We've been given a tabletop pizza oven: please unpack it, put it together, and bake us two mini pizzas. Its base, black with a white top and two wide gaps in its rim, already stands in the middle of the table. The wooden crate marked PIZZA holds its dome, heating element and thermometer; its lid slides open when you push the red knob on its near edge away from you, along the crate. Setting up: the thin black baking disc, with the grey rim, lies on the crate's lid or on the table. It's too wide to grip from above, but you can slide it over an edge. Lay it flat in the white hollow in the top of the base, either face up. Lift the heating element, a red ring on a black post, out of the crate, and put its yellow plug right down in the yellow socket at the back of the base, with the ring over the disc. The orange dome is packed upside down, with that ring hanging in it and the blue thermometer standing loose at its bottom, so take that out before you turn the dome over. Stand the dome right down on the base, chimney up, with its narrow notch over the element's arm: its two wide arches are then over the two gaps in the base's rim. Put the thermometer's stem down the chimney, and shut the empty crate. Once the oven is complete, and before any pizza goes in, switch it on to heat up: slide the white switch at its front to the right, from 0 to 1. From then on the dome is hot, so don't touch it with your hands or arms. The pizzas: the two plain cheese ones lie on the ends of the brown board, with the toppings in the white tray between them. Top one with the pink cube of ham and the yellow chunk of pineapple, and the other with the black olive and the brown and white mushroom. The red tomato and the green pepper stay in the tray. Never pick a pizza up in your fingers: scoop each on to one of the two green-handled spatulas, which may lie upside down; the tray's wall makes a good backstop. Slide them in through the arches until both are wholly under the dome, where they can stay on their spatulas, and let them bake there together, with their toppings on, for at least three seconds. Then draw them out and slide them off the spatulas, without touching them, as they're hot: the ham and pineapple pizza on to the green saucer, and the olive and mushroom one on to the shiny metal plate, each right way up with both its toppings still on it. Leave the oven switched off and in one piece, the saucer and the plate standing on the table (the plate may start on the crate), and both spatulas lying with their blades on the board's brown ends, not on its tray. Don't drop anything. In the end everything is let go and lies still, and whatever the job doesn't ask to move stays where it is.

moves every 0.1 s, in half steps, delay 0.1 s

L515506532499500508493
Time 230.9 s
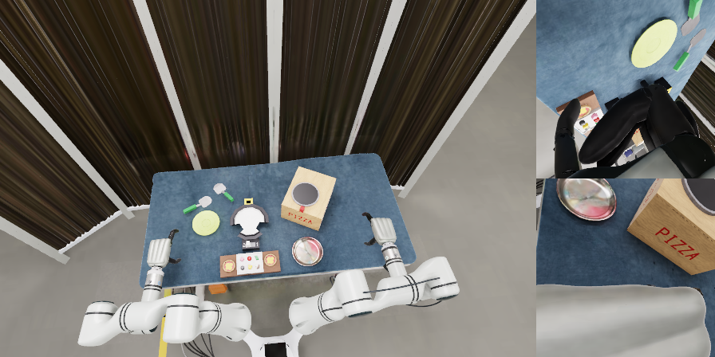C557 R597792382442576530494460591105e621716309 L406790362554570547492449585103e383724286

L528512563500498516493
L552516600499504524485
L562524621497506532487
L574526635496516536479
L578530635494524540484
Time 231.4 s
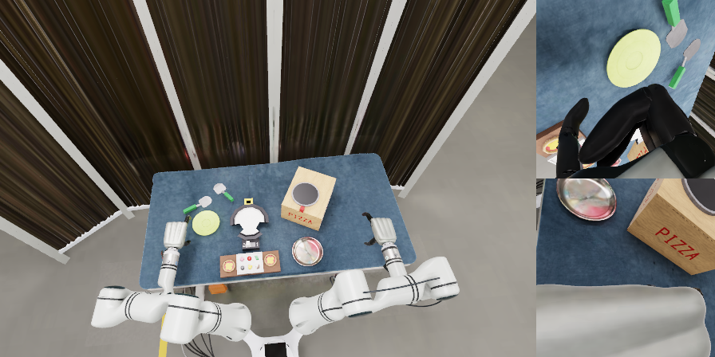C557 R597792382442576530494460591105e621716309 L417796387534583544510450586074e388728301

L580532633491530547477
L585532630489532551482
L585534626486532555484
L588536622484532555491
L582534601485528549500
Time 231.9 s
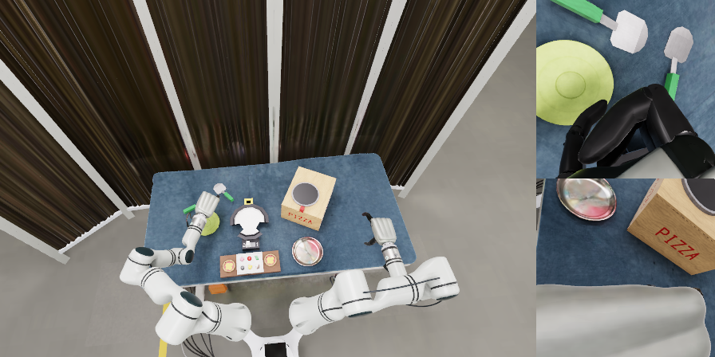C557 R597792382442576530494460591105e621716309 L436805421498596529553476582037e403728328

L574534580485524545500
L556532556488518535500
L546524541491514525500
L522516518495506514500
L510506503
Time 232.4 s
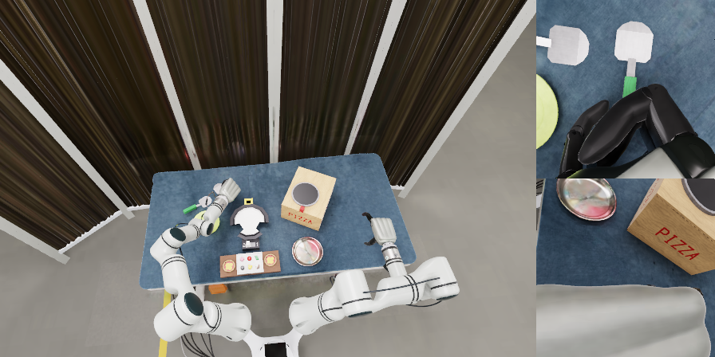C557 R597792382442576530494460591105e621716309 L448811435475594523567500574037e421727341

L500504498
hold
hold
L498520502
L495536506
L496544502
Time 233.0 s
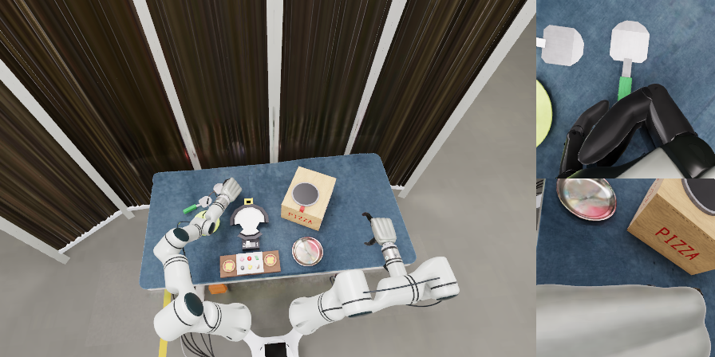C557 R597792382442576530494460591105e621716309 L447814436475594523567499575037e423730341

L496540500
L498524498
L500510496
L500502498500502500465
L500502500500500500465
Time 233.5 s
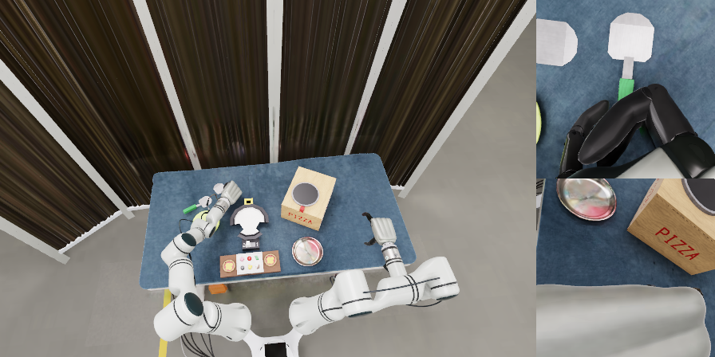C557 R597792382442576530494460591105e621716309 L447819436475594523567500574015e427736340

L498500500500500500490
L500500500500500500490
L498500500500500500490
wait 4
L498474498
L498446498
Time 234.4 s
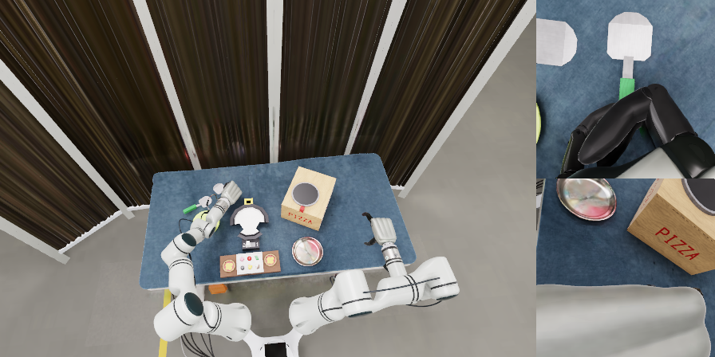C557 R597792382442576530494460591105e621716309 L447818435474594523568501573015e424733340

L489446487499500494490
L483462472497502494490
L466480426495510491490
L453484392496514485490
L440492367505510490490
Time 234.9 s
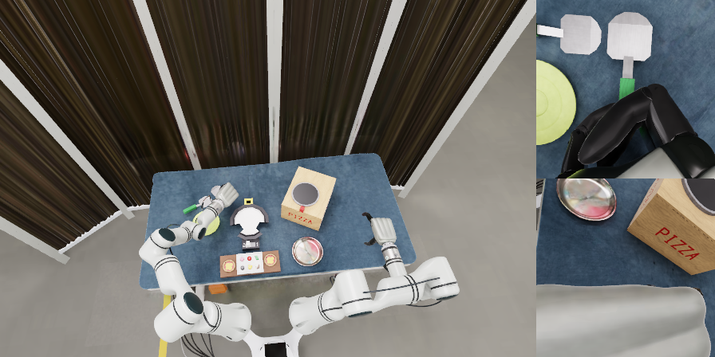C557 R597792382442576530494460591105e621716309 L444810424482596521572498570015e411723337

L445492357515508494490
L454502348515494496490
L455504350516484504490
L471508354506472503490
L476512361499462506490
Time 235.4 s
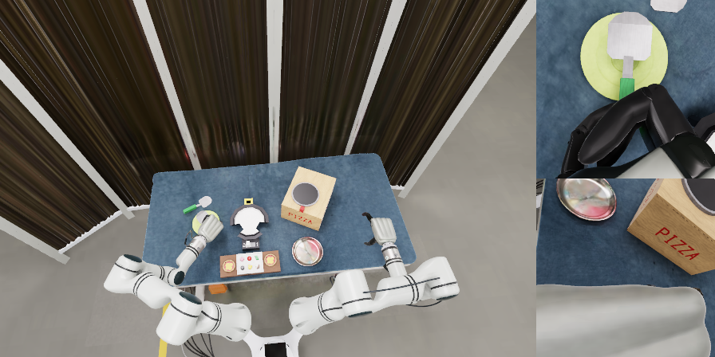C557 R597792382442576530494460591105e621716309 L431810383479593531569491572015e392726314

L488514386490462503490
L492518407484466500490
L496520445490478501490
L499526470492488499490
L499530490
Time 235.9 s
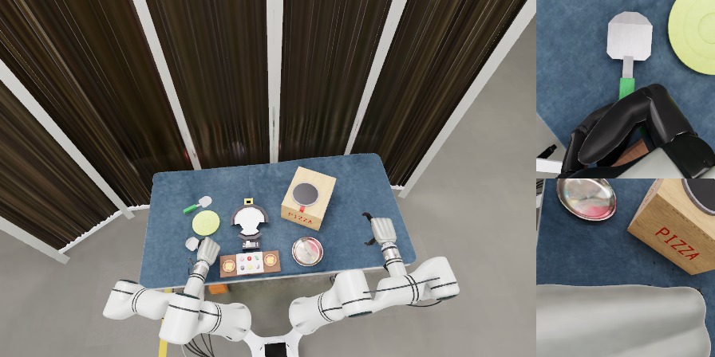C557 R597792382442576530494460591105e621716309 L429814362470594517550500586015e390737302

L500536498
L502522498
L504506498
L502500500500500500527
L502500500500500500527
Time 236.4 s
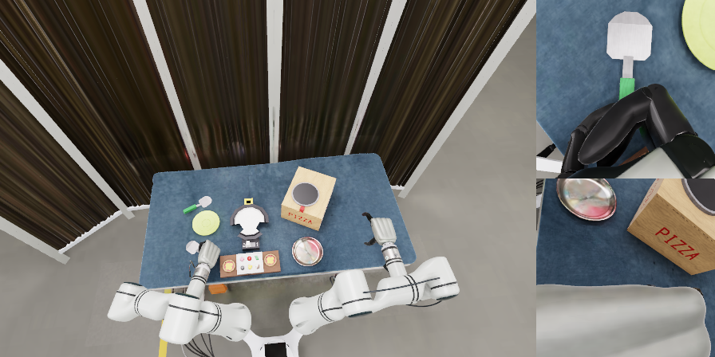C557 R597792382442576530494460591105e621716309 L429819362470594517550501587017e391740301

L502500500500500500516
L502500500502500498505
hold
hold
hold
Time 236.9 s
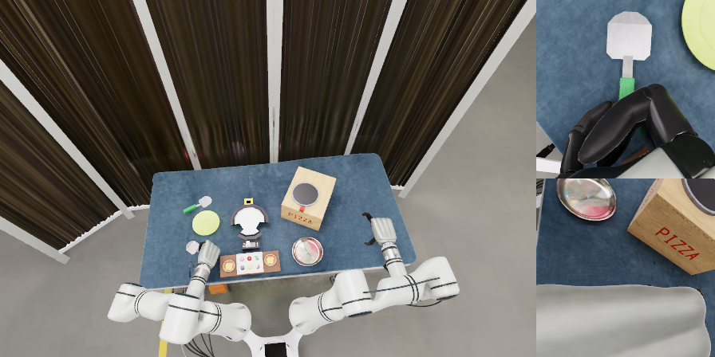C557 R597792382442576530494460591105e620717310 L429819362470594517550500587031e391739301

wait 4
R478494522501508494500 L502474500
R453488541503518486500 L506450499498500500500
R424478554503518490493 L487452509486500495500
R416478557503520492493 L470468519475502487500
R407470563501518488494 L451468527467504484500
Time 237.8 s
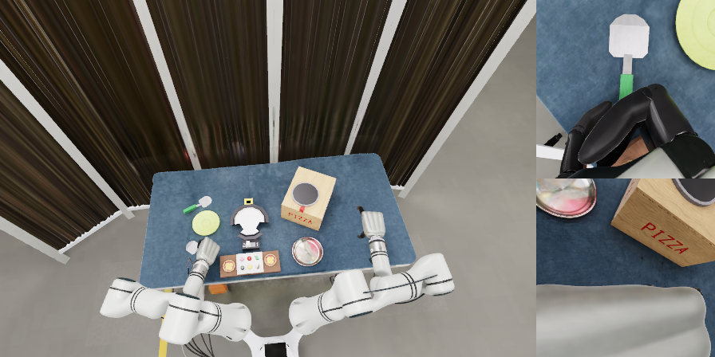C557 R590790391457583537501459591102e618720315 L428812362475596510550503587031e388729303

R399468566499516490500 L445466528462506482500
R384462572495514487494 L439456524465506484500
R373462575492514485495 L438452516471504487500
R361466574485510486494 L441452504483502490496
R361472574479508486500 L440450498494500495500
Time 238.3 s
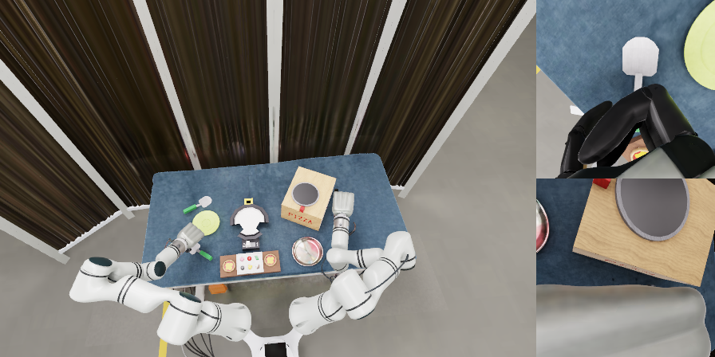C557 R566783408481591536508465593090e601732338 L416802367495598482553518583031e386696304

R360480570473504487500 L441456486510500499500
R361488564469504487500 L441458486522502502500
R374498549471502489500 L448464480526506499500
R385506538471500491500 L454464483530510499500
R415510525477500492500 L473482487516506502500
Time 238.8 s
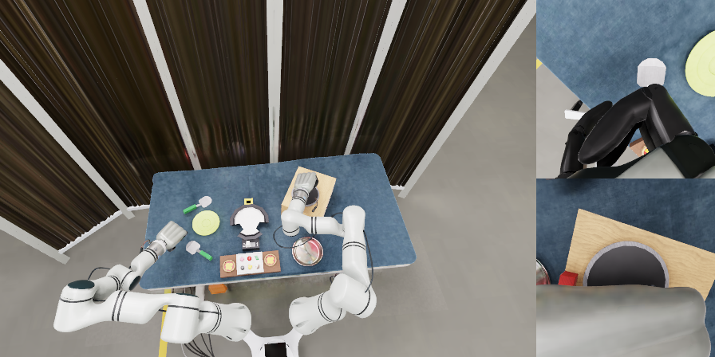C557 R532782424498600507508493599087e565729358 L402790364500600498555501584031e384690288

R434508517485500494500 L492494495
R469506507490500497500
R488502503
hold
hold
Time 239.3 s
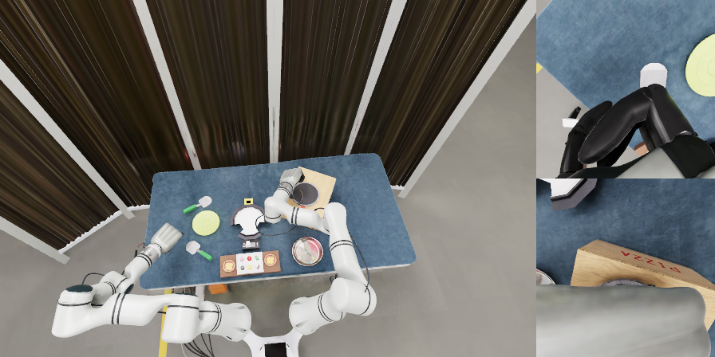C557 R524783426500600500508500600087e552727359 L401790363500600500555500583031e384690286

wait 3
R498518500
R498536500
R504538496
R511530495
R523516490
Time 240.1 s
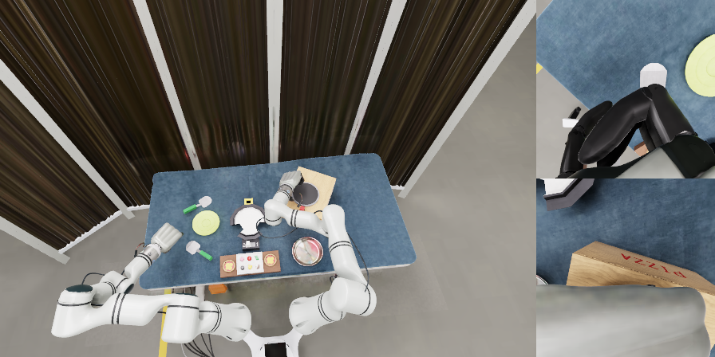C557 R524789426500600500508500600087e554730359 L401790363500600500555500583031e384690286

R534506483
R544500483
R548500481
R546500481
R546500483
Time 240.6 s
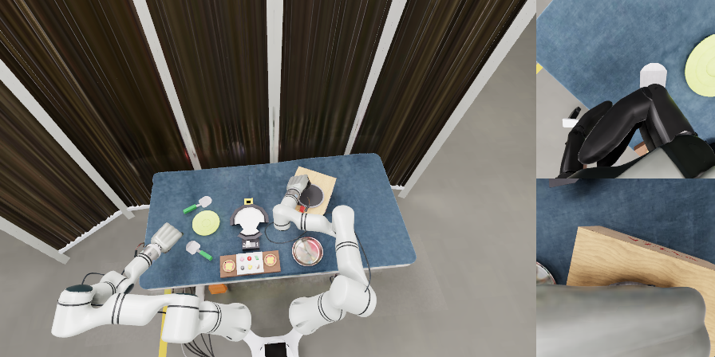C557 R532790422500600499507501600087e561731358 L401790363500600500555500583031e384690286

R546500483
R548502481
R546502481
R542502480
R525500489
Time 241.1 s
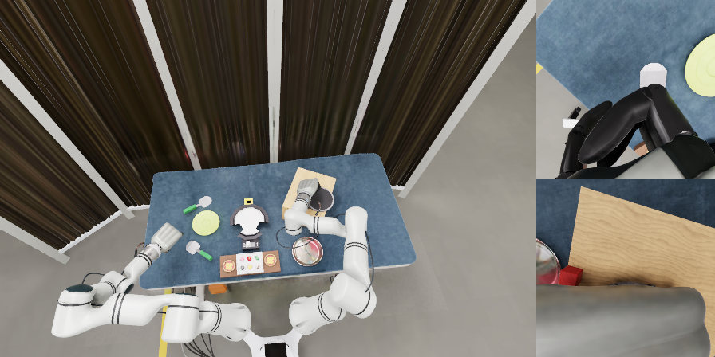C557 R543790417500600499507501600087e571731357 L401790363500600500555500583031e384690286

R513500495
R504500498
R504500498
R504500500
hold
hold
R504500500
R504500500
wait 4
R494486503
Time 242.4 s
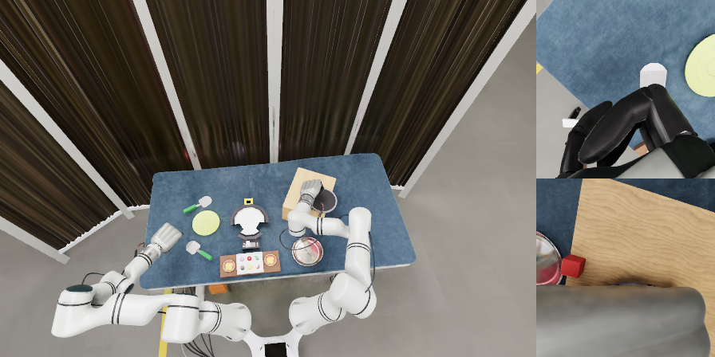C557 R544790417500600499507501600087e574730357 L401790363500600500555500583031e384690286

R485472506
R489460505502502504500
R500458500501502508500
R523472492497510528493
R540488486493516548493
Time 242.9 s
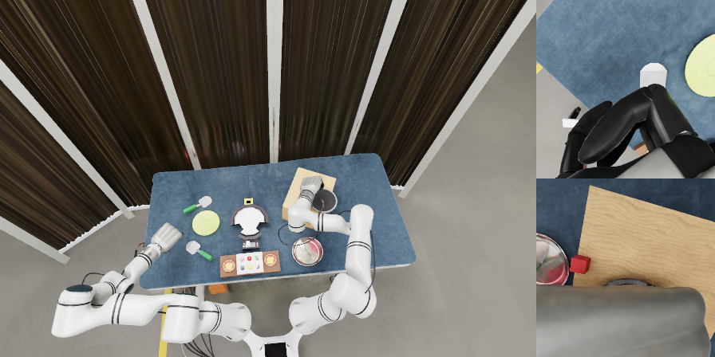C557 R544784417494600498510502600085e576727356 L401790363500600500555500583031e384690286

R560494480486524561491
R563492476483528569494
R565488479479538566492
R559488476473542562494
R552486479472548557492
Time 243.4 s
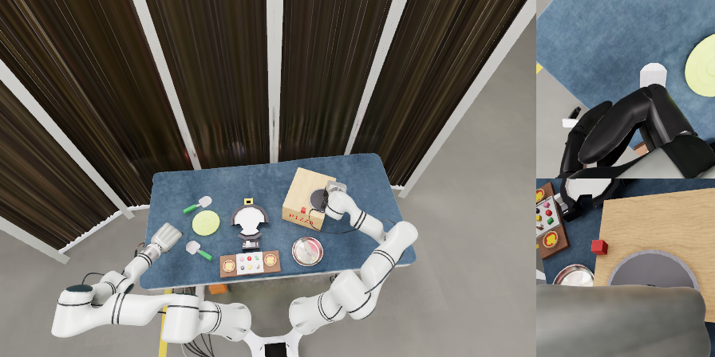C557 R558783409436576491528534590067e601725342 L401790363500600500555500583031e384690286

R548488479468552553494
R541494478467554547493
R536498480465558545495
R526504481465560543493
R522508484466560541495
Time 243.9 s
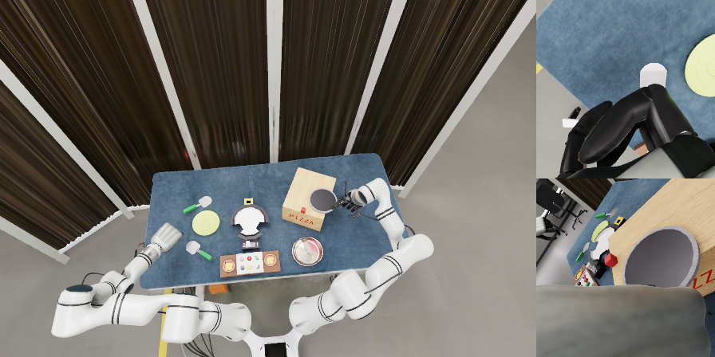C557 R567781403410541515542573553052e607726335 L401790363500600500555500583031e384690286

R512518485466560539493
R507524487466562539495
R501528486468562539494
R499532490470564537500
R495530491475556532500
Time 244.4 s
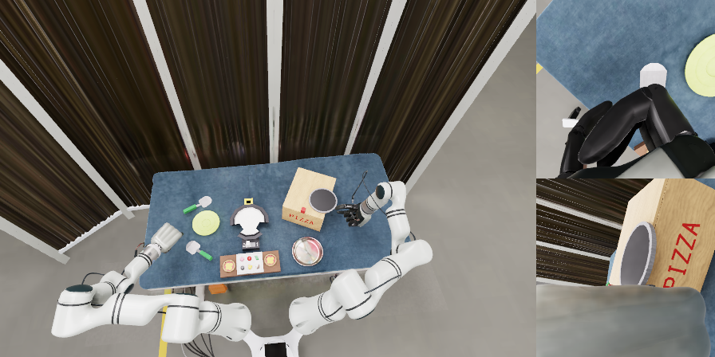C557 R569786401418522553532594510041e607730334 L401790363500600500555500583031e384690286

R495528493479548528500
R494522495486538523500
R494518495490528517500
R494508497495512510500
R496500500
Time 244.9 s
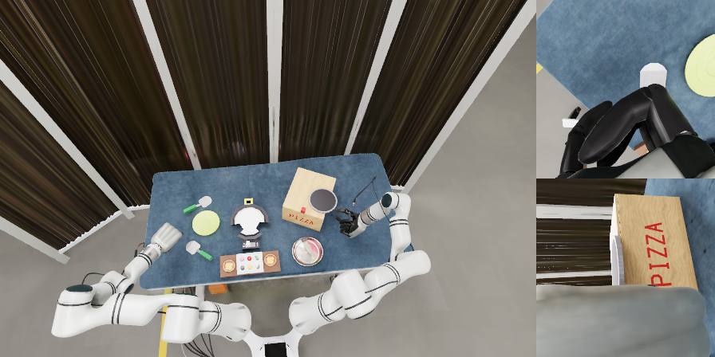C557 R569792399439517577511598486040e607738329 L401790363500600500555500583031e384690286

hold
hold
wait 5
R490500515
R483500530
R476500536
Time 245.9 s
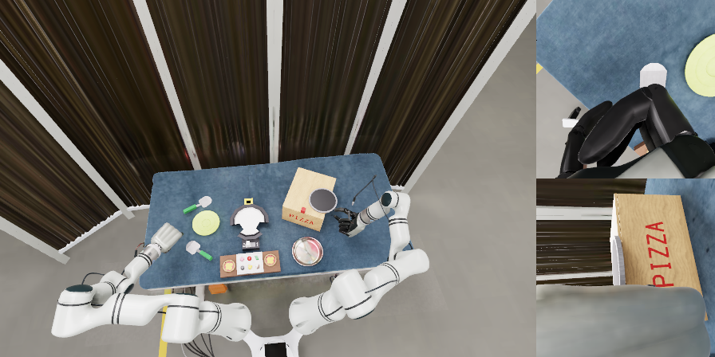C557 R567792403439517577510599486040e606737331 L401790363500600500555500583031e384690286

R477502532
R486502517
R496502504
R500504500500502500463
R500504500500502500463
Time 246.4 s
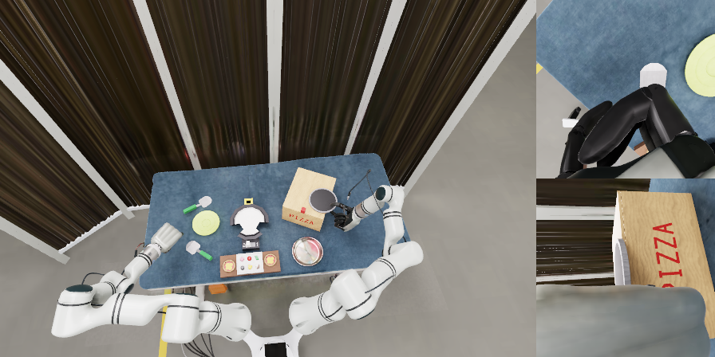C557 R564792407439517577510599486007e603736336 L401790363500600500555500583031e384690286

hold
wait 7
R500476498
R498452498
R482446496500494496498
R465456492501492494498
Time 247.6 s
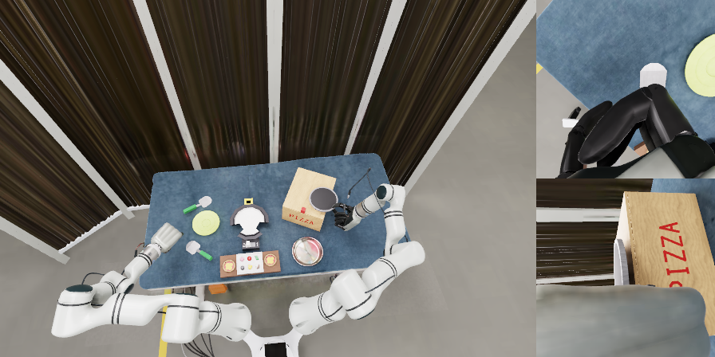C557 R563786406439519577512598485006e603735337 L401790363500600500555500583031e384690286

R426460480499486494498
R399460469497480492498
R381472467499476492498
R379486469499476494498
R374506471498476498498
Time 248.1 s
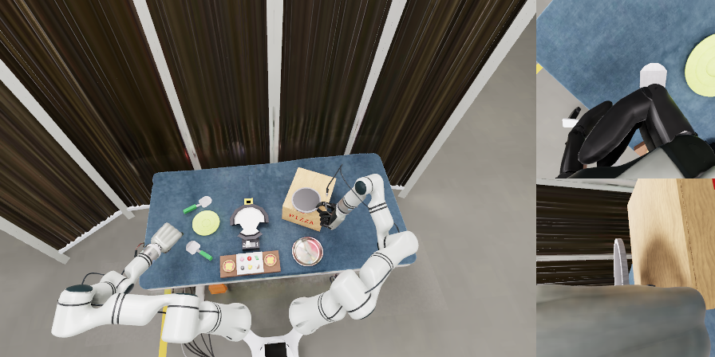C557 R540779399431525568520597485006e596733344 L401790363500600500555500583031e384690286

R370520474500478500498
R368538478500478504498
R367546480501478506498
R377558485499482506498
R379564487499484508498
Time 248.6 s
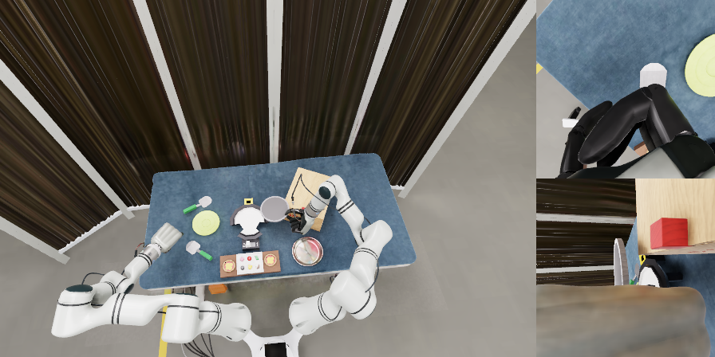C557 R508789395419523555520597489006e580738351 L401790363500600500555500583031e384690286

R396562491501488508498
R410556491501490508498
R432544493501492506498
R448534495499494506498
R474516497
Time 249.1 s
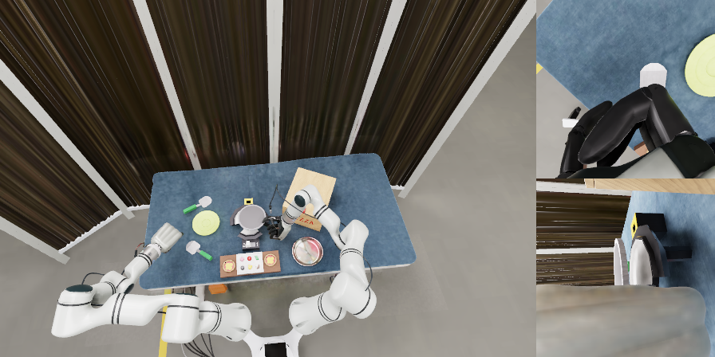C557 R488802393414518548516598492006e567744352 L401790363500600500555500583031e384690286

R492504499
hold
hold
R498516502502502500498
R498532502
R498534498
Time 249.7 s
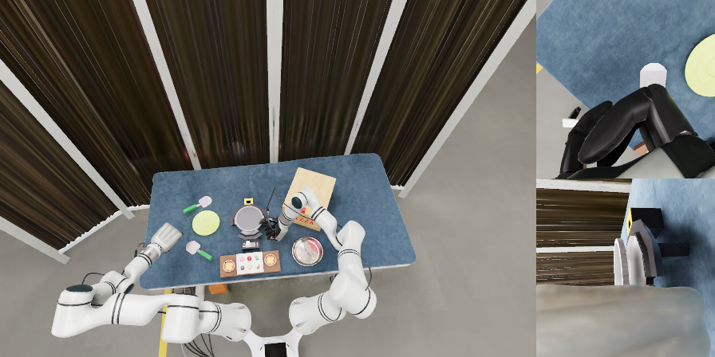C557 R486806393414517548515599493007e564746352 L401790363500600500555500583031e384690286

R498526500
R498514502
R500504500
R500500500500500502520
R500500500500500502520
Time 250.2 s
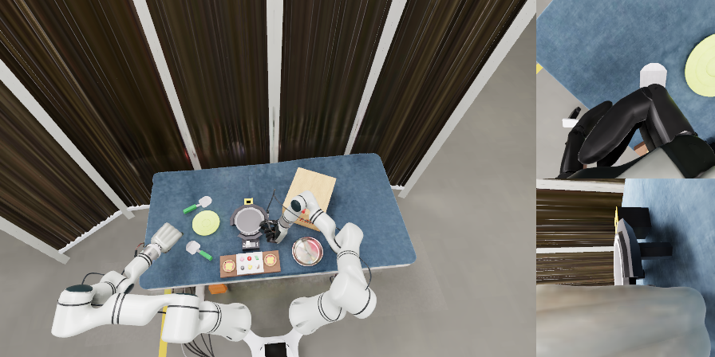C557 R486810393414516548515599492008e564747351 L401790363500600500555500583031e384690286

R500498500500500500511
R498498500500500500505
hold
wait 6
R530500485
R559500470
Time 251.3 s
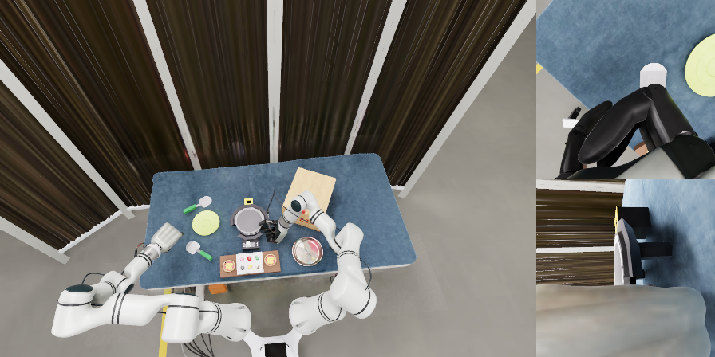C557 R487809392414516548514599492016e566748350 L401790363500600500555500583031e384690286

R567500473504496496500
R550494479509490495500
R534482485519470488500
R525476489530454479500
R521468494539444474500
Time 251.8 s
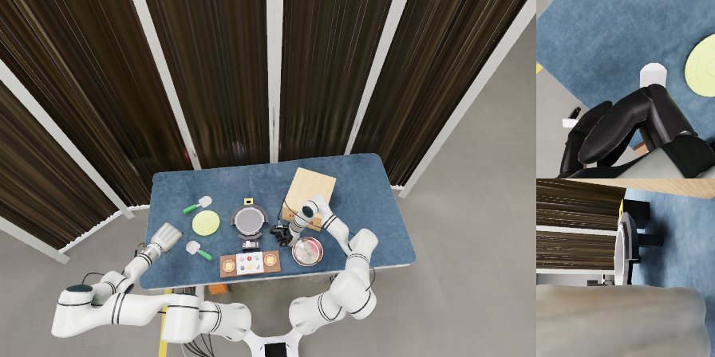C557 R499806386407518532522597509016e576747348 L401790363500600500555500583031e384690286

R519466492541438472500
R519464496543438472496
R517464496545438473500
R516466500545438475500
R516468504543438474500
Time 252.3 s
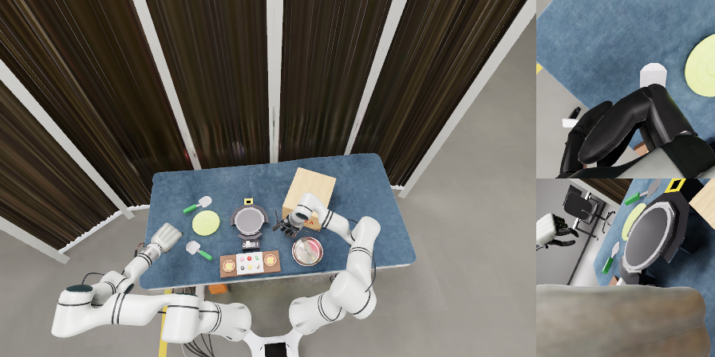C557 R503798384408538487524577559016e578737353 L401790363500600500555500583031e384690286

R517470510545438475500
R517470510545436477500
R519476512544436479500
R520478518544438479500
R526484521544440481494
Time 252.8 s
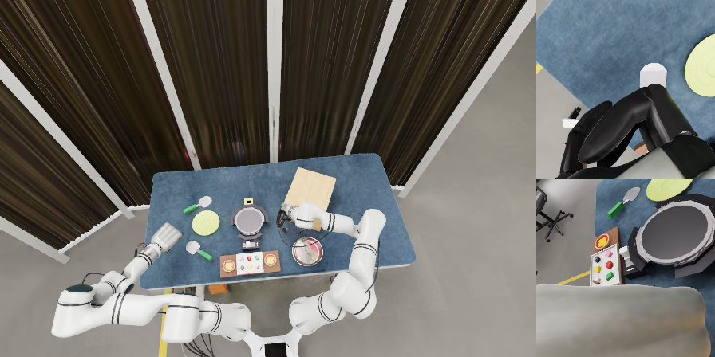C557 R508792387437567462491543590016e583728354 L401790363500600500555500583031e384690286

R530486523544438481494
R536492524544440481500
R537494526546442481500
R544502525548442479500
R546504523548444479500
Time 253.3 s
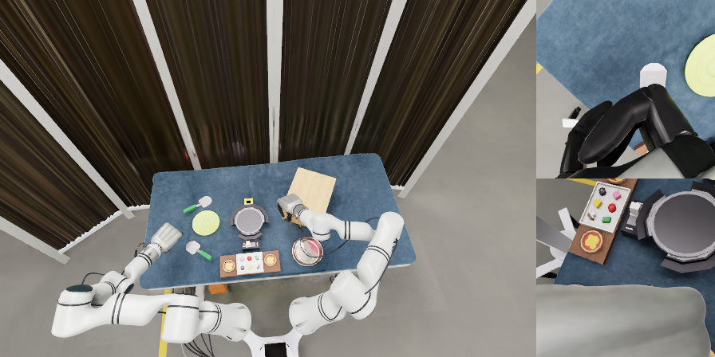C557 R516789395473592472444509583010e596724347 L401790363500600500555500583031e384690286

R550506517549450473500
R553506514552454467500
R548504501546464467493
R545502493540476466493
R531500491531484473500
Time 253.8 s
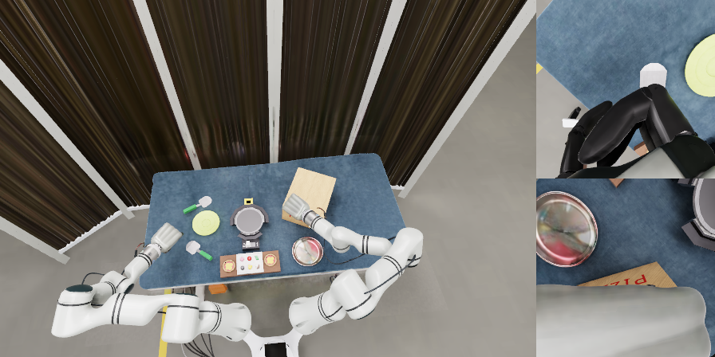C557 R528788398506599512418498557000e608726335 L401790363500600500555500583031e384690286

R521500492522490480500
R513500495509494489500
R504502496
hold
hold
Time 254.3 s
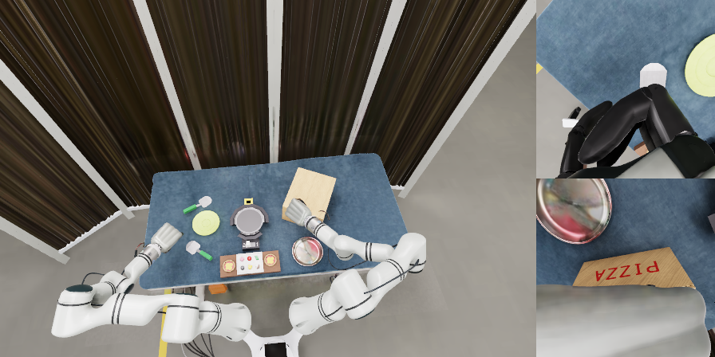C557 R530788397514597522415501552000e610727331 L401790363500600500555500583031e384690286

hold
R510516505500498500500
R519530512500494500500
R525524527
R522510539500502500500
R524500559502506500500
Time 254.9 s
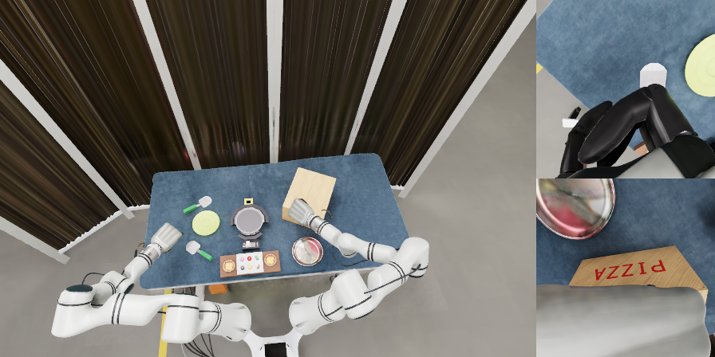C557 R533792401513597521413501550000e611728329 L401790363500600500555500583031e384690286

R527498571502506500500
R530498578502506498500
R528498577502508498500
R528498577500508500500
R528500575500508500500
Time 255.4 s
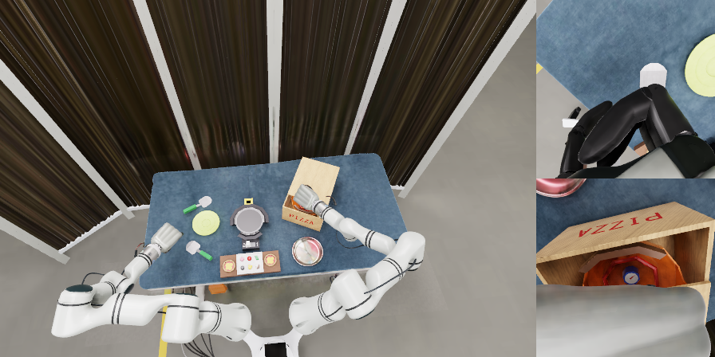C557 R540792418514597521416501555000e608728334 L401790363500600500555500583031e384690286

R528500575502508500500
R528500575502506500500
R526500575500506500500
R526500575500508500500
R528500575500508500500
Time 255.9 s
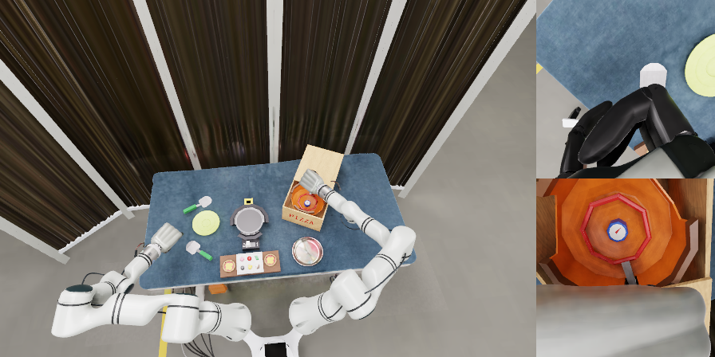C557 R548792439516597520420500560000e601731341 L401790363500600500555500583031e384690286

R526500575500508500500
R523500565500506500500
R518502554500506500500
R509504527
R501502506
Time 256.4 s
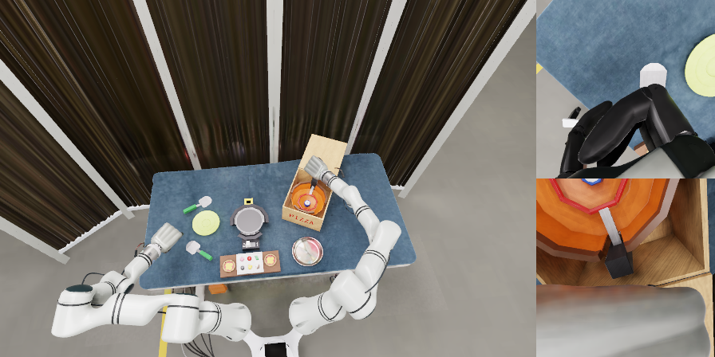C557 R553791453517597520423500564000e593734347 L401790363500600500555500583031e384690286

hold
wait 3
R495492487498494498514
R490480477496490498509
R493482475491480491525
R494490477487472487524
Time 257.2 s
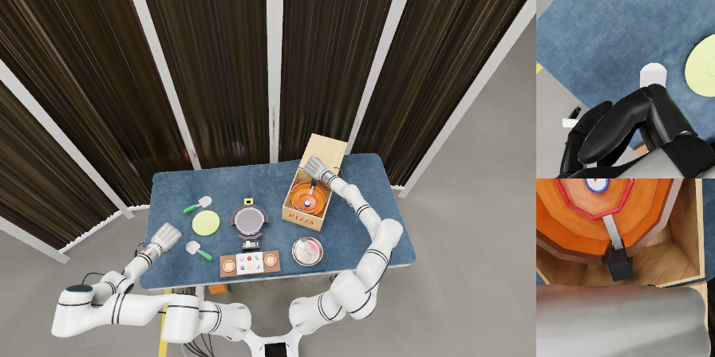C557 R551790450518597517419505558014e593730348 L401790363500600500555500583031e384690286

R496498483487474489527
R497502490489480493519
R498514496494490497510
R498526500498496500505
R496538496
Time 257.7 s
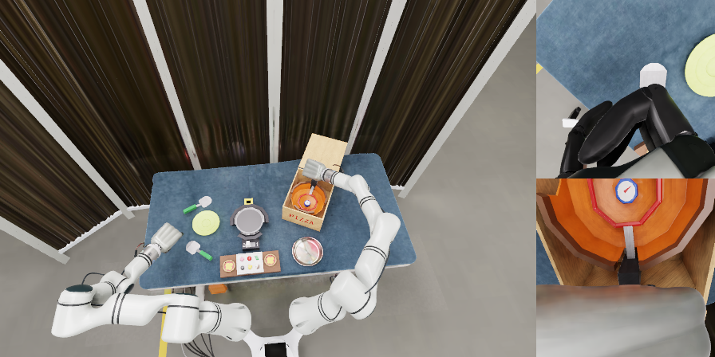C557 R551792447522597513411514544038e591727350 L401790363500600500555500583031e384690286

R496538498
R498522498
R498508500
R498500502500502500460
R498502500500502500460
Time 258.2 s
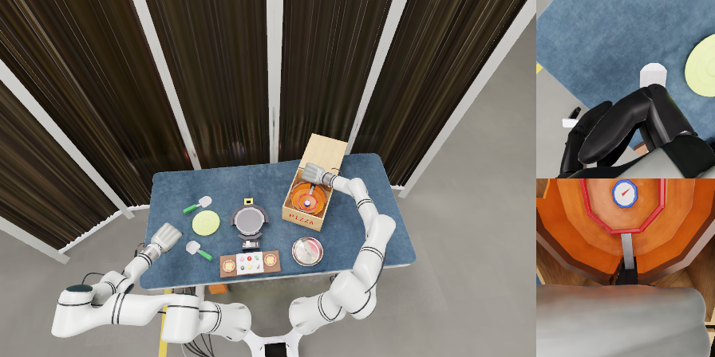C557 R550796447522597512412514545025e588731350 L401790363500600500555500583031e384690286

R500500500500500500480
R500500498500500500480
R500500500500500500480
hold
hold
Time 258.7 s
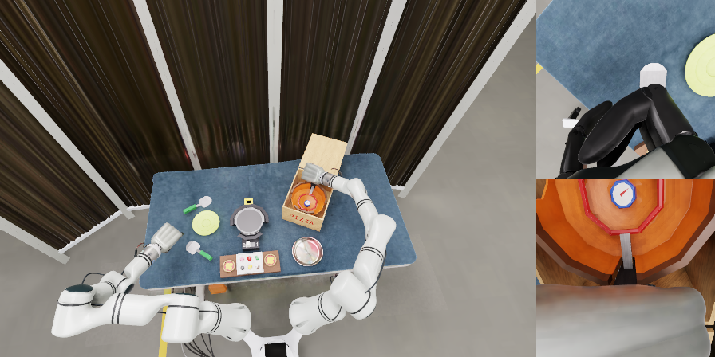C557 R550796447522597513412514545025e589730350 L401790363500600500555500583031e384690286

hold
hold
R500478500
R500456500
R500448500
R502456502
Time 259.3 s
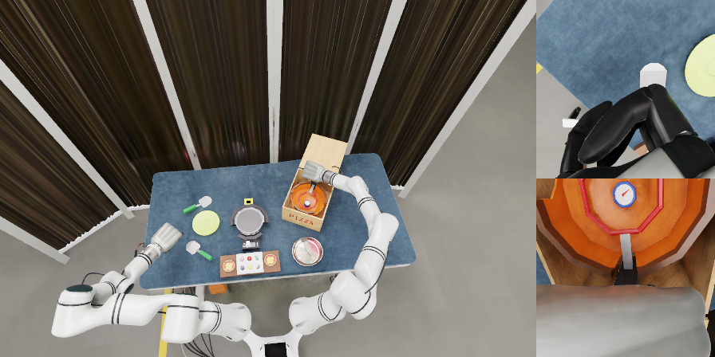C557 R550790447521597512412514545025e591725350 L401790363500600500555500583031e384690286

R504436502
R502414502
R502394504
R504392502
R496416502502496498490
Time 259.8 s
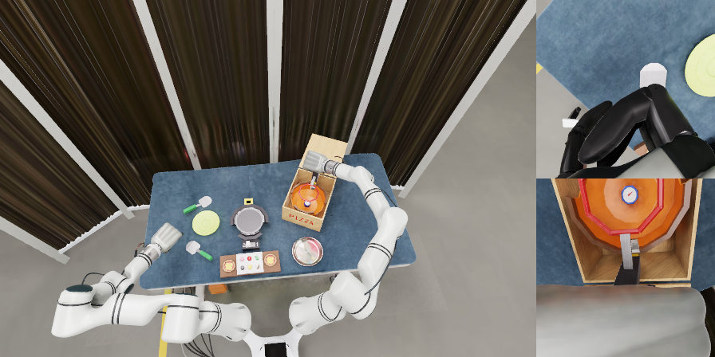C557 R550770447521597511412514545025e594714350 L401790363500600500555500583031e384690286

R486442499
R451472487500490500490
R423486482500484500490
R388502472498480502490
R371510468498478502490
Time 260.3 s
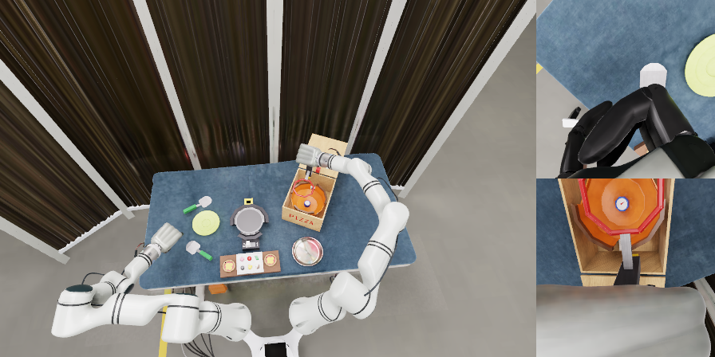C557 R536762444519597513408513536025e590707352 L401790363500600500555500583031e384690286

R361516463498476502490
R363520461500476502490
R364528459500476500490
R366532458498478500490
R370534458500480500490
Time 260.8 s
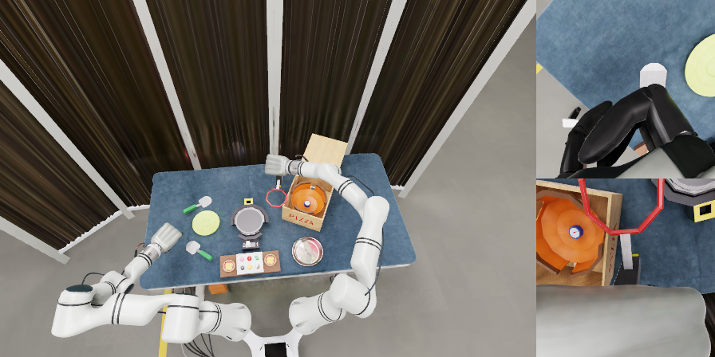C557 R501768434516598516402513516025e577710358 L401790363500600500555500583031e384690286

R373534460502480498490
R387532464500484498490
R403528468500486498490
R434526477502492500490
R458528483500494500490
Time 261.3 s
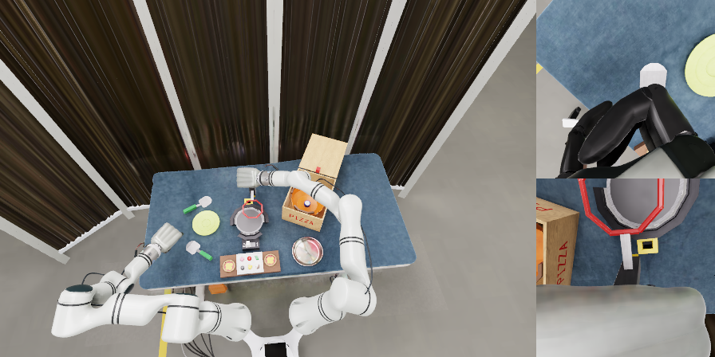C557 R475775426514597519401514503025e562715361 L401790363500600500555500583031e384690286

R481534494
R492540495
R498526496
R500510500
hold
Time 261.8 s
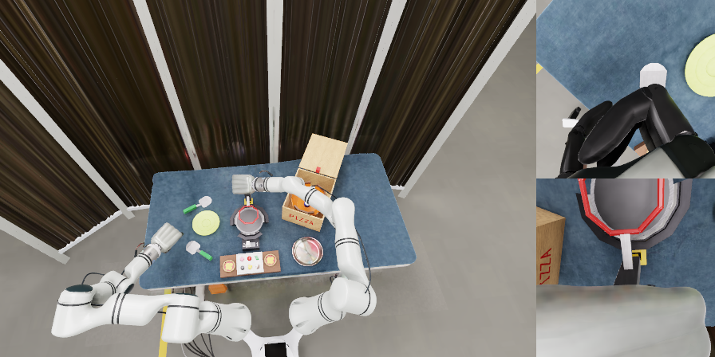C557 R473782424514597519401514502025e558720361 L401790363500600500555500583031e384690286

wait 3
R498502500
R498506500
R498506500
hold
R500506500
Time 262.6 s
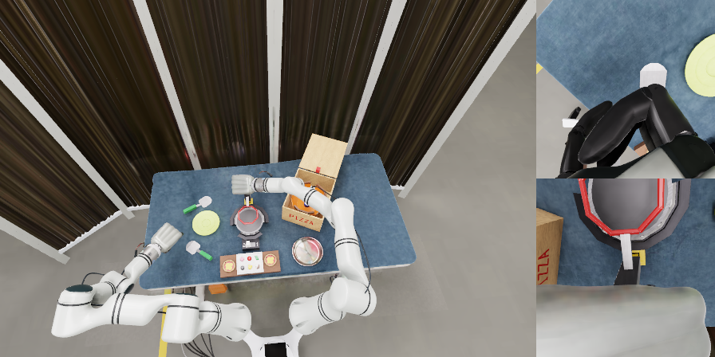C557 R473783424514597519401514502025e558721361 L401790363500600500555500583031e384690286

R500512500
R502516500
R502518500
R502518500
R500518498
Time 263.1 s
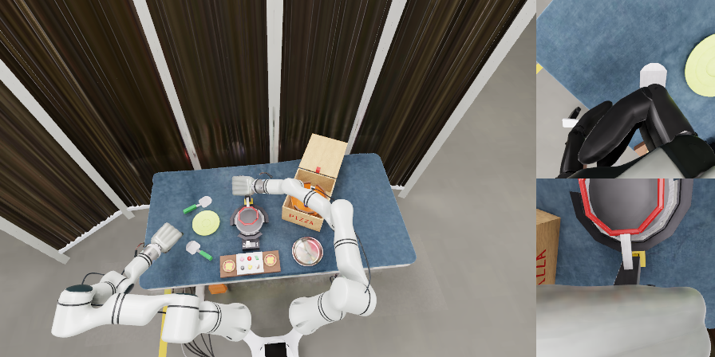C557 R472786425514597520401514502025e557723360 L401790363500600500555500583031e384690286

R500518498
R500518498
R500514498
R500512498
R500514498
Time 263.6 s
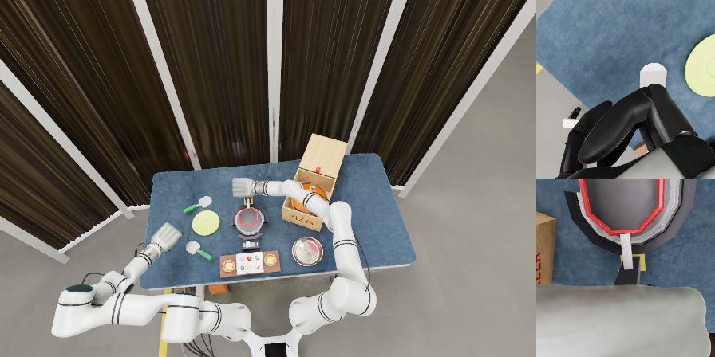C557 R472789425514597519401514502025e556726360 L401790363500600500555500583031e384690286

R500512498
R502508498
R502506496
R500506496
R500504496
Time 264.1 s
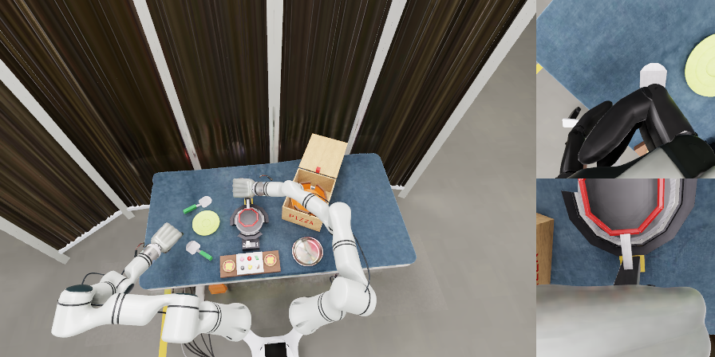C557 R472790425514597519401514502025e556727360 L401790363500600500555500583031e384690286

R500504496
R500506496
R500506496
R500504496
R500504496500498498526
R500506496500498498526
R500506496498498498516
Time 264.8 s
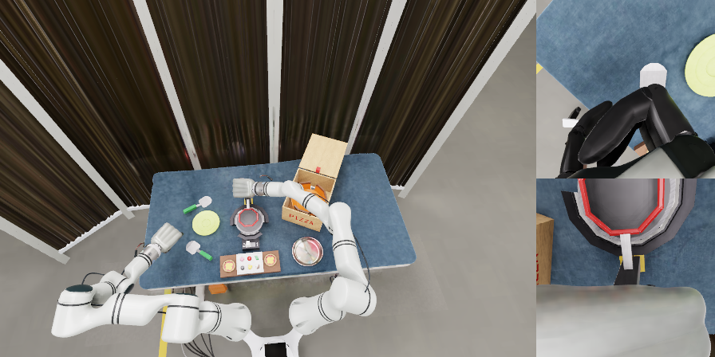C557 R472790425514597519401514502038e556727360 L401790363500600500555500583031e384690286

R502502498498498500506
hold
hold
hold
R500474498
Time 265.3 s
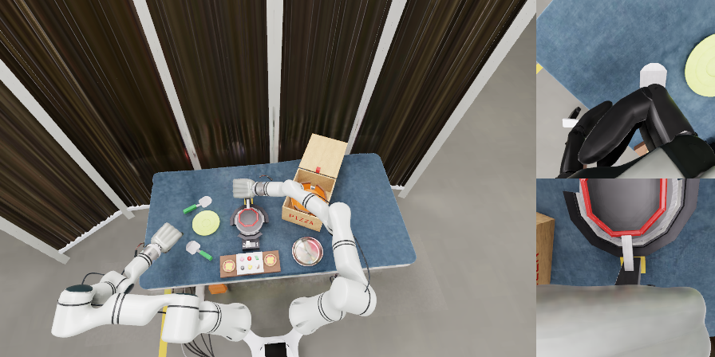C557 R473790425514597519401514501040e557726360 L401790363500600500555500583031e384690286

R502446500
R519442512505510507500
R538456518506520515500
R573476528506536523496
R597482536503552528500
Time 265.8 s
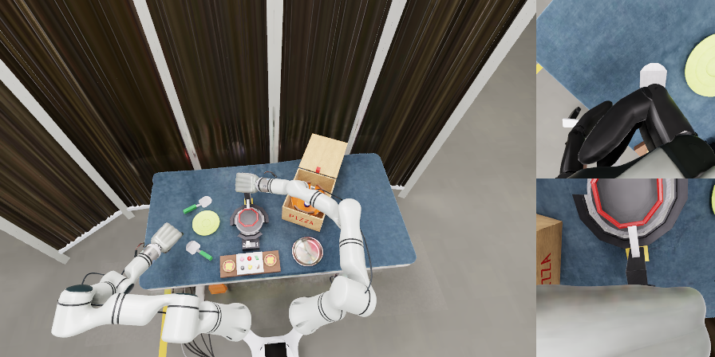C557 R479780427505598517401503517040e566719360 L401790363500600500555500583031e384690286

R613498536501560524500
R613506534500562520500
R617514532495564514492
R617516530491568511492
R616516528489568505494
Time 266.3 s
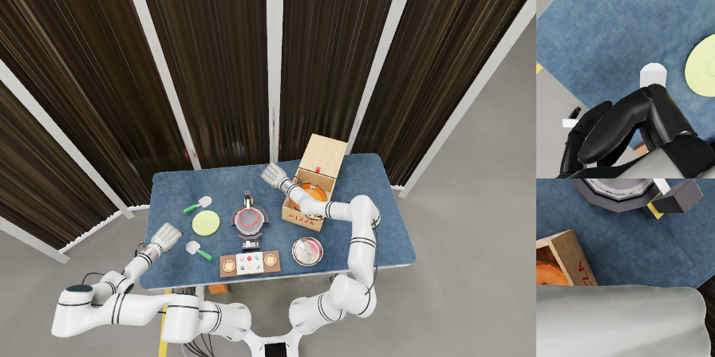C557 R506782435496599513425489565035e575711359 L401790363500600500555500583031e384690286

R612516526488568503500
R604514525488564499500
R598512526488560497500
R570510519490544499500
R553504516494534499500
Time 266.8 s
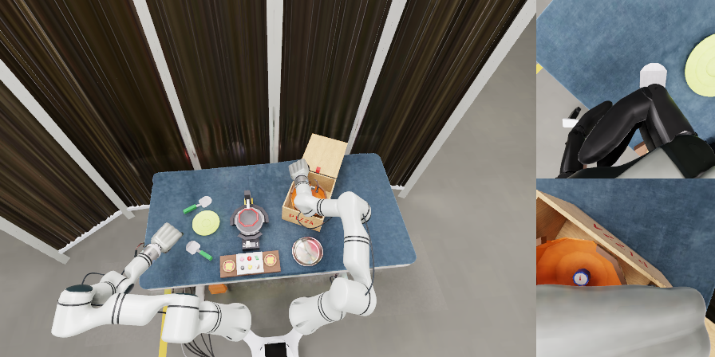C557 R533787441500600502473498596031e566706360 L401790363500600500555500583031e384690286

R527502509498518500500
R508498505
R498500500
hold
R500516498
R500530498
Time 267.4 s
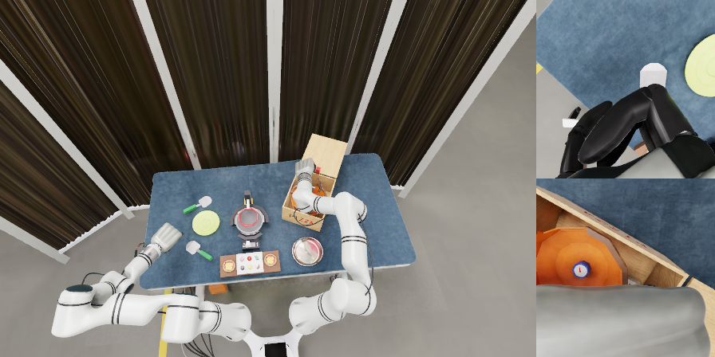C557 R538788442499600500484499599031e563707361 L401790363500600500555500583031e384690286

R502538496
R502534498
R502532498
R500530498
R500518500
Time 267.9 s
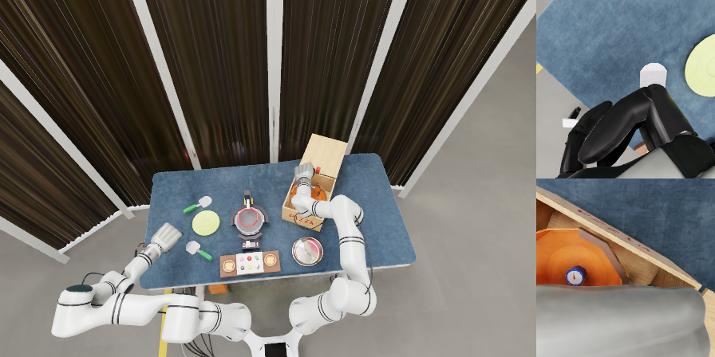C557 R538797442500600500484500599031e562713361 L401790363500600500555500583031e384690286

R502506500
R502500500500500498472
R502500500500500498472
hold
hold
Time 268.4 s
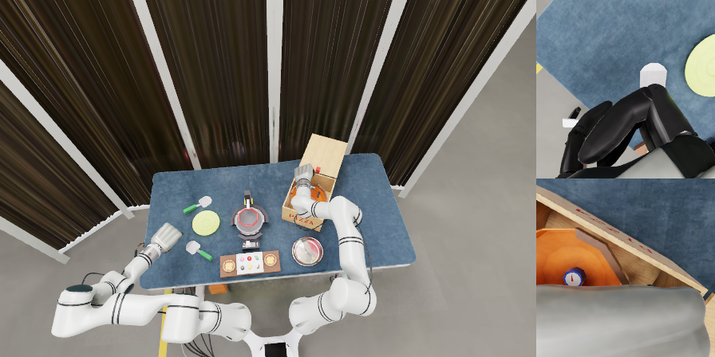C557 R538798442500600500484500599007e562713361 L401790363500600500555500583031e384690287

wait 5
R500478500 L529500511494494481507
R500456500 L558498522488490465507
R500446504 L583496535485486452510
R500452504 L597498538482482444510
R498434502 L602498541482482442514
R498412502 L600498541480484442511
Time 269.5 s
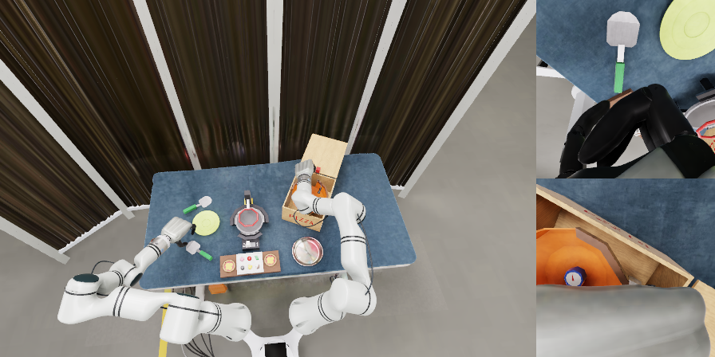C557 R539787441501600499484502599007e563704360 L422788371546588489539491592041e384695296

R497392506 L600498541478484439514
R500390504 L598498541480486442511
R494412501502502504498 L600498539480486442510
R490436499501502506498 L601498537478486439507
R470470475497512514498 L595498534480488444505
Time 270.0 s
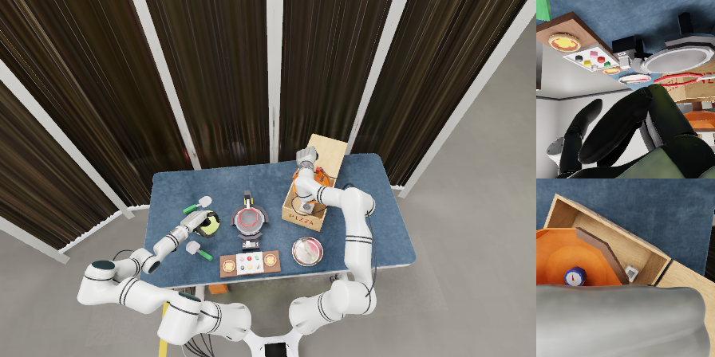C557 R538765441499600499485501599007e564691357 L448787382588546485520494598055e386707308

R454490457494522519498 L587498531481490450500
R430506438489528525498 L570498525484492460500
R421516427487532531498 L552500520489494471500
R417520425487534531498 L527500509496496483500
R421522427487536529498 L510498501
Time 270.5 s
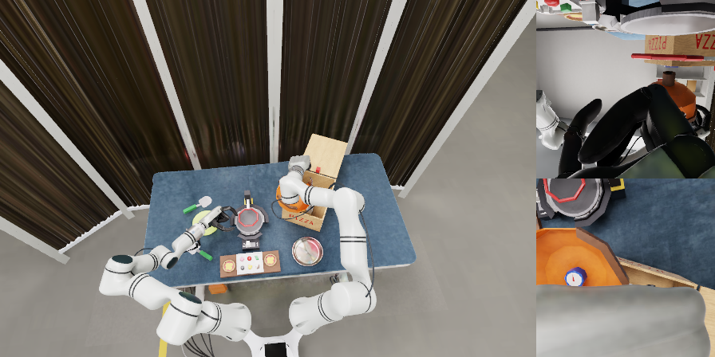C557 R523767426474596494513510599007e555690357 L463787387598514488512501599055e389719315

R419528425487538529498 L500498502
R420530423487538529498
R425532428485534527498
R429530432485532525498
R445524448490526519498
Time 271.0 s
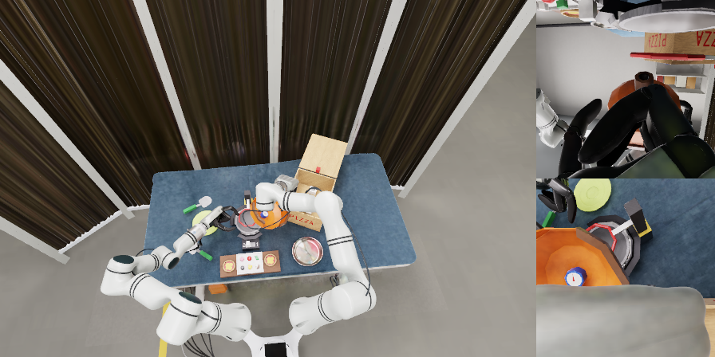C557 R505774409450586496539527588007e543694357 L463786387598514488512501599055e390720315

R456518459493518513498
R478508480495510508498
R491502493
hold
hold
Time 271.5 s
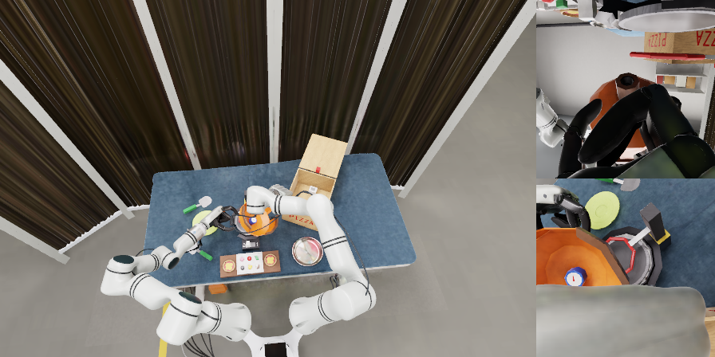C557 R498777402443582498546534582007e538697356 L463786387598514488512501599056e390721315

hold
L522504502500502500500
L542510502502504498500
L552508499
L547508497
L545504495
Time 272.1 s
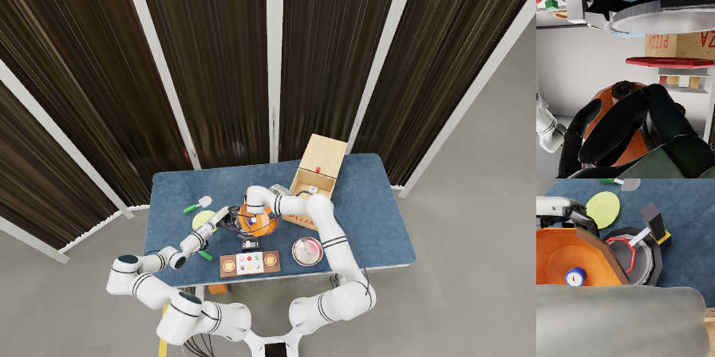C557 R498777402442582498546534582007e538697356 L470788388598514487513499599056e391724316

L543504494
L524502497
L506500497
L500500498500500500460
L500500500500500500460
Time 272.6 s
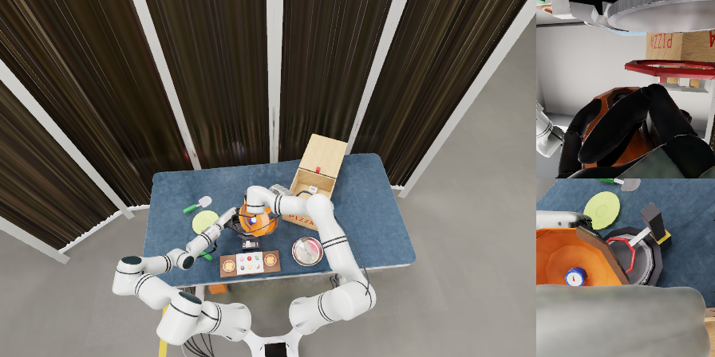C557 R498777402442582498546534582007e538697356 L477789387598513487513500599046e393728317

L500500500500500500467
L500500500500500500473
L500500500500500500473
L500500500500500500473
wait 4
R500500498500500500526
R500500498500500500526
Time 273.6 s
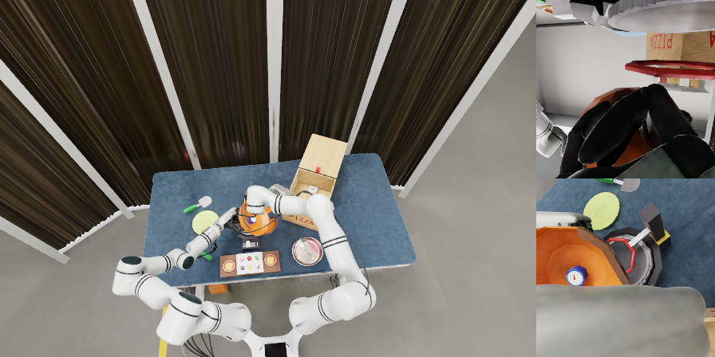C557 R498777402442582498546534582008e538697356 L477789387598513487513500599033e393728317

R500500500500500500515
R500500500500500500506
hold
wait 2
R516480502
R528460501
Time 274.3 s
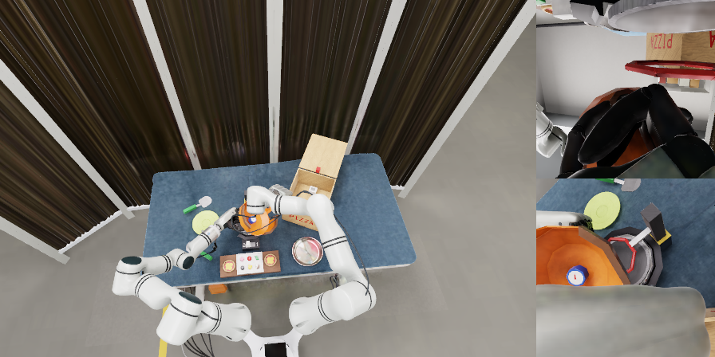C557 R499776402442582497545535582022e539696356 L477789387598513487513500599033e393728317

R532454501
R524460497
R504470480500496500509
R485478466500492500509
R467482448498488502514
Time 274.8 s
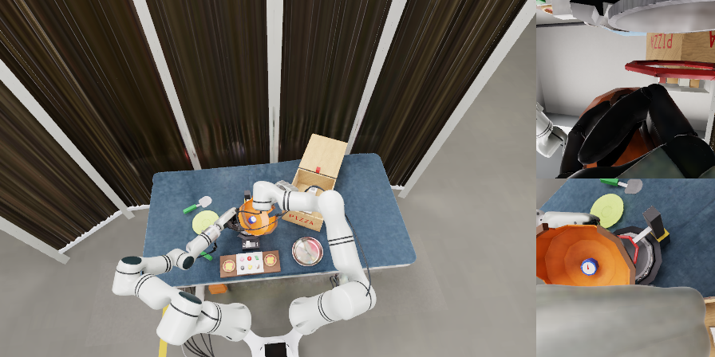C557 R502767398442582496544535583027e544690356 L477789387598513487513500599033e393728317

R460480437498486502512
R463482446498488502511
R472486457498490500508
R486492478500496500506
R495496493
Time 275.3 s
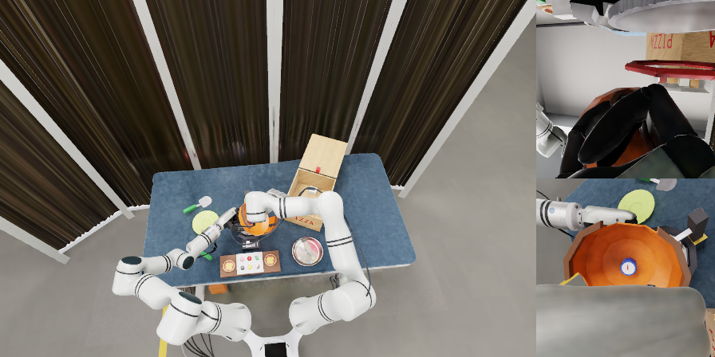C557 R494763387442581490536537586040e541688354 L477789387598513487513500599033e393728317

hold
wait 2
R484522502
R468546503500502500500
R458562500
R458560500500502498500
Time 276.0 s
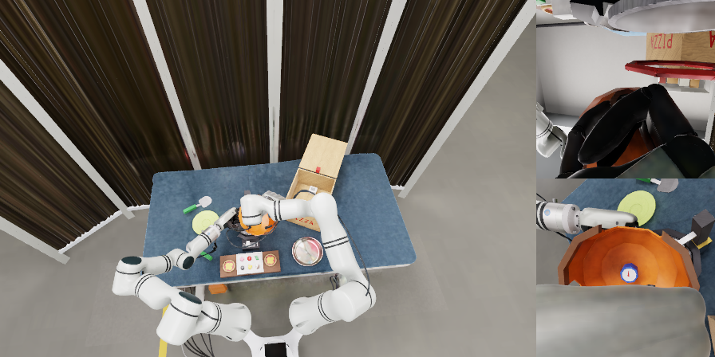C557 R489770387442581491537537585040e536692353 L477789387598513487513500599033e393728317

R466552498
R472544497
R476540501
R476540501
R486524499
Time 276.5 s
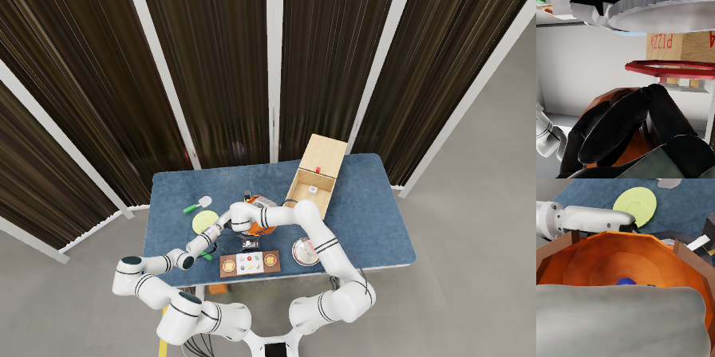C557 R481781388442581492538536585040e528699352 L477789387598513487513500599033e393728317

R494510497
R500502500500500500460
R500502500500500500460
R500502500500500500478
R500502500500500500478
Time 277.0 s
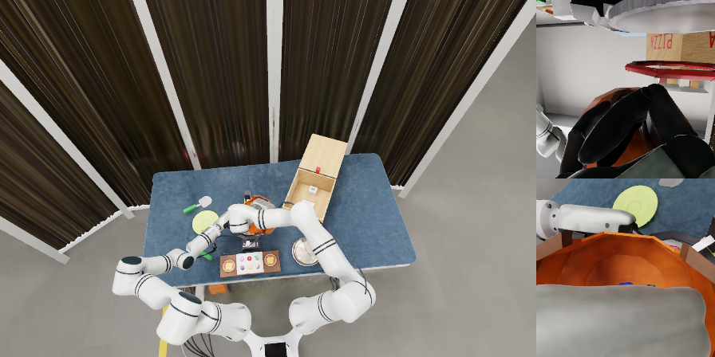C557 R481782387442581491538536585027e527701352 L477789387598513487513500599033e393728317

R500502500500500500478
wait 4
R512486499
R524468499
R528458501
R526462501
R536446500
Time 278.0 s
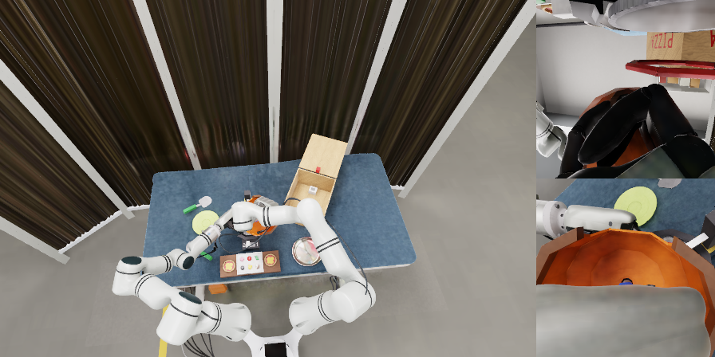C557 R485776387442581491537536585027e532696353 L477789387598513487513500599033e393728317

R548426499
R554420504
R552424503502498500490
R549450513505480494490
R544472521507464489490
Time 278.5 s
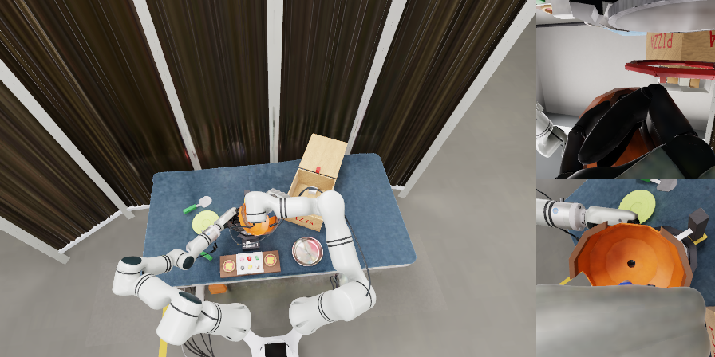C557 R498760387445582488532535588027e546687354 L477789387598513487513500599033e393728317

R545492527510450485490
R549500535514440483490
R551506536516438484490 L500488504515504514490
R551510534516438484490 L499476508530508525490
R551512532516438482490 L501462512539508530490
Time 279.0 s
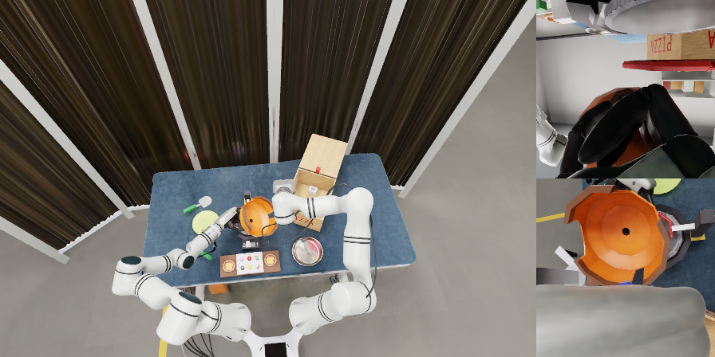C557 R509760396470592475485522596027e566685354 L477787387596524486517491598033e392727317

R551512532518438482490 L499462514542506537490
R551514532520438482490 L499460514543504535490
R553516530522440482490 L499460514541502534490
R550518525522446482490 L501460512540502536490
R546518523520450482490 L501458512540500536490
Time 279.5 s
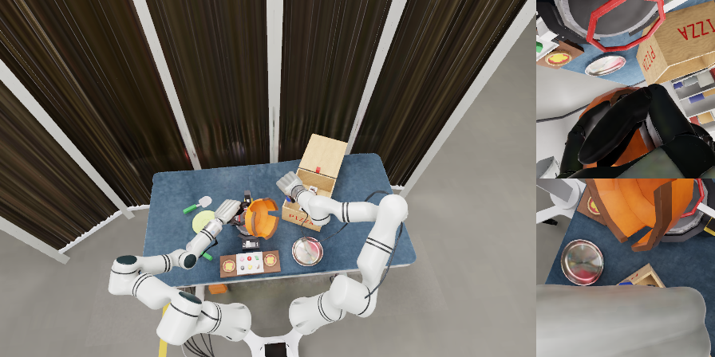C557 R521764404500599485437511577027e588687347 L477778391579561499531462587033e392724317

R536514518516462484490 L501460512542498539490
R531508515513474489490 L503464510540498538490
R517502510507486495490 L505464511538496538490
R510502505 L505466509538494538490
R504496504 L505468507536492540490
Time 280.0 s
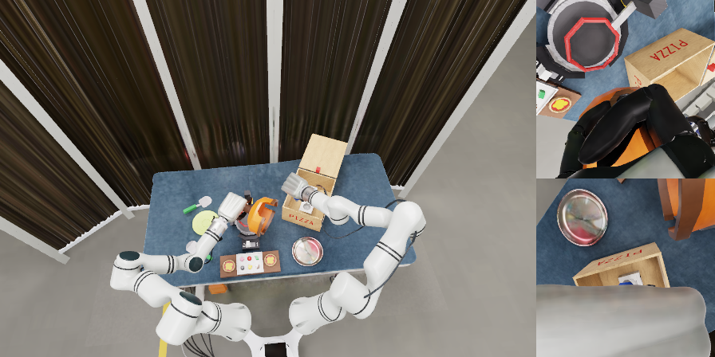C557 R526766407510599495422511562027e596688342 L476769395549582529548446570033e394723321

R502496502 L507472507532492542490
R502496502 L508474505530492543490
L506476505530492543490
L508482503527492545490
L506488503525490549490
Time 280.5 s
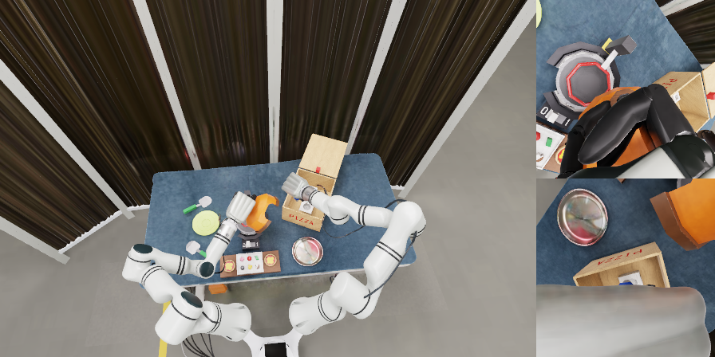C557 R526766407510599495422511562027e596688342 L475763397508582557565453559033e402726328

L506496501519492548490
L504500500517494550490
L502504500514494554490
L502510500512496554490
L502514502508498553490
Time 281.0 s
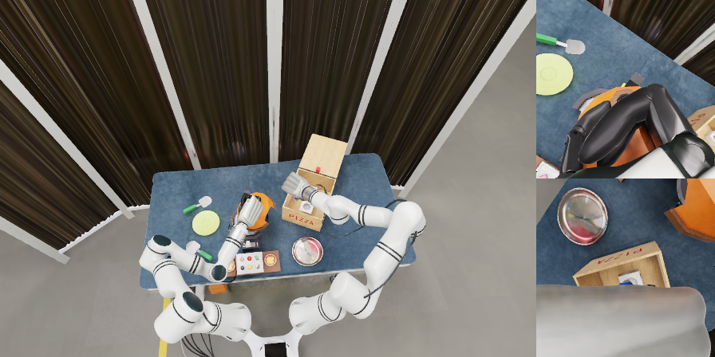C557 R526766407511599495422511562027e596688342 L475763398466564568579480558033e412728336

L500516504508500555490
L499518506508500543490
L498522504505500531490
L500530504502500516490
L501538506501500506490
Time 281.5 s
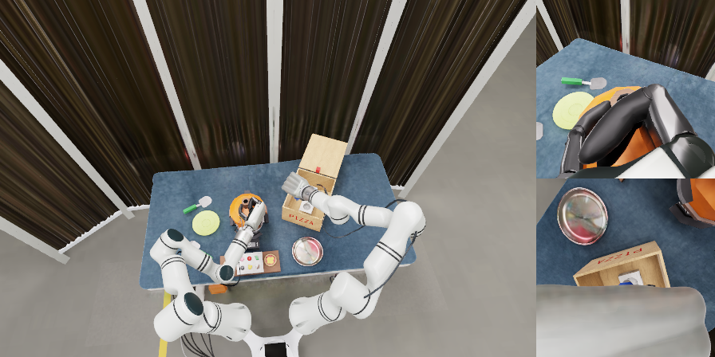C557 R527766407511599495422511562027e596688342 L474768399447546571581504559033e420728341

L504524502
L502506500
hold
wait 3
L500504500500502500490
L498512498
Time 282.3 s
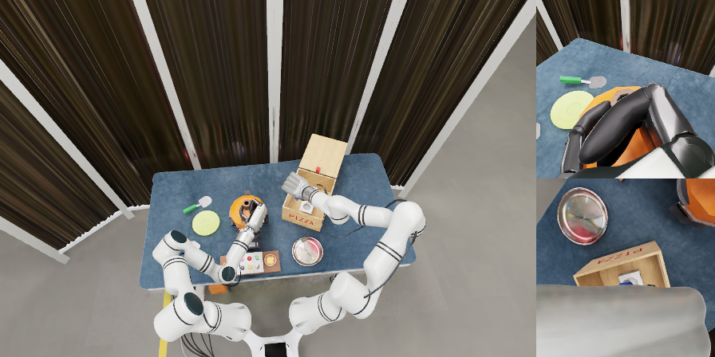C557 R527766407511599495422511562027e596688342 L474772400446545571581505558033e421731340

L498512498
L500512498498502500490
L502514498
L498512498
L500512498
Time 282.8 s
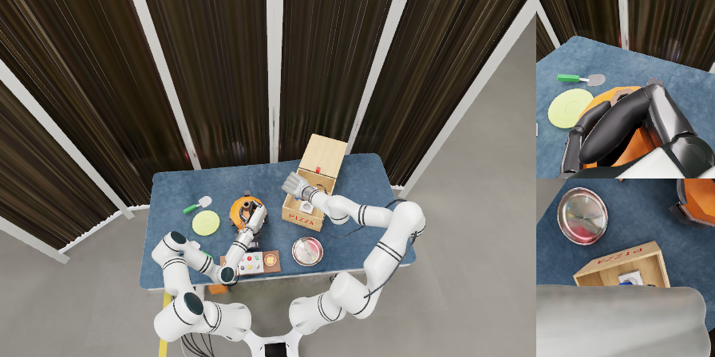C557 R527766407511599495422511562027e596688342 L474774399447546571582505557033e420731340

L502516498
L502514498
L502514496
L502514498
L500514498
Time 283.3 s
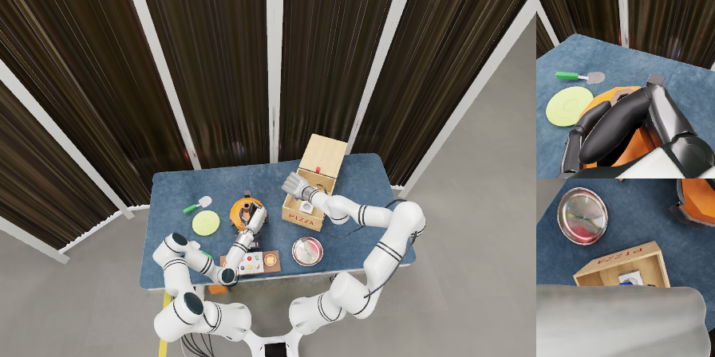C557 R527766407511599495422511562027e596688342 L474778399447546571582505557033e421733339

L500514498
L502516498
L502514496
L502512496
L502514498
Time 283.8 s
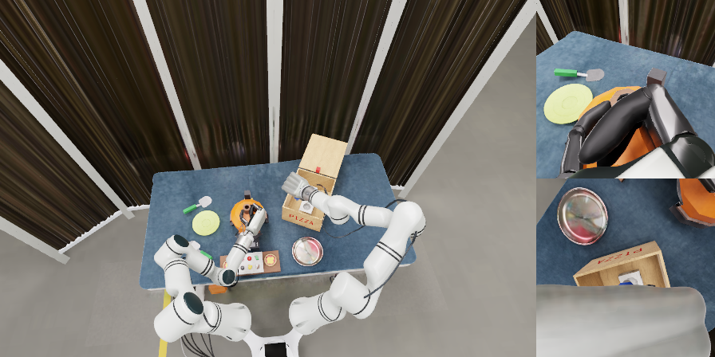C557 R527766407511599495422511562027e596688342 L474780399447546572582505557033e422735338

L502514498
L502514498
L502516498
L500514498
L502514496
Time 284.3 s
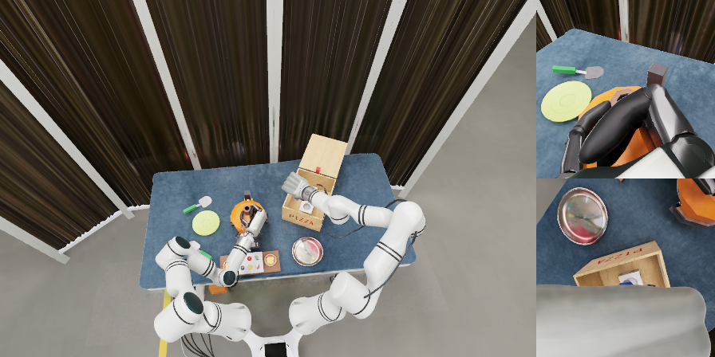C557 R527766407511599495422511562027e596688342 L474784399447546571582505557033e423737338

L502514498
L502514496
L500508498
L502504498
hold
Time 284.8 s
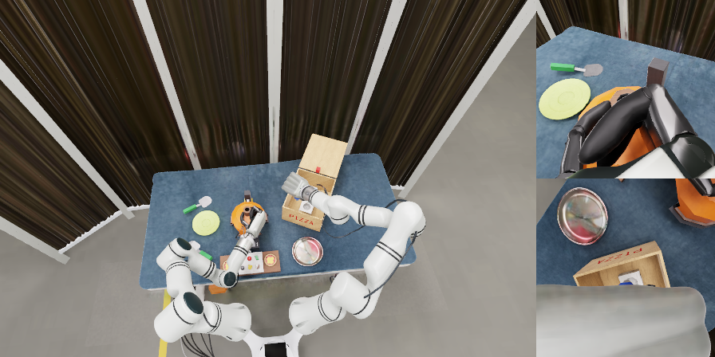C557 R527766407511599495422511562027e596688342 L474786399447546572582505557033e423738337

L500502498
L502502498
L502504498
L500504498
hold
L500502498
L500502498
L502504498
L500502498
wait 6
L500502500500500500534
L500502500500500500534
L500502500500500500524
L502502498500500498506
L502502498
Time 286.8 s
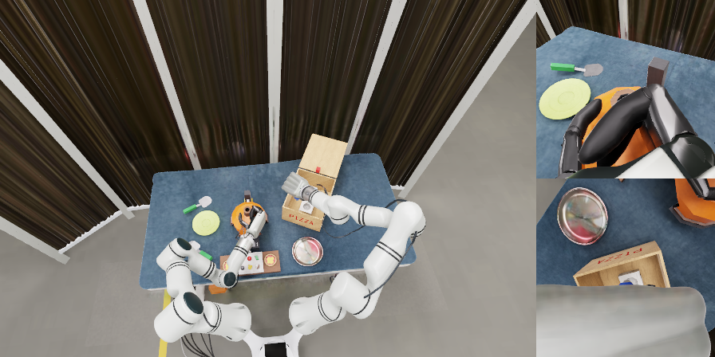C557 R527766407511599495422511562027e596688342 L474786399447546572582505557056e423738337

hold
hold
L502478498
L505458494
L505448494498502498500
L505452492494504497500
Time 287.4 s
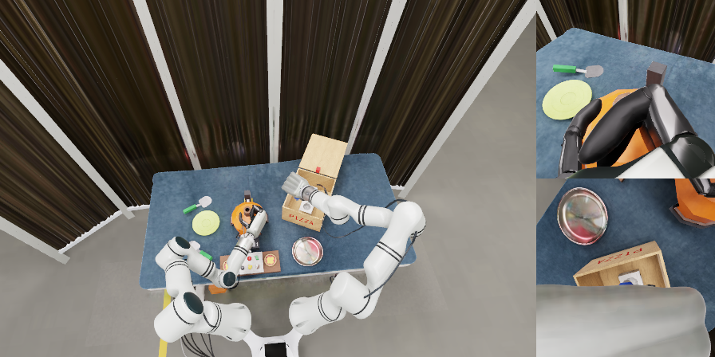C557 R527766407511599495422511562027e596688342 L475780398448547571583505556056e420732338

L494460501479510490496
L487470509464518482500
R464500494 L471476509461518484494
R431500489 L466482502461520486495
R386502478 L455494487463518488493
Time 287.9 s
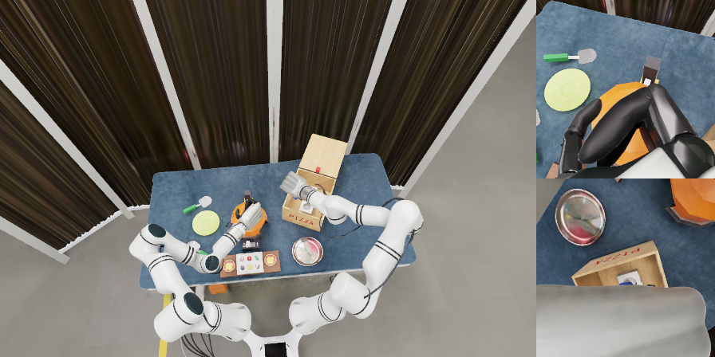C557 R520765407511599496423511563027e590688346 L472774397468575558590506542053e406710335

R368504474 L450498479467514490495
R356502473 L442520456469510491490
R358502475 L432532443475508493492
R374502477 L427554428483502494494
R390502478 L428560424494498497500
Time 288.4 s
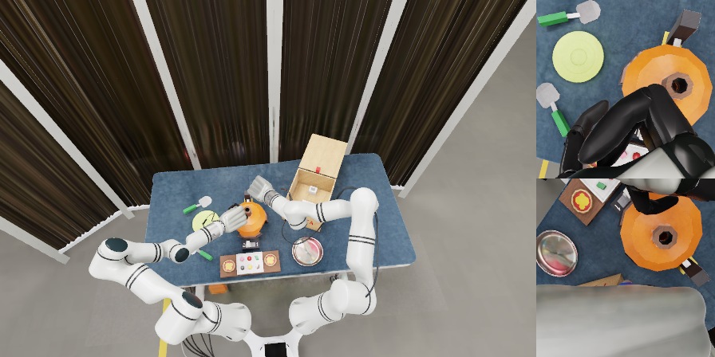C557 R487765401511599496423511562027e565691357 L457781385481591538594505534036e391699317

R423508486 L442564423499498494500
R445512490 L451558432505498494500
R474528495 L463544448506498497500
R488538495 L474534459504498496500
R500530498 L488516481
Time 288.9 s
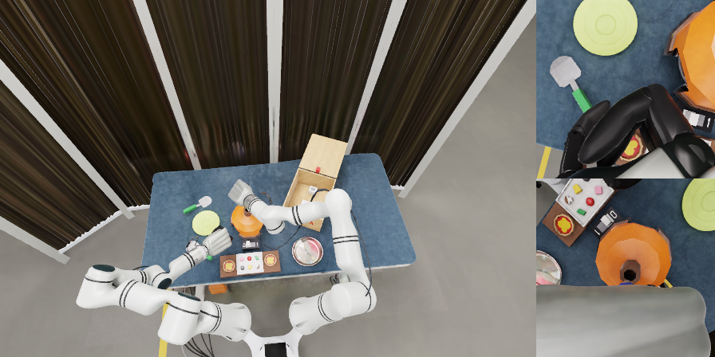C557 R475769399510599496422511562027e551694358 L445794369484591539593501536034e384707304

R502512498 L499506494
L504496500
hold
hold
hold
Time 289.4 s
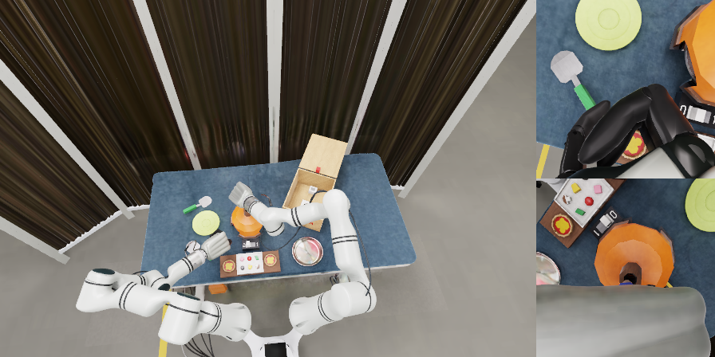C557 R475771399511599496422511562027e550696359 L445795368484591539593500536034e383709302

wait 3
R498504500498500502490
R496506498
R496504498
hold
R498506500
R498512500
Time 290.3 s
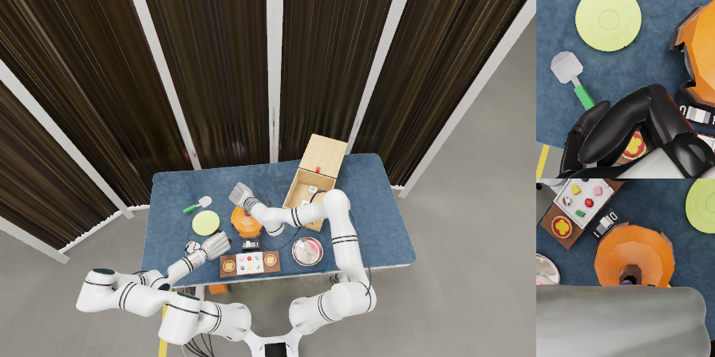C557 R475772399510599495422511562027e550697359 L445795368484591539593500536034e383709302

R500514500
R502514502
R502516502
R502516500
R502514500
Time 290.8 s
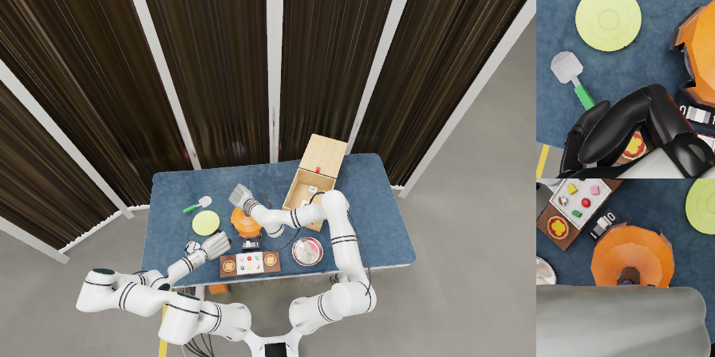C557 R475775399510599495422511562027e550700359 L445795368484591539593500536034e383709302

R500516500
R500516498
R500516498
R502516500
R502516500
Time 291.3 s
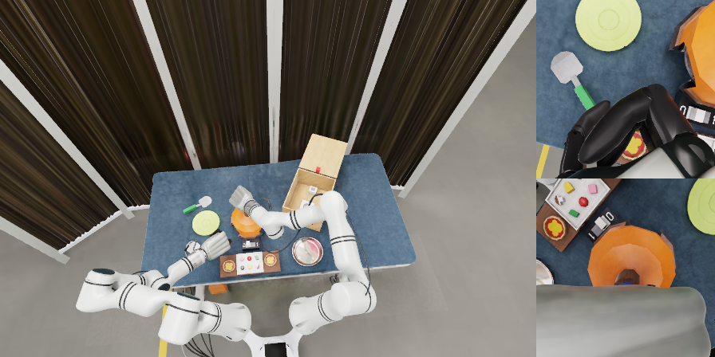C557 R475778399510599495422511562027e549702360 L445795368484591539593500536034e383709302

R500510498
R500504498
hold
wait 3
R500502498498500502526 L526512501504506500500
R500502498498500502526 L554522502510514501500
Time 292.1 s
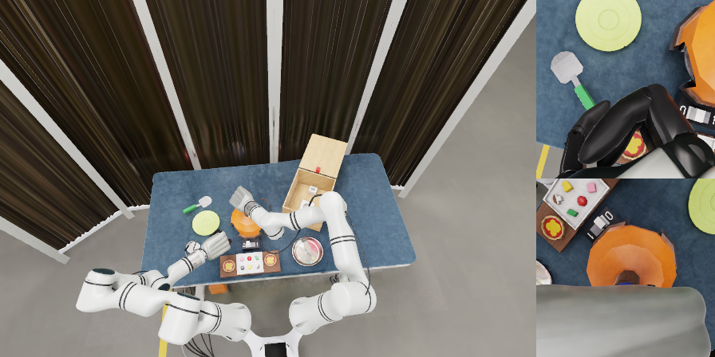C557 R475779399509599495422510562027e550702360 L446795368484590541594501535034e384712303

R502478500498500500516 L587532499512522501500
R502452504500500500506 L604536501514528501500
R512448521504504502500 L603536499512526501500
R527466531504506502500 L591532500512524501500
R561482555502510502500 L569524497510518501500
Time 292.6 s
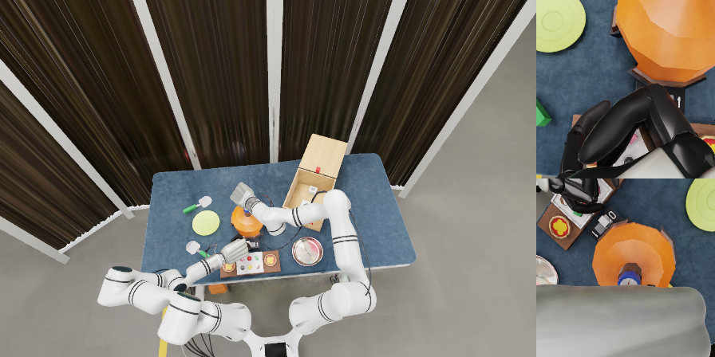C557 R478773401509599494424511564042e554698359 L468804369492584554599500515034e389726310

R585488575502514502500 L553516498508514501500
R607494590504518502505 L530510497502508500500
R611496590504518504505 L512502499
R618502587502518502505
R618504585504518502500
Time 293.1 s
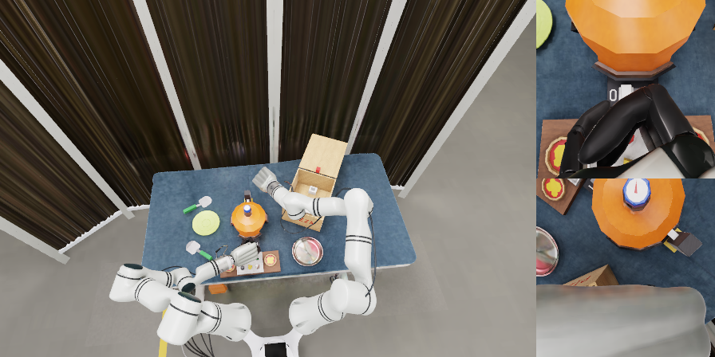C557 R502772421505600493433508574043e569697358 L475806369495582557600501509034e392731313

R618506581504518502505
R620510579504518502500
R621512577504518502500
R623514575504518502500
R621518573504518500500
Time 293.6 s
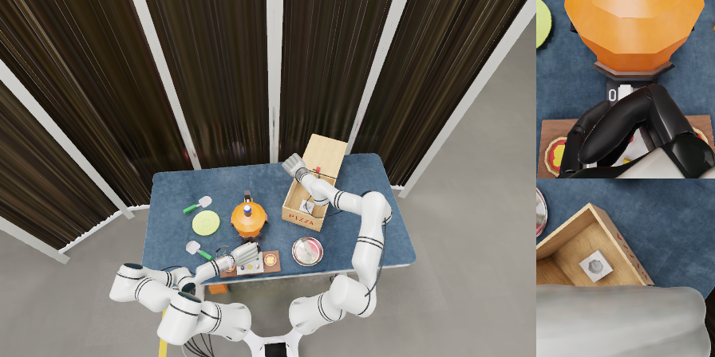C557 R532776440502600496444505583044e581701356 L475806369495582557600500509034e392731313

R619522571506518501500
R604526559504514500500
R591526548504512502500
R566520537504510502500
R553518528502508500500
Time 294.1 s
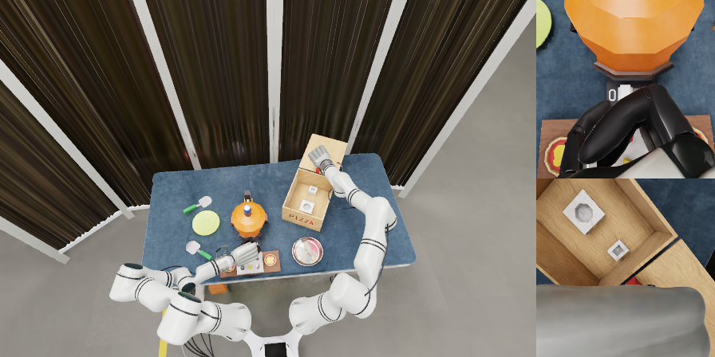C557 R557782455500600499456501590045e586708355 L475806369495582557600500509034e392731313

R525508515
R510502505
hold
hold
hold
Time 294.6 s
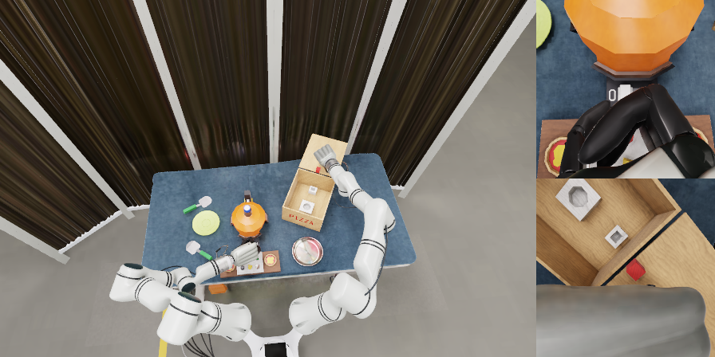C557 R560783456500600500457501590045e586712355 L475806369495582557600500509034e393732314

R498516498 L499516508
R498536496 L500530518
R499542492 L502532520
R497532490 L506528519
R493516475500498502500 L513516511
R486506458 L522504504
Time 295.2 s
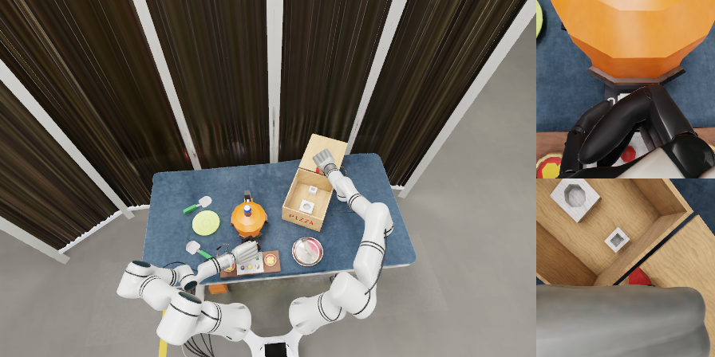C557 R559790454500600500456500590045e588717353 L475813373494582557600501509034e396736316

R482500442500496500500 L526500503
R479498433500494500500 L528500503
R477498429500492500500 L528498501
R478496427500492500500 L528498501
R478496427500494500500 L520498500
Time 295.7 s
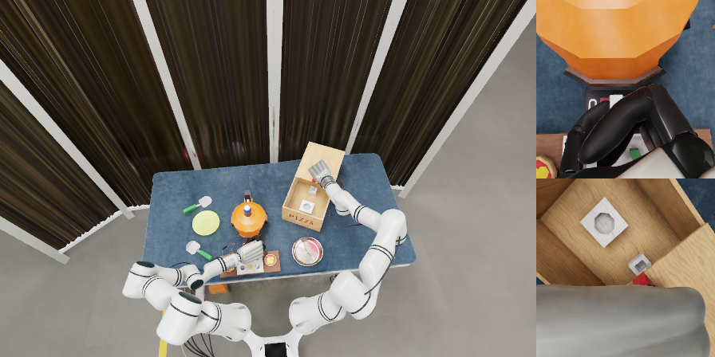C557 R553790437500600499451501587045e598717347 L481813374494582557600501509034e398738317

R478496427500494500500 L510498499
R475498429500494500500 L504498500
R475498429500492500500
R476498427500492500500
R478500425500494500500
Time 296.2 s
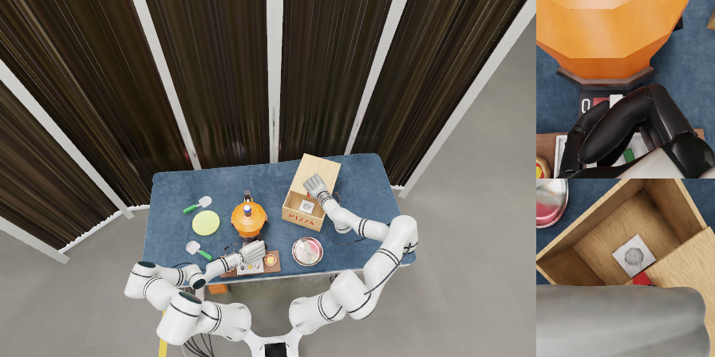C557 R546790418500600499445501584045e603717342 L482813374494582557600501509034e399739317

R479500429500494500500
R479500433500494500500
R483500448
R486500460500496500500
R489500469
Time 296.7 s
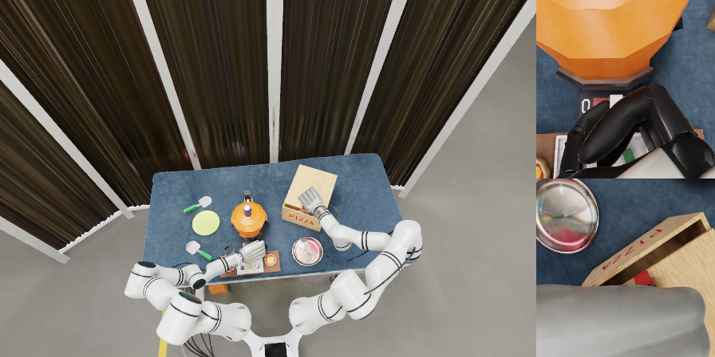C557 R542790404500600500442500581045e606719339 L482813374494582557600501509034e399739317

R491500473
R496502483
R499502494
hold
hold
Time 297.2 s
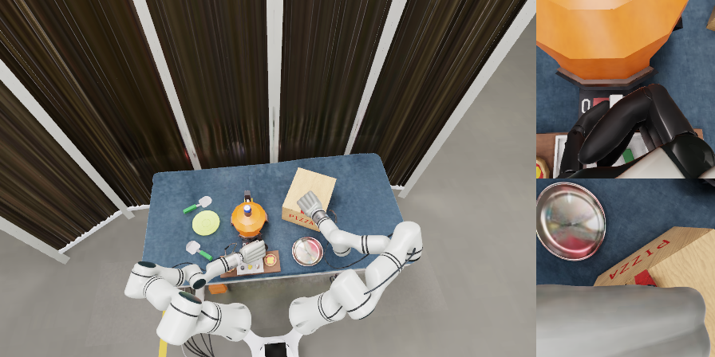C557 R541790401500600500441500581045e606718339 L482813374495582557600501509034e398739316

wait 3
R503492508 L493488491
R506484517 L486478482
R506462517 L485468474
R505444513502498500500 L485464468
R496450504498482500500 L483484474486500515500
R492466497496470502500 L474508483473502525500
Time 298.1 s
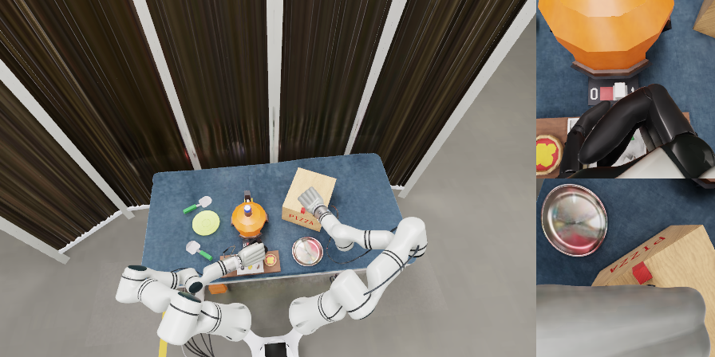C557 R540783402499600497437502577045e608711337 L482805367493583555600504507034e394733314

R493482487496462502496 L469514487461506526500
R492492477496456500500 L469516487455508525500
R488506461496450500493 L469510493462510520500
R487516452498446500494 L473508493468508513500e486534458
R484536438500442502491 L463512492470512503500
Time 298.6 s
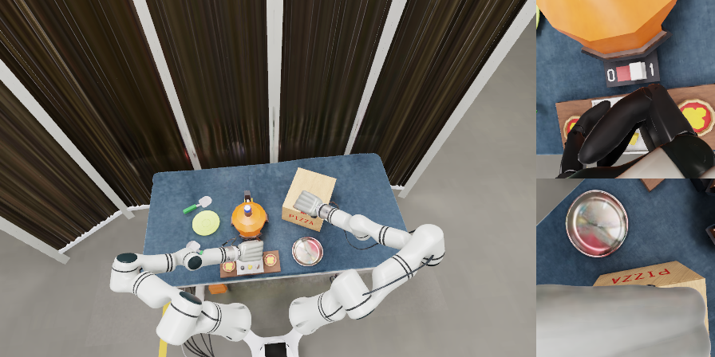C557 R536782393501600493410504544041e613708328 L476807365479594528597523495034e392725316

R481548430502438502494 L465512484465514492500
R481554430504444504500 L466508478464516482500
R483552434505450507500 L464508478468522479500
R487542448504462504500 L466508480472520477500
R490532463504472502500 L476504483476520479500
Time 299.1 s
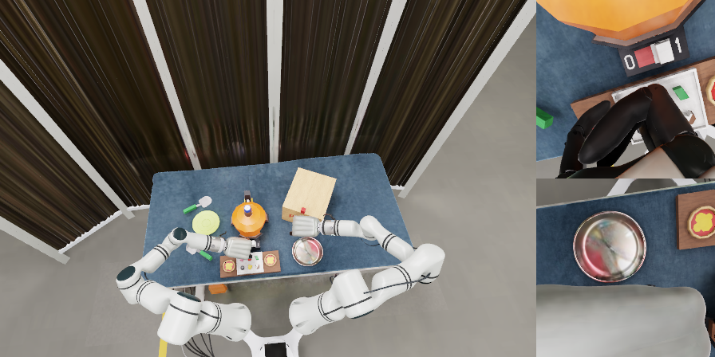C557 R531794377501600499400501499034e616723322 L467810362492599508596510475033e394736311

R496516485504486502500 L489500487485510488500
R500506496 L501496494494502495500
R504500504
R504498504 L496500500
R502498504
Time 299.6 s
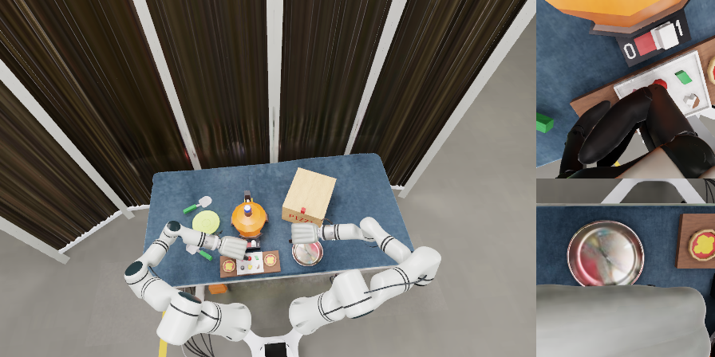C557 R530797373500600500401500489034e615728322 L465810361500600500595500468033e397739315

R502500504
R504500504
R504500504
R504500504
R502500504
R502500504
R502500504
R502500504
R502498504
R502498504
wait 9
L513514491
L528528485
L526530487
L515526494
L506526499
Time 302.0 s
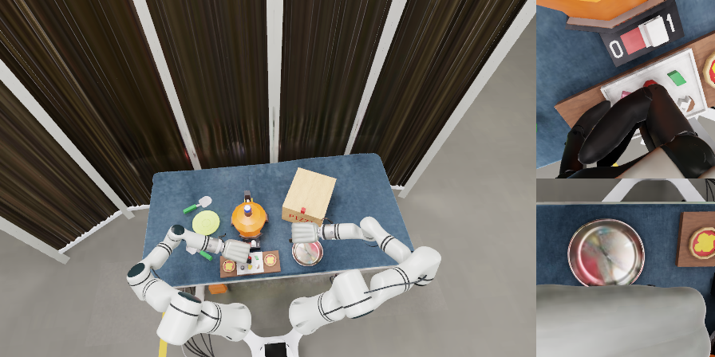C557 R530797374500600500401500489034e615728322 L468815359500600500595500468033e399741315

L504528498
L504516498
L504508496
L500506496500502502469
L500506496500502502469
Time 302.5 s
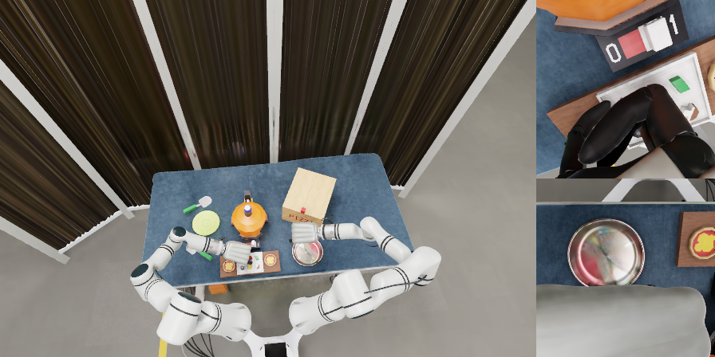C557 R530797374500600500401500489034e615728322 L468818358500600500595500468014e400743315

L504502500500500500490
L502502500500500500490
L502502500500500500490
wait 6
L500482500
L498464498
L473470485502504500491
L453486473502508500491
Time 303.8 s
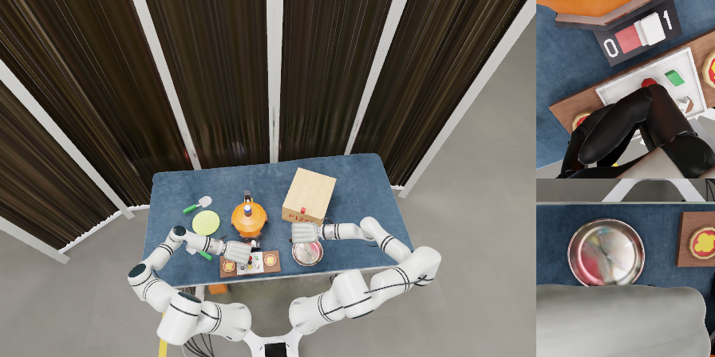C557 R530797374500600500401500489034e615728322 L467814357500600500594501467014e398741314

L438494461498510500491
L432494457498510498491
L451500469498506498491
L474506481
L493516493
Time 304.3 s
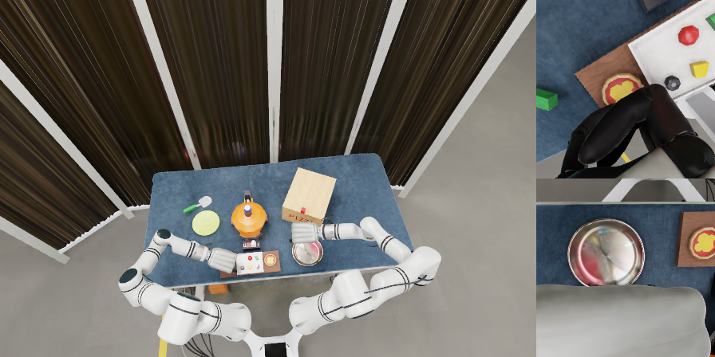C557 R530797374500600500401500489034e615728322 L454815349500600500592500460014e394739310

L498524496
L502514498
L504502498
L504498498500502500519
L502498500500502500519
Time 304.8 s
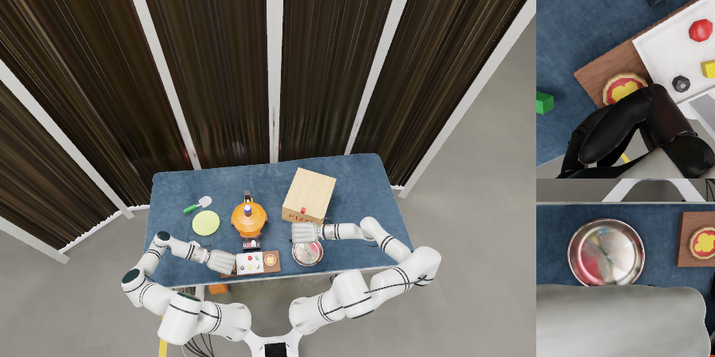C557 R530797374500600500401500489034e615728322 L454818349500600500592500460014e395740310

L502498500500502500510
L500498500500500500505
hold
hold
hold
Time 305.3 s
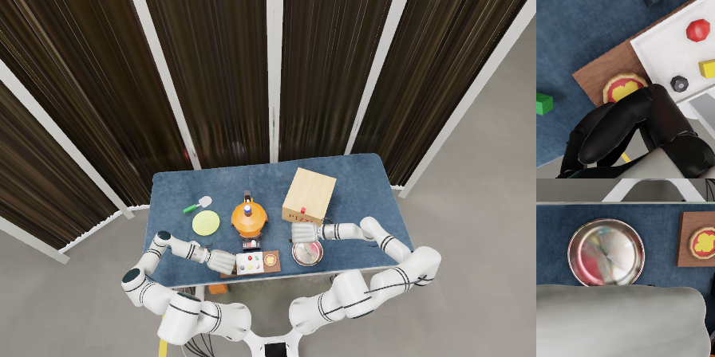C557 R530797374500600500401500489034e615728322 L454818349500600500592500460022e396740311

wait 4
L502480500
L502460500
L519466506496504502500
L537482510491510505500
L569486515485518508500
L589488517481522512500
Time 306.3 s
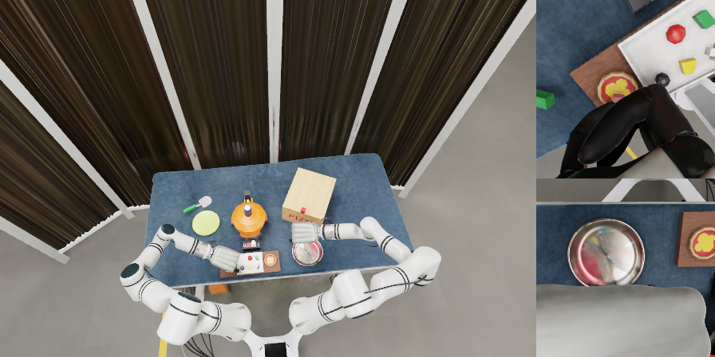C557 R530797374500600500401500489034e615728322 L461812350495599491589501455023e398736317

L583488515485522508500
L565492509487518505500
L534496502492510503500
L516496498
hold
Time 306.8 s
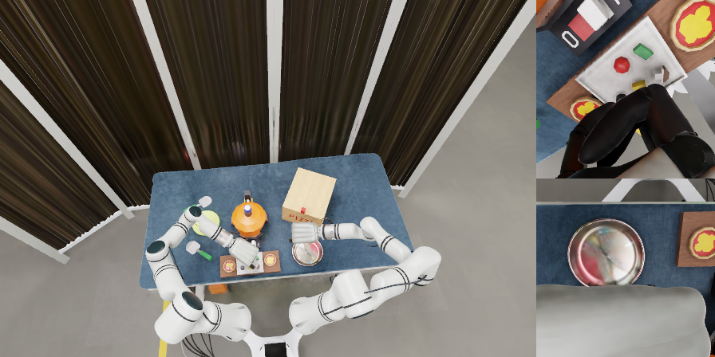C557 R530797374500600500401500489034e615728322 L473810352488598483583500445023e411736332

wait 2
L517514492
L528526485
L523530488
L511528495
L504526498
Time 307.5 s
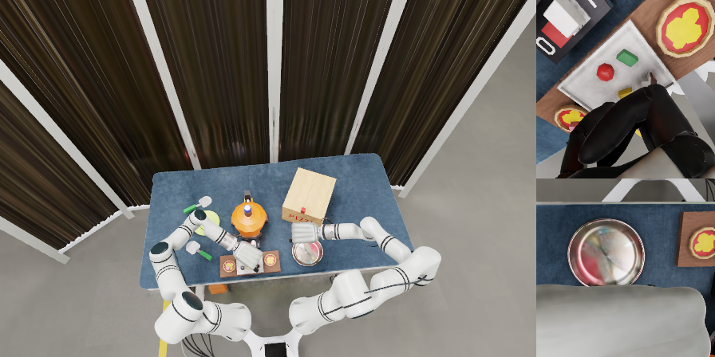C557 R530797374500600500401500489034e615728322 L477815350488598483583500445023e413738332

L504526498
L502516498
L502504498
L502500500500500500474
L502500500500500500474
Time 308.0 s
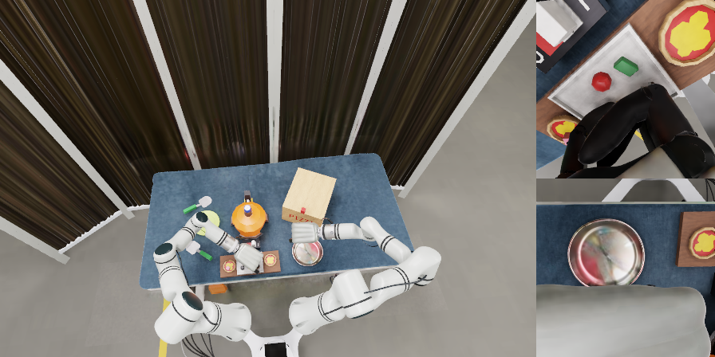C557 R530797374500600500401500489034e615728322 L478819350488598483583500445016e414740332

L500500500500500500489
L500500500500500500489
L502500500500500500489
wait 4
L500482500
L498462500
L477466508504496496490
L458478514507490495490
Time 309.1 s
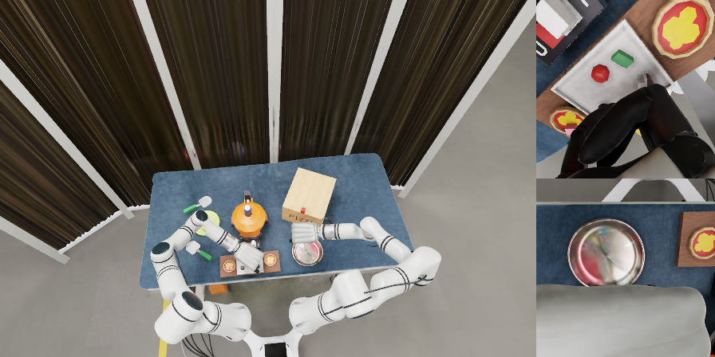C557 R530797374500600500401500489034e615728322 L477813350489598483584500445016e411738330

L432490515507484495490
L418496515509482495490
L418504511508480497490
L431506509508482497490
L457510506504490498490
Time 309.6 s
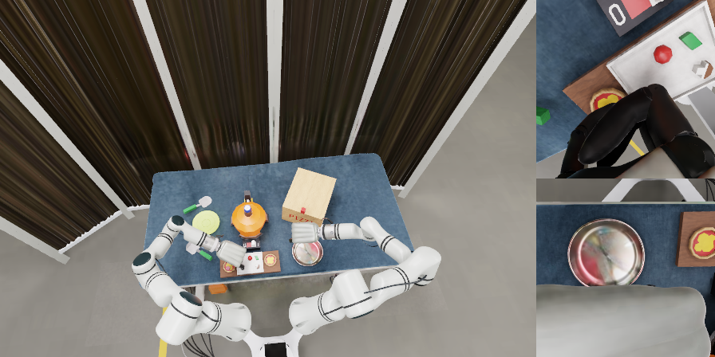C557 R530797374500600500401500489034e615728322 L459813353495599490591500457016e401737322

L477514504502494500490
L496520502
L498526500
L498516498
hold
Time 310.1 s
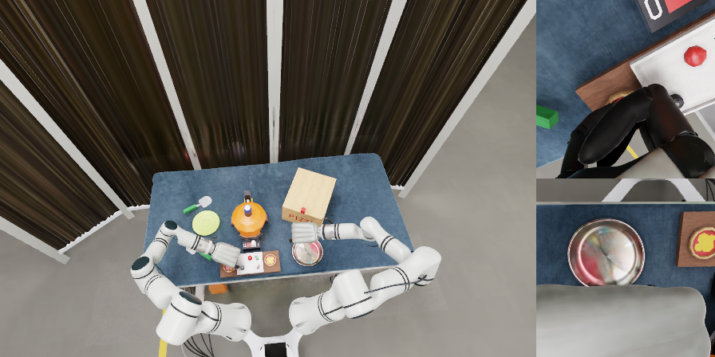C557 R530797374500600500401500489034e615728322 L456818354495599490592501460016e401739320

L502500500500500498518
L500500500500500498518
L502498500500500500513
hold
hold
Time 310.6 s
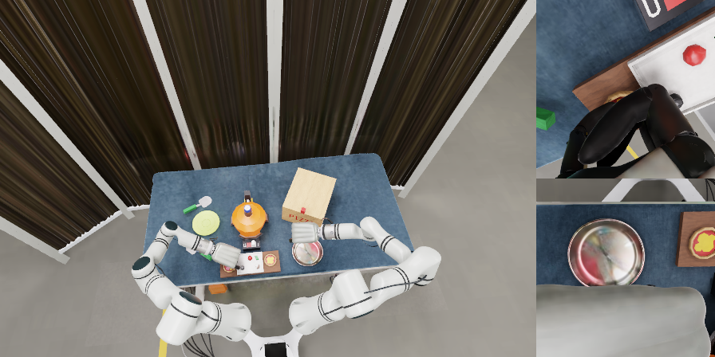C557 R530797374500600500401500489034e615728322 L457818353496599490592500460022e401739320

L496500502
L496500502
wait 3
R469508487500490500500 L498478502
R438516473500482500500 L496458504500498500500
R400524459498472500500 L478458520502480500500
R378528451500466500500 L461466530504462500500
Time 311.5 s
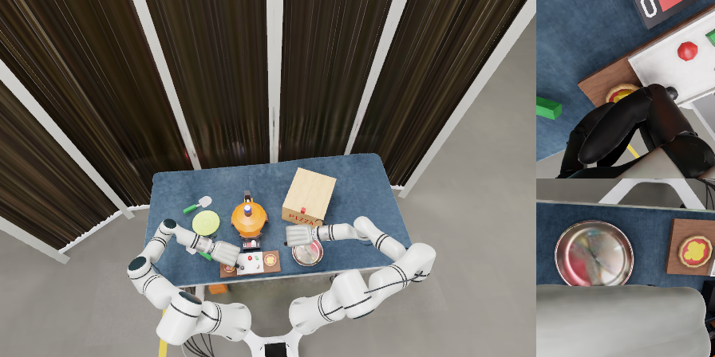C557 R520800369501600500402501478033e609731329 L455812355496599490594500465022e396736315

R369528446500462502500 L437468546504442502500
R369530446500462502500 L423466558504428502500
R371530446500464502500 L413468565506422505505
R371530444498464500500 L413470561504422504505
R385528450498466500500 L411472563506422505505
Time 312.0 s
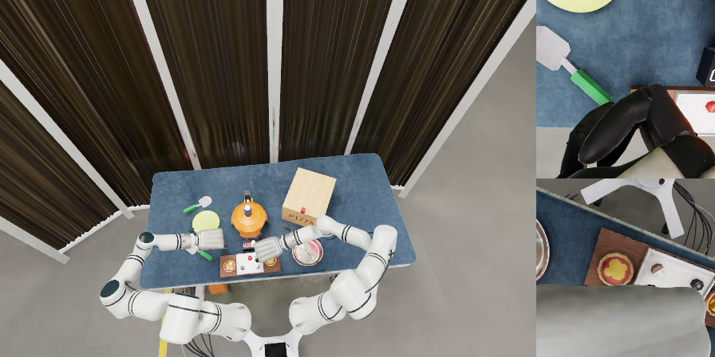C557 R488808357501600501414501449033e589739345 L437803368500600490597503526024e386729297

R398524453500470502500 L411474563505422507500
R423518464500478500500 L411476559505426507500
R441512472498484500500 L414478557507432507500
R469506487500492500500 L420480550510440505500
R489502493 L429480547510446505500
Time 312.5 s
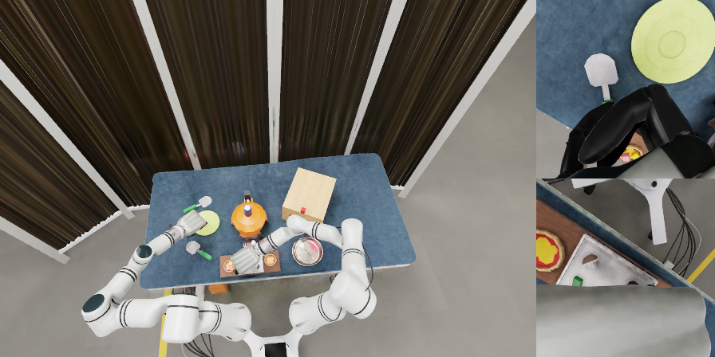C557 R471812350501600501424501435033e569744352 L418798382502600495565503576025e383721288

L446486535508458505500
L459486528508468505500
L480494514502482500500
L493498505
hold
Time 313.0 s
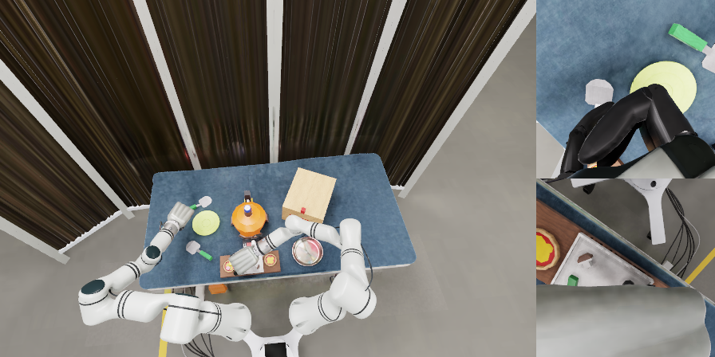C557 R470812349500600501425501434033e568744352 L408795389500600500540500592025e382712294

hold
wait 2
R500514498
R500528500
R502534498
R502532498
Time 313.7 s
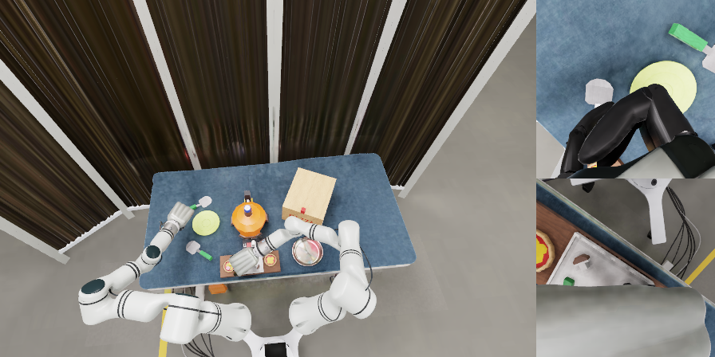C557 R470816349500600501425501434033e567746351 L408795389500600500540500592025e382712294

R500518498
R500506500
R500502500498500500468
R500502500500500500468
R502500500500500500490
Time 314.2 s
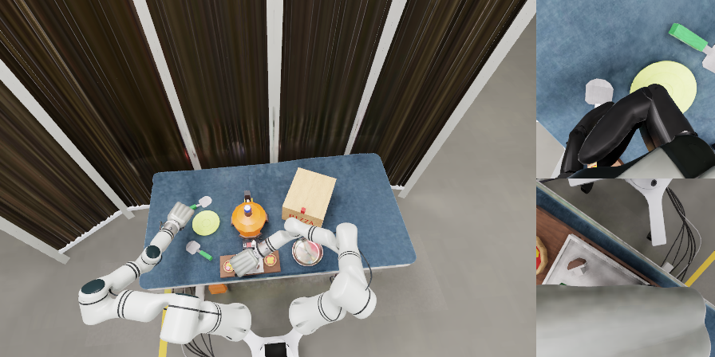C557 R470818349500600500425501434014e567748350 L408795389500600500540500592025e382712294

R500500500500500500490
R502500500500500500490
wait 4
R502482502
R504462502
R528468517500512502490
R553482528500524502490
R590494542500538500490
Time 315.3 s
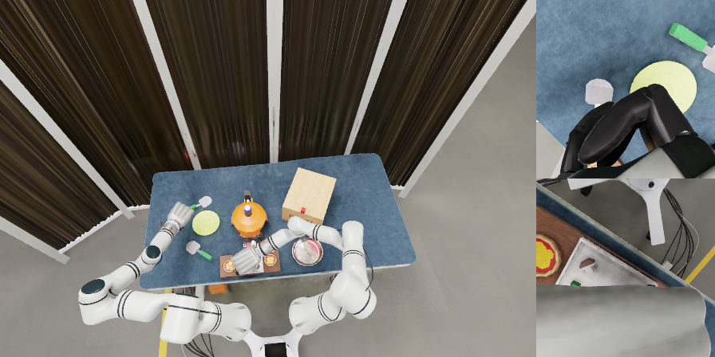C557 R475813351500600499420499441014e575745348 L408795389500600500540500592025e382712294

R610494546500546500490
R604502543500544498490
R585504535502536498490
R552510520502524498490
R531516511500514500490
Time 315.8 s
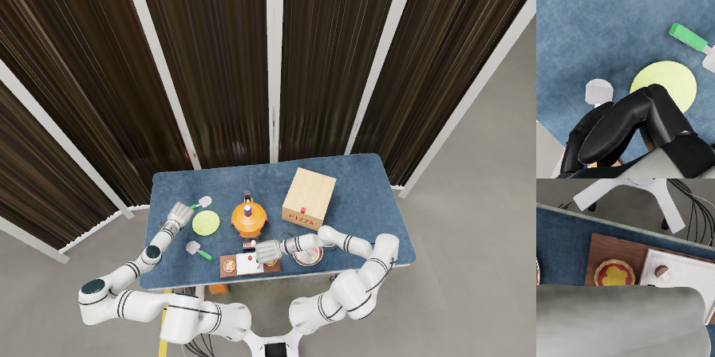C557 R496813360500600500405500468014e596744338 L408795389500600500540500592025e382712294

R512520503
R504526502
R498516500
R498506500
R498500500500500500519
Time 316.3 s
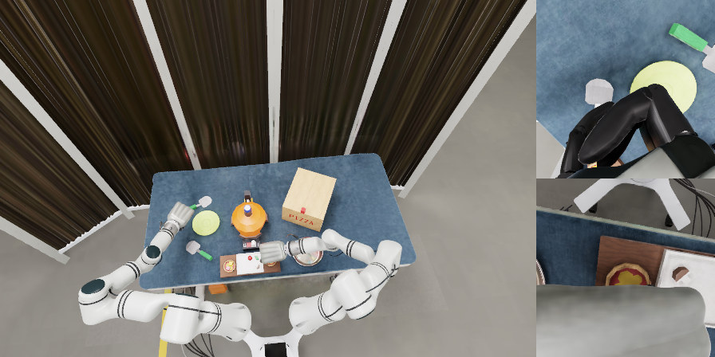C557 R499817361500600500404500472014e597747334 L408795389500600500540500592025e382712294

R500500500500500500519
R500500500500500500510
R500500500500500500505
hold
hold
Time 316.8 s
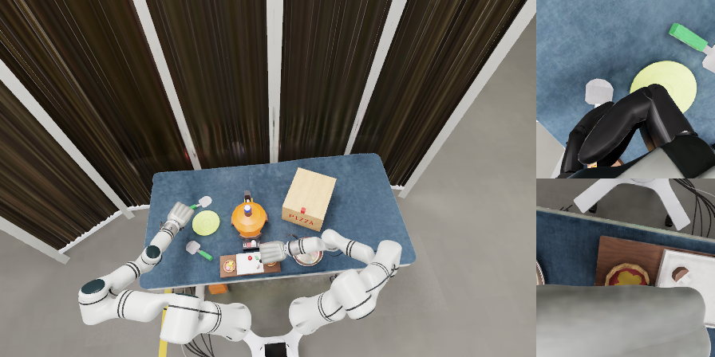C557 R499818361500600500404500472022e598746334 L408795389500600500540500592025e382712294

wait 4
R498480500
R498460500
R485468490494512499500
R472486479486524497500
R457496465482530496500
R451498465482534498500
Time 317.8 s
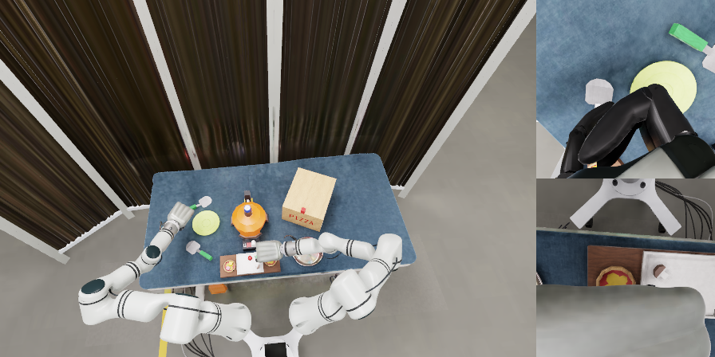C557 R493812357501599489401499488022e596741340 L408795389500600500540500592025e382712294

R457498465484530498500
R463500468486526497500
R478500482492514497500
R491498491
hold
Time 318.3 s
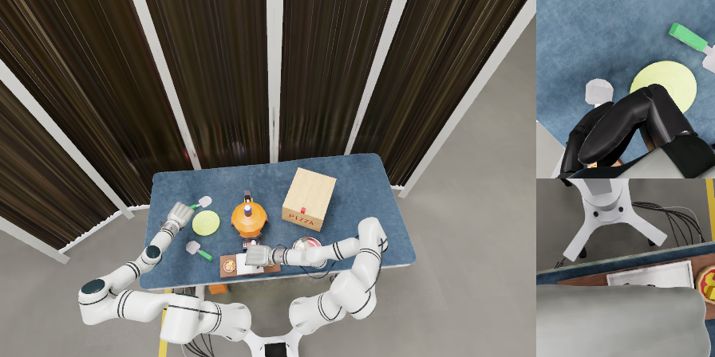C557 R486812351499598479400501506022e586736349 L408795389500600500540500592025e382712294

hold
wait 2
R500514500
R500528500
R500534498
R500532498
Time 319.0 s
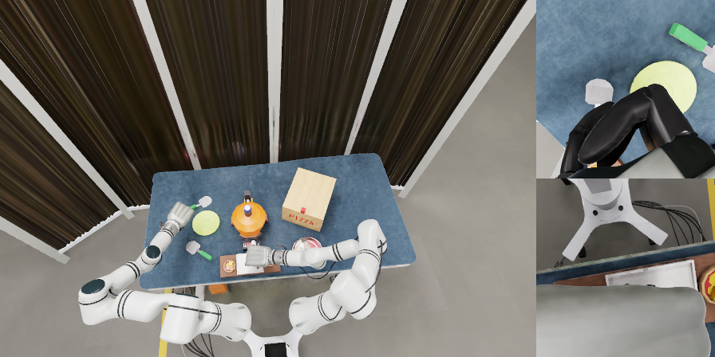C557 R486815351499598480400501506022e586738348 L408795389500600500540500592025e382712294

R500520500
R498506500
R500502500500500502474
R500502500500500500474
R500502500500500500488
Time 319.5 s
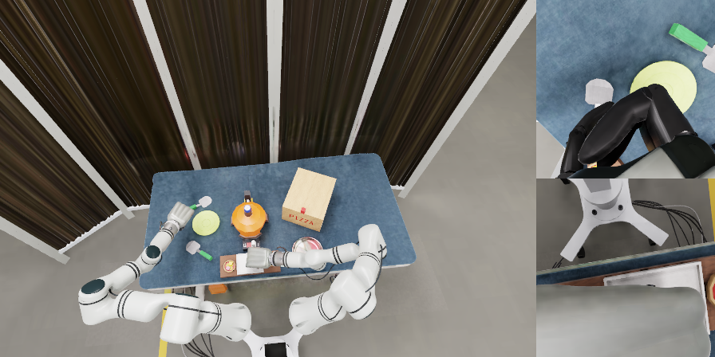C557 R486818351499598479400500506016e587741346 L408795389500600500540500592025e382712294

R498500500500500500488
R500500500500500500488
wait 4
R500482500
R502462500
R523470510506488501490
R546488517510476501490
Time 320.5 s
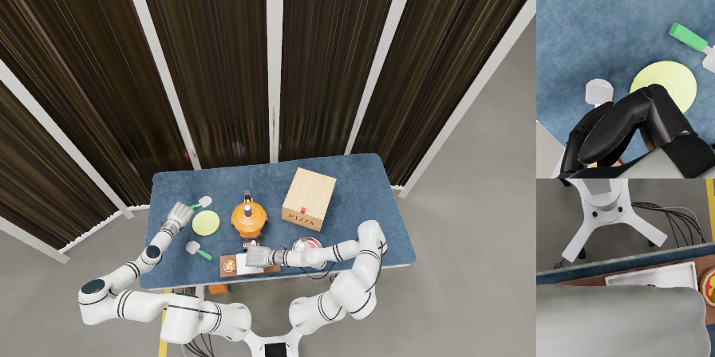C557 R487813351499598481400499502016e589739345 L408795389500600500540500592025e382712294

R564500525512472499490
R568502527512472499490
R550508519508480499490
R529512511502490500490
R510520503
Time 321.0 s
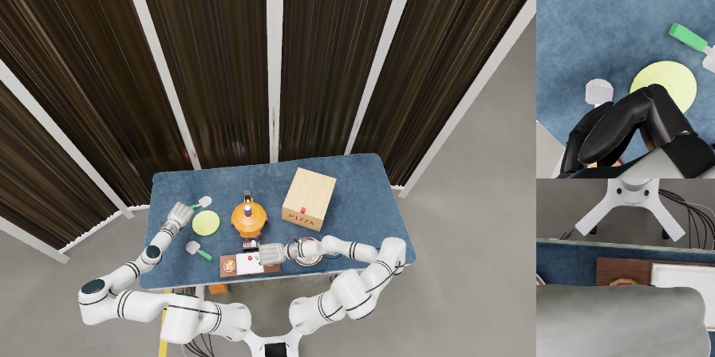C557 R500814355503599490402501480016e600743334 L408795389500600500540500592025e382712294

R502526502
R498516500
R498506500
R498500500500500500517
R500500500500500500517
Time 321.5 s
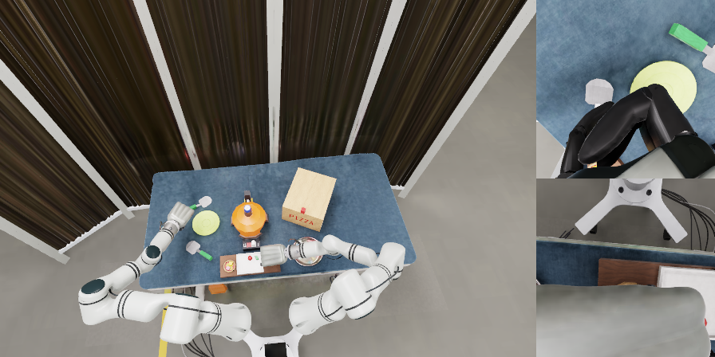C557 R500818355503599490402501480016e600747332 L408795389500600500540500592025e382712294

R500500502500500500513
R500500502500500500505
hold
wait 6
R500478502 L514516477492506483500
R502456502 L529534457481512468500
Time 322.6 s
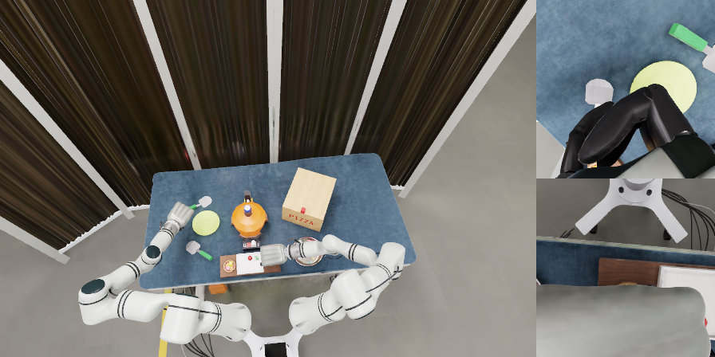C557 R500816356503599489402501481022e601745331 L409795388505600498541500591026e382715293

R522446520506506501506 L535550439474514457506
R540448538508512501506 L545550436473516451506
R562438561508522501509 L547552433473516449505
R577426572510526501508 L551550433473516449500
R575428570512524499507 L544540446476514457500
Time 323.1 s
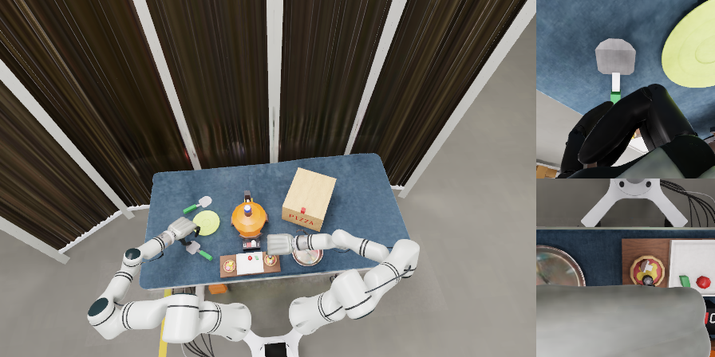C557 R511801367500600495400500494029e608735329 L418809371542586471554502584028e385730287

R568438561510520499505 L538528462483512466500
R550452545506514499500 L524512482492508481500
R539464532504512498500 L513502495499502494500
R519482514502506500500 L508496503
R508494503
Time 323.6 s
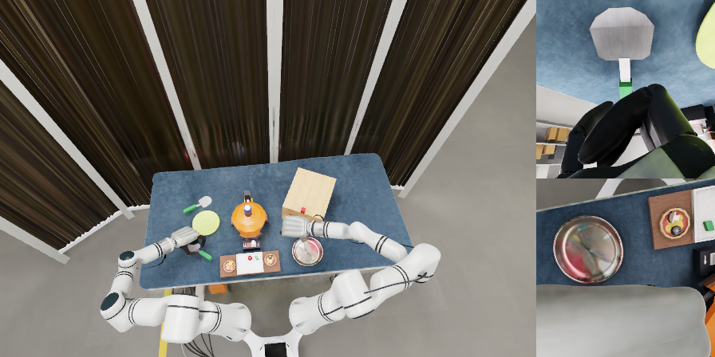C557 R522790378500600500400500507030e615726324 L423813366552577463558500581028e388736291

hold
hold
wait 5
L504518496500494500500
L509534493500490500500
L511540489498494500500
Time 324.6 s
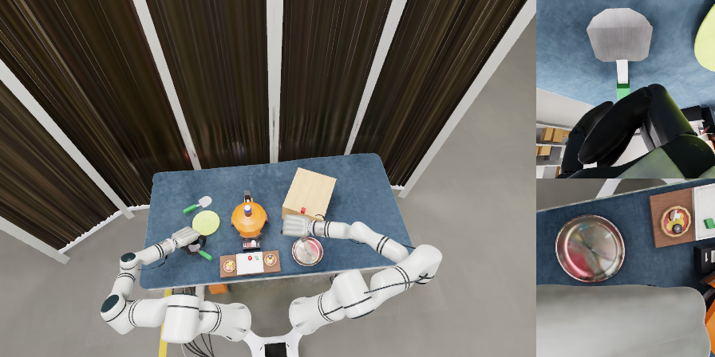C557 R523789377500600500400500507030e615726323 L424816366554577465555500584029e388738290

L511536491
L507520495
L504506496
L500500500500500500469
L498502500500500500469
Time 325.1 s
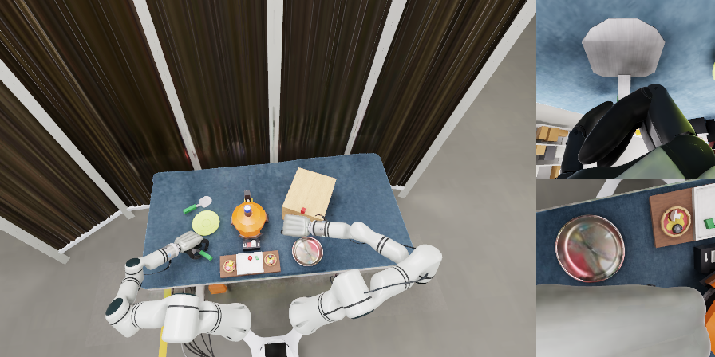C557 R523789377500600500400500507030e615726323 L425820365554576465554500584015e390741288

L498502500500500500490
L500502500500500500490
L500502500500500502490
hold
hold
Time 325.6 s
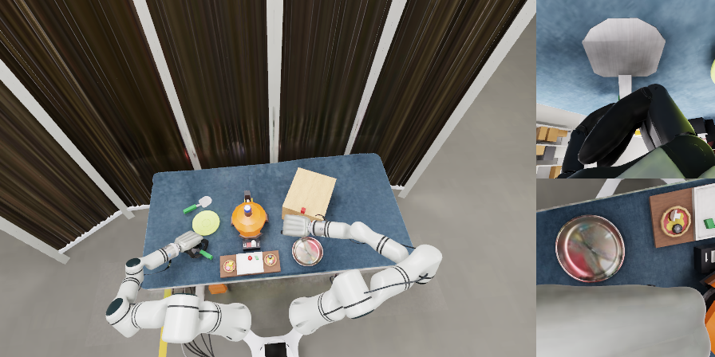C557 R523789377500600500400500507030e615726323 L425820365554576465554500584015e390741288

L496502498
L496500498
hold
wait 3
R496500500485510506500 L500474500
R494500497468520513500 L502446500
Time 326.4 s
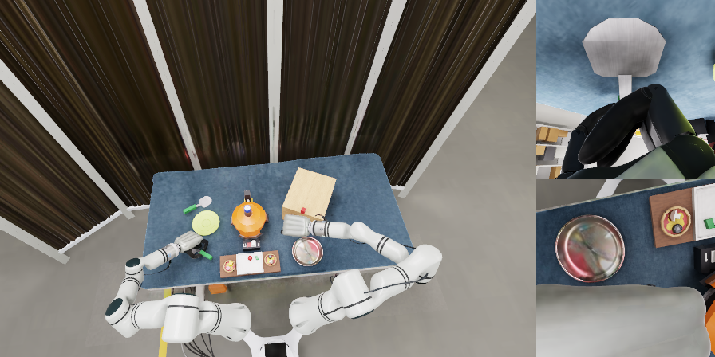C557 R522789377498600495400498510030e615726323 L426818365554576465554501584015e389739287

R494500501456530519500 L509446509504488504490
R492500501447538525500 L517460514503476508490
R488502501443540526500 L525472515501470510490
R486502499441540526500 L524476521501468510490
R486502499443540526500 L528476521499470512490
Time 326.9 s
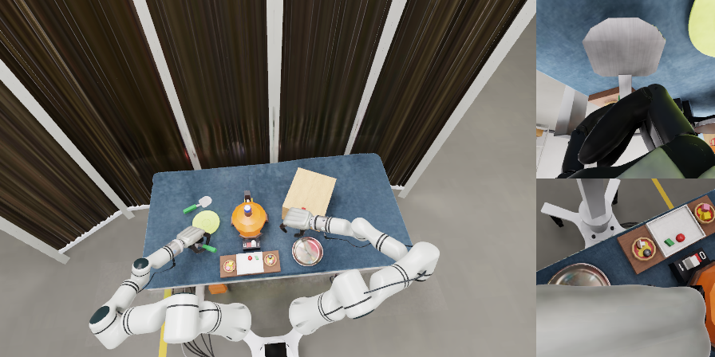C557 R519788375467582453411491545030e614726325 L432807368557579477536502593015e385727285

R488504499443540526500 L528476521495472512490
R486504497441540528500 L536468524489476511490
R488504499441540528500 L539464526483476512490
R486504497441540528500 L546458525479482512490
R486504497443540528500 L546458519475486511490
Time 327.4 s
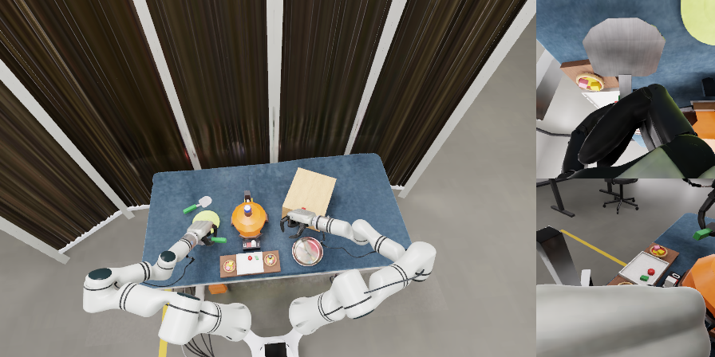C557 R515788375430536439436505576030e613728325 L443799373555581479514517598015e388705307

R486504495443538528500 L553454514475488511490
R485504492441538528500 L561452508477492512490
R485504492447534525500 L579454498480492516490
R487504493456528521500 L591454492484492520490
R488502495466522517500 L611464482483494526490e666442570
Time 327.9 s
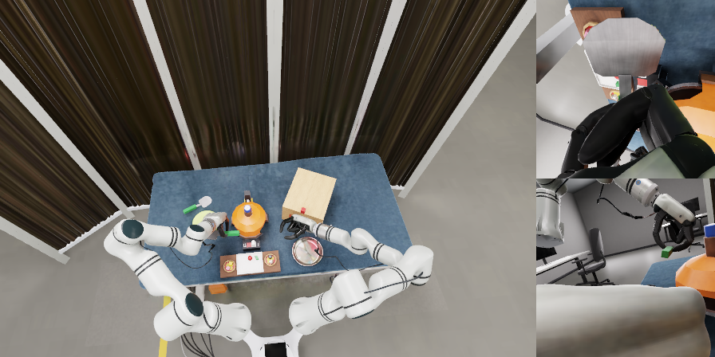C557 R512788374409489460458533585030e613731323 L460788374547582467500537593015e413684332

R490502495475516511500 L625474477483494530490e685464558
R494502495487508507500 L627484477481498530490
R498504498 L621494479477498526490
L594500482482496520490
L572504483484498514490
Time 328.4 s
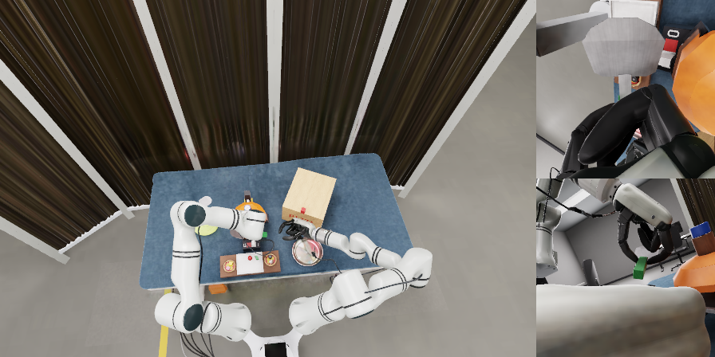C557 R511788373407480468462540584030e613733322 L488783371528585455486550586015e449680342

L533504489491498509490
L513502493
L500502496
hold
hold
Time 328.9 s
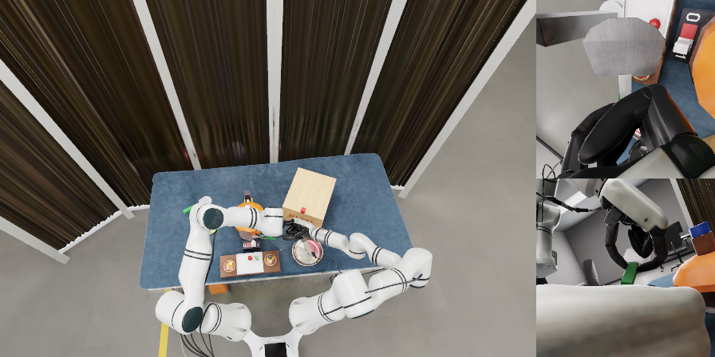C557 R511788373407480468463540584030e613733323 L492784370525584452483552583015e459684343

R484496496
R471490493500498498500
R465486488
R469490489
R471494489
R471492489
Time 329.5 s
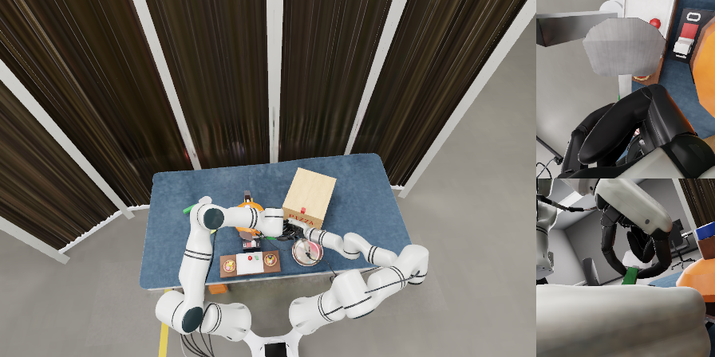C557 R504786371407481467462540583030e611734325 L492784369525584452483552584015e459684343

R483494492
R494498497
R498500500500500500467
R498500500500500502467
R500500500500500502489
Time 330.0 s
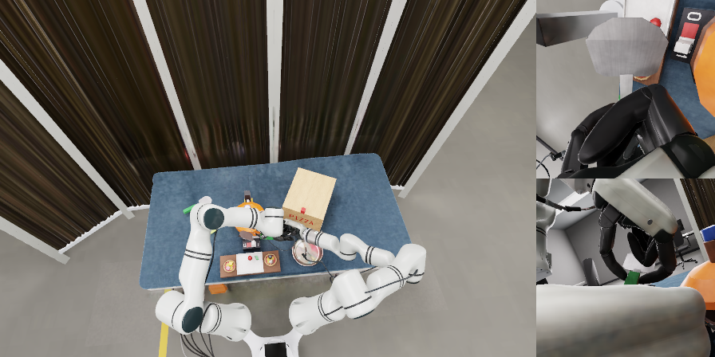C557 R501786370408481467462540583015e611735326 L492784369525584452483553583015e459684343

R500500500498500500489
R500500500498500500489
hold
hold
hold
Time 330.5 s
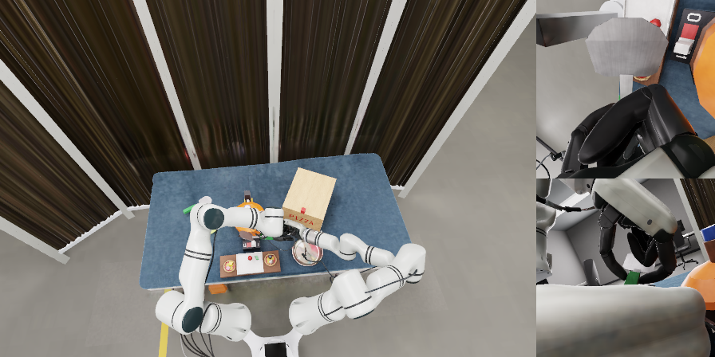C557 R501786370408480467462540583015e610735326 L492784369525584452483552583015e459684343

hold
L500500500500502500527
L500500500500500500527
L500500500500500500517
L500500500500500500505
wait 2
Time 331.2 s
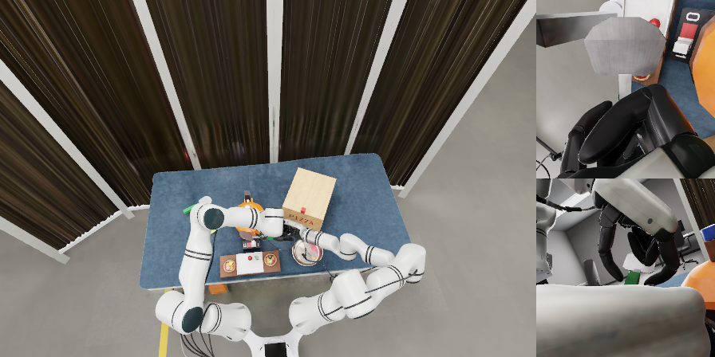C557 R501786370408480467462541583015e610735326 L492784370524584452484552584031e458683342

hold
L493476511
L485454525
L471452531506494497500
L459462524511490495500
L423472524521484492500
L396478529530478487500
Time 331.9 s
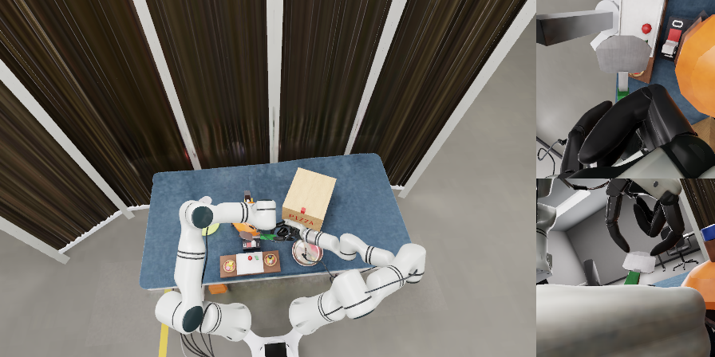C557 R501786370408480467462541583015e610735326 L483774376531587462480545587031e448678340

L371496537530476487500
L370510547530476487500e391498482
L364532552528474487500e396526491
L365546558528472487500
L367560556523474488500
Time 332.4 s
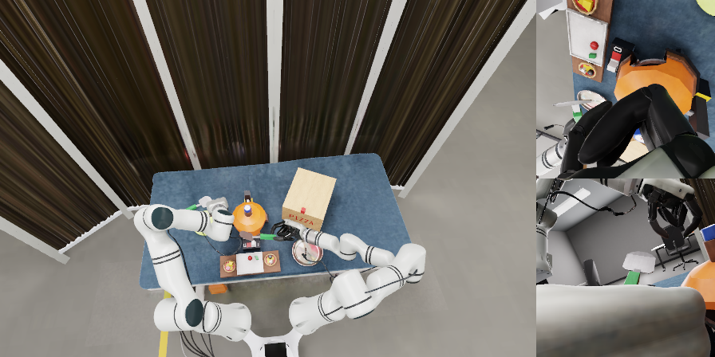C557 R501786370408480467462541583015e611735326 L450779389549587496462525589031e423678336

L374568555524474486500
R507514495513502487490 L374576553524474486500
R511530489525504474490 L374580551523474488500
R520542484533506469490 L382582548526476487500
R526550479540506468490 L387582544526478487500
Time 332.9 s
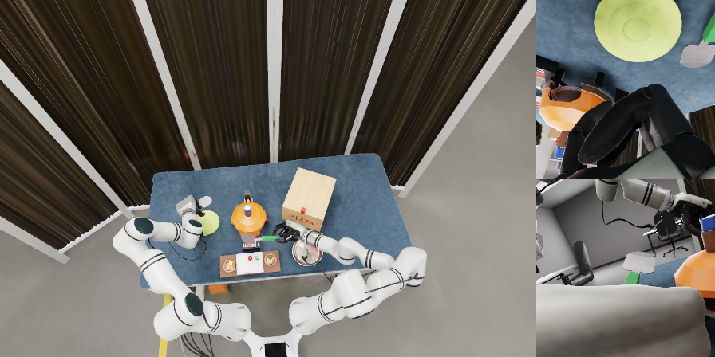C557 R504791369406502467469531590015e611739319 L419796406557577531443509582031e405699333

R536546482539510474490 L401574538523480490500
R542538484536512480490 L418564532521484490500
R560530486534510483490 L445550522515488492500
R572524485532508485490 L456538513511490495500
R580522488526500485490 L483520508506496497500
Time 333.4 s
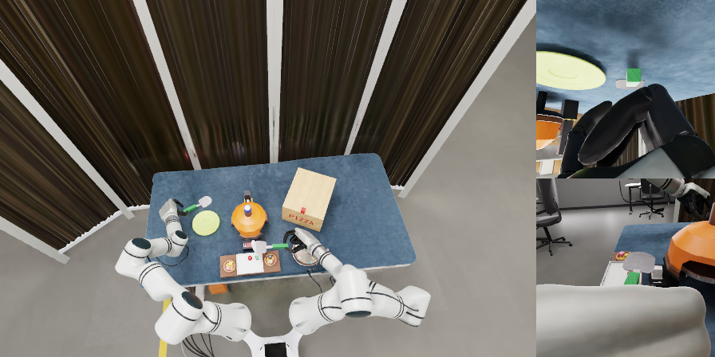C557 R518800365408532479479501598015e609749293 L399809414556564552432500573031e399719328

R580518488515494488490 L496510498
R583518493506486481490
R585518495501484474490
R569516495499484472490e551444534
R551514495497486476490
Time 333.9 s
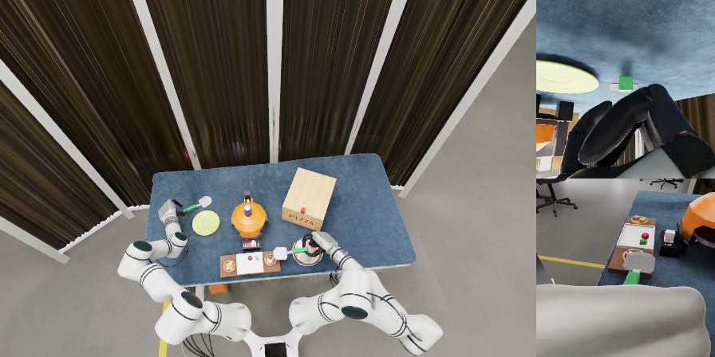C557 R538805364417549472468500595015e609746279 L398810414556564552432500573031e399722327

R526508497497492486490
R508502499
R496500498
hold
hold
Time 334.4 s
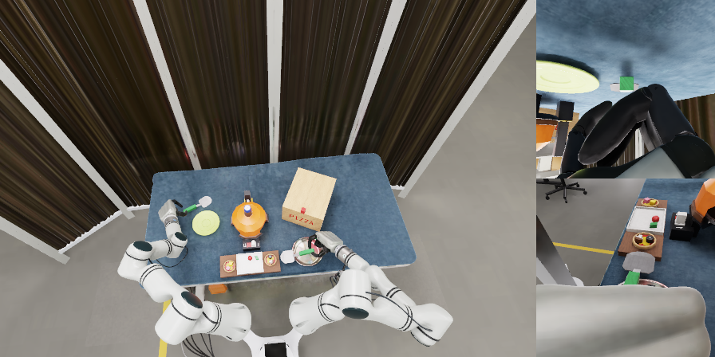C557 R541806363422554469465504594015e614740283 L398811414556564552432500573031e399723327

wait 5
L505516507
L511532511
L517536510
L517534510
L509518507
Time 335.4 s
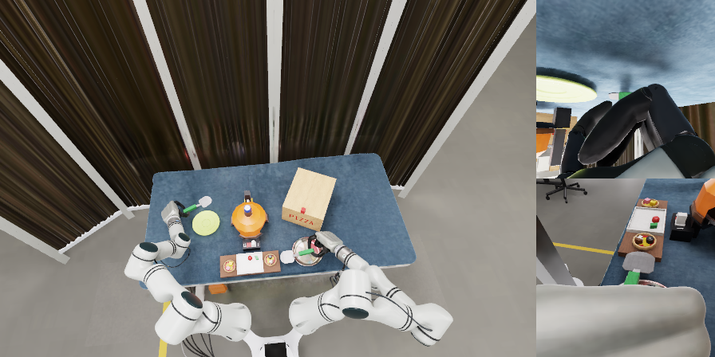C557 R541806363422554469465504594015e614740283 L400817416556564553431500573031e402728328

L508506503
L500498502500502500466
L500498502500502500466
L498498502500500502491
L496498502500500502490
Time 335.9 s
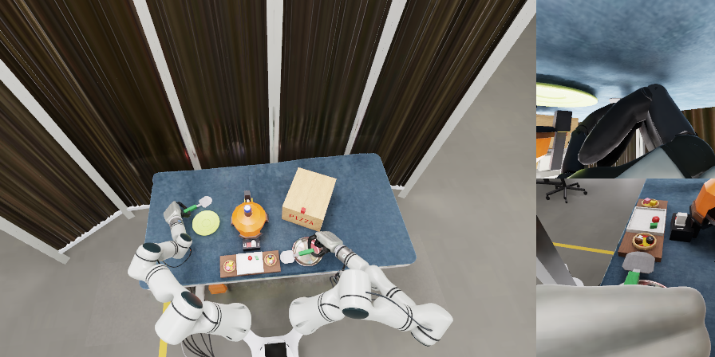C557 R541806363422554469465504594015e614740283 L401818416557564552432501573014e403729329

L498498502500500502490
hold
hold
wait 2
L500474500
L500450500
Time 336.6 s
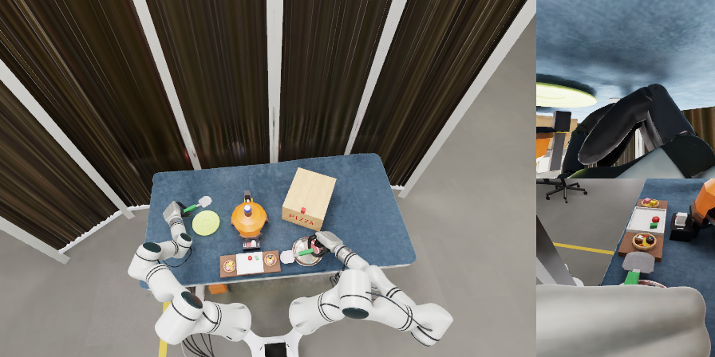C557 R541806363422554469465504594015e614740283 L401817416557565551432501574015e402727328

L497448494500504498490
L496460481498510496490
L503478438489524493490
L506484406485534490490
L509488380485538490490
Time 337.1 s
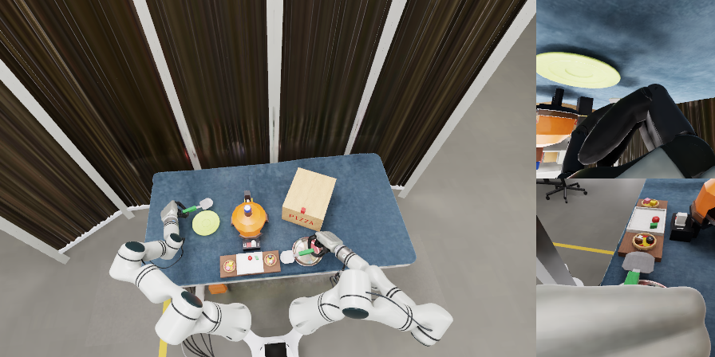C557 R541806363422554469465504594015e614740283 L404808405568564537446509583015e393716319

L514488367489542493490
L519490361496538500490
L517492361501532506490
L522494366507528511490
L522496368510526517490
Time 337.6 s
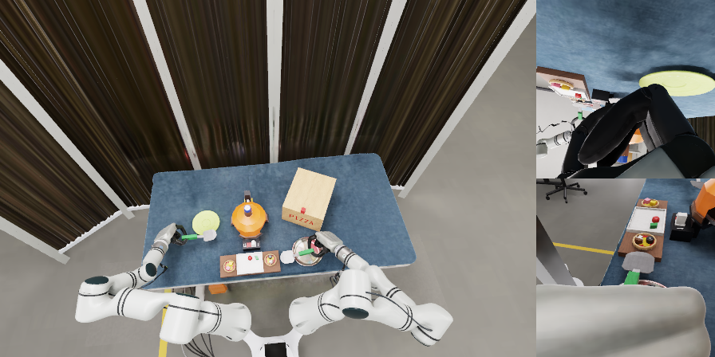C557 R541806363422554469465504594015e614740283 L410806370575565512475511596015e382709292

L522498386512520517490e500494424
L518500403512516517490e504496442
L516500429508512515490
L512502445505508511490
L507500473504502504490
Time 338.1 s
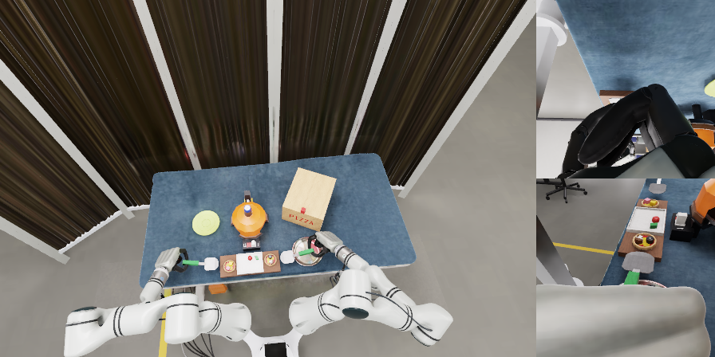C557 R541806363422554469465504594015e614740283 L415806347567574507488501599015e382709276

L503502490
hold
hold
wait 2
R490506497 L510508501500498498490
R481514494498504500490 L518516502500494496490
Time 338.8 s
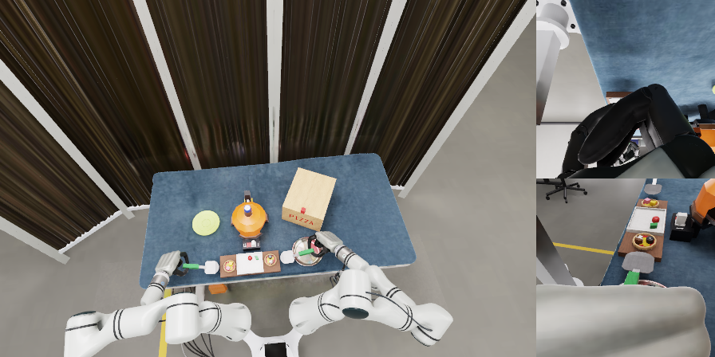C557 R541806363422554469465504594015e614740284 L416807346566574508488500599015e382711274

R477518494 L522522500500496496490
R478520496 L522522502
R476516497 L522516502
R474512497502500498490 L524510503498498500490
R468508495 L532508501
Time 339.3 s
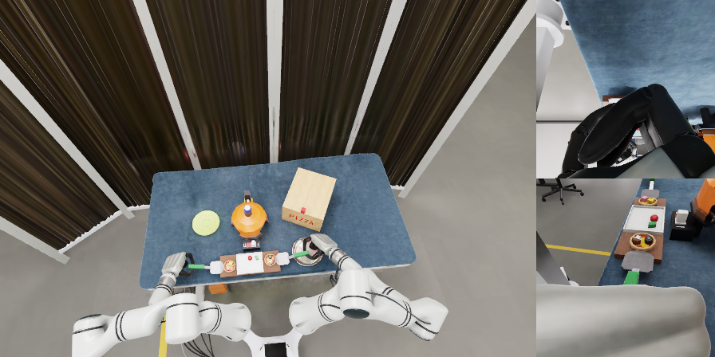C557 R535810362421554470467504594015e614742288 L421811347567574510486500599015e383718273

R464506494 L536506504
R464506494500498504490 L536504504500500496490
R464504496 L536504504501500494490
R464506496500500504490 L536504504501500494490
R464504496499500506490 L536504504
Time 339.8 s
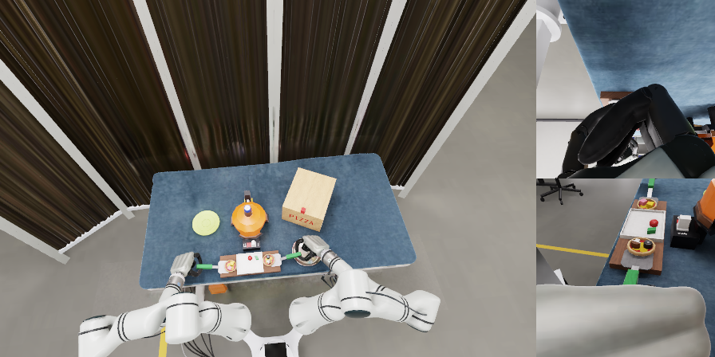C557 R526811361421553470467503594015e613745293 L429813348568572510485500599015e384723274

R478502496 L522502502
R492502499 L510500501
hold
hold
hold
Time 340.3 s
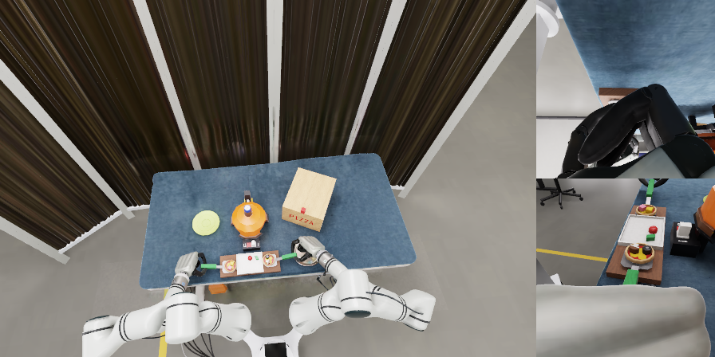C557 R523812361420551470467503594015e611747293 L432813348569572510485501599015e384725274

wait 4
R510486503499502508490 L494488501501498490490
R517472508500504516490 L485474504502496482490
R527470527501526510490 L475470526503478492490
R532472544500546502490 L473472545500458502490
R531468548500552500490 L480470556500442496490
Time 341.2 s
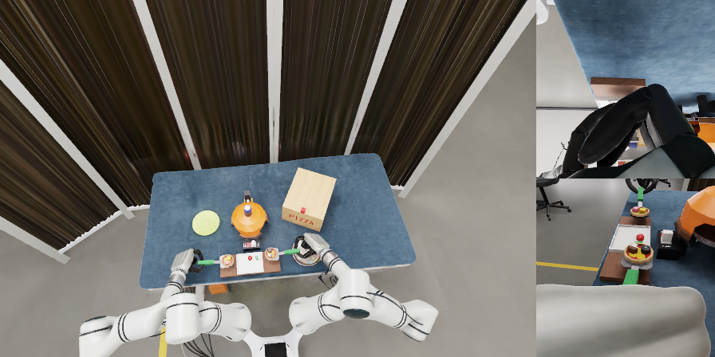C557 R528806366413546485484501599015e609749287 L429807353570568522470500595015e385726274

R529468549500554502490 L478470560501440494490
R506472539500540504490 L493476550501456494490
R487478527500528504490 L508482539500472496490
R468484517500516502490 L523490533498486498490
R456488513500510502490e454546531 L533490530
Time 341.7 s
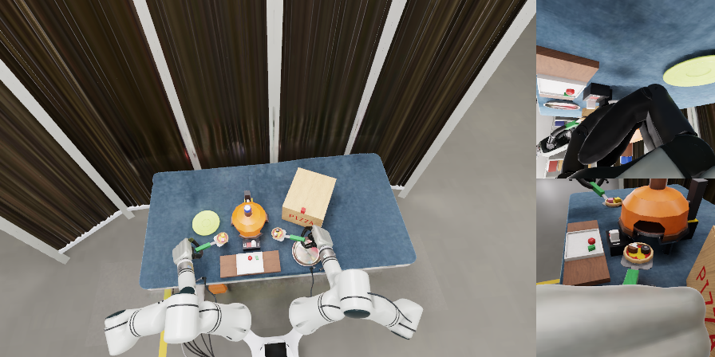C557 R530801375413547513515501599015e603757290 L428802365560567544440501580015e391742281

R467492507e473526525 L522494516
R486494501 L507498507
hold
hold
hold
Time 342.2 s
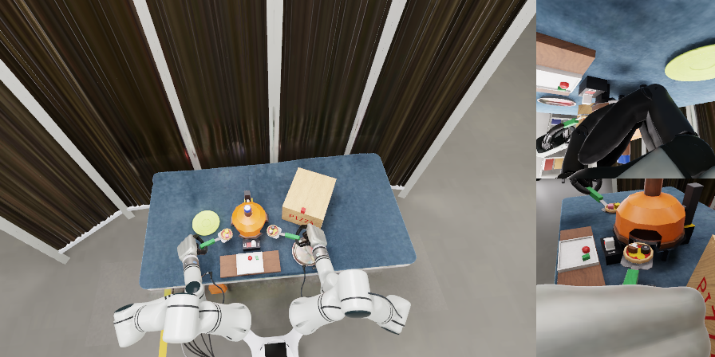C557 R526800376413546515517501599015e598762295 L431801367561566544440502580015e394747286

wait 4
R493500509498500500490 L510500503500498502490
R484500518496498498490 L521500506
R469498525 L535498516500498502490
R461500524500498498490 L536498522
R457502524500494500490e479508562 L541498526
R459500528500492502490e491498569 L539502528
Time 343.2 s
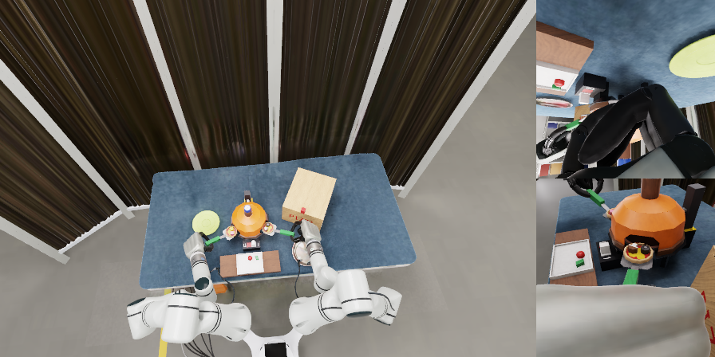C557 R518800381413547512515503599015e594765303 L438801371558568545439501579015e401754293

R467502531500488498490 L537502528
R471502529500488498490 L535502526
R475502530500486498490 L534500524
R477502530500486498490e506476553 L534502522e525504547
R490500519502492498490e506482537 L519500512e512496535
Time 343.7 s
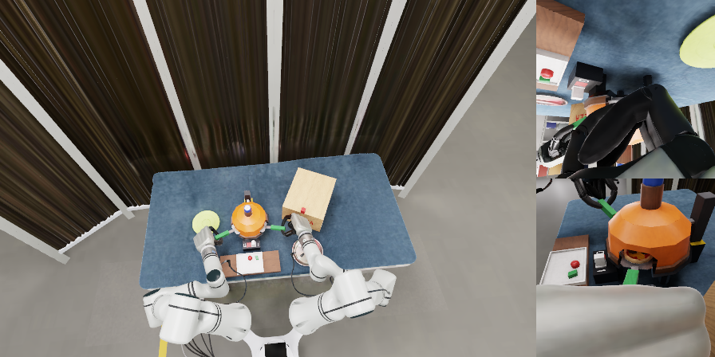C557 R510801387412547501503503600015e593763315 L447802378559567545438501579015e408758301

R499500508 L506500503
hold
hold
hold
hold
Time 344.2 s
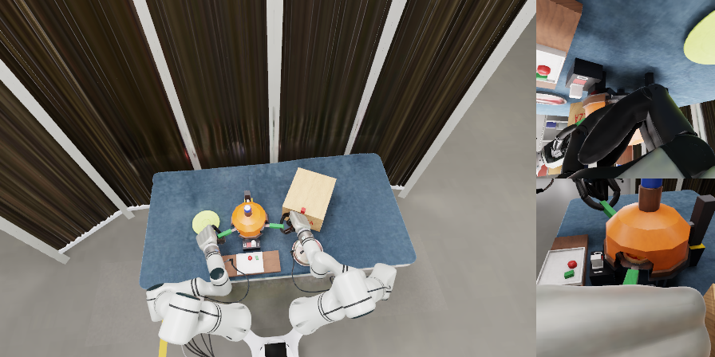C557 R510801388412548501502502600015e593761319 L448802378559568545439501579015e409758304

hold
hold
hold
hold
hold
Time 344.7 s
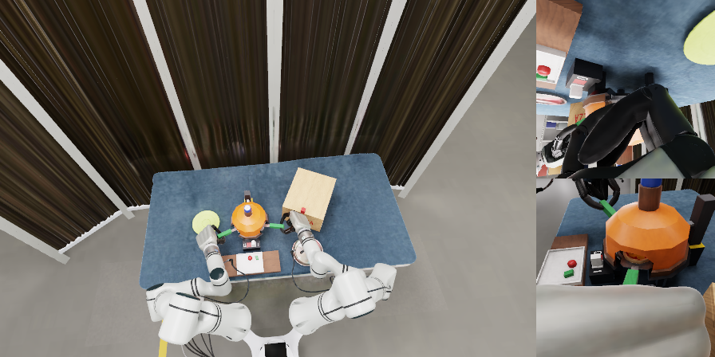C557 R510801389412548501502502600015e594761319 L448802378559568545439501579015e409758304

hold
hold
hold
hold
hold
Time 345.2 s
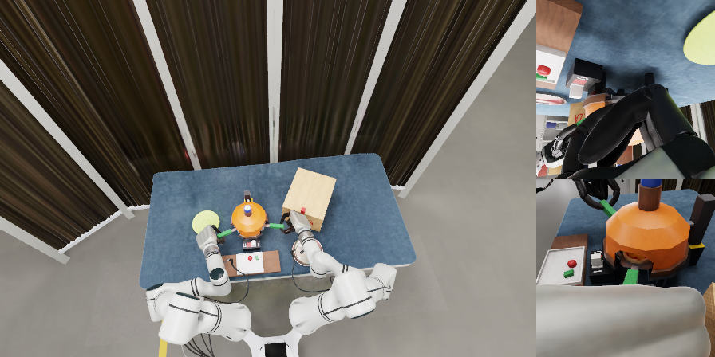C557 R510801389412548501502502600015e594761319 L448802378559568545439501579015e409758304

hold
hold
hold
hold
hold
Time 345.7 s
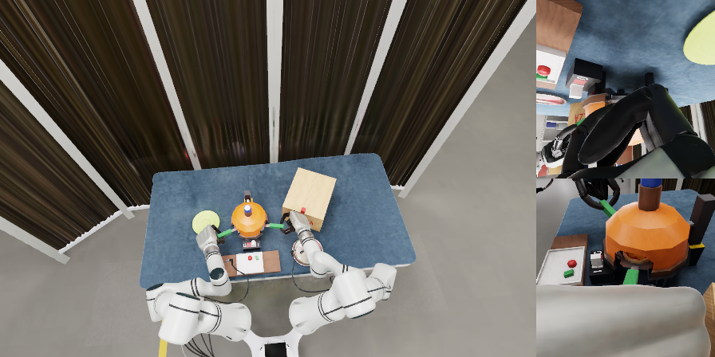C557 R510801389412548501502502600015e594761319 L448802378559568545439501579015e409758304

hold
hold
hold
hold
hold
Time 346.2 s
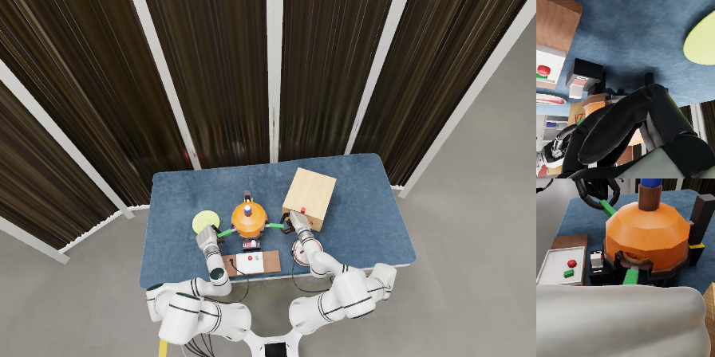C557 R510801389412548501502502600015e594761319 L448802378559568545439501579015e409758304

hold
hold
hold
hold
hold
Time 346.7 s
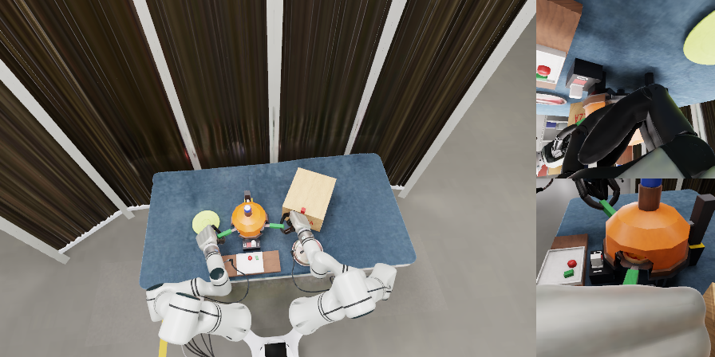C557 R510801389412548501502502600015e594761319 L448802378559568545439501579015e409758304

hold
hold
hold
hold
hold
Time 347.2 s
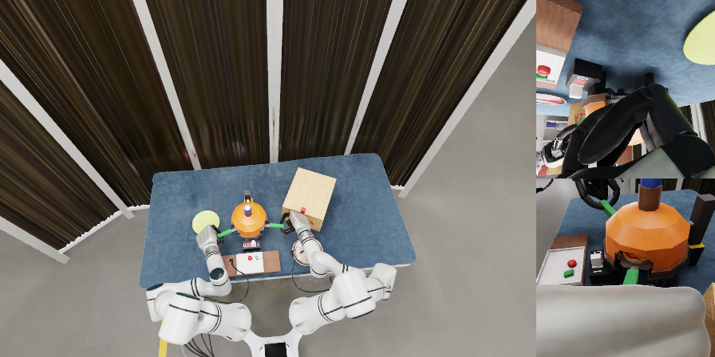C557 R510801389412548501502502600015e594761318 L448802378559568545439501579015e408757304

hold
R513498487500508500490 L485498488
R527498473500514502490 L468498477
R532500465500516504490 L459498474
R534500467500514502490 L461498474500500498490
R537500470500510502490e521492474 L459500472
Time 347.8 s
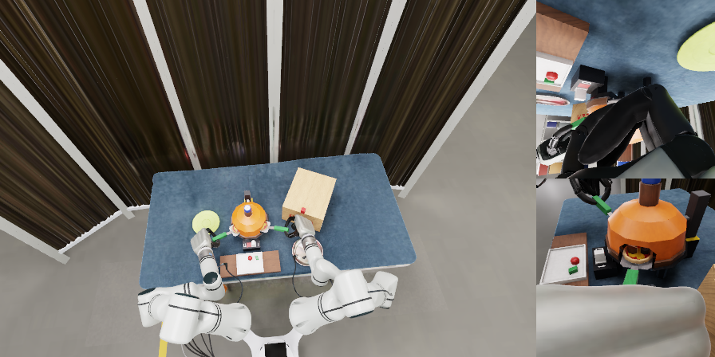C557 R516801383413548510512501599015e596762311 L441801373560567545439502579015e402753298

R539498472500508504490e531482477 L455502469
R551502475 L453500467502500500490
R557502476500500500490 L451500465
R552504483500496500490 L452504475e463452466
R545508489498494500490 L457508489e470456481
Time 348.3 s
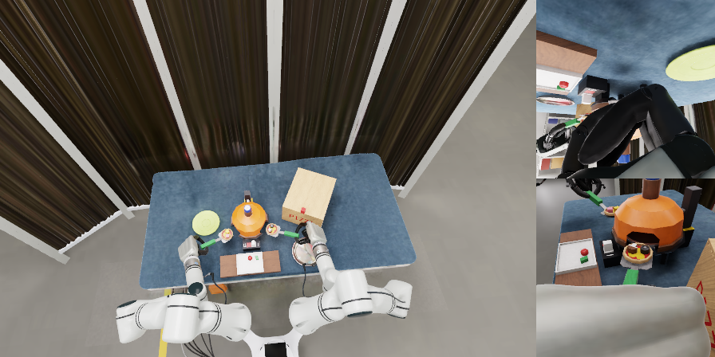C557 R528801377411545512514502599015e604755305 L430802365560565546438501579015e392744288

R531518507496490498490 L448516519
R526528525492486495490 L435526541
R516516520492482495490 L428520555
R515504510494480495490 L430514555498502504490
R528478505496480498490 L428510555
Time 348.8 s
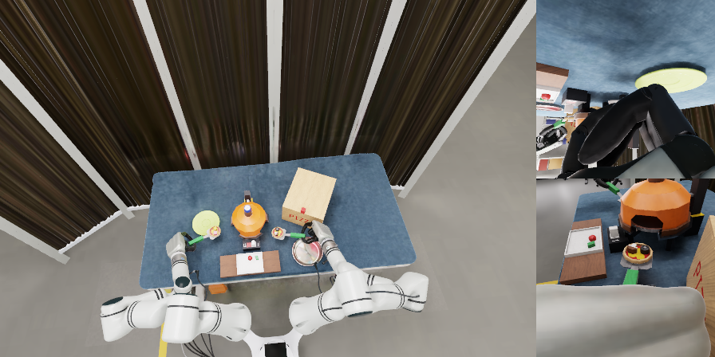C557 R533805379411546497501508600015e613741308 L413807374559567545439501579015e387734289

R543456509496482498490 L430506555
R554440522498484496490 L441504544
R557434528500486496490 L454502537500500502490
R564440537502488496490 L478500520
R568448539502488496490 L495498508
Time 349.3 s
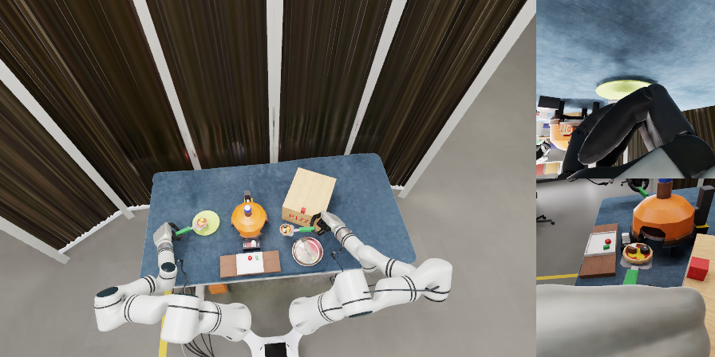C557 R545791384413546484488511599015e620722308 L399808384558568545438501579015e385728293

R570468525502488496490
R567486513502490498490
R563510495502492500490
R558522484504492502490
R550544465504494504490
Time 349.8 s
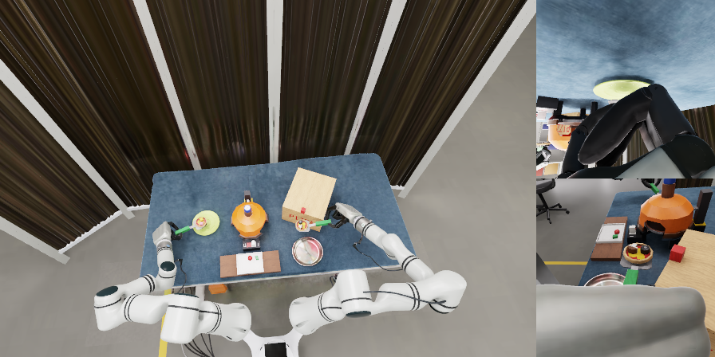C557 R561789386416548476477508597015e620723298 L400808384558568545439501579015e385728294

R545558454506494505490
R532564447506496505490
R526564448504498504490
R517554456504498504490
R512544465e465550470
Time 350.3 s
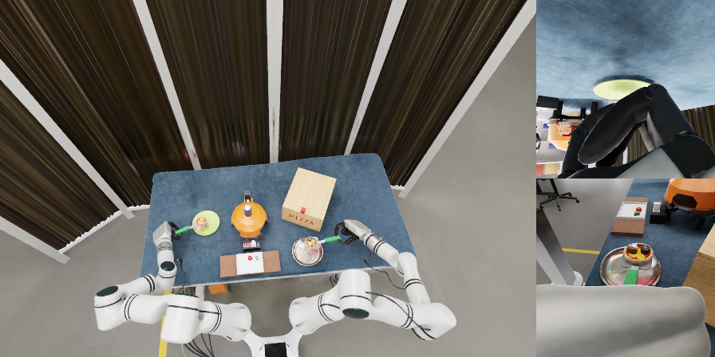C557 R570804374417550473471503596015e614740285 L400808385559568545439501579015e385728294

R504520482
R500504496
hold
hold
hold
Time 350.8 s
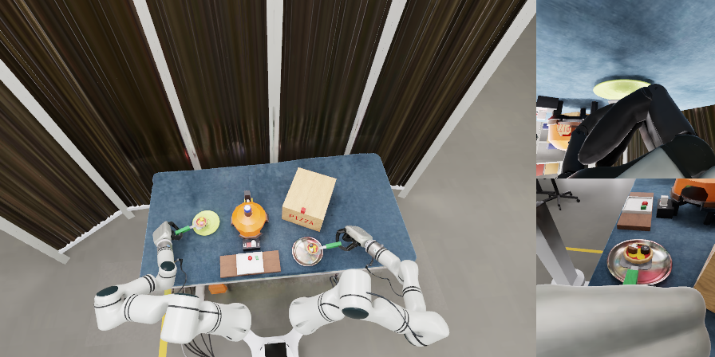C557 R571807371417549474471503596015e611744281 L400808385559568545439501579015e385728295

R494502499501500492490 L504500502493500509490
R488502499502500482490 L508500505486500517490
R484502498503500476490 L511496509486500517490
R484502498503500476490 L505498509486500517490
R484496496503500476490 L507494507486500519490
R486490497503500476490 L509490507486500519490
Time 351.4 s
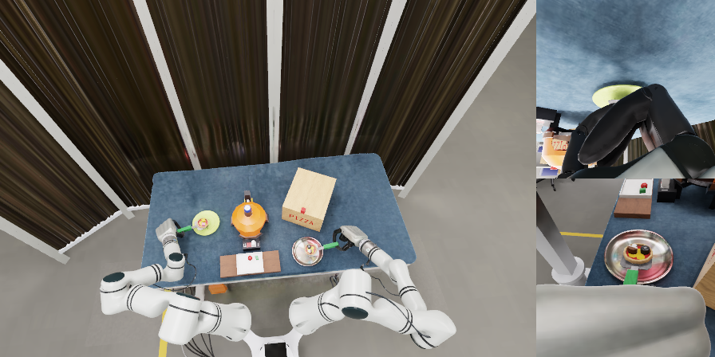C557 R567808371426563476474507596015e615735283 L401808386546581535439501579015e387726306

R486484497503498474490 L513484507488500519490
R486480497503498474490 L513482507488498519490
R490480497503496476490 L511482507488500517490
R492484497502498478490 L509482507488500515490
R508490501501498488490 L496490498493500509490
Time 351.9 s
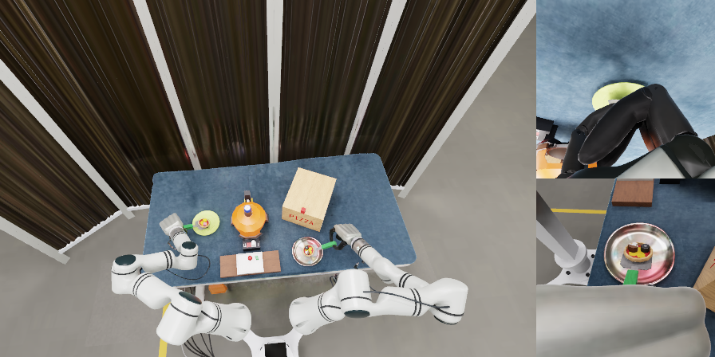C557 R564804371441577477475510596015e622717295 L404804388532591525438501579015e391724317

R520494502 L485496490
R532498503 L474498481
R532498503 L472496481
R532496503 L472496481
R532494503 L470496481
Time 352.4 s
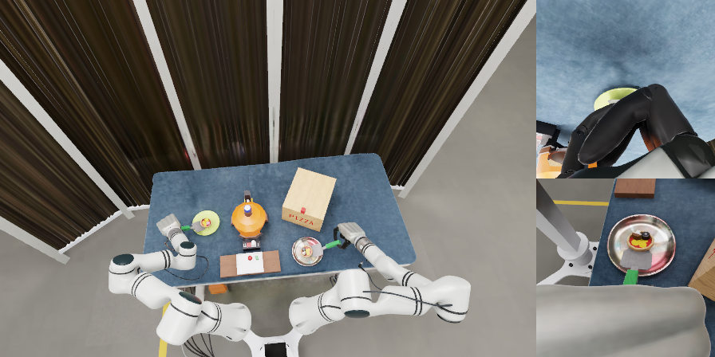C557 R570802371442578476474510596015e622714294 L400803384532592524439501579015e390721315

R532492503 L470496481
R532492503 L470496479
R520496502 L479498486
R508500501 L490498495
hold
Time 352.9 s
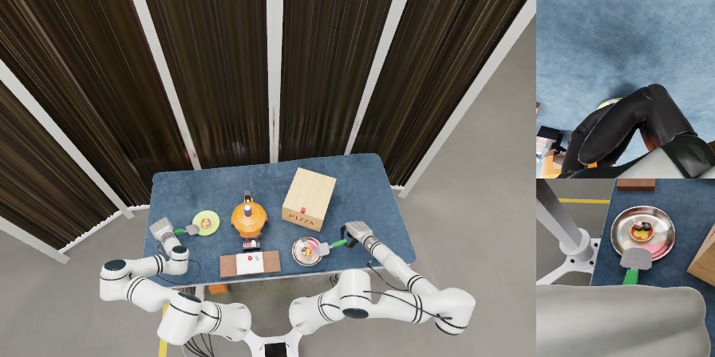C557 R576801372442578476474510596015e621717287 L395803381532592524438501579015e387718310

hold
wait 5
R514488501499500508490 L487488489507500491490
R528476503498500518490 L476476475512500481490
R514482501498502518490 L492486463508508483490
R486490497496502516490 L522500462506518483490
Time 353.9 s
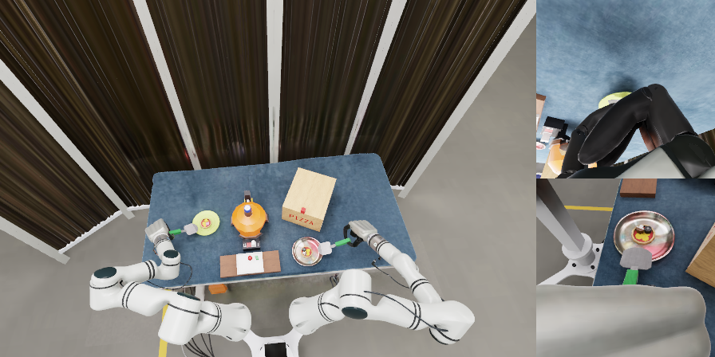C557 R579798372437574475473509596015e619722283 L393800378539587528439501580015e384715302

R437502489492496517490 L566514445506532477490
R403510486490494517490 L588522425507540475490
R374516477490492517490 L606530415505542476490
R368518476492492517490 L608530415506538483490
R366520472496494516490 L601528424507532487490
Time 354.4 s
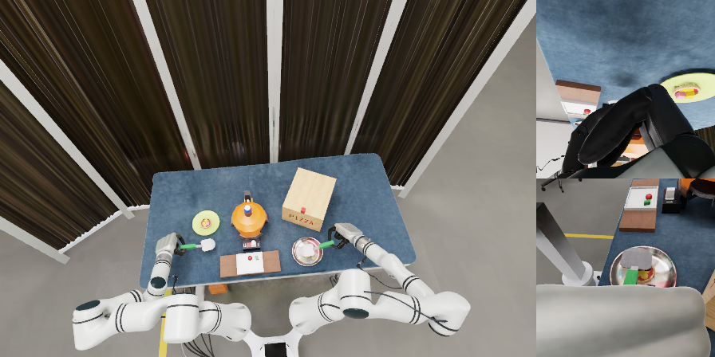C557 R555801368426559468469512594015e620725291 L416804360565575516470505595015e382716278

R369520468500496516490 L590528433507526491490
R383518466505500513490 L564526450504518496490
R395516469507504509490e477564546 L550522463504512498490e515526475
R418512473506504505490e476558538 L524510484502506498490e505512492
R436508475504502500490 L509504495
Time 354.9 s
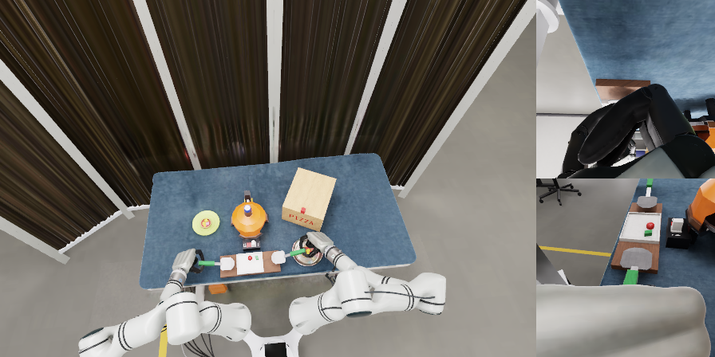C557 R528806361422556471469505595015e618734304 L432809349570571509486502599015e386724265

R467502488
R485498494
hold
hold
hold
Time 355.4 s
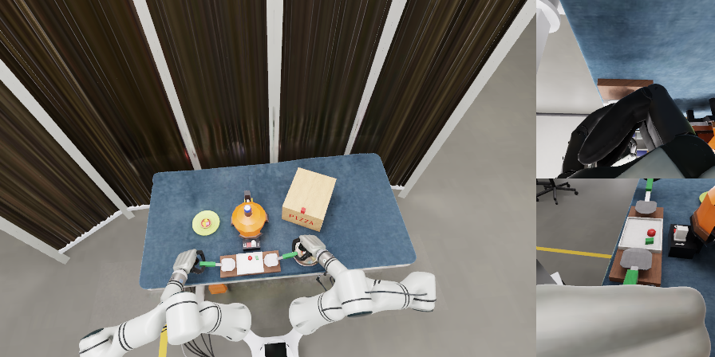C557 R524806360421556473470505595015e615740305 L431809349570571509486502599015e387725265

hold
R500512500499500506490 L500512500502498496490
R500524500499500510490 L500524498503498492490
R506530499497502506490 L500526498
R506524499 L500522500502500498490
R504514500 L502510502
R502506500
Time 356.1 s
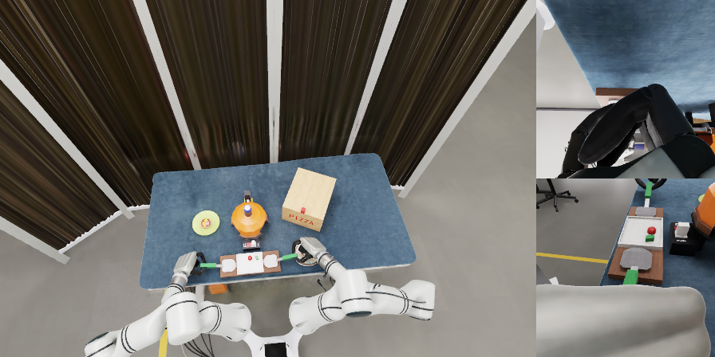C557 R524811359418551473470504595015e614743300 L431814349573568511484501599015e389729263

R500500502502500502528 L502500500500502500529
R500500500500500502528 L500500500500502500529
R502502500500500500518 L500500500500500500518
R502502500500500498506 L498498502500500500505
hold
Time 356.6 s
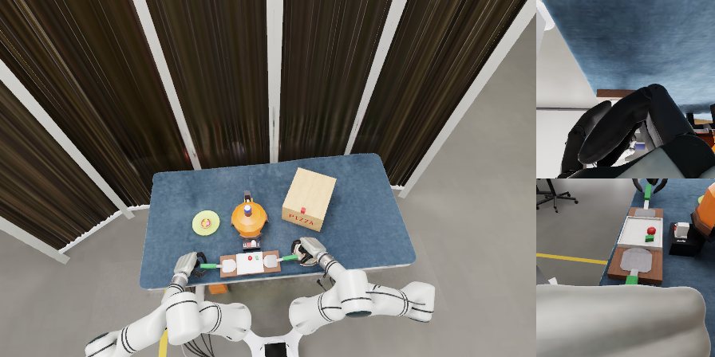C557 R524811360418551473470504595032e614743299 L431815349573567511484501599033e389729263

hold
hold
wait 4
R508476503 L494474499
R514452505 L488446497
R519446508 L486446499502502504500
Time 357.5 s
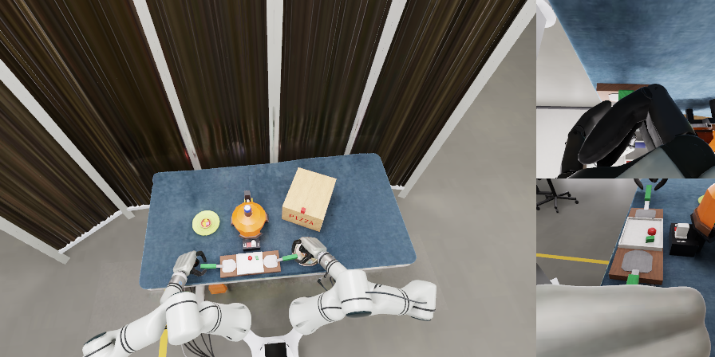C557 R525807360418550473471504596032e616739300 L431808349574567511485501599033e388726263

R519450508500498500500 L492460499501504506500
R535456514496494502500 L515478508510516517500
R550460519494492501500 L537492516519528530500
R580458527496494496500 L560498522524538537500
R594448528496496496500 L568496525526542539500
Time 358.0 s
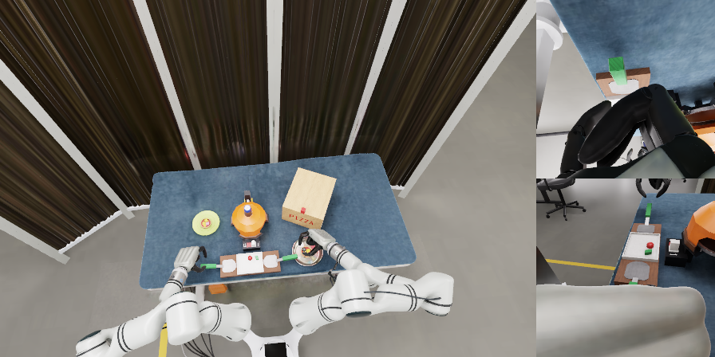C557 R535794364418547467467507594032e620726298 L436803351559581506506488599033e387724265

R592452524503502494500 L570498525528544539500
R584456521507506495500 L570498525528544539500
R561464514506508499500 L568498523528546539496e501532550
R547472513506508501500e481528450 L568498523528546537500e500528556
R524486505e487522470 L566500523530546537500
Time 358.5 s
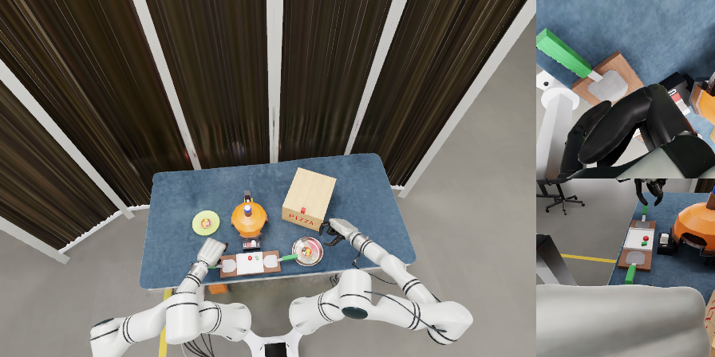C557 R553784368419550471469504595032e619724282 L452803358527596512552475582033e387733275

R510496503 L568502521530546537500
L566504521530546537500
L568502521530546535500
L566504521532546538500
L566506521534546536500
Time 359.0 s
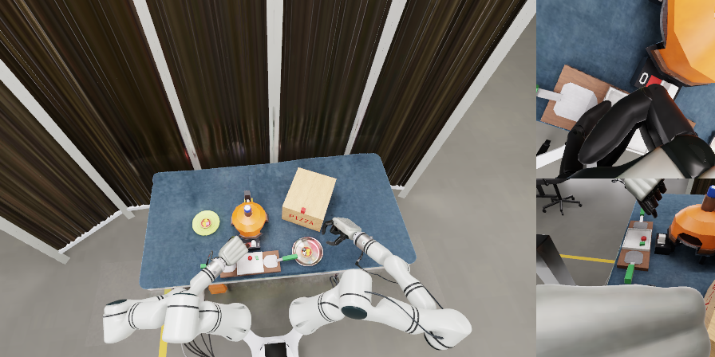C557 R554783369418550473470504595033e618727279 L469803364502594534587482545033e389738290

L560510522533544534500
L556510522531542531500
L544510517524532525500
L535508512518524518500
L517504506509512509500
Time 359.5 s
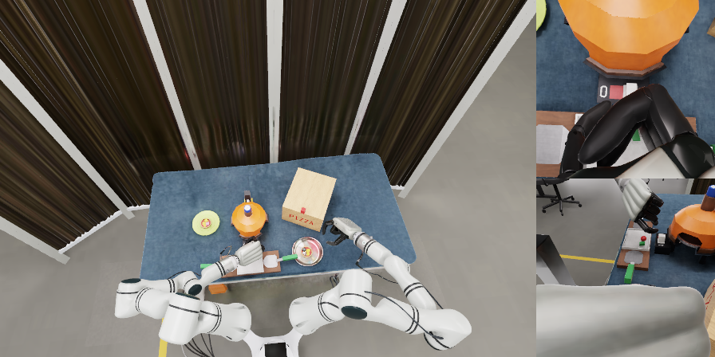C557 R554783369418550473470504595033e617727279 L480806369494583556599499512033e393740304

L506502501
hold
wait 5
L499514508
L498528518
L498532520
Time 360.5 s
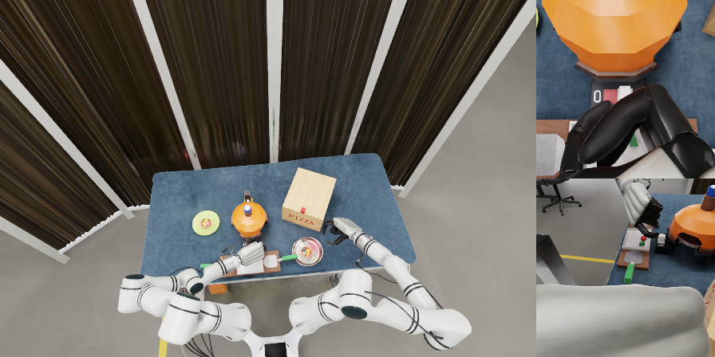C557 R554783369418550473470504595033e617727279 L481809371494582557599500511033e394740308

L500528520
L491516511
L484504502
L476500499
L472500499
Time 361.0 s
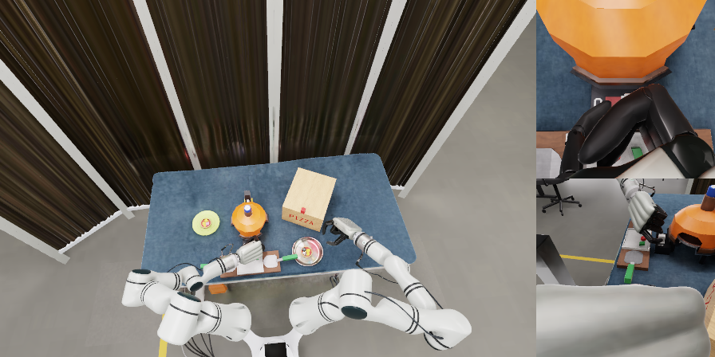C557 R554783369418550473470504595033e617727279 L478813373494582557599500511033e396740312

L472500497
L472500499
L482500500
L492502501
L496502502
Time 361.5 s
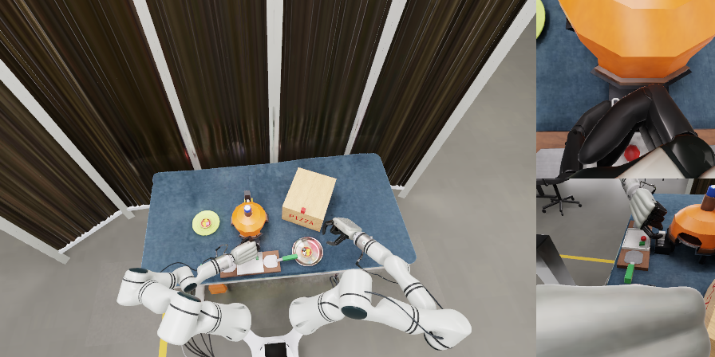C557 R554783369418550473471504595033e617727279 L474813373494582557599500510033e395738311

L496500502
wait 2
L505492494
L513482489
L510466477
L501454468
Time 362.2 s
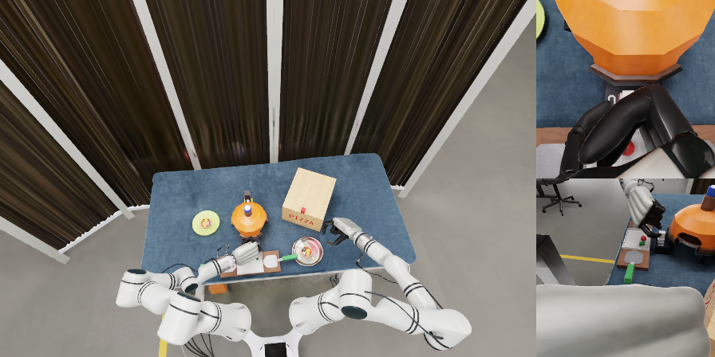C557 R554783369418550473471504595033e617727279 L476809370494581558600500510033e393735310

L482452476
L467454488498502500500
L444434494500504500500
L432410493502506500500
L432408495502502502500
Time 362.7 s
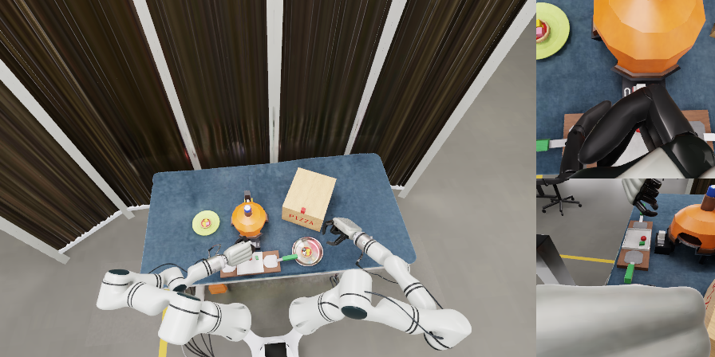C557 R554783369418550473471504595033e617727279 L466792366497583556600498508033e386720306

L438416497502498504500
L452436497502496502500
L464450498502494502500
L480476498
L492492501
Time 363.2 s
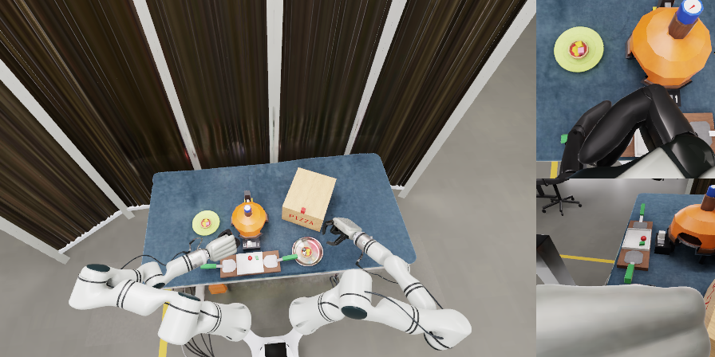C557 R554783369418550473471504595033e617727279 L456777365494582557599500511033e384700302

hold
hold
hold
hold
hold
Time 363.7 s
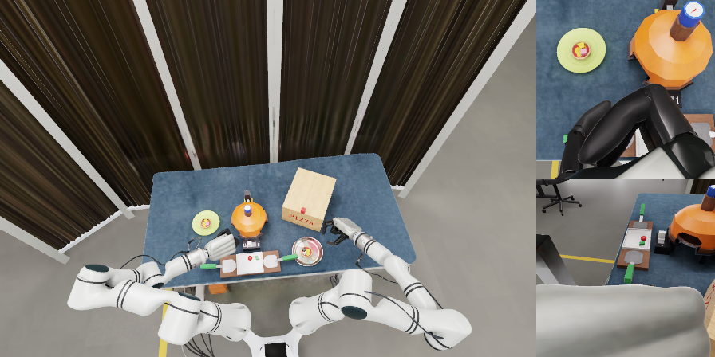C557 R554783369418550473471504595033e617727279 L456777365494582557599500511033e384699302

hold
hold
hold
hold
hold
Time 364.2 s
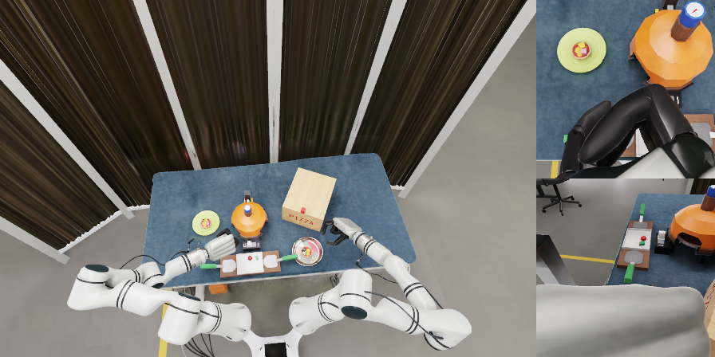C557 R554783369418550473471504595033e617727279 L456777365494582557599500511033e384699302

hold
hold
hold
hold
hold
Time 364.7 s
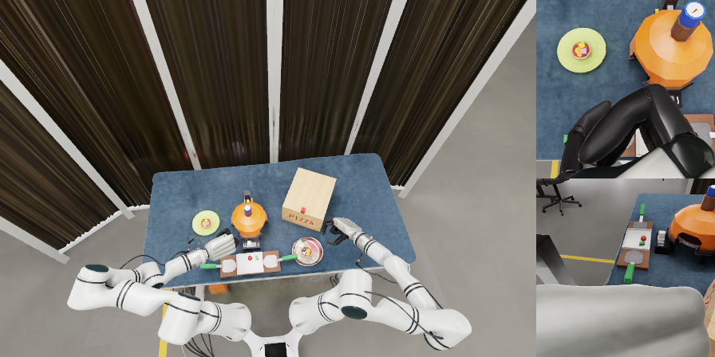C557 R554783369418550473471504595033e617727279 L456777365494582557599500511033e384699302

done
